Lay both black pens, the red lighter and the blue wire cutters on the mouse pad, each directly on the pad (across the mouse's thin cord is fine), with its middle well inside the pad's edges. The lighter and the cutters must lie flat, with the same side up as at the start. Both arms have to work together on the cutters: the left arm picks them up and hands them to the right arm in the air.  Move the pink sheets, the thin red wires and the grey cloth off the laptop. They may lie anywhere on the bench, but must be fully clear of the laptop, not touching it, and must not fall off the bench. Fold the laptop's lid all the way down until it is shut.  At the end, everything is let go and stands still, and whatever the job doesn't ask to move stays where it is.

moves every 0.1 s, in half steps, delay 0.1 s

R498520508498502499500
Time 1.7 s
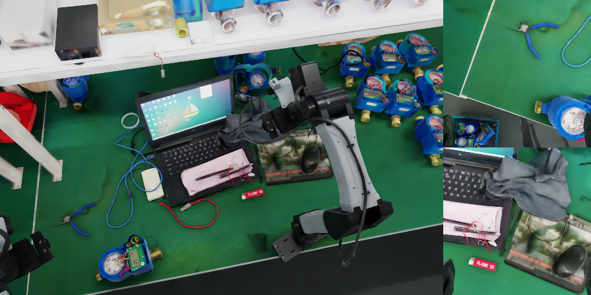C562 R539686370476587543586498551098 L388689279477589539586500550098

R496538513496506499500
R486580540494512498489
R475606561492516498489
R472630573487520496485
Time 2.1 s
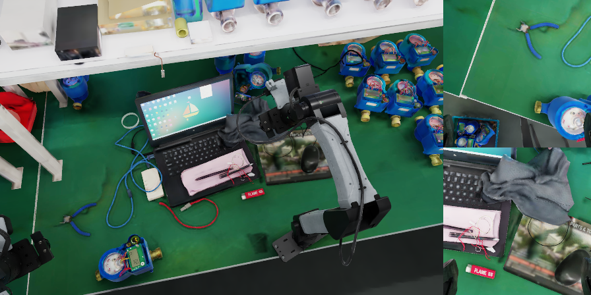C562 R536696376477587544587499549088 L388689279477589539586500550098

R472642577483524495490
R472642577485526495487
R472640577485526493491
R473638575485526493486
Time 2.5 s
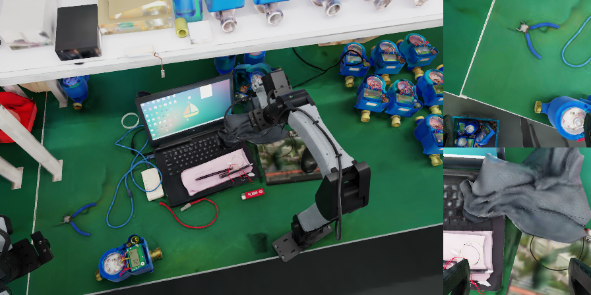C562 R531720391483591539592500539071 L388689279477589539586500550098

R475640576485528493490
R480634565491522495494
R483626557495516496500
R488596540498508499500
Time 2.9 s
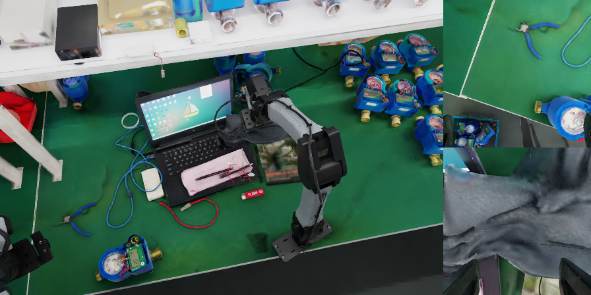C562 R527741403489593535595500530061 L388689279477589539586500550098

R492578527
R494558521
R494548521
R497532516
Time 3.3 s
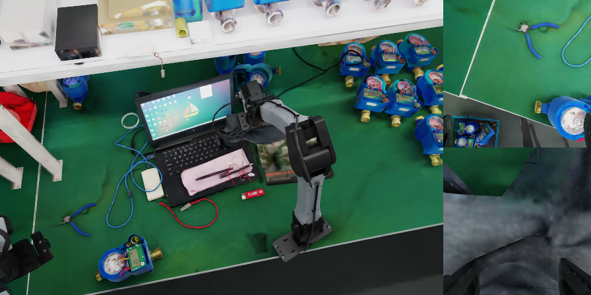C562 R525754408490593534596500529061 L388689279477589539586500550098

R498520512
R497520510
R497518510
R497518510
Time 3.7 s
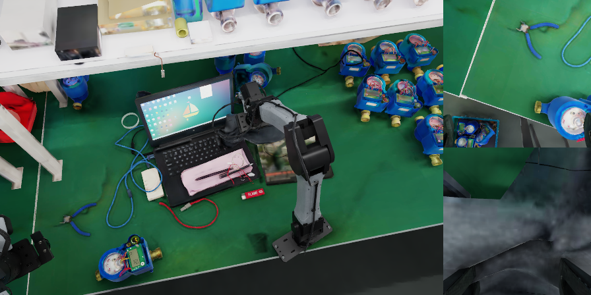C562 R525754409490593535596500528061 L388689279477589539586500550098

R498516508
R498516506
R498516506
R498516506
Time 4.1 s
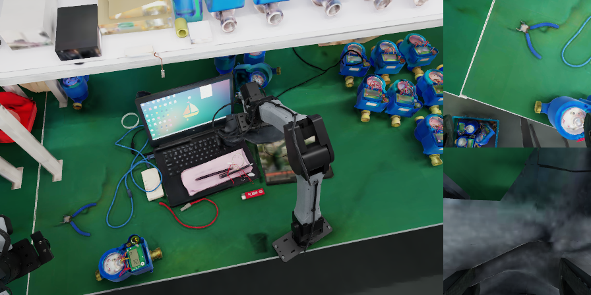C562 R525754409490593535596500528061 L388689279477589539586500550098

R498516506
R498516506
R498516506
R498516506
R498516506
R498516506
R498516506498502499460
R498516506498502499460
R493516502497500503460
R490512497495498503478
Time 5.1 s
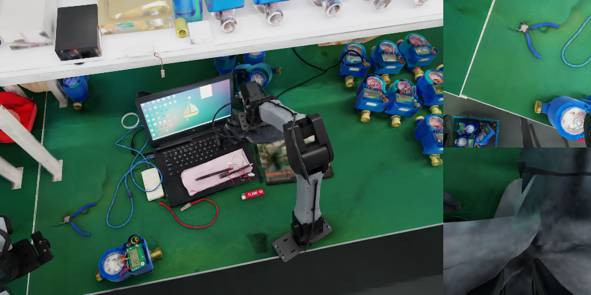C562 R526755411493593536596497527014 L388689279477589539586500550098

R491512495495498503487
R493510496497498503487
R493508496497498503487
R492492500
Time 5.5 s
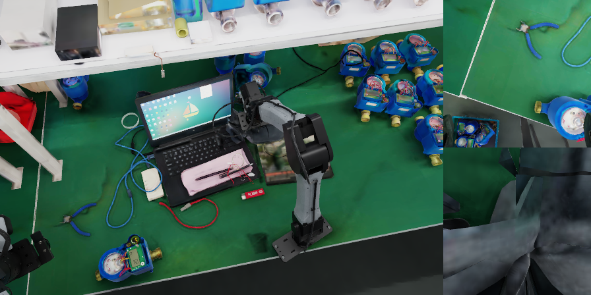C562 R526755411493593536596497527013 L388689279477589539586500550098

R489474503
R494438500499506504490
R499402496503516505490
R512358495511528505490
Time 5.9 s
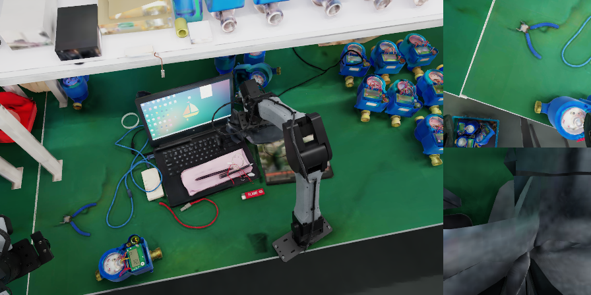C562 R526753409495595529597498525013 L388689279477589539586500550098

R520316498520536504490
R552298499528542504490
R585304503532548504490
R624340491529548500490
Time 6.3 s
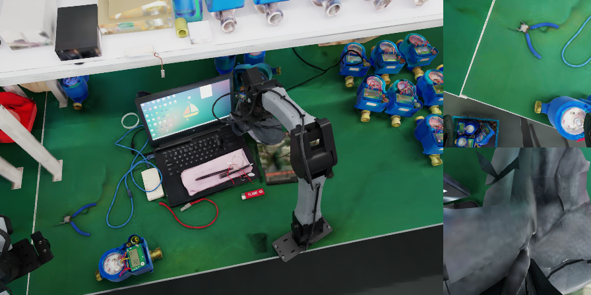C562 R530733405498595530600500508013 L388689279477589539586500550098

R656368489526550497490
R670392478525546495490
R669410467521542494490
R668432455517540491490
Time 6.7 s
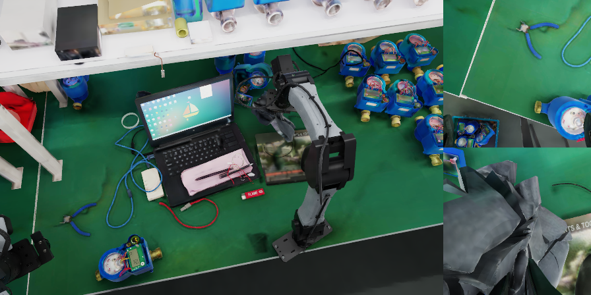C562 R555719405505593537598502482013 L388689279477589539586500550098

R667450446514536489490
R664462443510532488490
R662462447512530489490
R657462449512528489490
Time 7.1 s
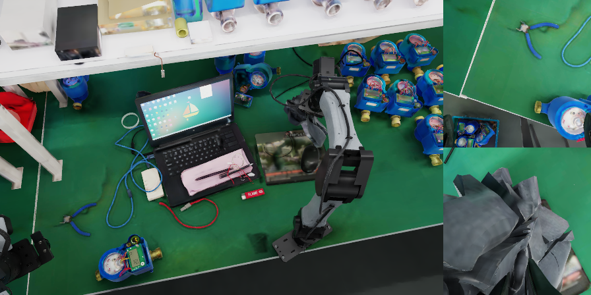C562 R584717398516592536591500459013 L388689279477589539586500550098

R654462448512526489490
R647462448512524489490
R645462448512524489490
R643466449512524489490
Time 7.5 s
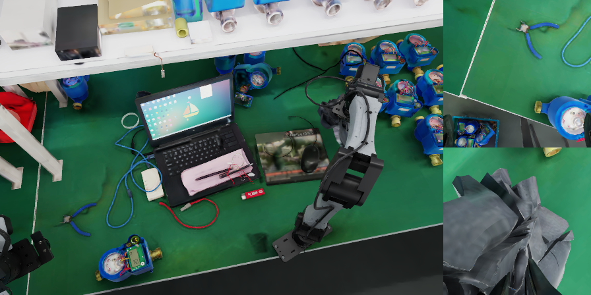C562 R611717391525591534581500442013 L388689279477589539586500550098

R644472452509526490490
R629494462507522490490
R612512467507518490490
R570540475505510491490
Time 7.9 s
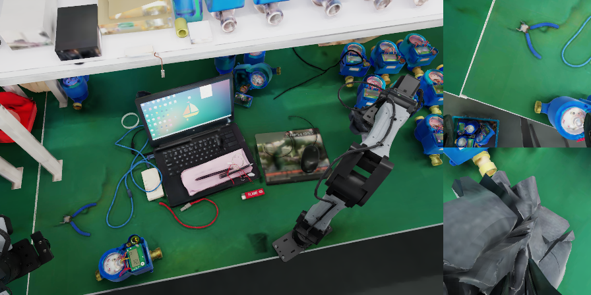C562 R634719385533589533570500429012 L388689279477589539586500550098

R537570476502506494490
R512578483498504499490
R507566485496504499490
R509544490499506498490
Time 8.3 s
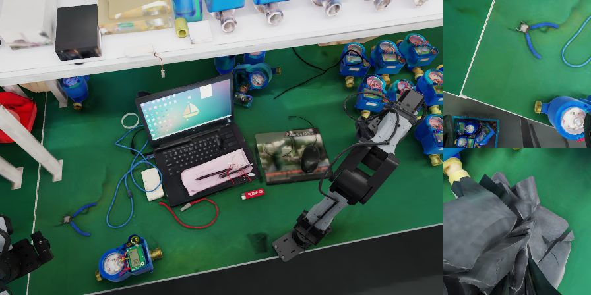C562 R638730384534588534569501427012 L388689279477589539586500550098

R508542486497510497490
R506534481492510498490
R505524476490508497490
R508504480493506494490
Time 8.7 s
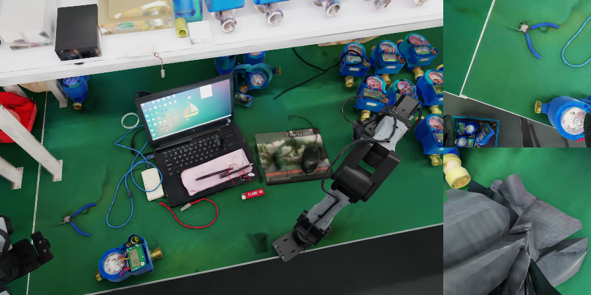C562 R638736386533588535568504427012 L388689279477589539586500550098

R510498480494506492490
R510496480494506492490
R510496480494506492490
R510494482496506493490
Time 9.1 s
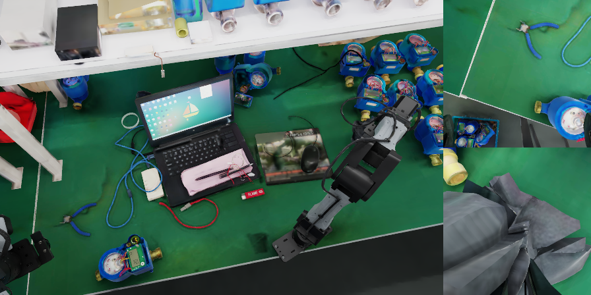C562 R638738385533588534568503426012 L388689279477589539586500550098

R509492484496504493490
R508490486497504495490
R507490490
R504490493
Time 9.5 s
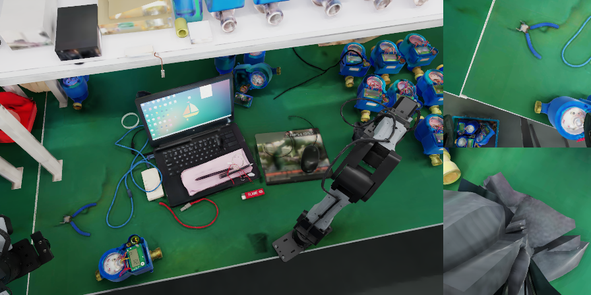C562 R639738384535588531567500425012 L388689279477589539586500550098

R503490497
R500490500
R498492501
R497492503
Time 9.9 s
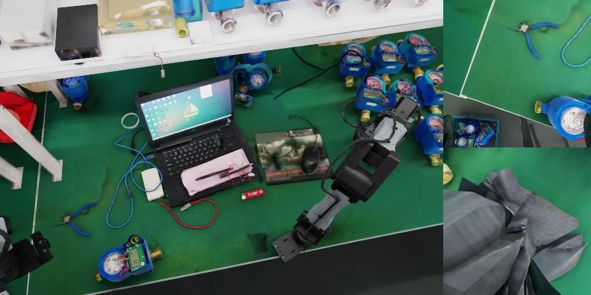C562 R640738383537588530565498424012 L388689279477589539586500550098

R494496505
R494496505
R494496505
R494496507
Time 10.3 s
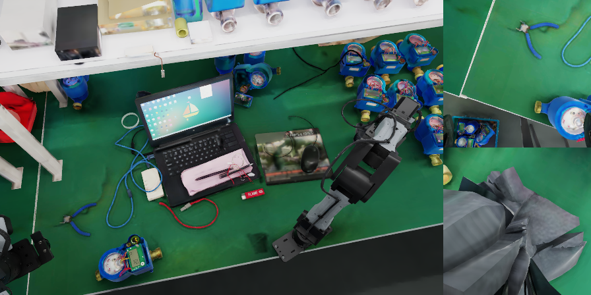C562 R640737382537588530565498424012 L388689279477589539586500550098

R496498507
R496498505
R496498505
R498498506
R498498506
R499498504
R499498504
R499498504
hold
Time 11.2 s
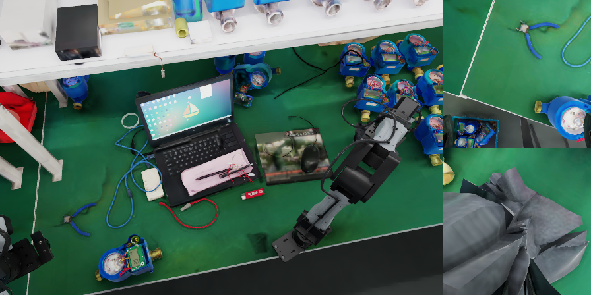C562 R640737383536588531566499425012 L388689279477589539586500550098

hold
hold
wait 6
R502498501501500498539
R502498501501500498539
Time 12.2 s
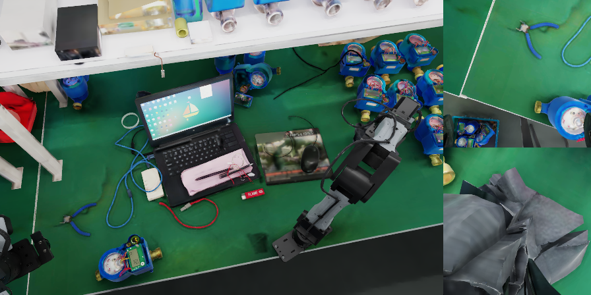C562 R640737383536588531566499425023 L388689279477589539586500550098

R502498501501500498526
hold
hold
hold
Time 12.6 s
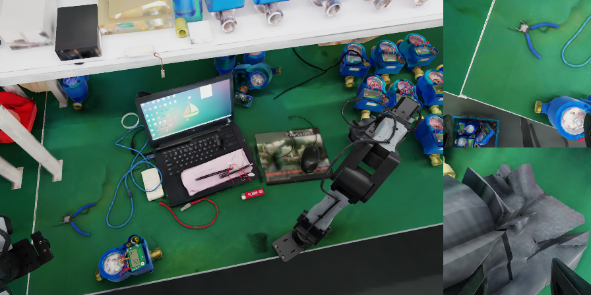C562 R640737383536588531566499425049 L388689279477589539586500550098

R496480501498492501500
R491458503494486500500
R454446501489470501500
R421444499488458498500
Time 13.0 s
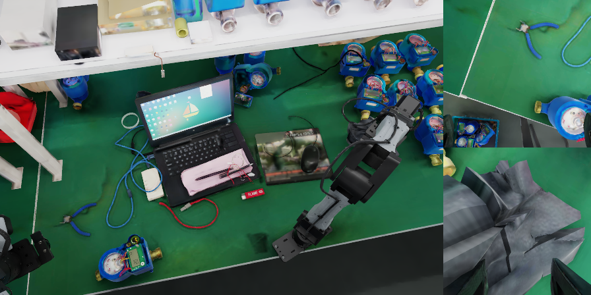C562 R638734381534590529568498426049 L388689279477589539586500550098

R375462493485448500500
R350480492483442501500
R335508477476440503500
R335526467471442506500
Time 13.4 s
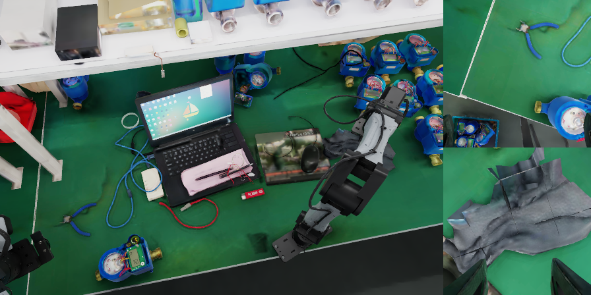C562 R614725380526591531586493450049 L388689279477589539586500550098

R339532460471444506493
R342532456472446504493
R344530455472446502491
R349530454472448502495
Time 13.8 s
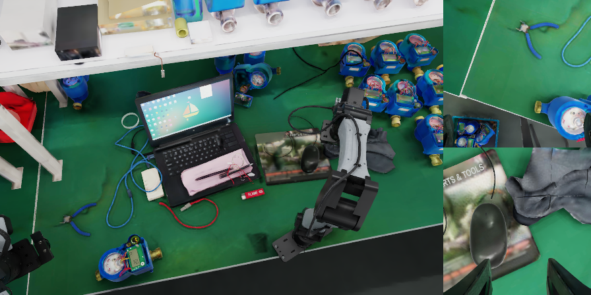C562 R588726375514595527597492478042 L388689279477589539586500550098

R353530454471450500493
R356532452471454500495
R356532452471456500492
R356532452471458500495
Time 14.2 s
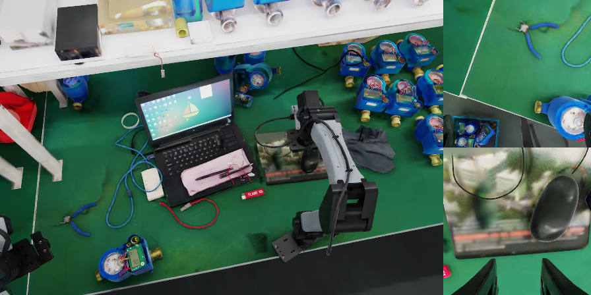C562 R557728368504598519598493517032 L388689279477589539586500550098

R355532454469458499493
R353528460471458500495
R354534456475464501494
R357544448477468501500
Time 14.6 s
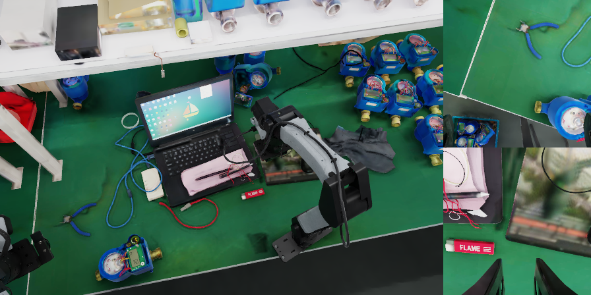C562 R535731362502600508591495542025 L388689279477589539586500550098

R371558444482484499500
R383566446488496498500
R412558459490506497500
R441550468491510495500
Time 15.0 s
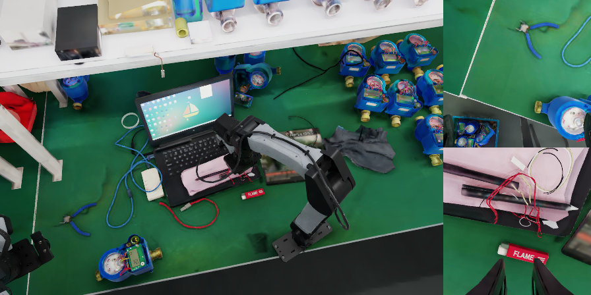C562 R511739352500600503583499556022 L388689279477589539586500550098

R472536483491512495500
R486526492493508496500
R495520496495506496500
R495518496495504496500
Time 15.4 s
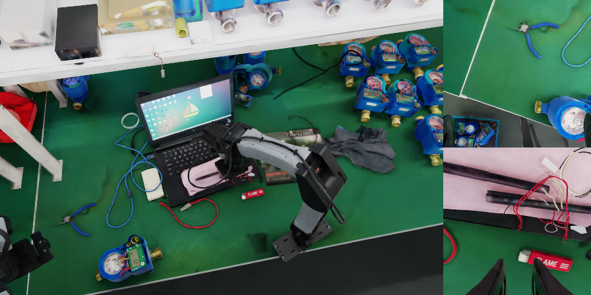C562 R508742351500600502585499552022 L388689279477589539586500550098

R497518495493502496500
R497518495493500496500
R497516495495500496500
R497508497
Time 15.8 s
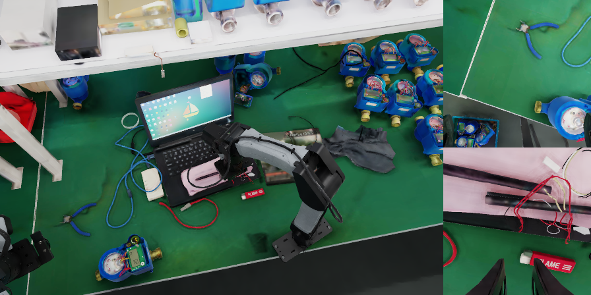C562 R508743350501600500586499552022 L388689279477589539586500550098

R499504498
hold
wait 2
R505522497
R510544495
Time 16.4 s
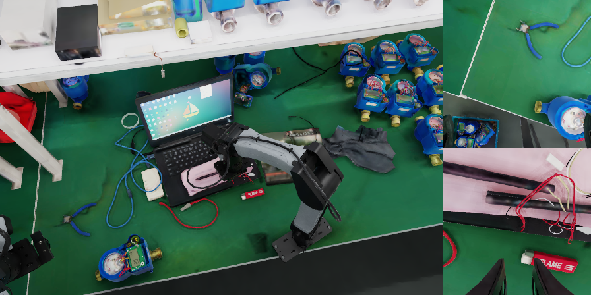C562 R507744350501600500586499552022 L388689279477589539586500550098

R521564487
R526572485494502492500
R520562489494502492500
R517552491495500494500
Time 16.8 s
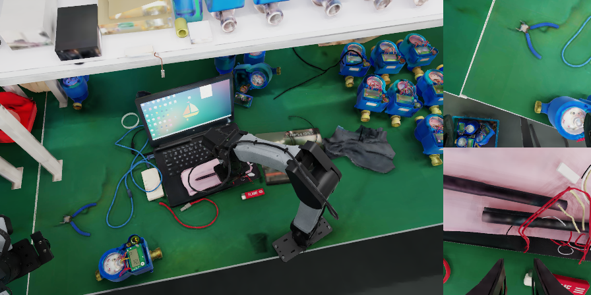C562 R507753351500600501586500551022 L388689279477589539586500550098

R514544494495500494500
R514540494495500494500
R515530492495500494500
R517520491495500494500
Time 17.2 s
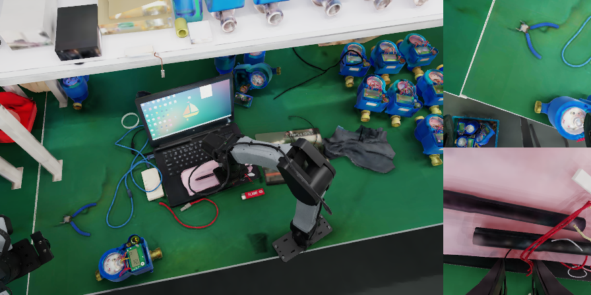C562 R507758351500600500586500551022 L388689279477589539586500550098

R517512493
R517512493
R517512493
R517512493
R514510494
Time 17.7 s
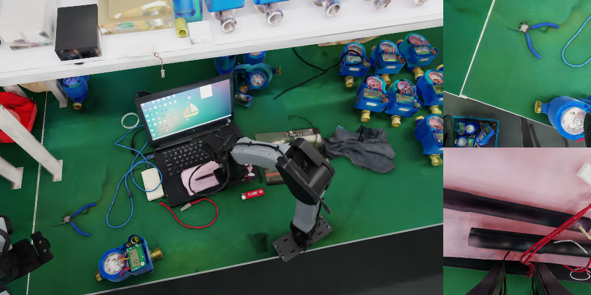C562 R507759350501600500586500551022 L388689279477589539586500550098

R509506498
R507504498
R505504497
R505504497
R505504497
R507504498
R507504498
R505504497
R505504497
R505502497
R507504498
R507504498501500498478
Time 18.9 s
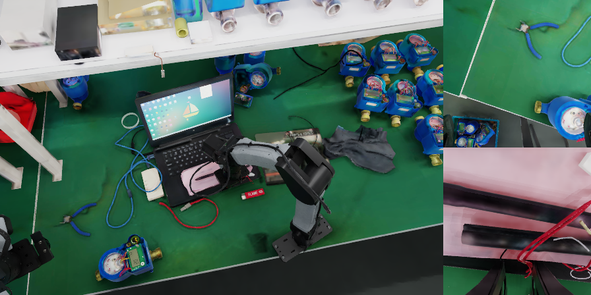C562 R508760350501600499586499551022 L388689279477589539586500550098

R505504497501500498478
R507500498499500498494
R508498502
R508498500
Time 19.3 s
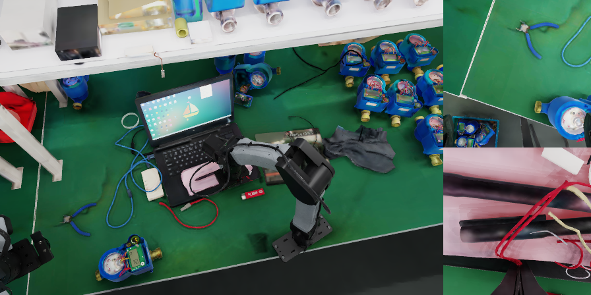C562 R508760350501600499586500551001 L388689279477589539586500550098

R506498500
R501484502
R498472506
R493458508
R483446516505500504500
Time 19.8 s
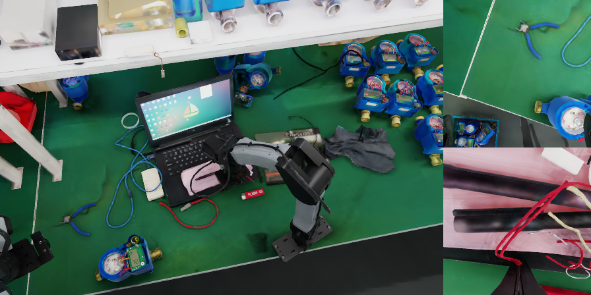C562 R509758349503600497586499551001 L388689279477589539586500550098

R491432522506500508500
R502422528505498510500
R535430565506498516500
R560440600506496521500
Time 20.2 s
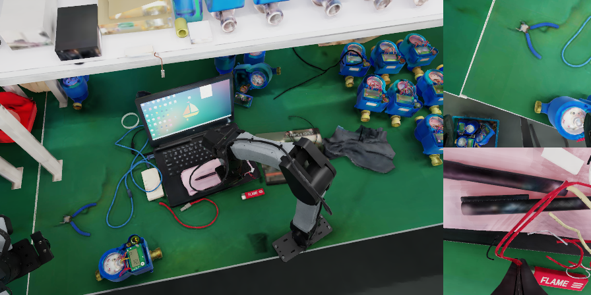C562 R511752352503600495587500550001 L388689279477589539586500550098

R584456622504492520500
R587464627502484520500
R577474634502478520500
R569488638499476518500
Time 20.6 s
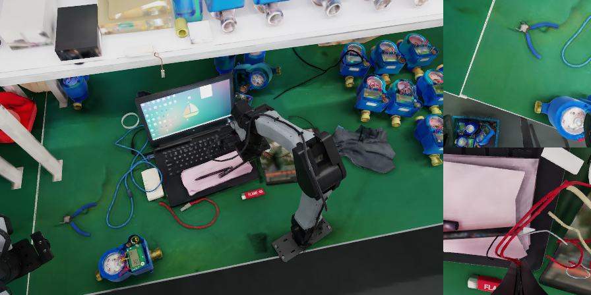C562 R527747374494600496588507546001 L388689279477589539586500550098

R553496643499476518500
R540496652501478519500
R523502651502480521500
R516510647502482521500
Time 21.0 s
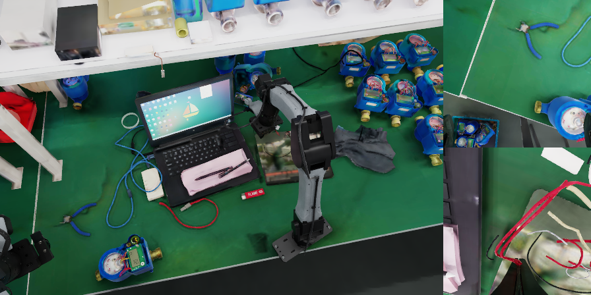C562 R536749398487599492585515550001 L388689279477589539586500550098

R507528607504486516500
R504544570505488512500
R498542533504492507500
R497536524505494506500
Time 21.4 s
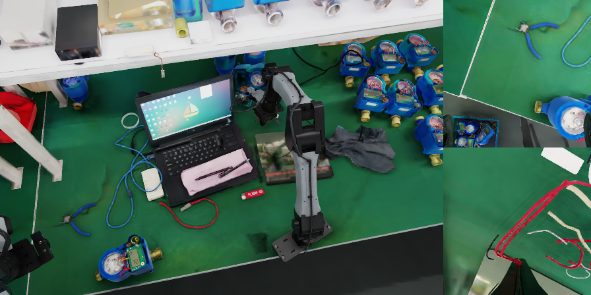C562 R538758411483598489582520554001 L388689279477589539586500550098

R499528518505496506500
R498530512
R501524504
R502516499
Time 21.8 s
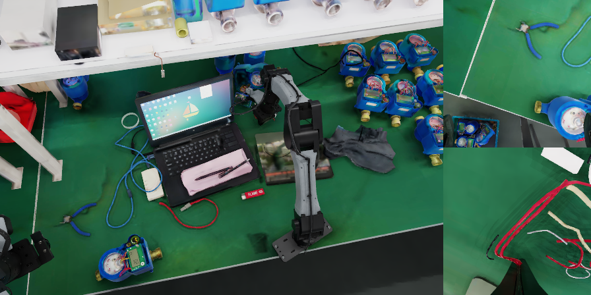C562 R537762414482598492581519555001 L388689279477589539586500550098

R503506497
hold
hold
hold
hold
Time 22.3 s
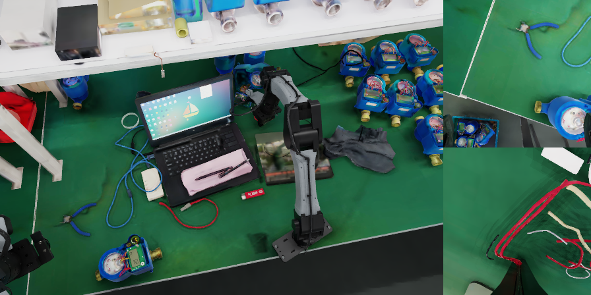C562 R537763413482598491581520555001 L388689279477589539586500550098

hold
hold
hold
hold
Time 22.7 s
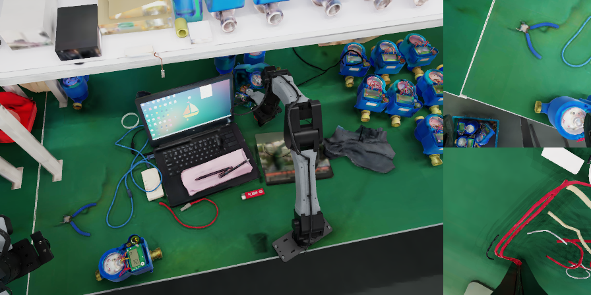C562 R537763414481598491580521556001 L388689279477589539586500550098

hold
hold
R500504500498502499517
R500502500498502499517
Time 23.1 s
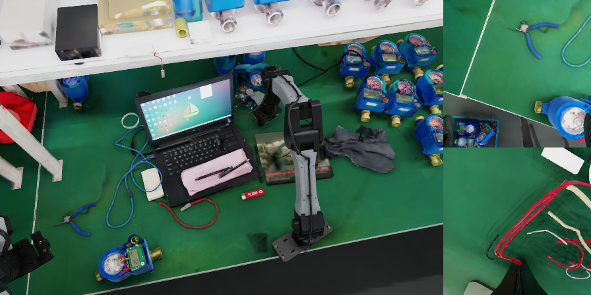C562 R537763413481598491580521556005 L388689279477589539586500550098

R500502500498502499511
R505504504
R507504504
R507504504
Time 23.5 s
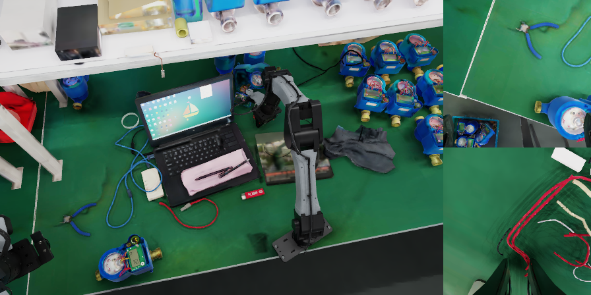C562 R536762413479597490580523556016 L388689279477589539586500550098

R506490508
R505478510
R504462516504494495500
R501448517508486494500
R497424511514462496500
R492410500516442494500
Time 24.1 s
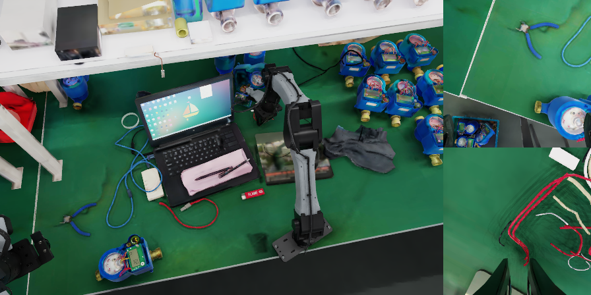C562 R537758413481597487577523559016 L388689279477589539586500550098

R480418477521424494500
R470426462525412495500
R454426432525404495506
R447422421526400495506
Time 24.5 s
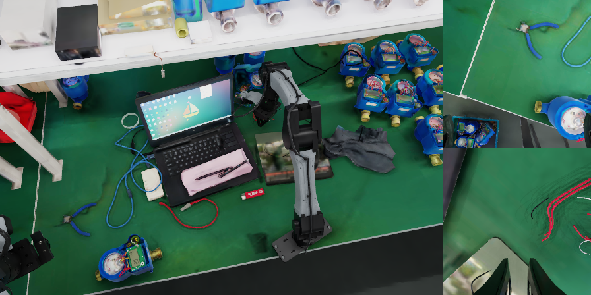C562 R535753405488598483550521584019 L388689279477589539586500550098

R446424417528400498505
R447432413526400497500
R449438412524402497505
R449442412525402495500
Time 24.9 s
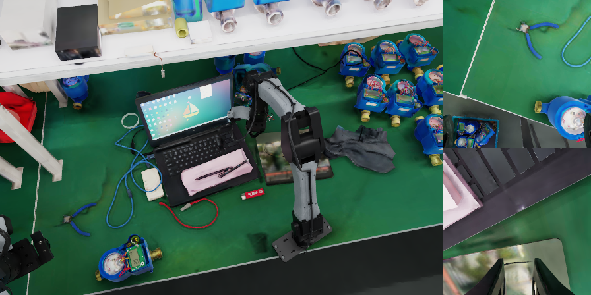C562 R527747389495599487503513599025 L388689279477589539586500550098

R453448415524402497500
R456454418524402497500
R457468414521424498500
R454482409517446499500
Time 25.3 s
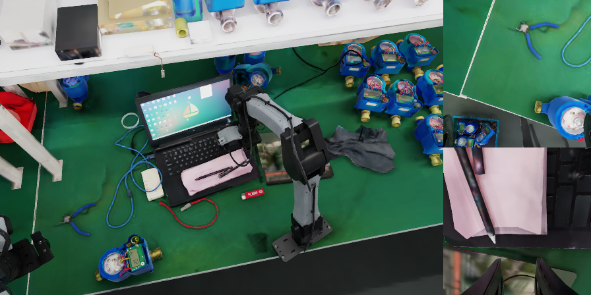C562 R519744373501600493457507590026 L388689279477589539586500550098

R462490426513470500500
R468494448512486502500
R482486476512496502500
R490478491510500503500
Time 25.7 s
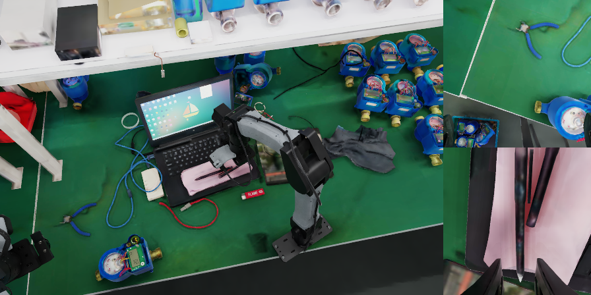C562 R514748362503600494444506583026 L388689279477589539586500550098

R494470500511502503500
R493470502511502503500
R493470502511502503500
R491470502511502505500
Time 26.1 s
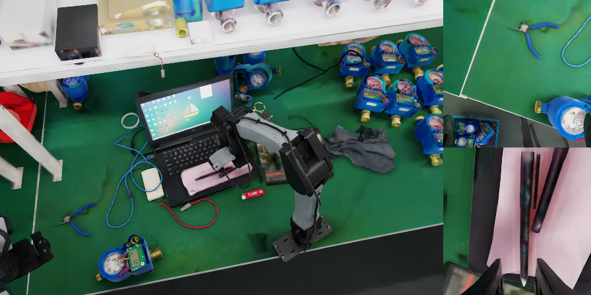C562 R514747362504600496445506583026 L388689279477589539586500550098

R494474500509500505500
R496486501
R498496499
hold
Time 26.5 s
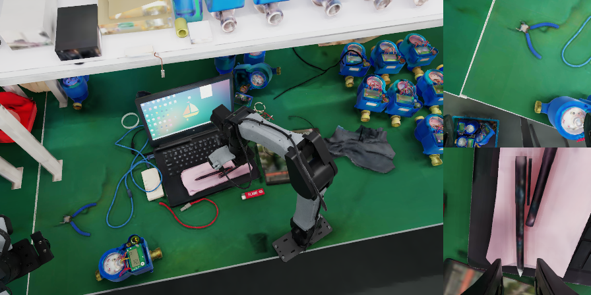C562 R513744362501600499445501583026 L388689279477589539586500550098

hold
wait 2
R508516500
R516530501
R523542501
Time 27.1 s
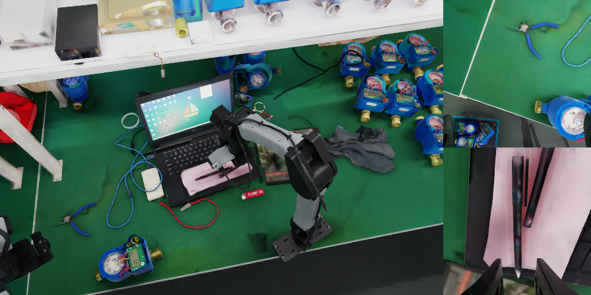C562 R513746363501600500445500584026 L388689279477589539586500550098

R522546504
R519540508
R517540505
R511538503495500496500
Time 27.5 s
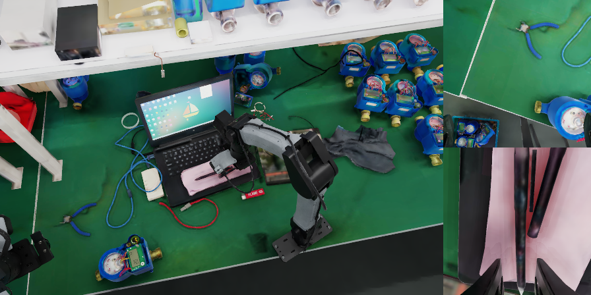C562 R515752363500600502445498584026 L388689279477589539586500550098

R511542503493500496500
R512536502493500494500
R513530498492500493500
R513522498493500494500
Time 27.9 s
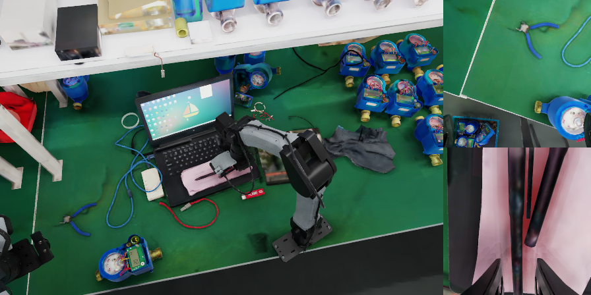C562 R515755364500600502445498584026 L388689279477589539586500550098

R511520499493500496500
R511520499493500496500
R511520499493500496500
R509516498495498496500
R506508500
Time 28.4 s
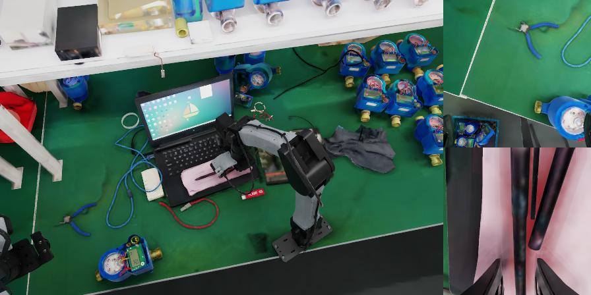C562 R515756364501600500446500584026 L388689279477589539586500550098

R504506499
R502504499
R502504499
R502504499
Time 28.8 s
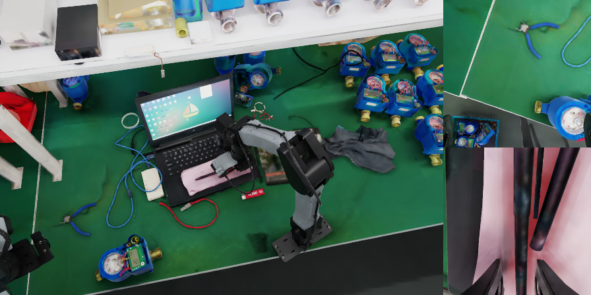C562 R516757364501600500445501583027 L388689279477589539586500550098

hold
hold
R501502498500502500473
R501502498500502500473
R504504495498502499491
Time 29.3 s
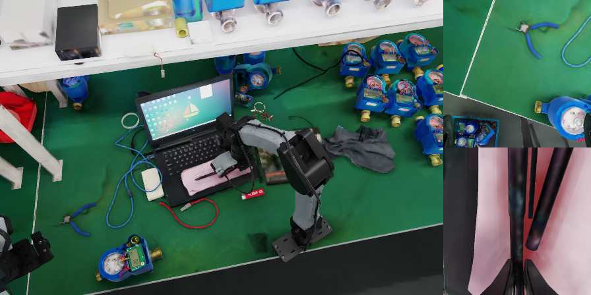C562 R515757364501600501445500583008 L388689279477589539586500550098

R504502493496502499493
R504502495498502499493
R501502496498502499493
R500488500
R497476503
R494456505500504500493
R490440512504508501493
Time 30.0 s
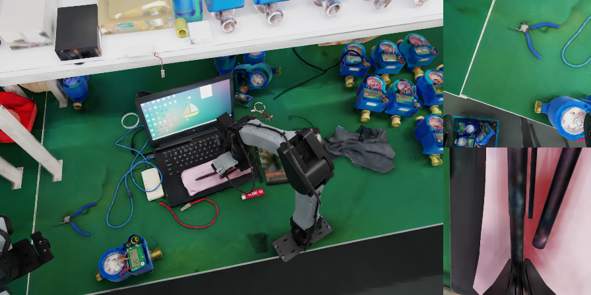C562 R517756363503600498445504583008 L388689279477589539586500550098

R504432537508516507493
R526434552512522508493
R569448575512532508493
R596454592514534508493
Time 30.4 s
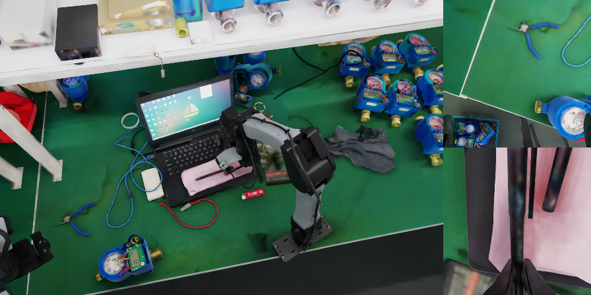C562 R525752366506600493456509589008 L388689279477589539586500550098

R613456603516536509493
R617460604517530507493
R610474598515528505493
R606490591511528503493
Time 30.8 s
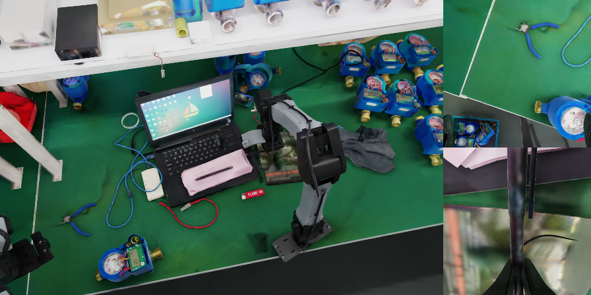C562 R544750379502600495478505598008 L388689279477589539586500550098

R572516568508516502493
R540532554510502501493
R509534540512494502493
R497532524508492500493
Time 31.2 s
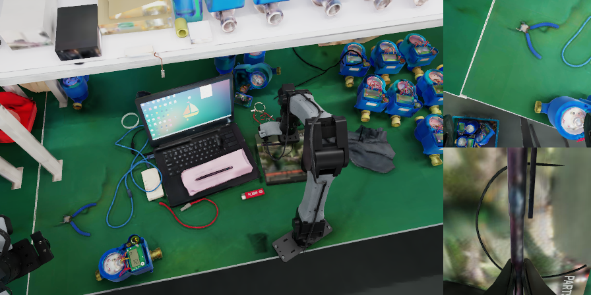C562 R557757388501600497490503599008 L388689279477589539586500550098

R495528515504494501493
R495524517504494501493
R495510517506494500493
R495498515506496500493
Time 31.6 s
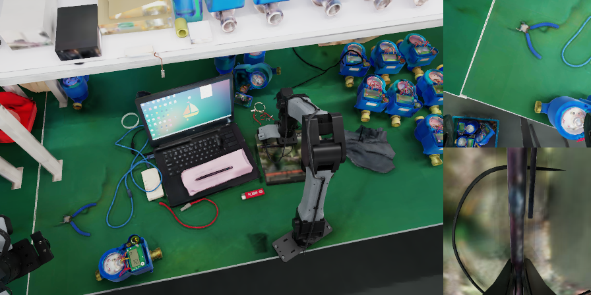C562 R557763389501600496489504599008 L388689279477589539586500550098

R496494513506496500493
R496494513506496500493
R496494513506496500493
R496494513506496500493
R496494513506496500493
R496494513506496500493
R497494511506498500493
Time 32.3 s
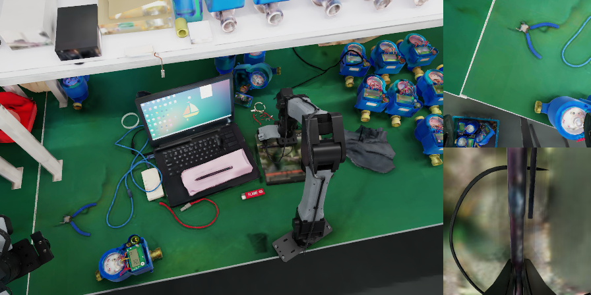C562 R557763389501600496489504599008 L388689279477589539586500550098

R497494511
R497494511
R497494511
R497494511
R497494511
R497494511
R498494512
R498494512504498499514
R497494511504498499512
R497494511506498500509
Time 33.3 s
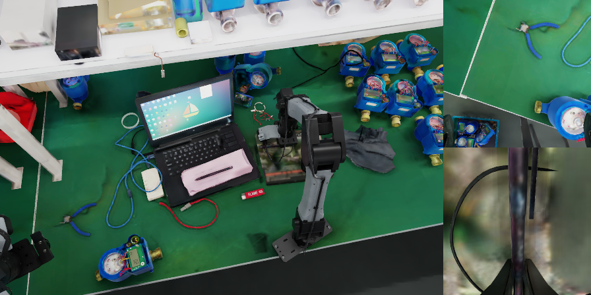C562 R557763388501600495488505599018 L388689279477589539586500550098

R497494518508500500500
R497494516506500500500
R497494516506500500500
R497482516506500500500
R498470514506500500500
R498446514508498500500
R497422516508496500500
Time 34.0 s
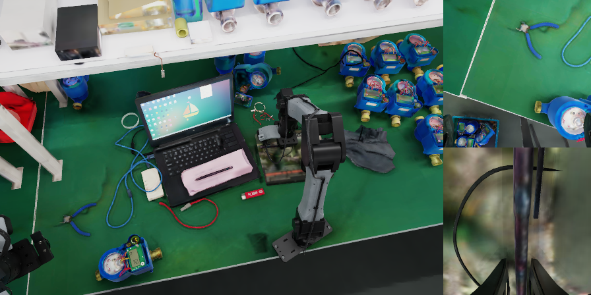C562 R557762388501600495488505599018 L388689279477589539586500550098

R472406502508492500500
R447398490512488502500
R404414467512486502507
R371432449512488502507
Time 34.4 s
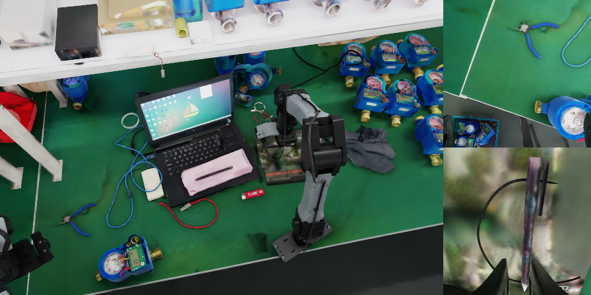C562 R552754386502600495483505598020 L388689279477589539586500550098

R358450432508492502507
R362462419502496501500
R364468419500500500507
R364466419502502501505
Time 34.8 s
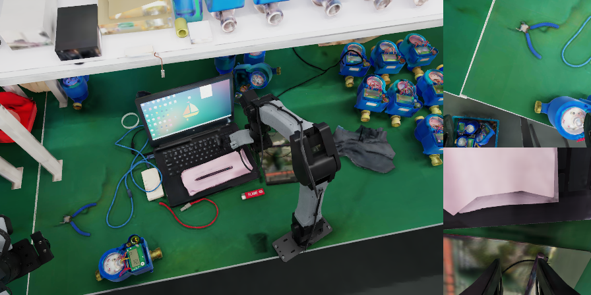C562 R528749376502600499470502595029 L388689279477589539586500550098

R362462423504502501507
R360460431503502503505
R374474439503504503506
R392494442500504500500
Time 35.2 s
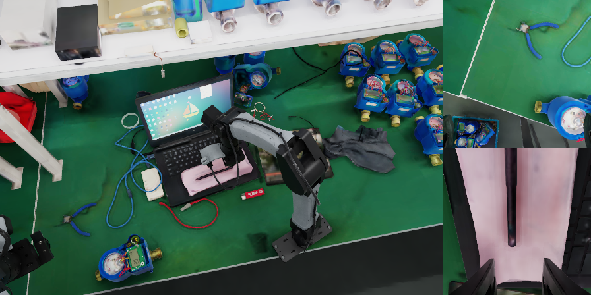C562 R504746363501600500462500593037 L388689279477589539586500550098

R432518461498508499500
R463534478500510500500
R483536493500510500500
R500538492497508497500
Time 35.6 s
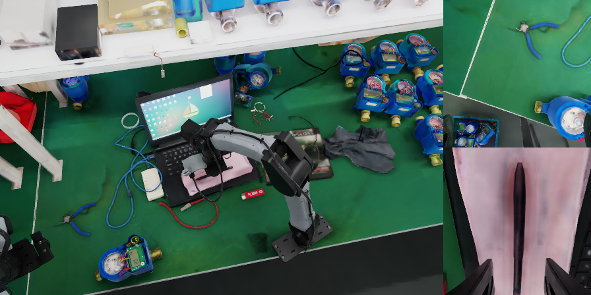C562 R492750357500600501462499592040 L388689279477589539586500550098

R502536492497506495500
R502534494497504497500
R502520494
R504508493
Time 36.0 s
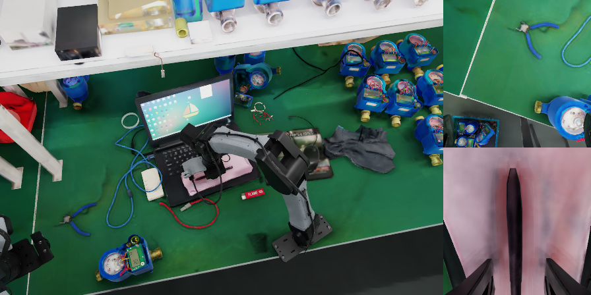C562 R492757357501600501463500593040 L388689279477589539586500550098

R504502493
R504502493
R504502493
R502502492
R502502494
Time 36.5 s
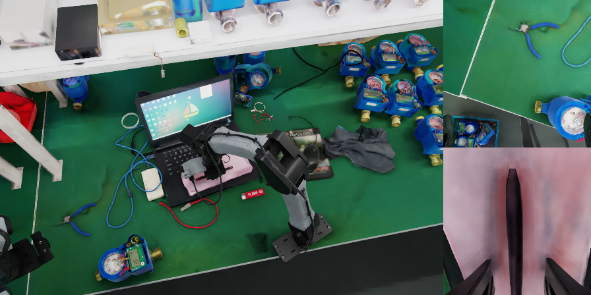C562 R492757357501600501464500593040 L388689279477589539586500550098

R501500496
R499500496
hold
hold
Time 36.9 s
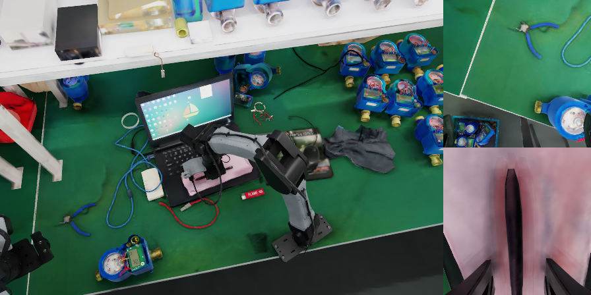C562 R492757357501600500465500594040 L388689279477589539586500550098

hold
hold
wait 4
R501498496500500500485
R502498492500500500485
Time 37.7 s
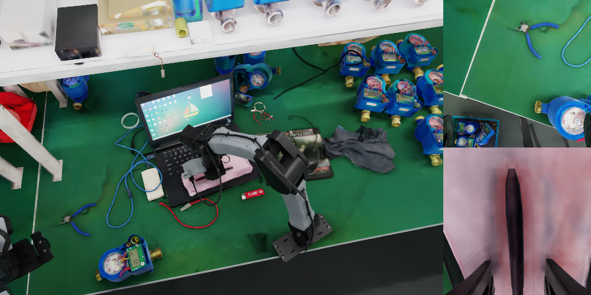C562 R492757356502600500465501593034 L388689279477589539586500550098

R502498494502500501467
R501498496502500501474
R502500499502502501492
R504500501502502501492
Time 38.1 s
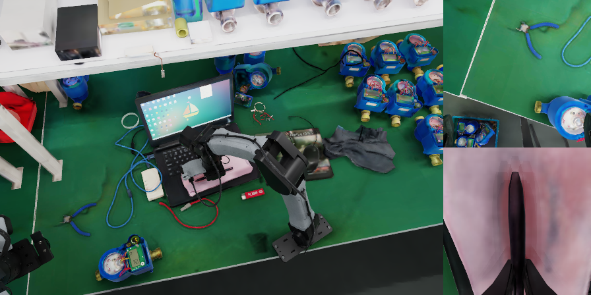C562 R492757355502600500464501593009 L388689279477589539586500550098

R504500501502502501492
R501488502
R500476506
R498456508
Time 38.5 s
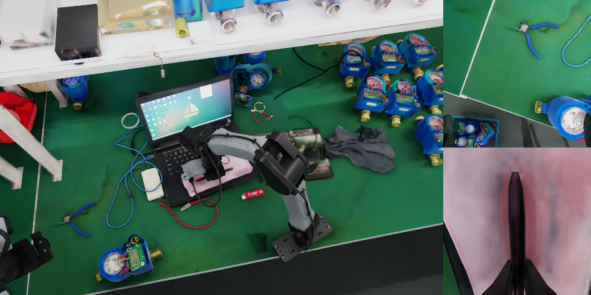C562 R493757355503600499465502594009 L388689279477589539586500550098

R493438510503502503492
R509434526506506508492
R531436536509508511492
R574446552509512511492
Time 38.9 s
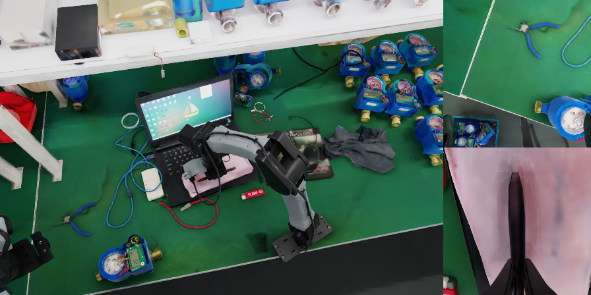C562 R495752355506600497466505594009 L388689279477589539586500550098

R614458564508514509492
R636472570507512506492
R638480569507508506492
R636480568508504507492
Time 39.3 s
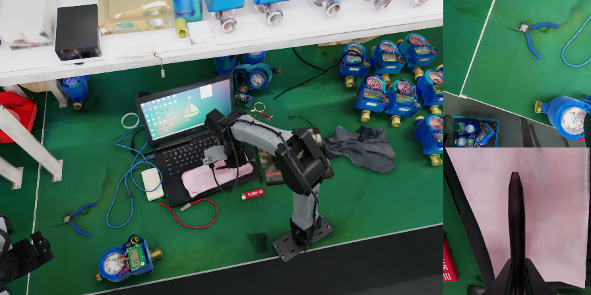C562 R514749363505600496478505597009 L388689279477589539586500550098

R634480570508502507492
R634480570508500507492
R636484568509500505492
R624494560511500505492
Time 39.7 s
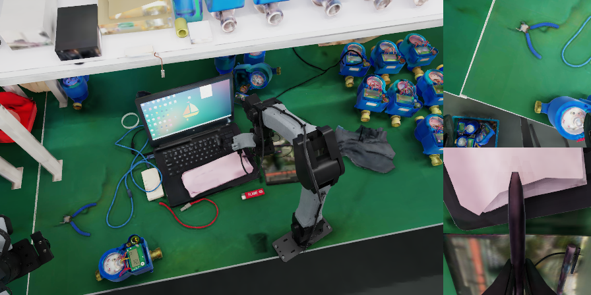C562 R540749375503600494488506599009 L388689279477589539586500550098

R614504553511498503492
R575528535508494502492
R545548518504490501492
R519556506500490500492
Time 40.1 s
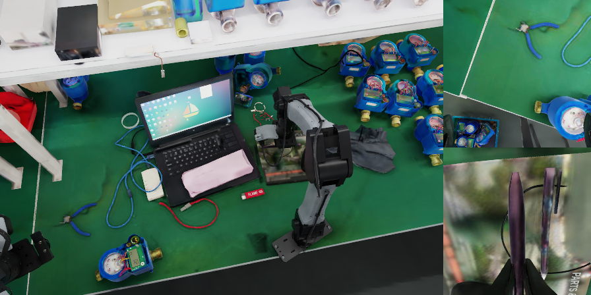C562 R553752381501600499491501600009 L388689279477589539586500550098

R511548503498494499492
R510536509
R509532511
R510520507
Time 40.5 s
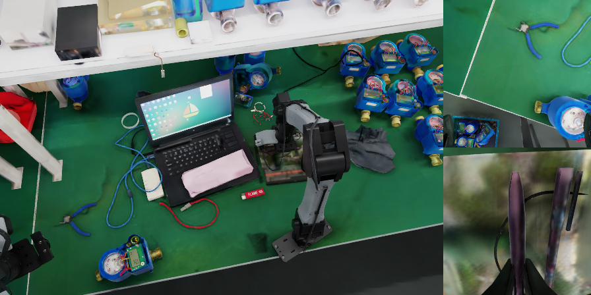C562 R554761382501600498489502599009 L388689279477589539586500550098

R511510505
R510502507
R510500509
R510500507
R510500509
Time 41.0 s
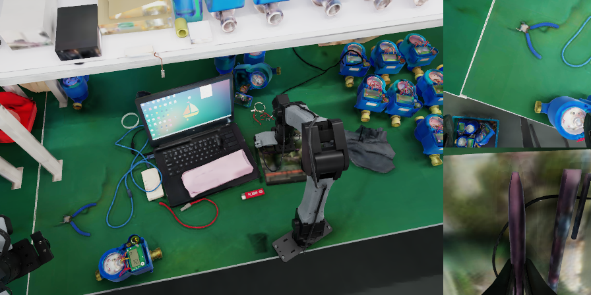C562 R554762382501600498488502599009 L388689279477589539586500550098

R508500507
R505500504
hold
hold
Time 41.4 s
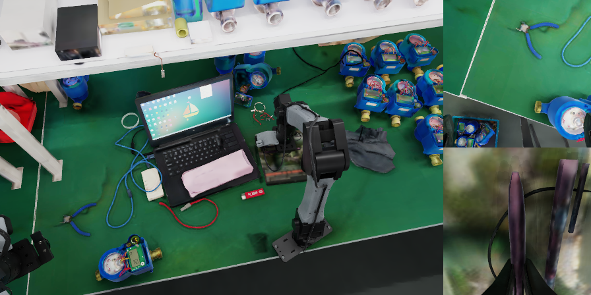C562 R555762382501600498488502599009 L388689279477589539586500550098

hold
hold
R500500500500500500514
R500500500500500500511
R500500500500500500508
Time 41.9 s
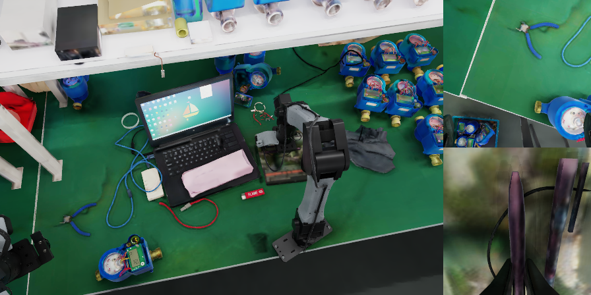C562 R555762382501600499488502599019 L388689279477589539586500550098

hold
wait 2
R499488504
R498474506
R498456512
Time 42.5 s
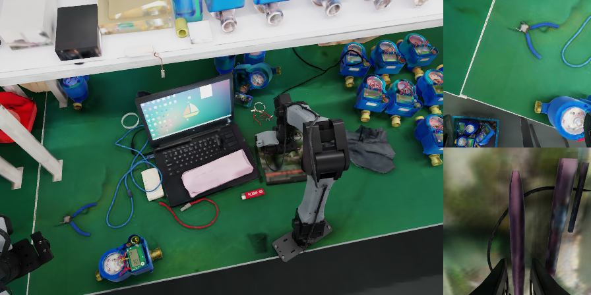C562 R555762382501600498488502599019 L388689279477589539586500550098

R497438516504498501500
R489426503506496500500
R483416488508494500500
R457426449512492502510
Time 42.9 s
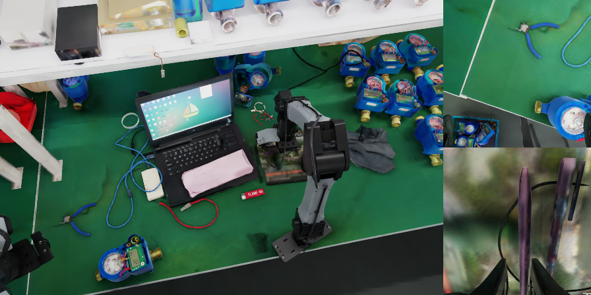C562 R555755379502600493487507599019 L388689279477589539586500550098

R434442422514488502510
R418468383510490501513
R418486371504494501509
R420492369504498501513
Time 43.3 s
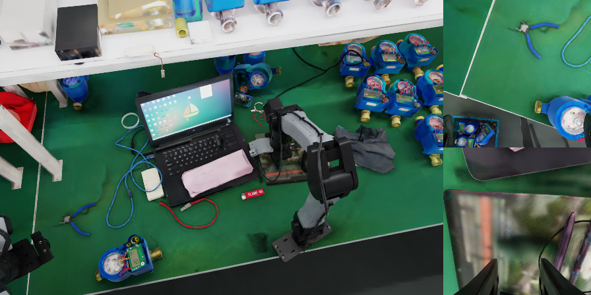C562 R544750363502600497476503597036 L388689279477589539586500550098

R422492372506502502509
R434504388506506502509
R445514406504508501506
R469532443504512501500
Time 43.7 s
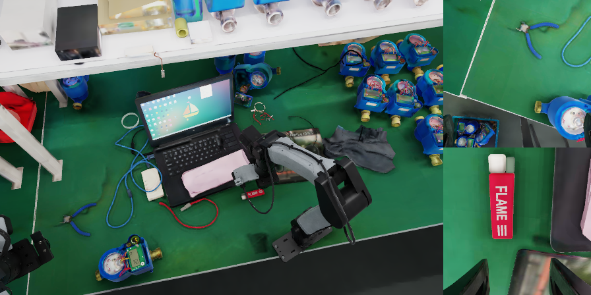C562 R532751343503600498469503595049 L388689279477589539586500550098

R485542473503514503500
R497540489503512503500
R498534493500508500500
R498532493
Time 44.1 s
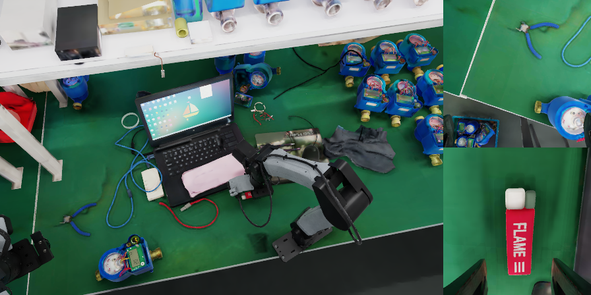C562 R530758341501600500473500596050 L388689279477589539586500550098

R495532494
R496520493
R498508491
R498500493
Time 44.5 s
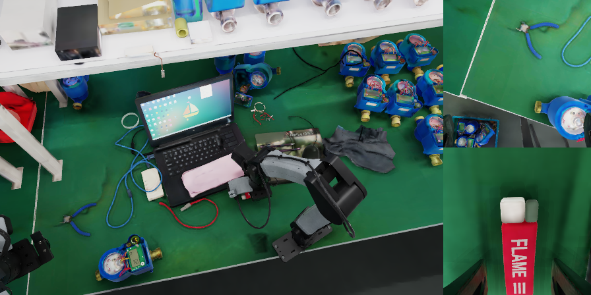C562 R530762341502600499474501597050 L388689279477589539586500550098

R495500494
R495500494
R495500494
R497500495
hold
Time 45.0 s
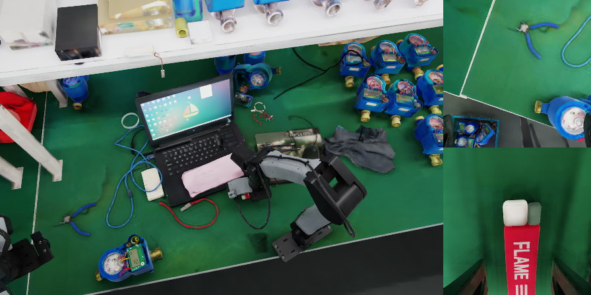C562 R529762340502600499474501597050 L388689279477589539586500550098

hold
hold
hold
R499498502502500501460
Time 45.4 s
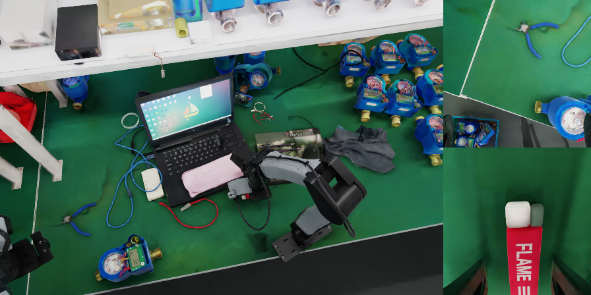C562 R529763340502600499475501597050 L388689279477589539586500550098

R499498502502498501460
R499498502502498501471
R500498500500500500479
R499498502500500500479
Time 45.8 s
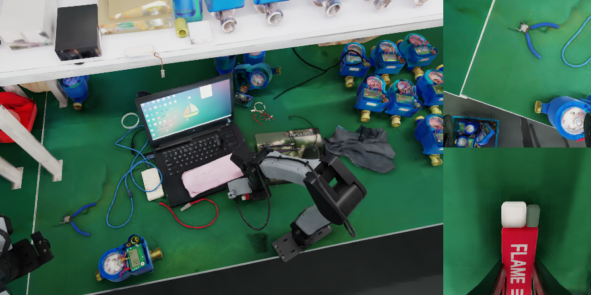C562 R529763340502600499475501597021 L388689279477589539586500550098

R499498502502500501479
R497484503
R494472507
R491450510
R485430516
R492412527507504506490
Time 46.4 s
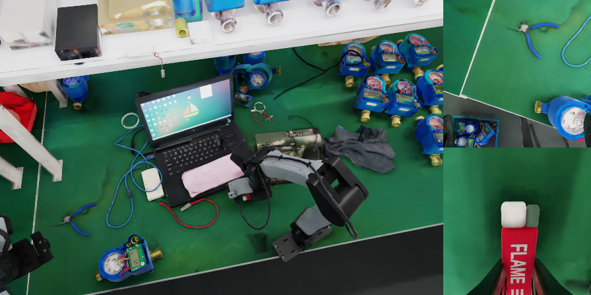C562 R530758339504600498475503597021 L388689279477589539586500550098

R505404533507506506490
R542422563505508506490
R573442591505510506490
R597466609503504503490
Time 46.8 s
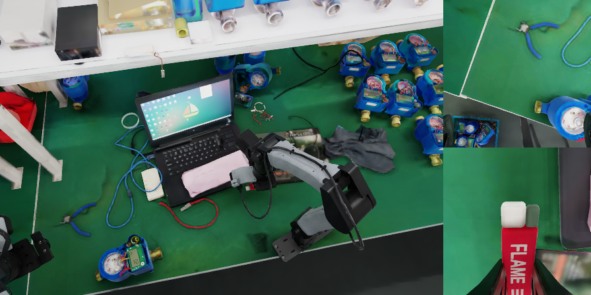C562 R536745347502600499484501599021 L388689279477589539586500550098

R604480611502498501490
R608492614500492500490
R608494614498492499490
R608494618500490500490
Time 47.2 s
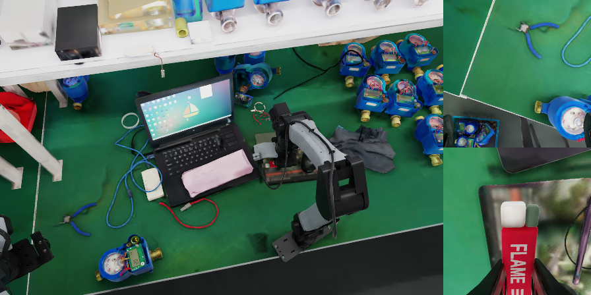C562 R552744363501600499491501600021 L388689279477589539586500550098

R610494619500492500490
R612498613500494500490
R613502609498496499490
R603518596498496499490
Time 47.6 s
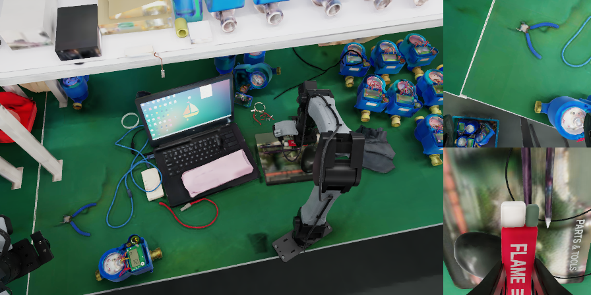C562 R570743383501600500494500600021 L388689279477589539586500550098

R592534584498498499490
R560560550
R536578527
R517574512
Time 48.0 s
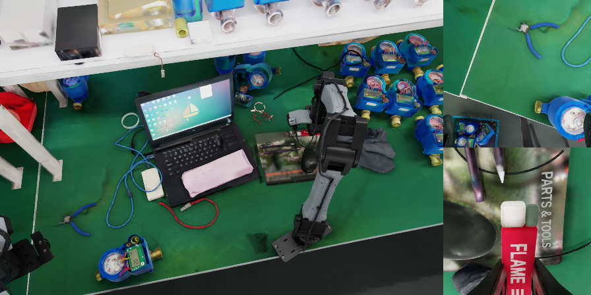C562 R582749396501600501495499600021 L388689279477589539586500550098

R512570495491496502490
R512560493491498502490
R512554495493498502490
R512540493493498502490
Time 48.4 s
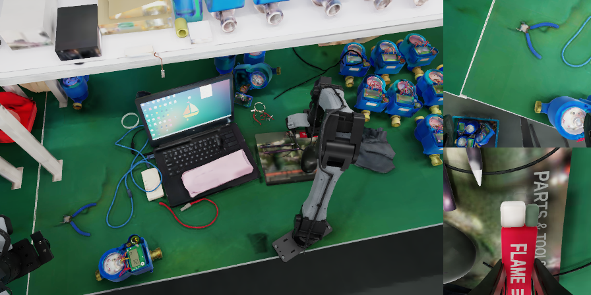C562 R583758398501600502493499600021 L388689279477589539586500550098

R511528491493500502490
R511522491494500500490
R509520492
R509520492494500500490
R509520492494500500490
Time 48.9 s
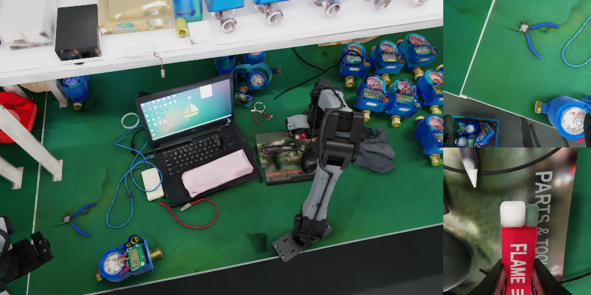C562 R583760397501600501493499600021 L388689279477589539586500550098

R511516493
R508510494
R505504497
hold
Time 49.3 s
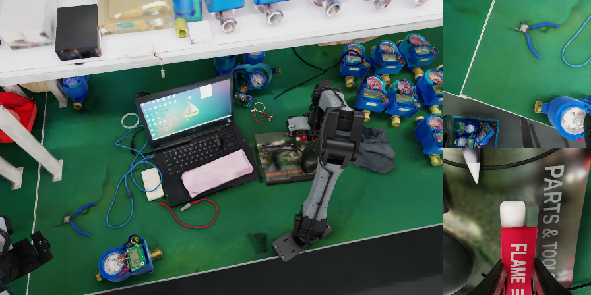C562 R584762397500600499493501600021 L388689279477589539586500550098

hold
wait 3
R500500500500500500514
R500500500500500500511
R500500500500500500509
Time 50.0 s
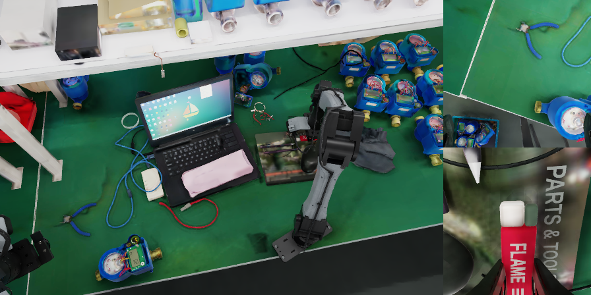C562 R584762397500600498493502600032 L388689279477589539586500550098

hold
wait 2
R499486504 L500514506497492495500
R500474506 L499528510495484490500
R500454513502498501500 L491560529489464476488
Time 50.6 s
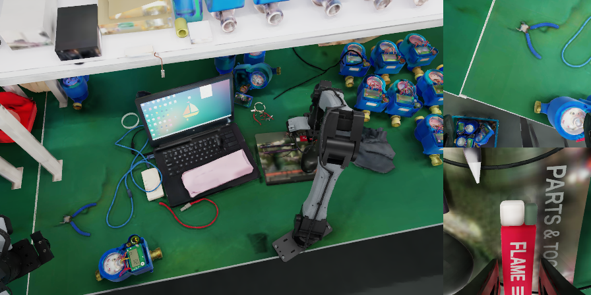C562 R584762396500600498493502600032 L388689279478590538586499551098

R503438518506496500500 L484588547483450466488
R488422513510492501500 L476608560479436458485
R470410501513486500500 L475612561477428458491
R425408486516480501516 L475610563477424458487
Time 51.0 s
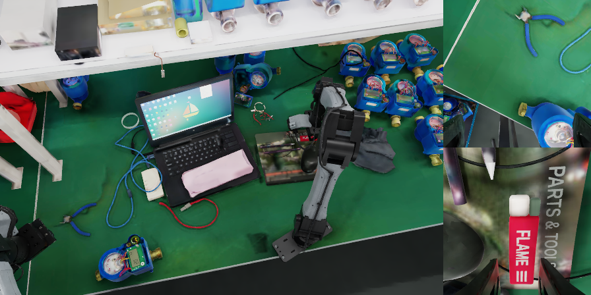C562 R583756394500600494491506599032 L385705288490597523569490572078

R384410475523476501516 L473602567481422461490
R351430455518474503522 L472594573482422463486
R345448447515478505515 L475590576484422464490
R347454447515484507521 L481590578483422459487
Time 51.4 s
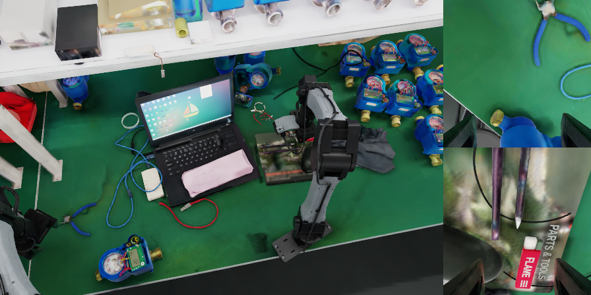C562 R563747388501600501473499596060 L380724299505600508535491593060

R347454447515486507514 L486592575484422457491
R349454448517488507520 L486590573488442469494
R350458444516488509514 L485588571494460479500
R356466438514492508517 L486564561499476489500
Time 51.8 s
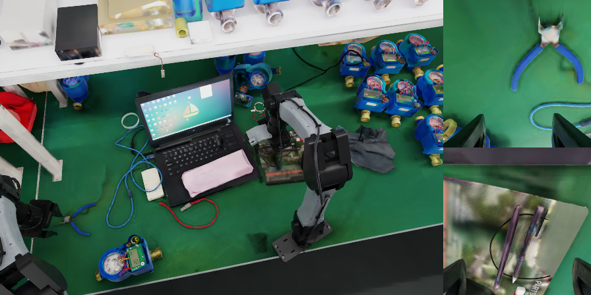C562 R541743380499600505460495592084 L377739309520598502507496600050

R360474433513494506511 L486548554502486494500
R366486426509502505506 L493524538502492499500
R369496423507508504500 L499510525
R382506427507514504500 L504504516
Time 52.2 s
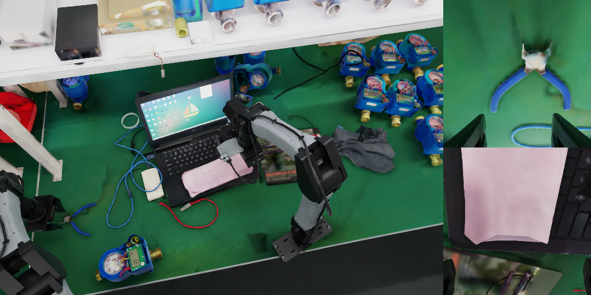C562 R517742368496600509451490586097 L374746315523597503500497600050

R391516432503516503500 L502502515
R421516451501518502500 L502504513
R438508469501516502500 L502504513
R459492490505514506500 L503506509
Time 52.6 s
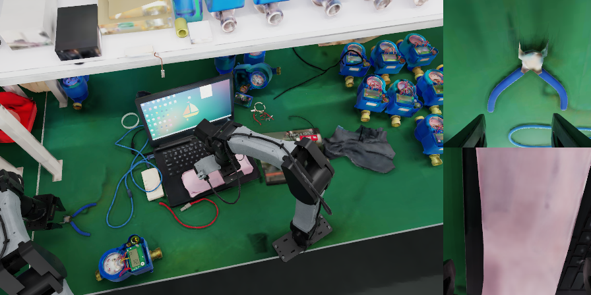C562 R501746357498600509452491587097 L374746316522597503499497600050

R471484500507510506500 L502504507
R478480504507508506500
R479480506507504506500
R479480506506504508500
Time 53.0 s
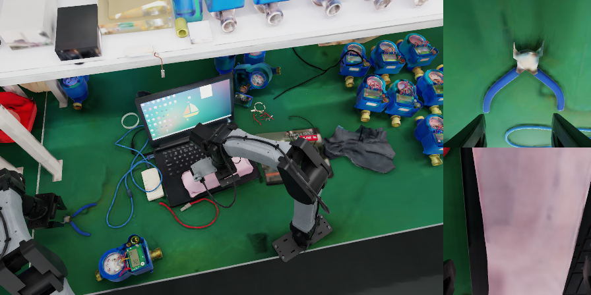C562 R499747355499600510455491589097 L375747317523597504498497600050

R480482504504502507500
R483484501505502506500
R489488501
R494492500
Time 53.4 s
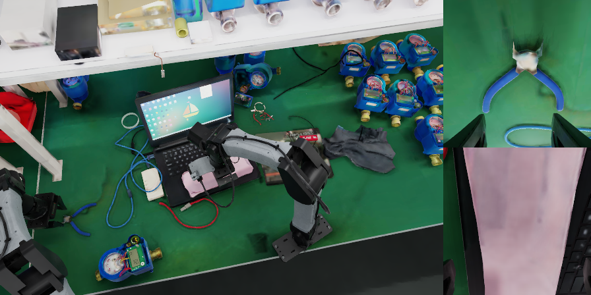C562 R497746356497599512456488589097 L375746317523597504498496600050

R499494502
R499496502
R500496500
R499496502
R500496500
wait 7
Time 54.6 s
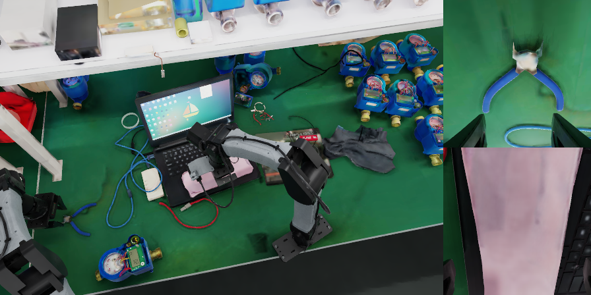C562 R497745356496599512457488589097 L375746317523597504498496600050

hold
hold
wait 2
R505518497 L494518500
R506536495 L489536501
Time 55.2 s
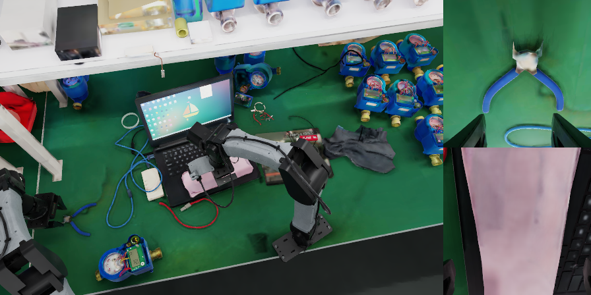C562 R496745357495599513457486589097 L374747317522597504498496600050

R513556491 L482556505
R518568489493498494500 L481570501
R514564489494498492500 L487568496493500496500
R513564491492498491500 L490554493
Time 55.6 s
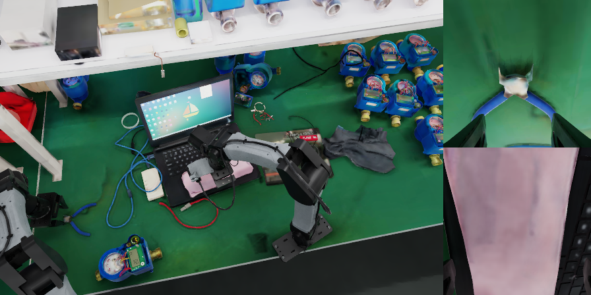C562 R495750357491598516457482589097 L372756320523597504498496600050

R513556491491498489500 L489536495
R518548489489498486500 L491532495
R516540494491498489500 L495526490
R512536502491498489500 L496522486
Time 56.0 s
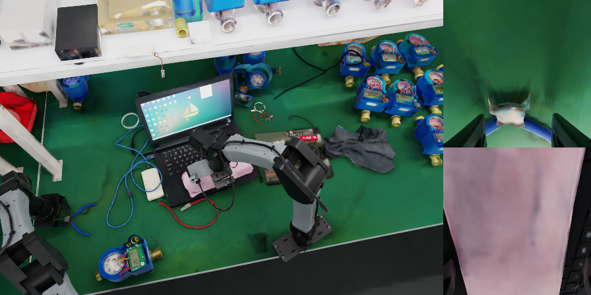C562 R494753358491598516457482589097 L371760322522597505498495600050

R508538507485498487500 L498514485
R505536510481498486500 L498512485
R505532512476498484500 L498512485
R504532507469498484500 L498512485
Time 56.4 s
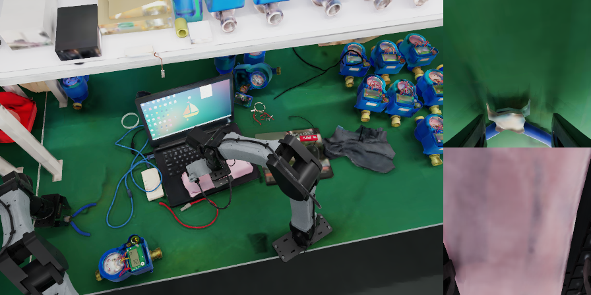C562 R494755359497599511456488589097 L371761321522597505498496600050

R501530502474498490500 L498510485
R501528496483498495500 L495506488
R504524493487498496500 L494502492
R507524492487498496500 L495500494
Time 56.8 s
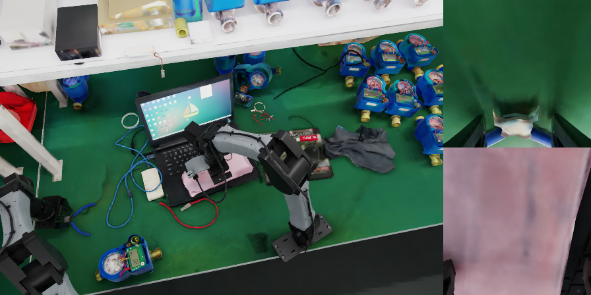C562 R494756361500600506456495590097 L372762320523597504499497600050

R506524493487498496500 L497500495
R509524492487498496500 L497500495
R509522492490500497500 L497500495
R508518494493500496500 L497500495
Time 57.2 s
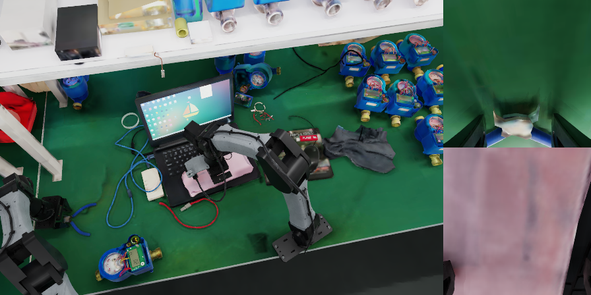C562 R494757360499600502455498589097 L372762320524597504499496600050

R508516494495500496500 L497500497
R508514494 L497500497
R508514494 L497500497
R508514494 L497500497
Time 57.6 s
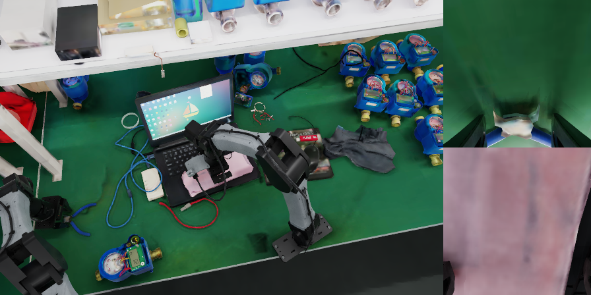C562 R494757360499600501455499589097 L372762320524597504499496600050

R508512494 L497500497
R508512494 L497500497
R508512494 L497500497
R508512494 L497500497
R508512494 L497500497
R508512494 L497502497
R508512494
R508512494
R508512494
R508512494
R508512494 L500500500500500500460
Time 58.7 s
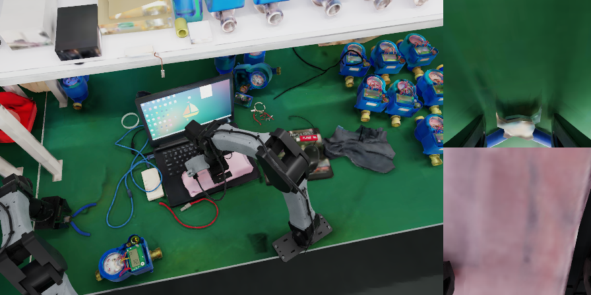C562 R494757360499600501455499589097 L371762320523597504498496600050

R508512494 L500500500500500500460
R508512494 L504498507504500499471
R508512494 L511496514507500498478
R508512494 L511496514505500497478
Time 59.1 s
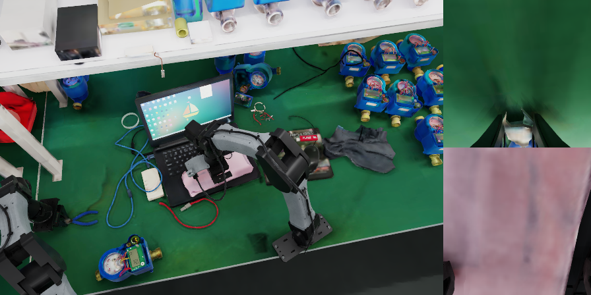C562 R494757360499600501455499589097 L370762318522598502498499600022

R508512494 L511496514505500497478
R505500497 L507484519505500497490
R502488501 L506472521505500497490
R504480493506500500500 L508450523507502498490
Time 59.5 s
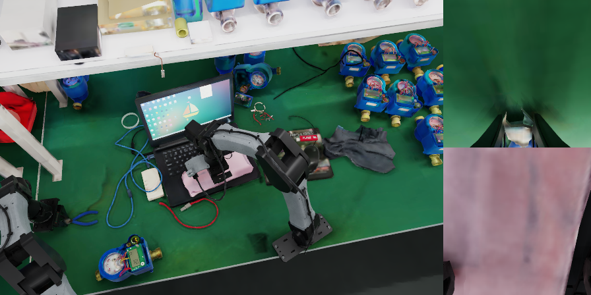C562 R494757360501600500455501589097 L370762317521598500498500600022

R505474489517498507500 L514432529509502497490
R512470483528498513500 L557428532511504497490
R520466475536500513500 L601432533511506497490
R520478477529500507500 L650424529511506497490
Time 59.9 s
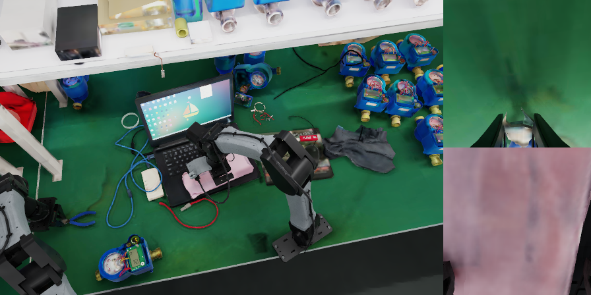C562 R495756358495600508454491588097 L374758315523597495500505600022

R517490486520502504500 L674406538515506498490
R506500500514504502500 L673404536515502498490
R496494507513506506500 L660416530514498496490
R496488507513506506500 L627436524512494493490
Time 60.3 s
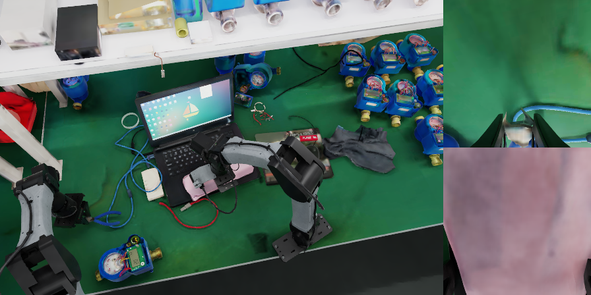C562 R498758355495599511453488587097 L396749316520598494508505600022

R496486507511506505500 L599448519513492491490
R496486507511504503500 L565458520513492491490
R496486507511504503500 L546460520513492491490
R496486507511506503500 L537462524514494489490
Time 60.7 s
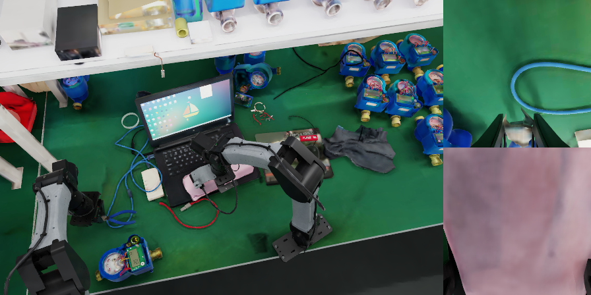C562 R498758355495599511453487587097 L406746316518598493507506600022

R496486507511506503500 L537464524514496489490
R496486507511506503500 L537464524516496490490
R496486507511506505500 L537464524516496490490
R496486507511504505500 L533466521513498491490
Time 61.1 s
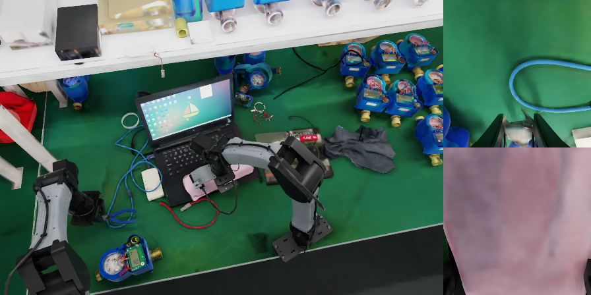C562 R498758355495599512453487587098 L408744317519598496506503600022

R496486507511506505500 L523478513509498492490
R496486507509506505500 L512490510504498495490
R496486507509504505500 L504494507
R496486507509504505500 L500496506
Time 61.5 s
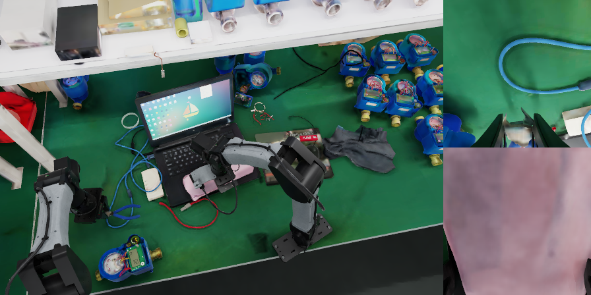C562 R498758355495599512453487587098 L411742318523597499505500600022

R496486507509506505500 L498496508
R496486507509506505500 L498498506
R496486507511504505500 L497498503
R496486507509504505500
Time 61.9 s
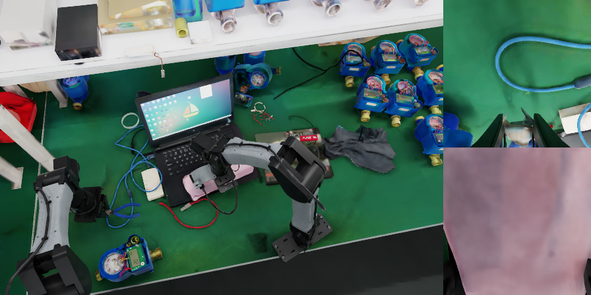C562 R498758355495599512453487587098 L411741319522597500505499600022

R496486507510506503500
R496486507510504503500 L498504499
R496486507509504505500 L499504498
R496486507509506505500 L499504498
R496486507509504505500 L499504498
R496486507509504505500 L499504498
R496488507510504503500 L499504498
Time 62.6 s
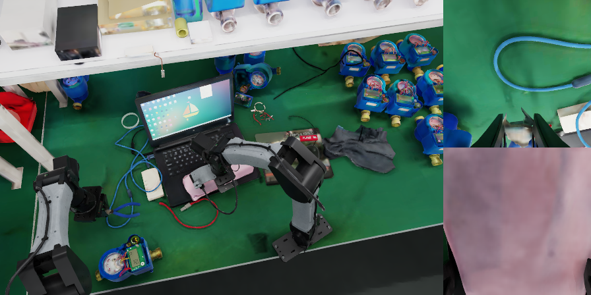C562 R498758355494599512453486587098 L411741319522597501505498600022

R496488507510504503500 L499504498
R496488505508502502500 L499504498
R496490505
R496490505 L501504498
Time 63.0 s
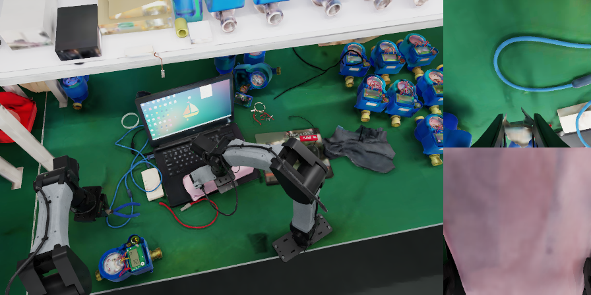C562 R497758356494599516455484588098 L411741319522597501505498600023

R497492503
R498492501
R498494499
R496494499
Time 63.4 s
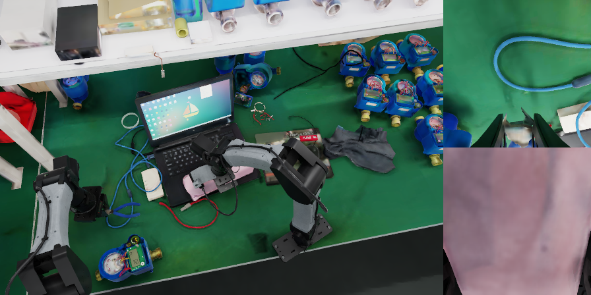C562 R497757356494598517455482588098 L411741319522597501505498600023

R496496499
R497498497
R497498497
R496498499498492501500
R496500501498486501500
R494502505498486499500
R494504507496490501500
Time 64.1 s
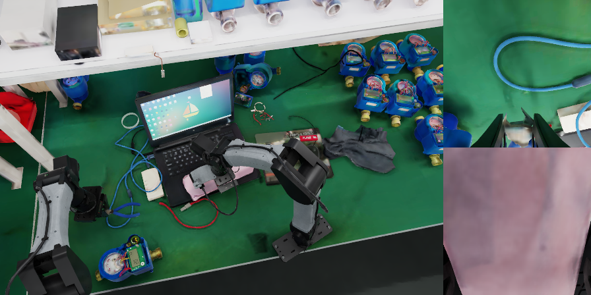C562 R497757356494598517453482586098 L411741319522597500505498600023

R493506508492494500500
R492508506487496496500
R494516505483496493500
R499526502480498490500
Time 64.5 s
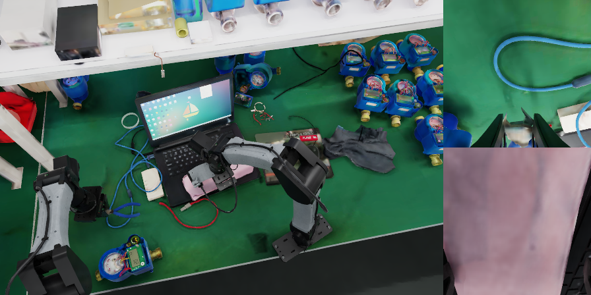C562 R495755357493598516450483585098 L411741319522597500505499600023

R504528501478498489500
R504526501478500491500
R502524501478500491500
R500524500478498491500
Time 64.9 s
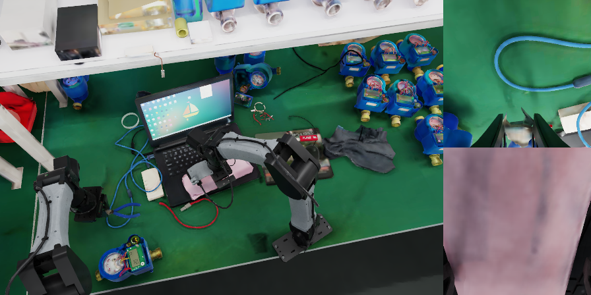C562 R495756358498600508449492586098 L411741319522597500505499600023

R500524500481498494500
R501524498487498496500
R503522497489500497500
R505522497489500497500
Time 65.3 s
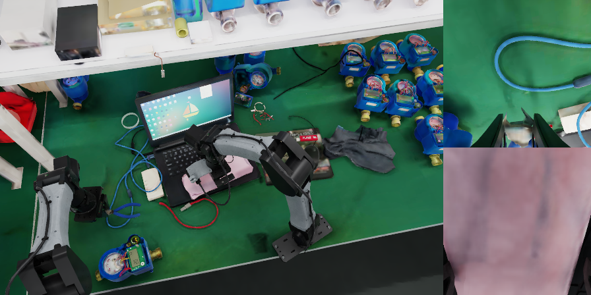C562 R495756358500600505449496586098 L411741319522597500505499600023

R505522497490500497500
R505518497492500498500
R502510499
R501504498
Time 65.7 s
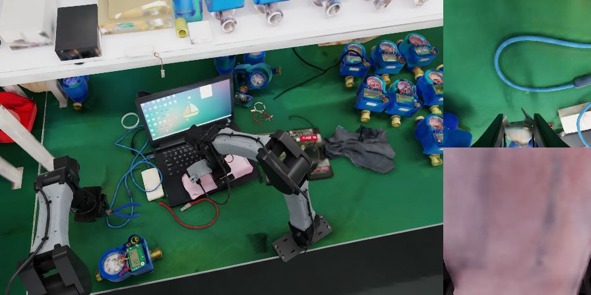C562 R495759358501600501449499586098 L411741319522597500505499600023

hold
hold
hold
hold
R502500501500500500460
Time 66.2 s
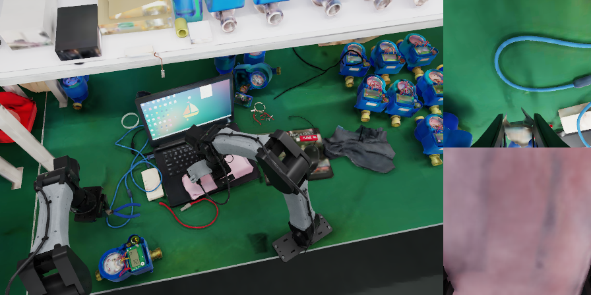C562 R495759357501600500449500586098 L411741319522597500505499600023

R502500501500500500460
R502500501501500498460
R500500500501500498460
R499500502500500500460
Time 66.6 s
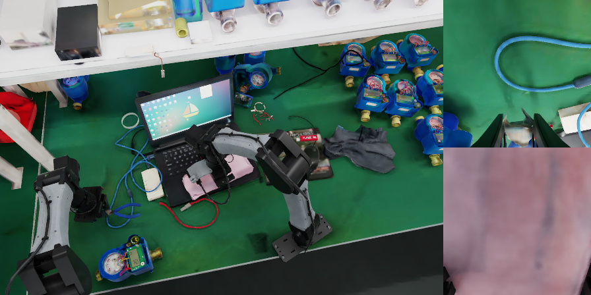C562 R496759357501600500449501586095 L411741319522597500505499600023

R497488503
R492474506
R492454506502502501490
R492442506502504501490
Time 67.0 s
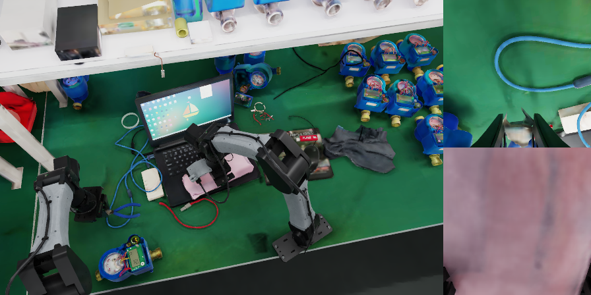C562 R495757357502600499449502586095 L411741319522597500505499600023

R496440478503510503490
R497438453505516504490
R503448401505522506490
R505462357507524506490
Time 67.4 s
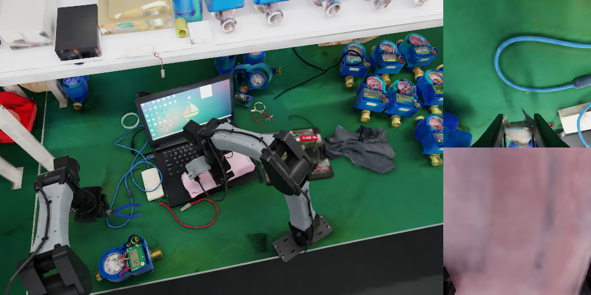C562 R496750354504600498452503587095 L411741319522597500505499600023

R511480332505530504490
R511490332503536503490
R509494338503540505490
R511494338503542505490
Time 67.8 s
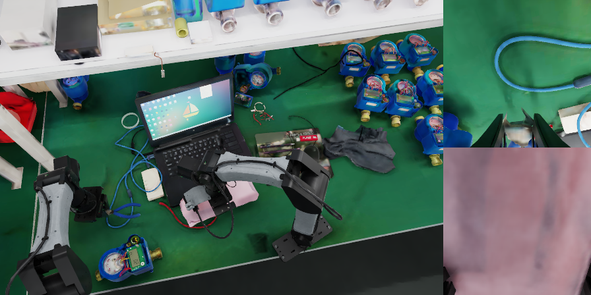C562 R497747323504600499458503591095 L411741319522597500505499600023

R513502347503544505490
R514510356503546505490
R516536400503538505490
R514554439501530504490
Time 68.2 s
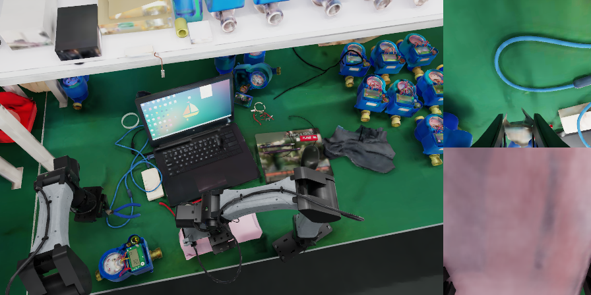C562 R497749301504600501468501595095 L411741319522597500505499600022

R513556477501522502490
R512554493500516500490
R510550495501510496490
R510546495501506496490
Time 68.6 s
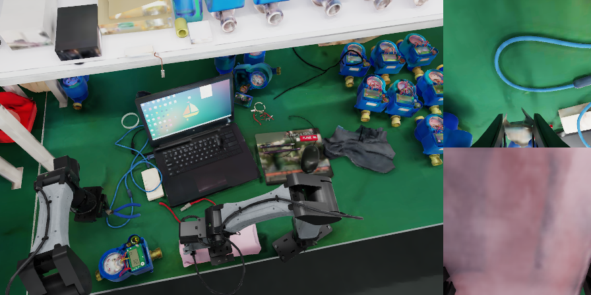C562 R497757296500600500477500597095 L411741319522597500505499600022

R510532495
R512518495
R512510495
R510510495
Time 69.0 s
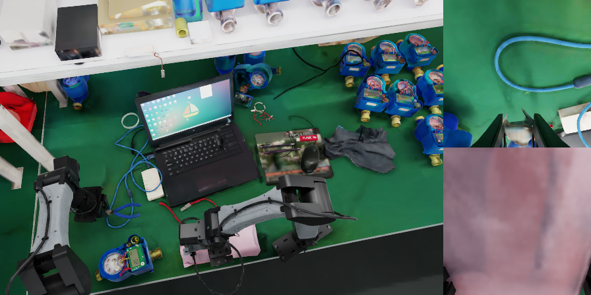C562 R497760296501600500478500598095 L411741319522597500505499600022

R510508495
R510508495
R509506497
R505504497
hold
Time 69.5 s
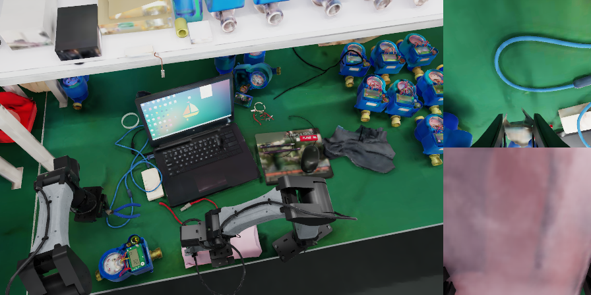C562 R498762296502600500479500598095 L411741319522597500505499600022

hold
hold
hold
R498498501502500501514
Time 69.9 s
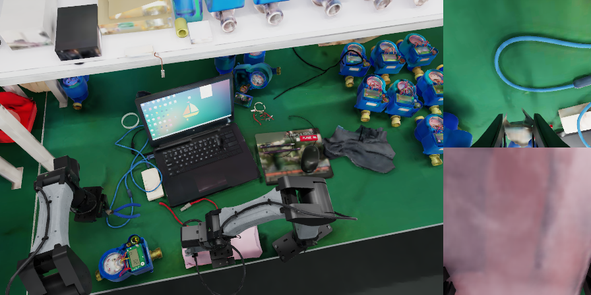C562 R498762296502600500480500598095 L411741319522597500505499600022

hold
hold
hold
hold
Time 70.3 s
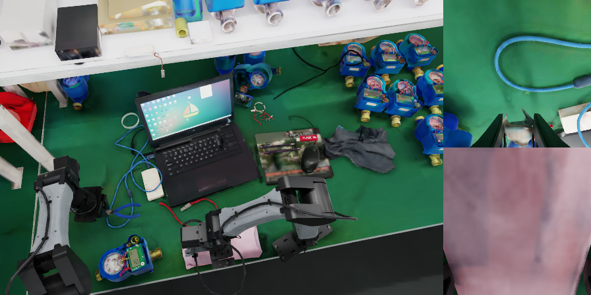C562 R498762295502600500479500598097 L411741319522597500505499600022

hold
R496484501
R492472500
R486456498500502508500 L522500503500504500490
R480442498499506516500 L547500504500508500490
R474420509499514531500 L596498506500514500490
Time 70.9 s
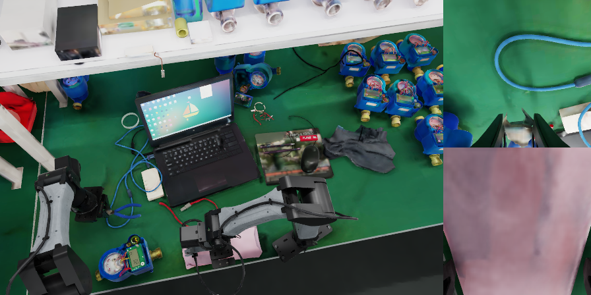C562 R498758295502600500480500598097 L414742319522597498508500600022

R467402519499522546500 L631492510502516501490
R455400553501534559488 L655482511504518499490
R451410586501542565488 L661472513506516500490
R456428606500544561483 L648468513509512498490
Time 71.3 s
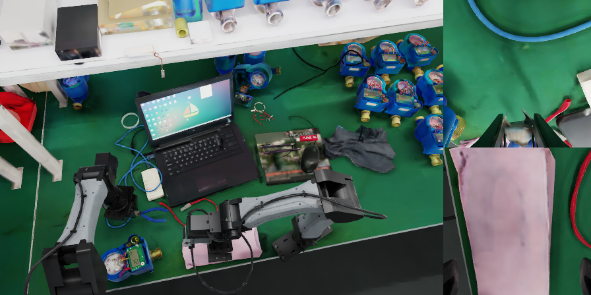C562 R490742300469595500495498600086 L439745319521597491524504597022

R464440606501542552489 L639466517509508498490
R478458579501530538491 L604466521511502497490
R491472556500522527500 L576470525509500497490
R503488530498512514500 L538480520505496497490
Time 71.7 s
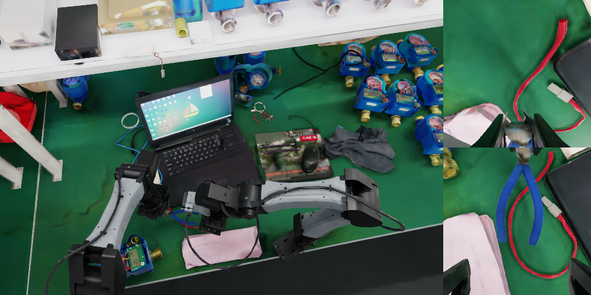C562 R483733315446584509514498599073 L459743320520598492532502595022

R506494516498508506500 L515484519505494497490
R505498510 L506484514505494497490
R504498507 L504484514506494495490
R504500507 L504484514506496495490
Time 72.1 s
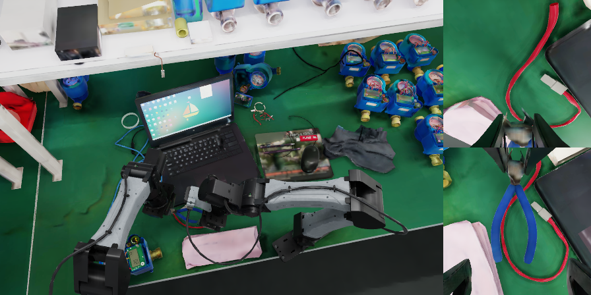C562 R483732316444583510516499599073 L460743321520598492531502595022

R504498507 L505484512505496497490
R503498505 L505484512505496497490
R501498502 L503488509
L503492505
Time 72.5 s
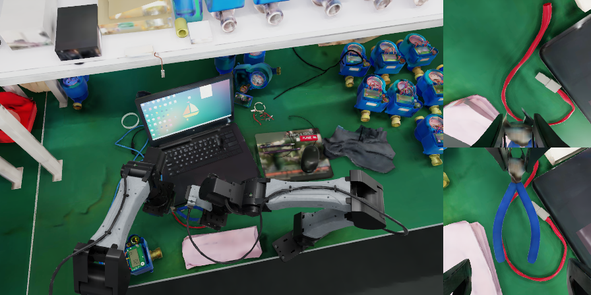C562 R484732317444582511517499598073 L461741322520598494530500595022

L501496502
hold
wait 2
R492516500
R485532500500496500500
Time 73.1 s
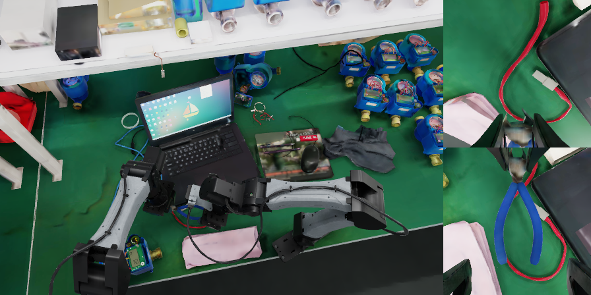C562 R483732317444582511518499598073 L461741322521598494529499596022

R479546500
R480558498498496491500
R478556497498496491500
R477548499498496493500
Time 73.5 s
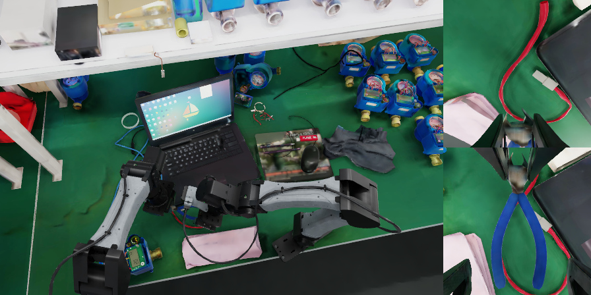C562 R479738318442581511518499598073 L461741322521598494529499596022

R486534498498496493494
R497524495498496493494
R499516496
R499514496
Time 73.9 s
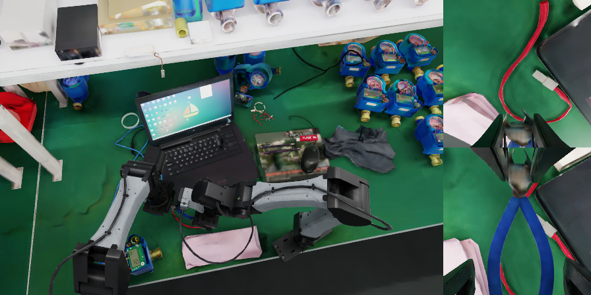C562 R477740318442581511517499598067 L461741322521598494529499596022

R501514496
R501514496
R501512498501498496493
R501508498501498498493
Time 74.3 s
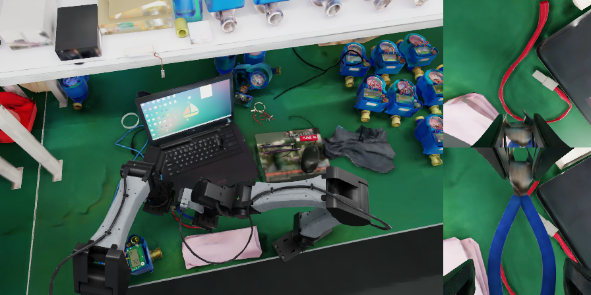C562 R477742318443582510517500599064 L461741322521598494529499596022

R501504498
hold
hold
hold
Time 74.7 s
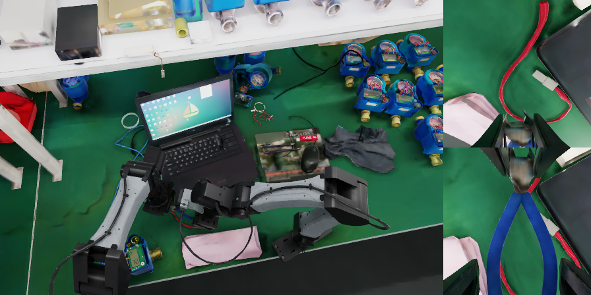C562 R477742318444582510517499599061 L461741322521598494529499596022

R498500499501498498460
R498500499501500498460
R499500498500498500460
R499500498500500500460
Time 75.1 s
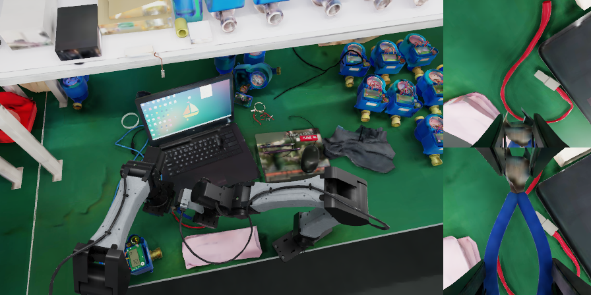C562 R477742318444582510517499599047 L461741322521598494529500596022

R498500499500500500460
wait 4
L500498500501500498526
L500498500501500498526
L502498501501500498520
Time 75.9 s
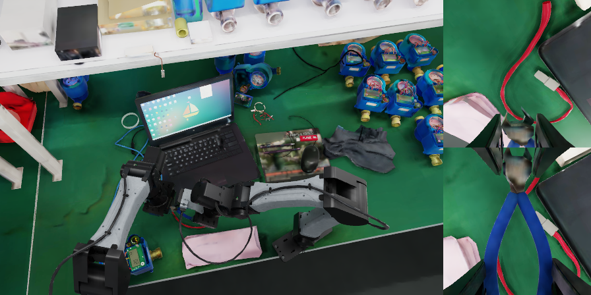C562 R477743318445583510517499599047 L461741322521598494529500596047

R498492499 L501498498
R498490499
R500492500
R520486504 L489484503
R538480507 L478470510
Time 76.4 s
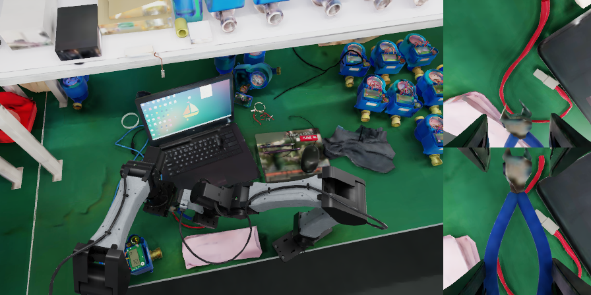C562 R478743318445583510517499599047 L461741322521597494529499596047

R576478531499502502490 L440448511503508505511
R605484559499504502490 L404442507505514512511
R616494585502506501490 L370456496506526521525
R612500592501502502490 L352466491510538528520
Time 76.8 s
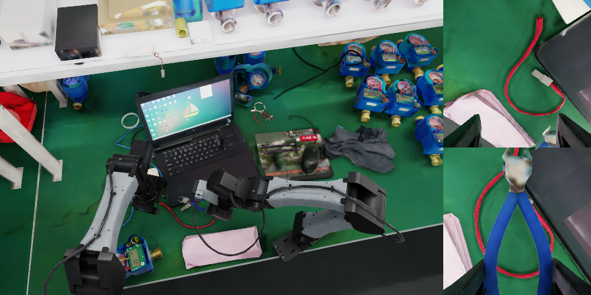C562 R490739326445582513522500597047 L452732323521598495532498595062

R611508590502498501490 L354468485511544533524
R612512584500494500490 L363468484511546533516
R614510572501490502490 L394476483506538529513
R616508564503488505490 L420486482501530523506
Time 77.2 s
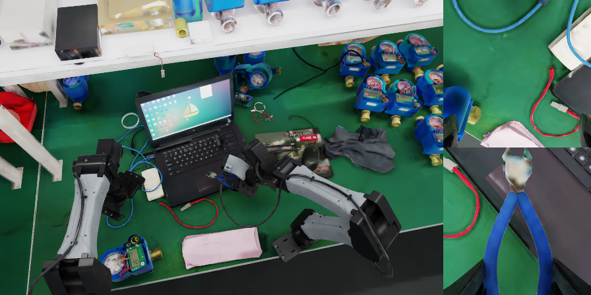C562 R515741347449584519535500594047 L429726322507600501549496587094

R618508552504486507490 L453496484497520516500
R617510548506484508490 L471500485495512511500
R618504546510484509490 L481502486493506508500
R620498551514484508490 L483504487494504507500
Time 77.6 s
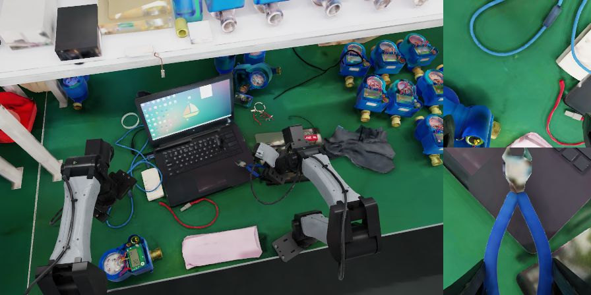C562 R539745356450585517541506591047 L425725321503600501556498583097

R613506547517486507490 L485504489496502507500
R606520543517486507490 L485504489496500507500
R565542526515486507490 L486504490494500505500
R533556516513484506490 L490504491
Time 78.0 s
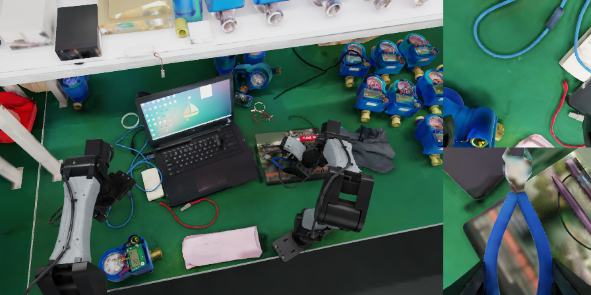C562 R558749363449584519541504591047 L424725321500600500557500582097

R504554507509488505490 L495504494
R493554494500492506490 L501504498
R490546493498496508490 L502504499
R489540495498498508490 L502504499
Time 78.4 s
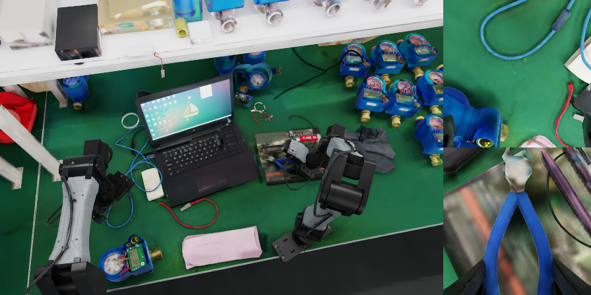C562 R560758366449583521536498593047 L423725320500600499557501582097

R488526490498500508490 L502504499
R487514488495500509490
R487508488496500507490
R488506490498500508490
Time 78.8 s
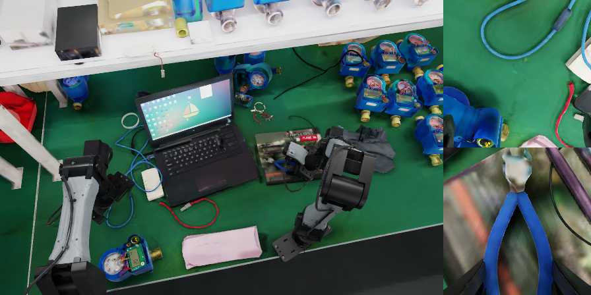C562 R560760366448583521536499593047 L423726320500600499557501582097

R488506490498500508490
R488506490498500508490
R492504493498500508490
R495502496
hold
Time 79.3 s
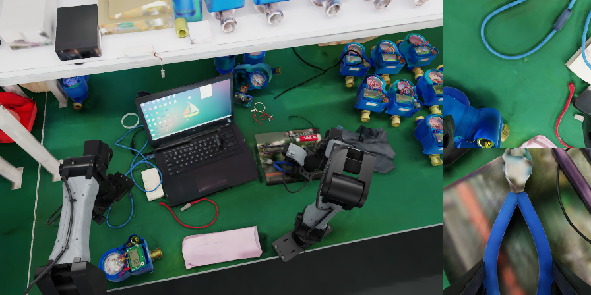C562 R559761365446582520536501593047 L423726320500600499557501582097

hold
hold
hold
hold
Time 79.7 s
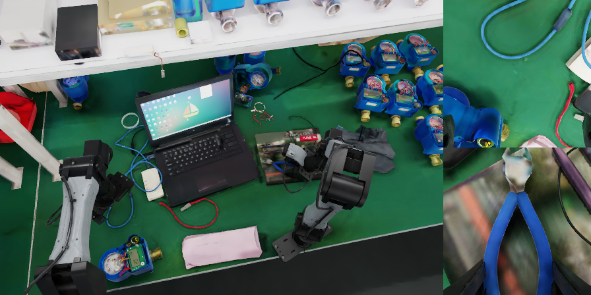C562 R559761365445581520536501593047 L423726320500600499557501582097

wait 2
R501502498499500498516
R501502498499500498516
R501502498498500499514
hold
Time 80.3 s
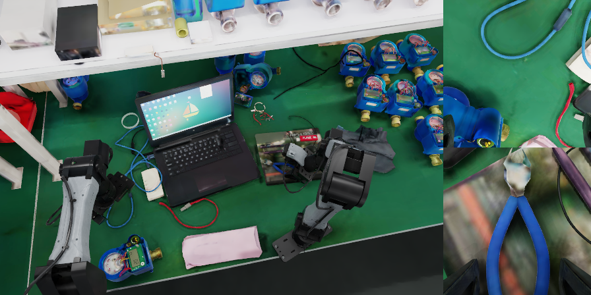C562 R559761364445581520536501593061 L423726320500600499557501582097

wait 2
R499488504
R500476508
R500456513502500501500
R503438524508500500500
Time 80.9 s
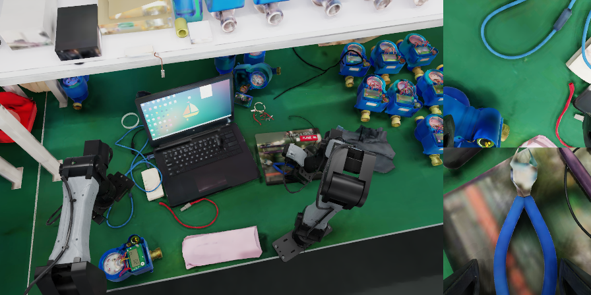C562 R558760363444581517536505593061 L423726320500600499557501582097

R496412541513500504500
R488392553516498509500
R467390588520498518486
R444398615520496525486
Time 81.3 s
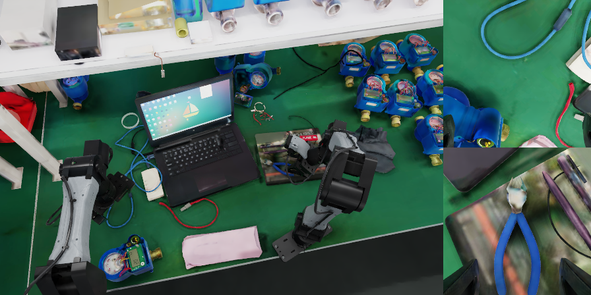C562 R558747369441578520534502594055 L423726320500600499557501582097

R428408629514496529481
R421420629507498531487
R419422630505500533482
R420420633505500533487
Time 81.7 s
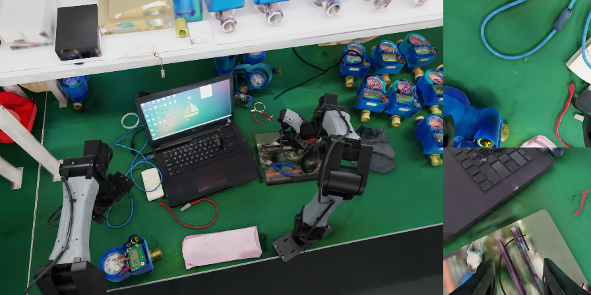C562 R547735390431569522530499595030 L423726320500600499557501582097

R420418633505500533482
R419418630505500533488
R416422625505498533487
R416426619503498532492
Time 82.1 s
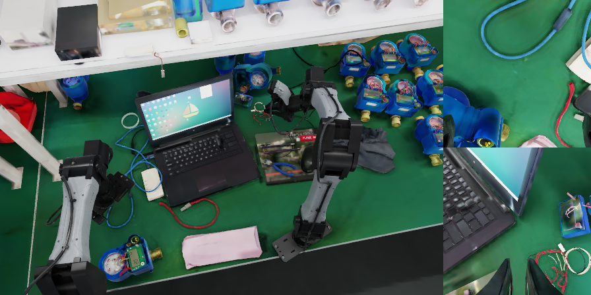C562 R535725413422557524529498596007 L423726320500600499557501582097

R418438605501498532493
R420448591501496532500
R419460582499496531500
R416466579499496531500
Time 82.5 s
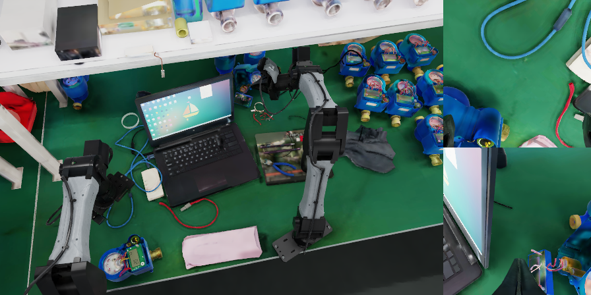C562 R525719429415546526527497596000 L423726320500600499557501582097

R412472555496492528500
R410476534493488523500
R413476505493484517500
R414476487495482511500
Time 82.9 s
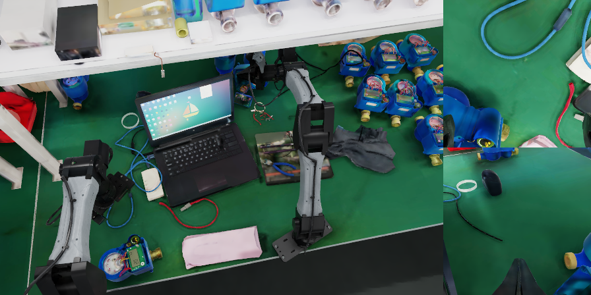C562 R512718438409535523524499597000 L423726320500600499557501582097

R427476478497482510500
R437478479500484508500
R460486486498490506500
R476490495499494504500
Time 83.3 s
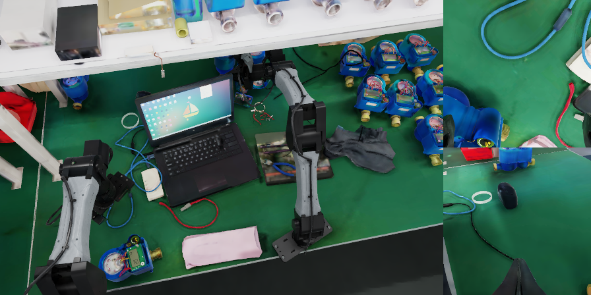C562 R501716435406531514515500599000 L423726320500600499557501582097

R485490500
R487490500
R487490500
R487490500
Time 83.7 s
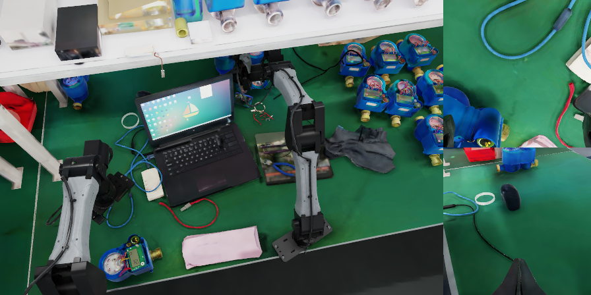C562 R501716435406531513514501599000 L423726320500600499557501582097

R489490501
R492494500
R496498499
hold
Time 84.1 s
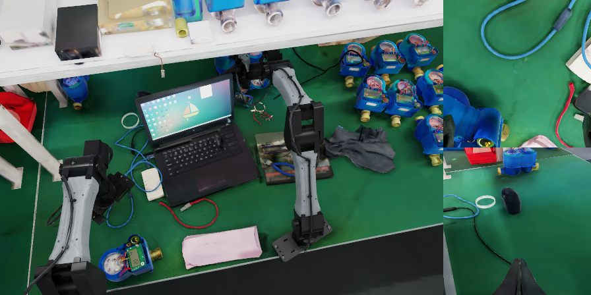C562 R500714435405530513513500599000 L423726320500600499557501582097

hold
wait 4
R506494481501496498500
R511488464499490496500
R519476443506490495500
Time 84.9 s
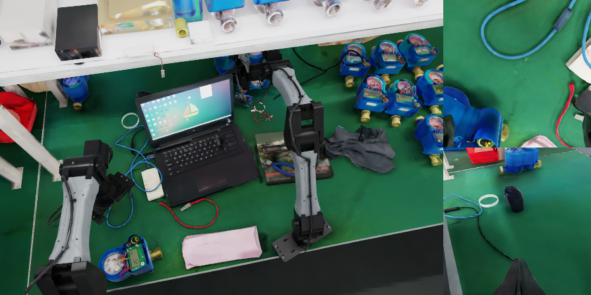C562 R500716433406532510513506599000 L423726320500600499557501582097

R525460430516490494500
R528456408516494494500
R527450395516496494500
R527458389515498492500
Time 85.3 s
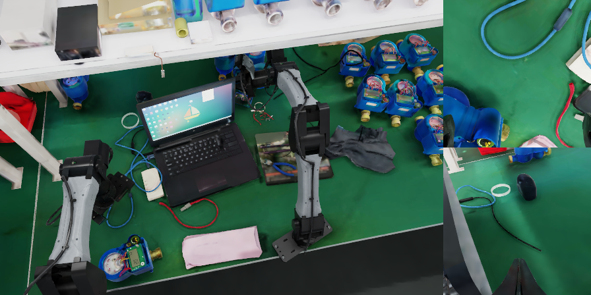C562 R506716422408537509513509599000 L423726320500600499557501582097

R526462387517498493500
R525472384517496493500
R524478380512496495500
R521488381510494495500
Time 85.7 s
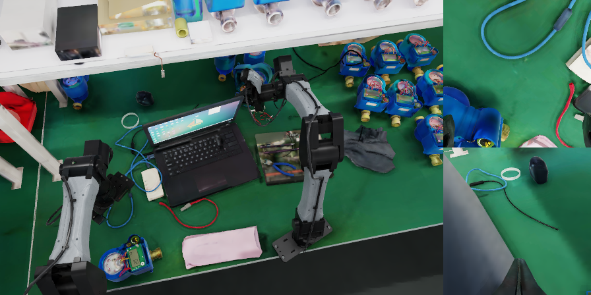C562 R512718407412545512516505599000 L423726320500600499557501582097

R519496380507492492500
R516508386508490488500
R516522386505490485500
R513538393503490484500
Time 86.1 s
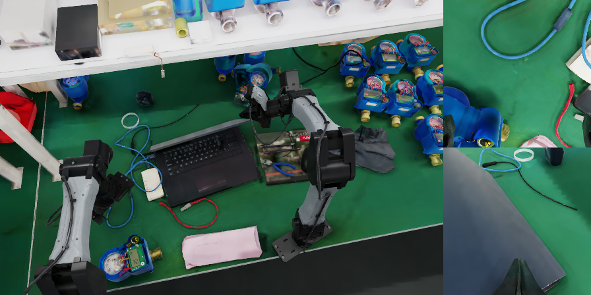C562 R516721392416553512516502599000 L423726320500600499557501582097

R511550401501490482500
R508556417501492482500
R507556429501492482500
R507554442503494482500
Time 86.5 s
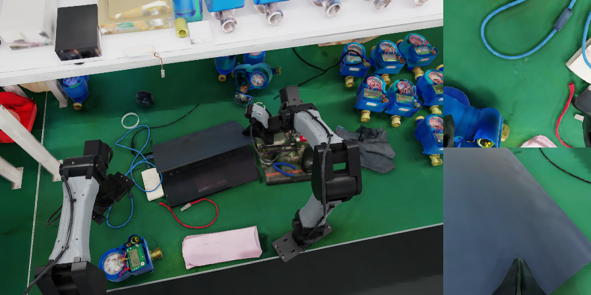C562 R518729379420559508513504599000 L423726320500600499557501582097

R509552450503496482500
R509550457505496483500
R510550461505496483500
R510550466505498483500
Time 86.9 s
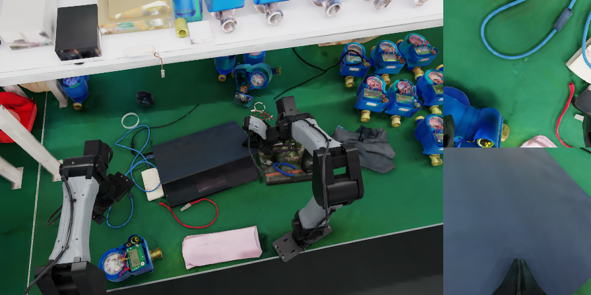C562 R518736374424564507511503599000 L423726320500600499557501582097

R510552466504498480500
R512552468504498480500
R511552470503498482500
R513552472503498482500
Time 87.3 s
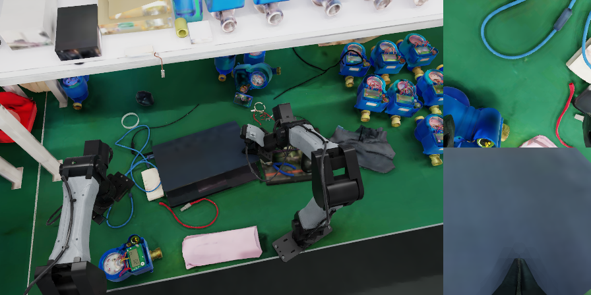C562 R518743371428569506510502599000 L423726320500600499557501582097

R512552474501500484500
R512554474499500483500
R509556476499500481500
R509558478497500482500
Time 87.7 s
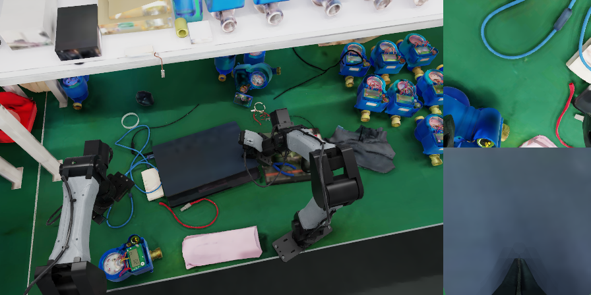C562 R518748369431572507509499600000 L423726320500600499557501582097

R508560480495500482500
R512548483496502484500
R513534485497502489500
R513524485498502491500
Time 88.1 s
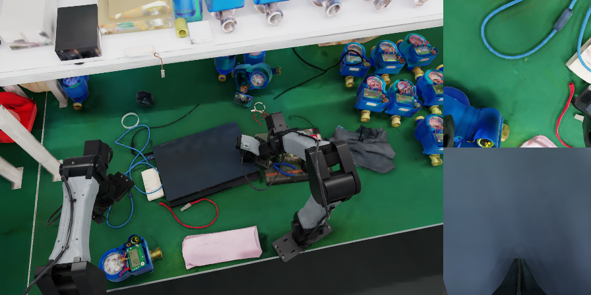C562 R517752368434575505508500600000 L423726320500600499557501582097

R513522485498502491500
R513522485498502491500
R513522485498502491500
R512518487498502493500
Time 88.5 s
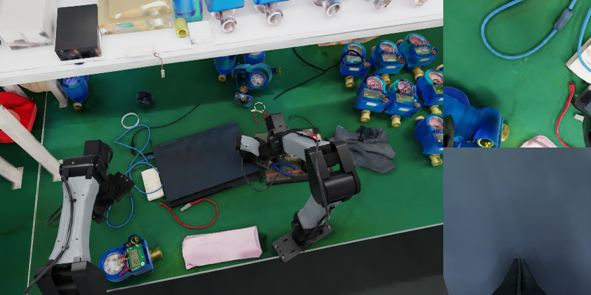C562 R518754368435576505508500600000 L423726320500600499557501582097

R511512493498502493500
R509510492
R506508493
R506508493
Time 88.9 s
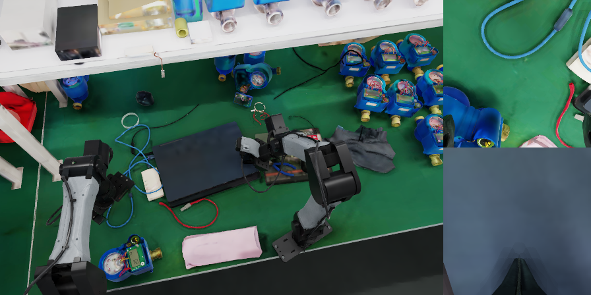C562 R518754368435576506508499600000 L423726320500600499557501582097

R506508495
R506508495
R506508495
R506506495
R506508495
R506508495
R506508495
R506508495
R506508495
R506506495
R502494501 L507510512504496501488
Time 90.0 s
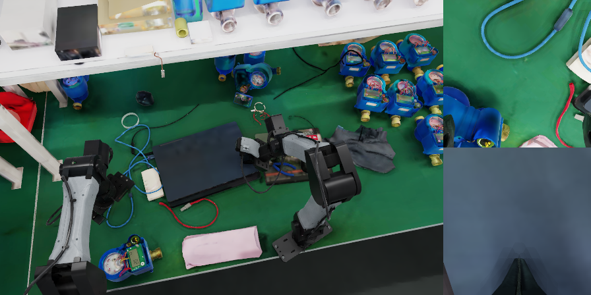C562 R518754368435576506508499600000 L423726320500600499557501582097

R499482504 L514522523506492502488
R496462507 L526548554508484502465
R492446514501500496500 L540568581510478503470
R512416529507500492514 L545586593511474503460
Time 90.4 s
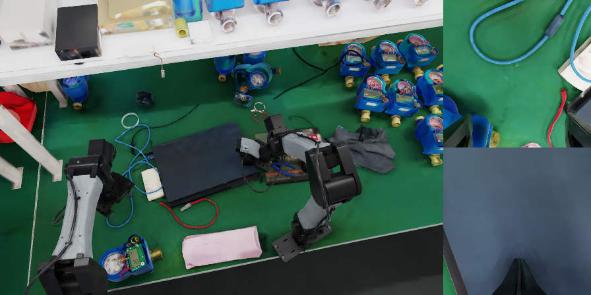C562 R520754364441581501510506599000 L426733326500600501553499585057

R532388547512500489514 L542582596515470505473
R565362574522500488537 L524566572515476507487
R596356590527498485528 L510556549511482505500
R618362588529494481540 L500542529507488506500
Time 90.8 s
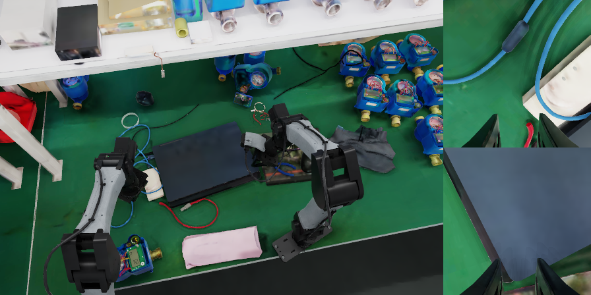C562 R532741365455589494515514598040 L432748339499600507545495589030

R625370586529490480528 L496540513503492505500
R621388576525488478535 L496540507501494504500
R615400568521488477523 L498536508
R588420554520488483520 L498524506
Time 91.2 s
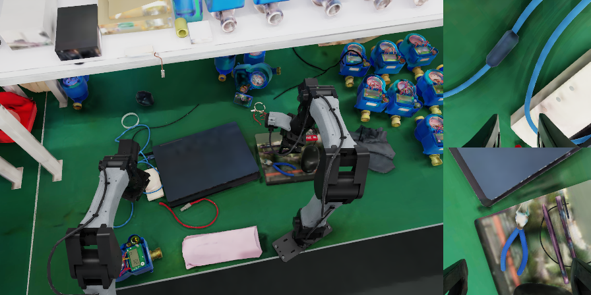C562 R553725373469595496516510598089 L432754340498600507542494590030

R564436544520488489510 L498512506
R533456535520490498505 L498504506
R513466533518492503500 L498502508
R501470530517494507500 L498502508
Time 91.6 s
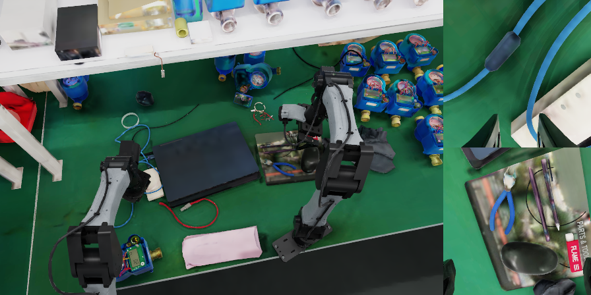C562 R562720375477597496513507599097 L432755340498600506542495591030

R498470529516496509500 L498502508
R496470528516498509500 L498502506
R495470530515498511500 L499500504
R493476523514500510500
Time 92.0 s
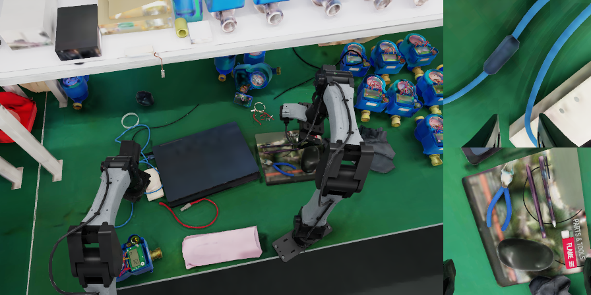C562 R563718376478597499512504599097 L432756340497600507541495591030

R489486515509500511500
R489492509504500507500
R494494507505500506500
R496496505
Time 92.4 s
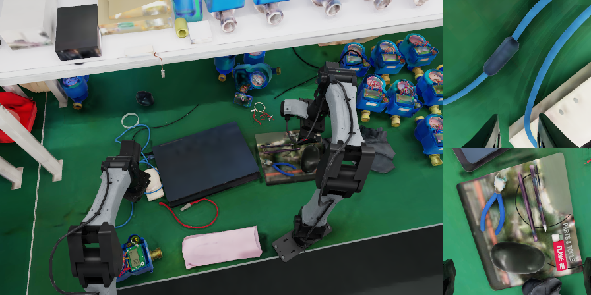C562 R561717378474596502512501599097 L432756340496600507541495591030

hold
hold
hold
hold
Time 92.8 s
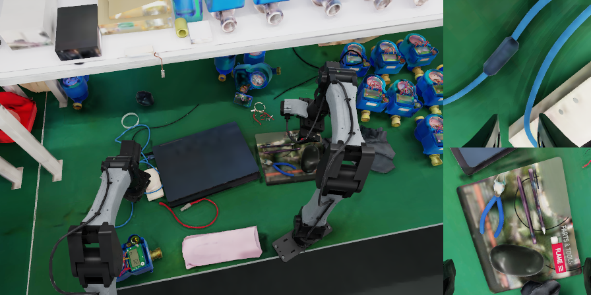C562 R561717378473596502512501599097 L432756340496600507541495591030

L495506509500514500494
L488510517500526500494
L490508520500524500493
L492498519502516499495
L494492513504510499477
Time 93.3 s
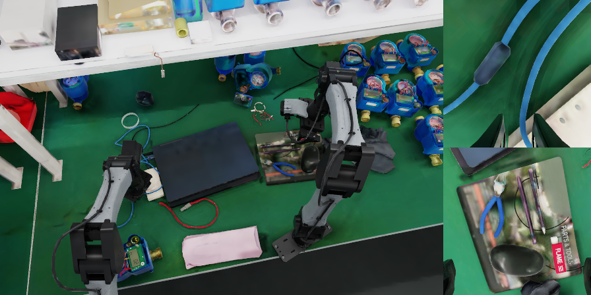C562 R561717378473596502512501599097 L432758341496600506548496588022

L495490511502506499479
L493490508502504499494
L493490508502504499495
L494490507502502499495
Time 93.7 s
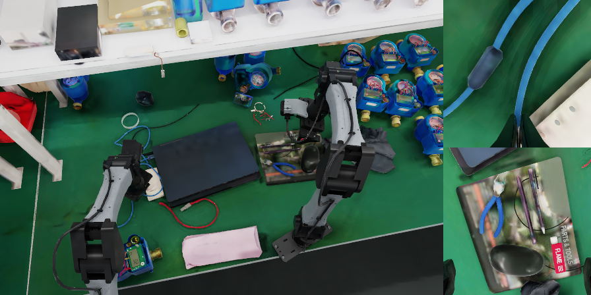C562 R561717378473596502512501599097 L432758342496600507550496586005

L496492505502502499495
L490492499
L483492495
L476492489
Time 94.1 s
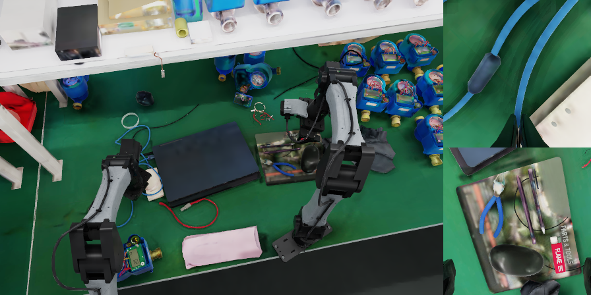C562 R561717378473596502512501599097 L430758343497600508552495585005

L473490486
L482492484
L492490485
L500488487
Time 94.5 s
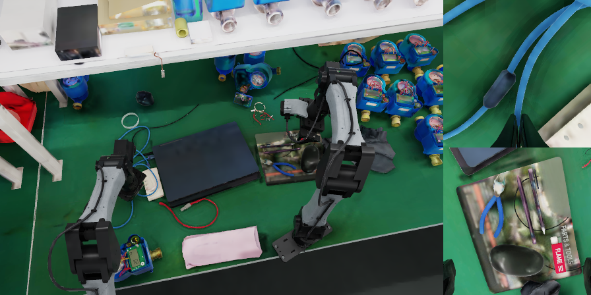C562 R561717378473596502512501599097 L427758342497600507551496586005

L501486490
L501486490
L501486490
L500484494
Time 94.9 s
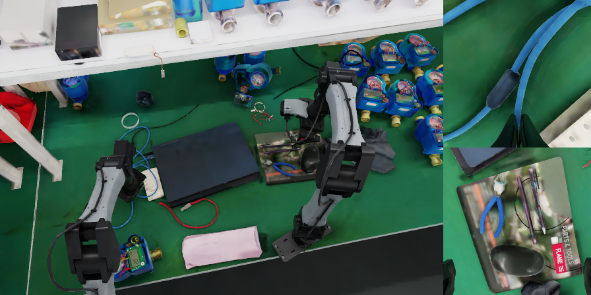C562 R561717378473596502512501599097 L427759341497600506552496586005

L500482500
L499488502
L500496500
hold
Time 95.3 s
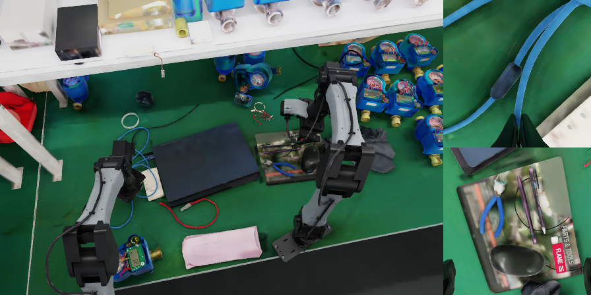C562 R561717378473596502512501599097 L427756341497600508552495585005

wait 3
L507500504
L514498508
L522496511
L525494514
L523496515501498498524
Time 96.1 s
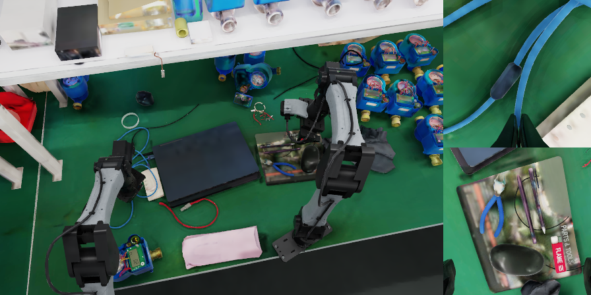C562 R561717378473596502512501599097 L427756342497600509551494586005

L520500510500500500524
L515506507498500499516
L513508506
L513508506
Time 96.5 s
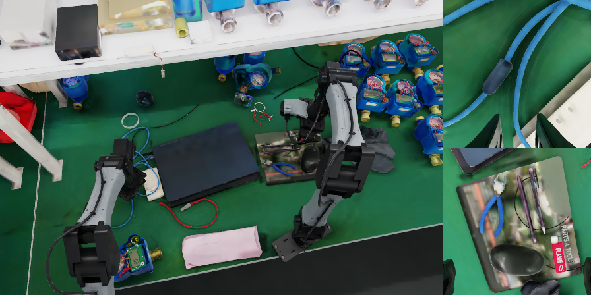C562 R561717378473596502512501599097 L428755342497600510551493586027

L513508506
L512496508
L508486509
L502460509
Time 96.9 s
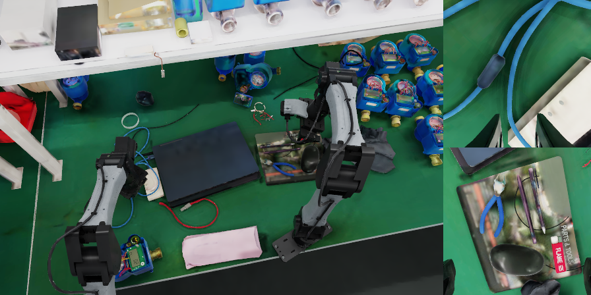C562 R561717378473596502512501599097 L429752343497600509551494586027

L500438508
L489416474496502499518
L477406443492506498518
L469402417490510497526
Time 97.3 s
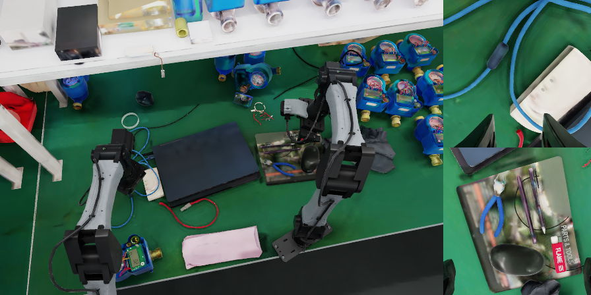C562 R561717378473596502512501599097 L430743340498600504551498586041

L460384417499512498518
L463400428502510499515
L472434435501510498507
L484476457496508499500
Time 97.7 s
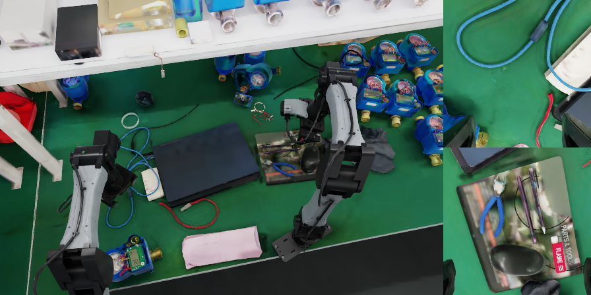C562 R561717378473596502512501599097 L425725327499600501554500584068

L490496472494506498500
L491500483
L490498484
L490498484
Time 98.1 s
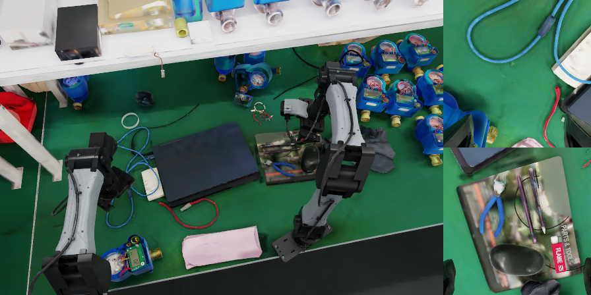C562 R561717378473596502512501599097 L425725326499600500556501583068

L489498486
L493496489
L495492494
L499492496
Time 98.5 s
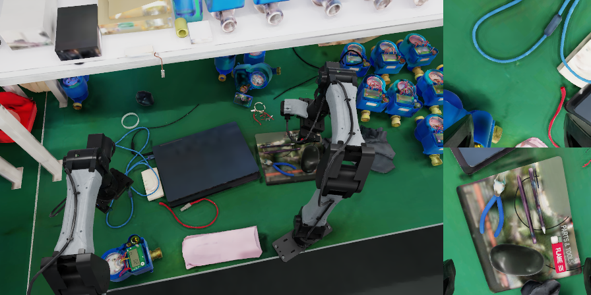C562 R561717378473596502512501599097 L424725324499600498556502583068

L501496498
hold
hold
hold
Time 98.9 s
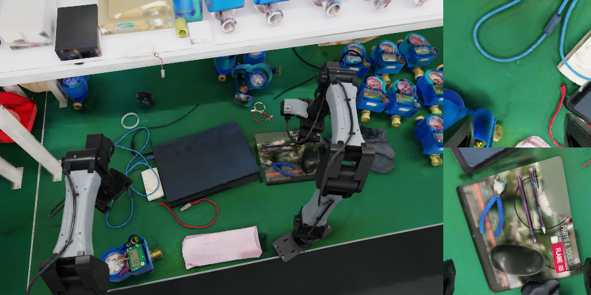C562 R561717378473596502512501599097 L424724324499600499557501582068

hold
hold
hold
hold
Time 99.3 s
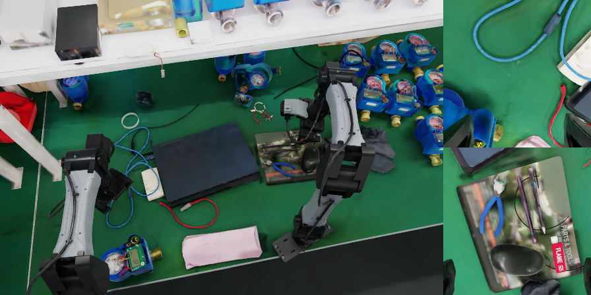C562 R561717378473596502512501599097 L424725324499600499557501582068

hold
hold
hold
hold
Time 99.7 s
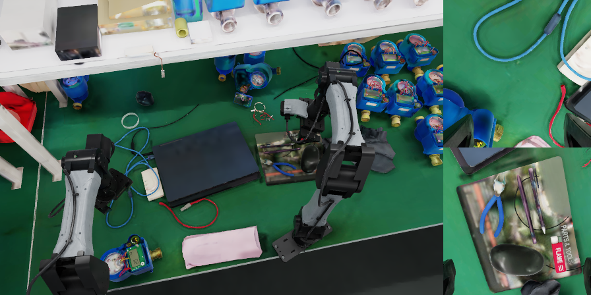C562 R561717378473596502512501599097 L424725324499600499557501582068

hold
hold
hold
hold
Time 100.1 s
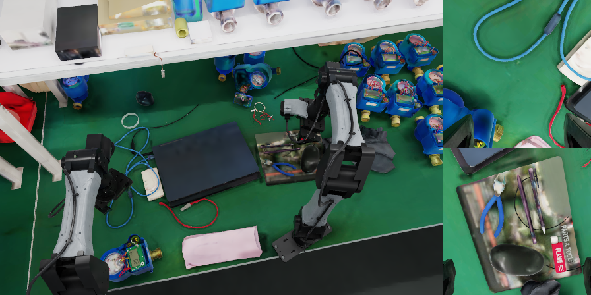C562 R561717378473596502512501599097 L424725324499600499557501582068

done
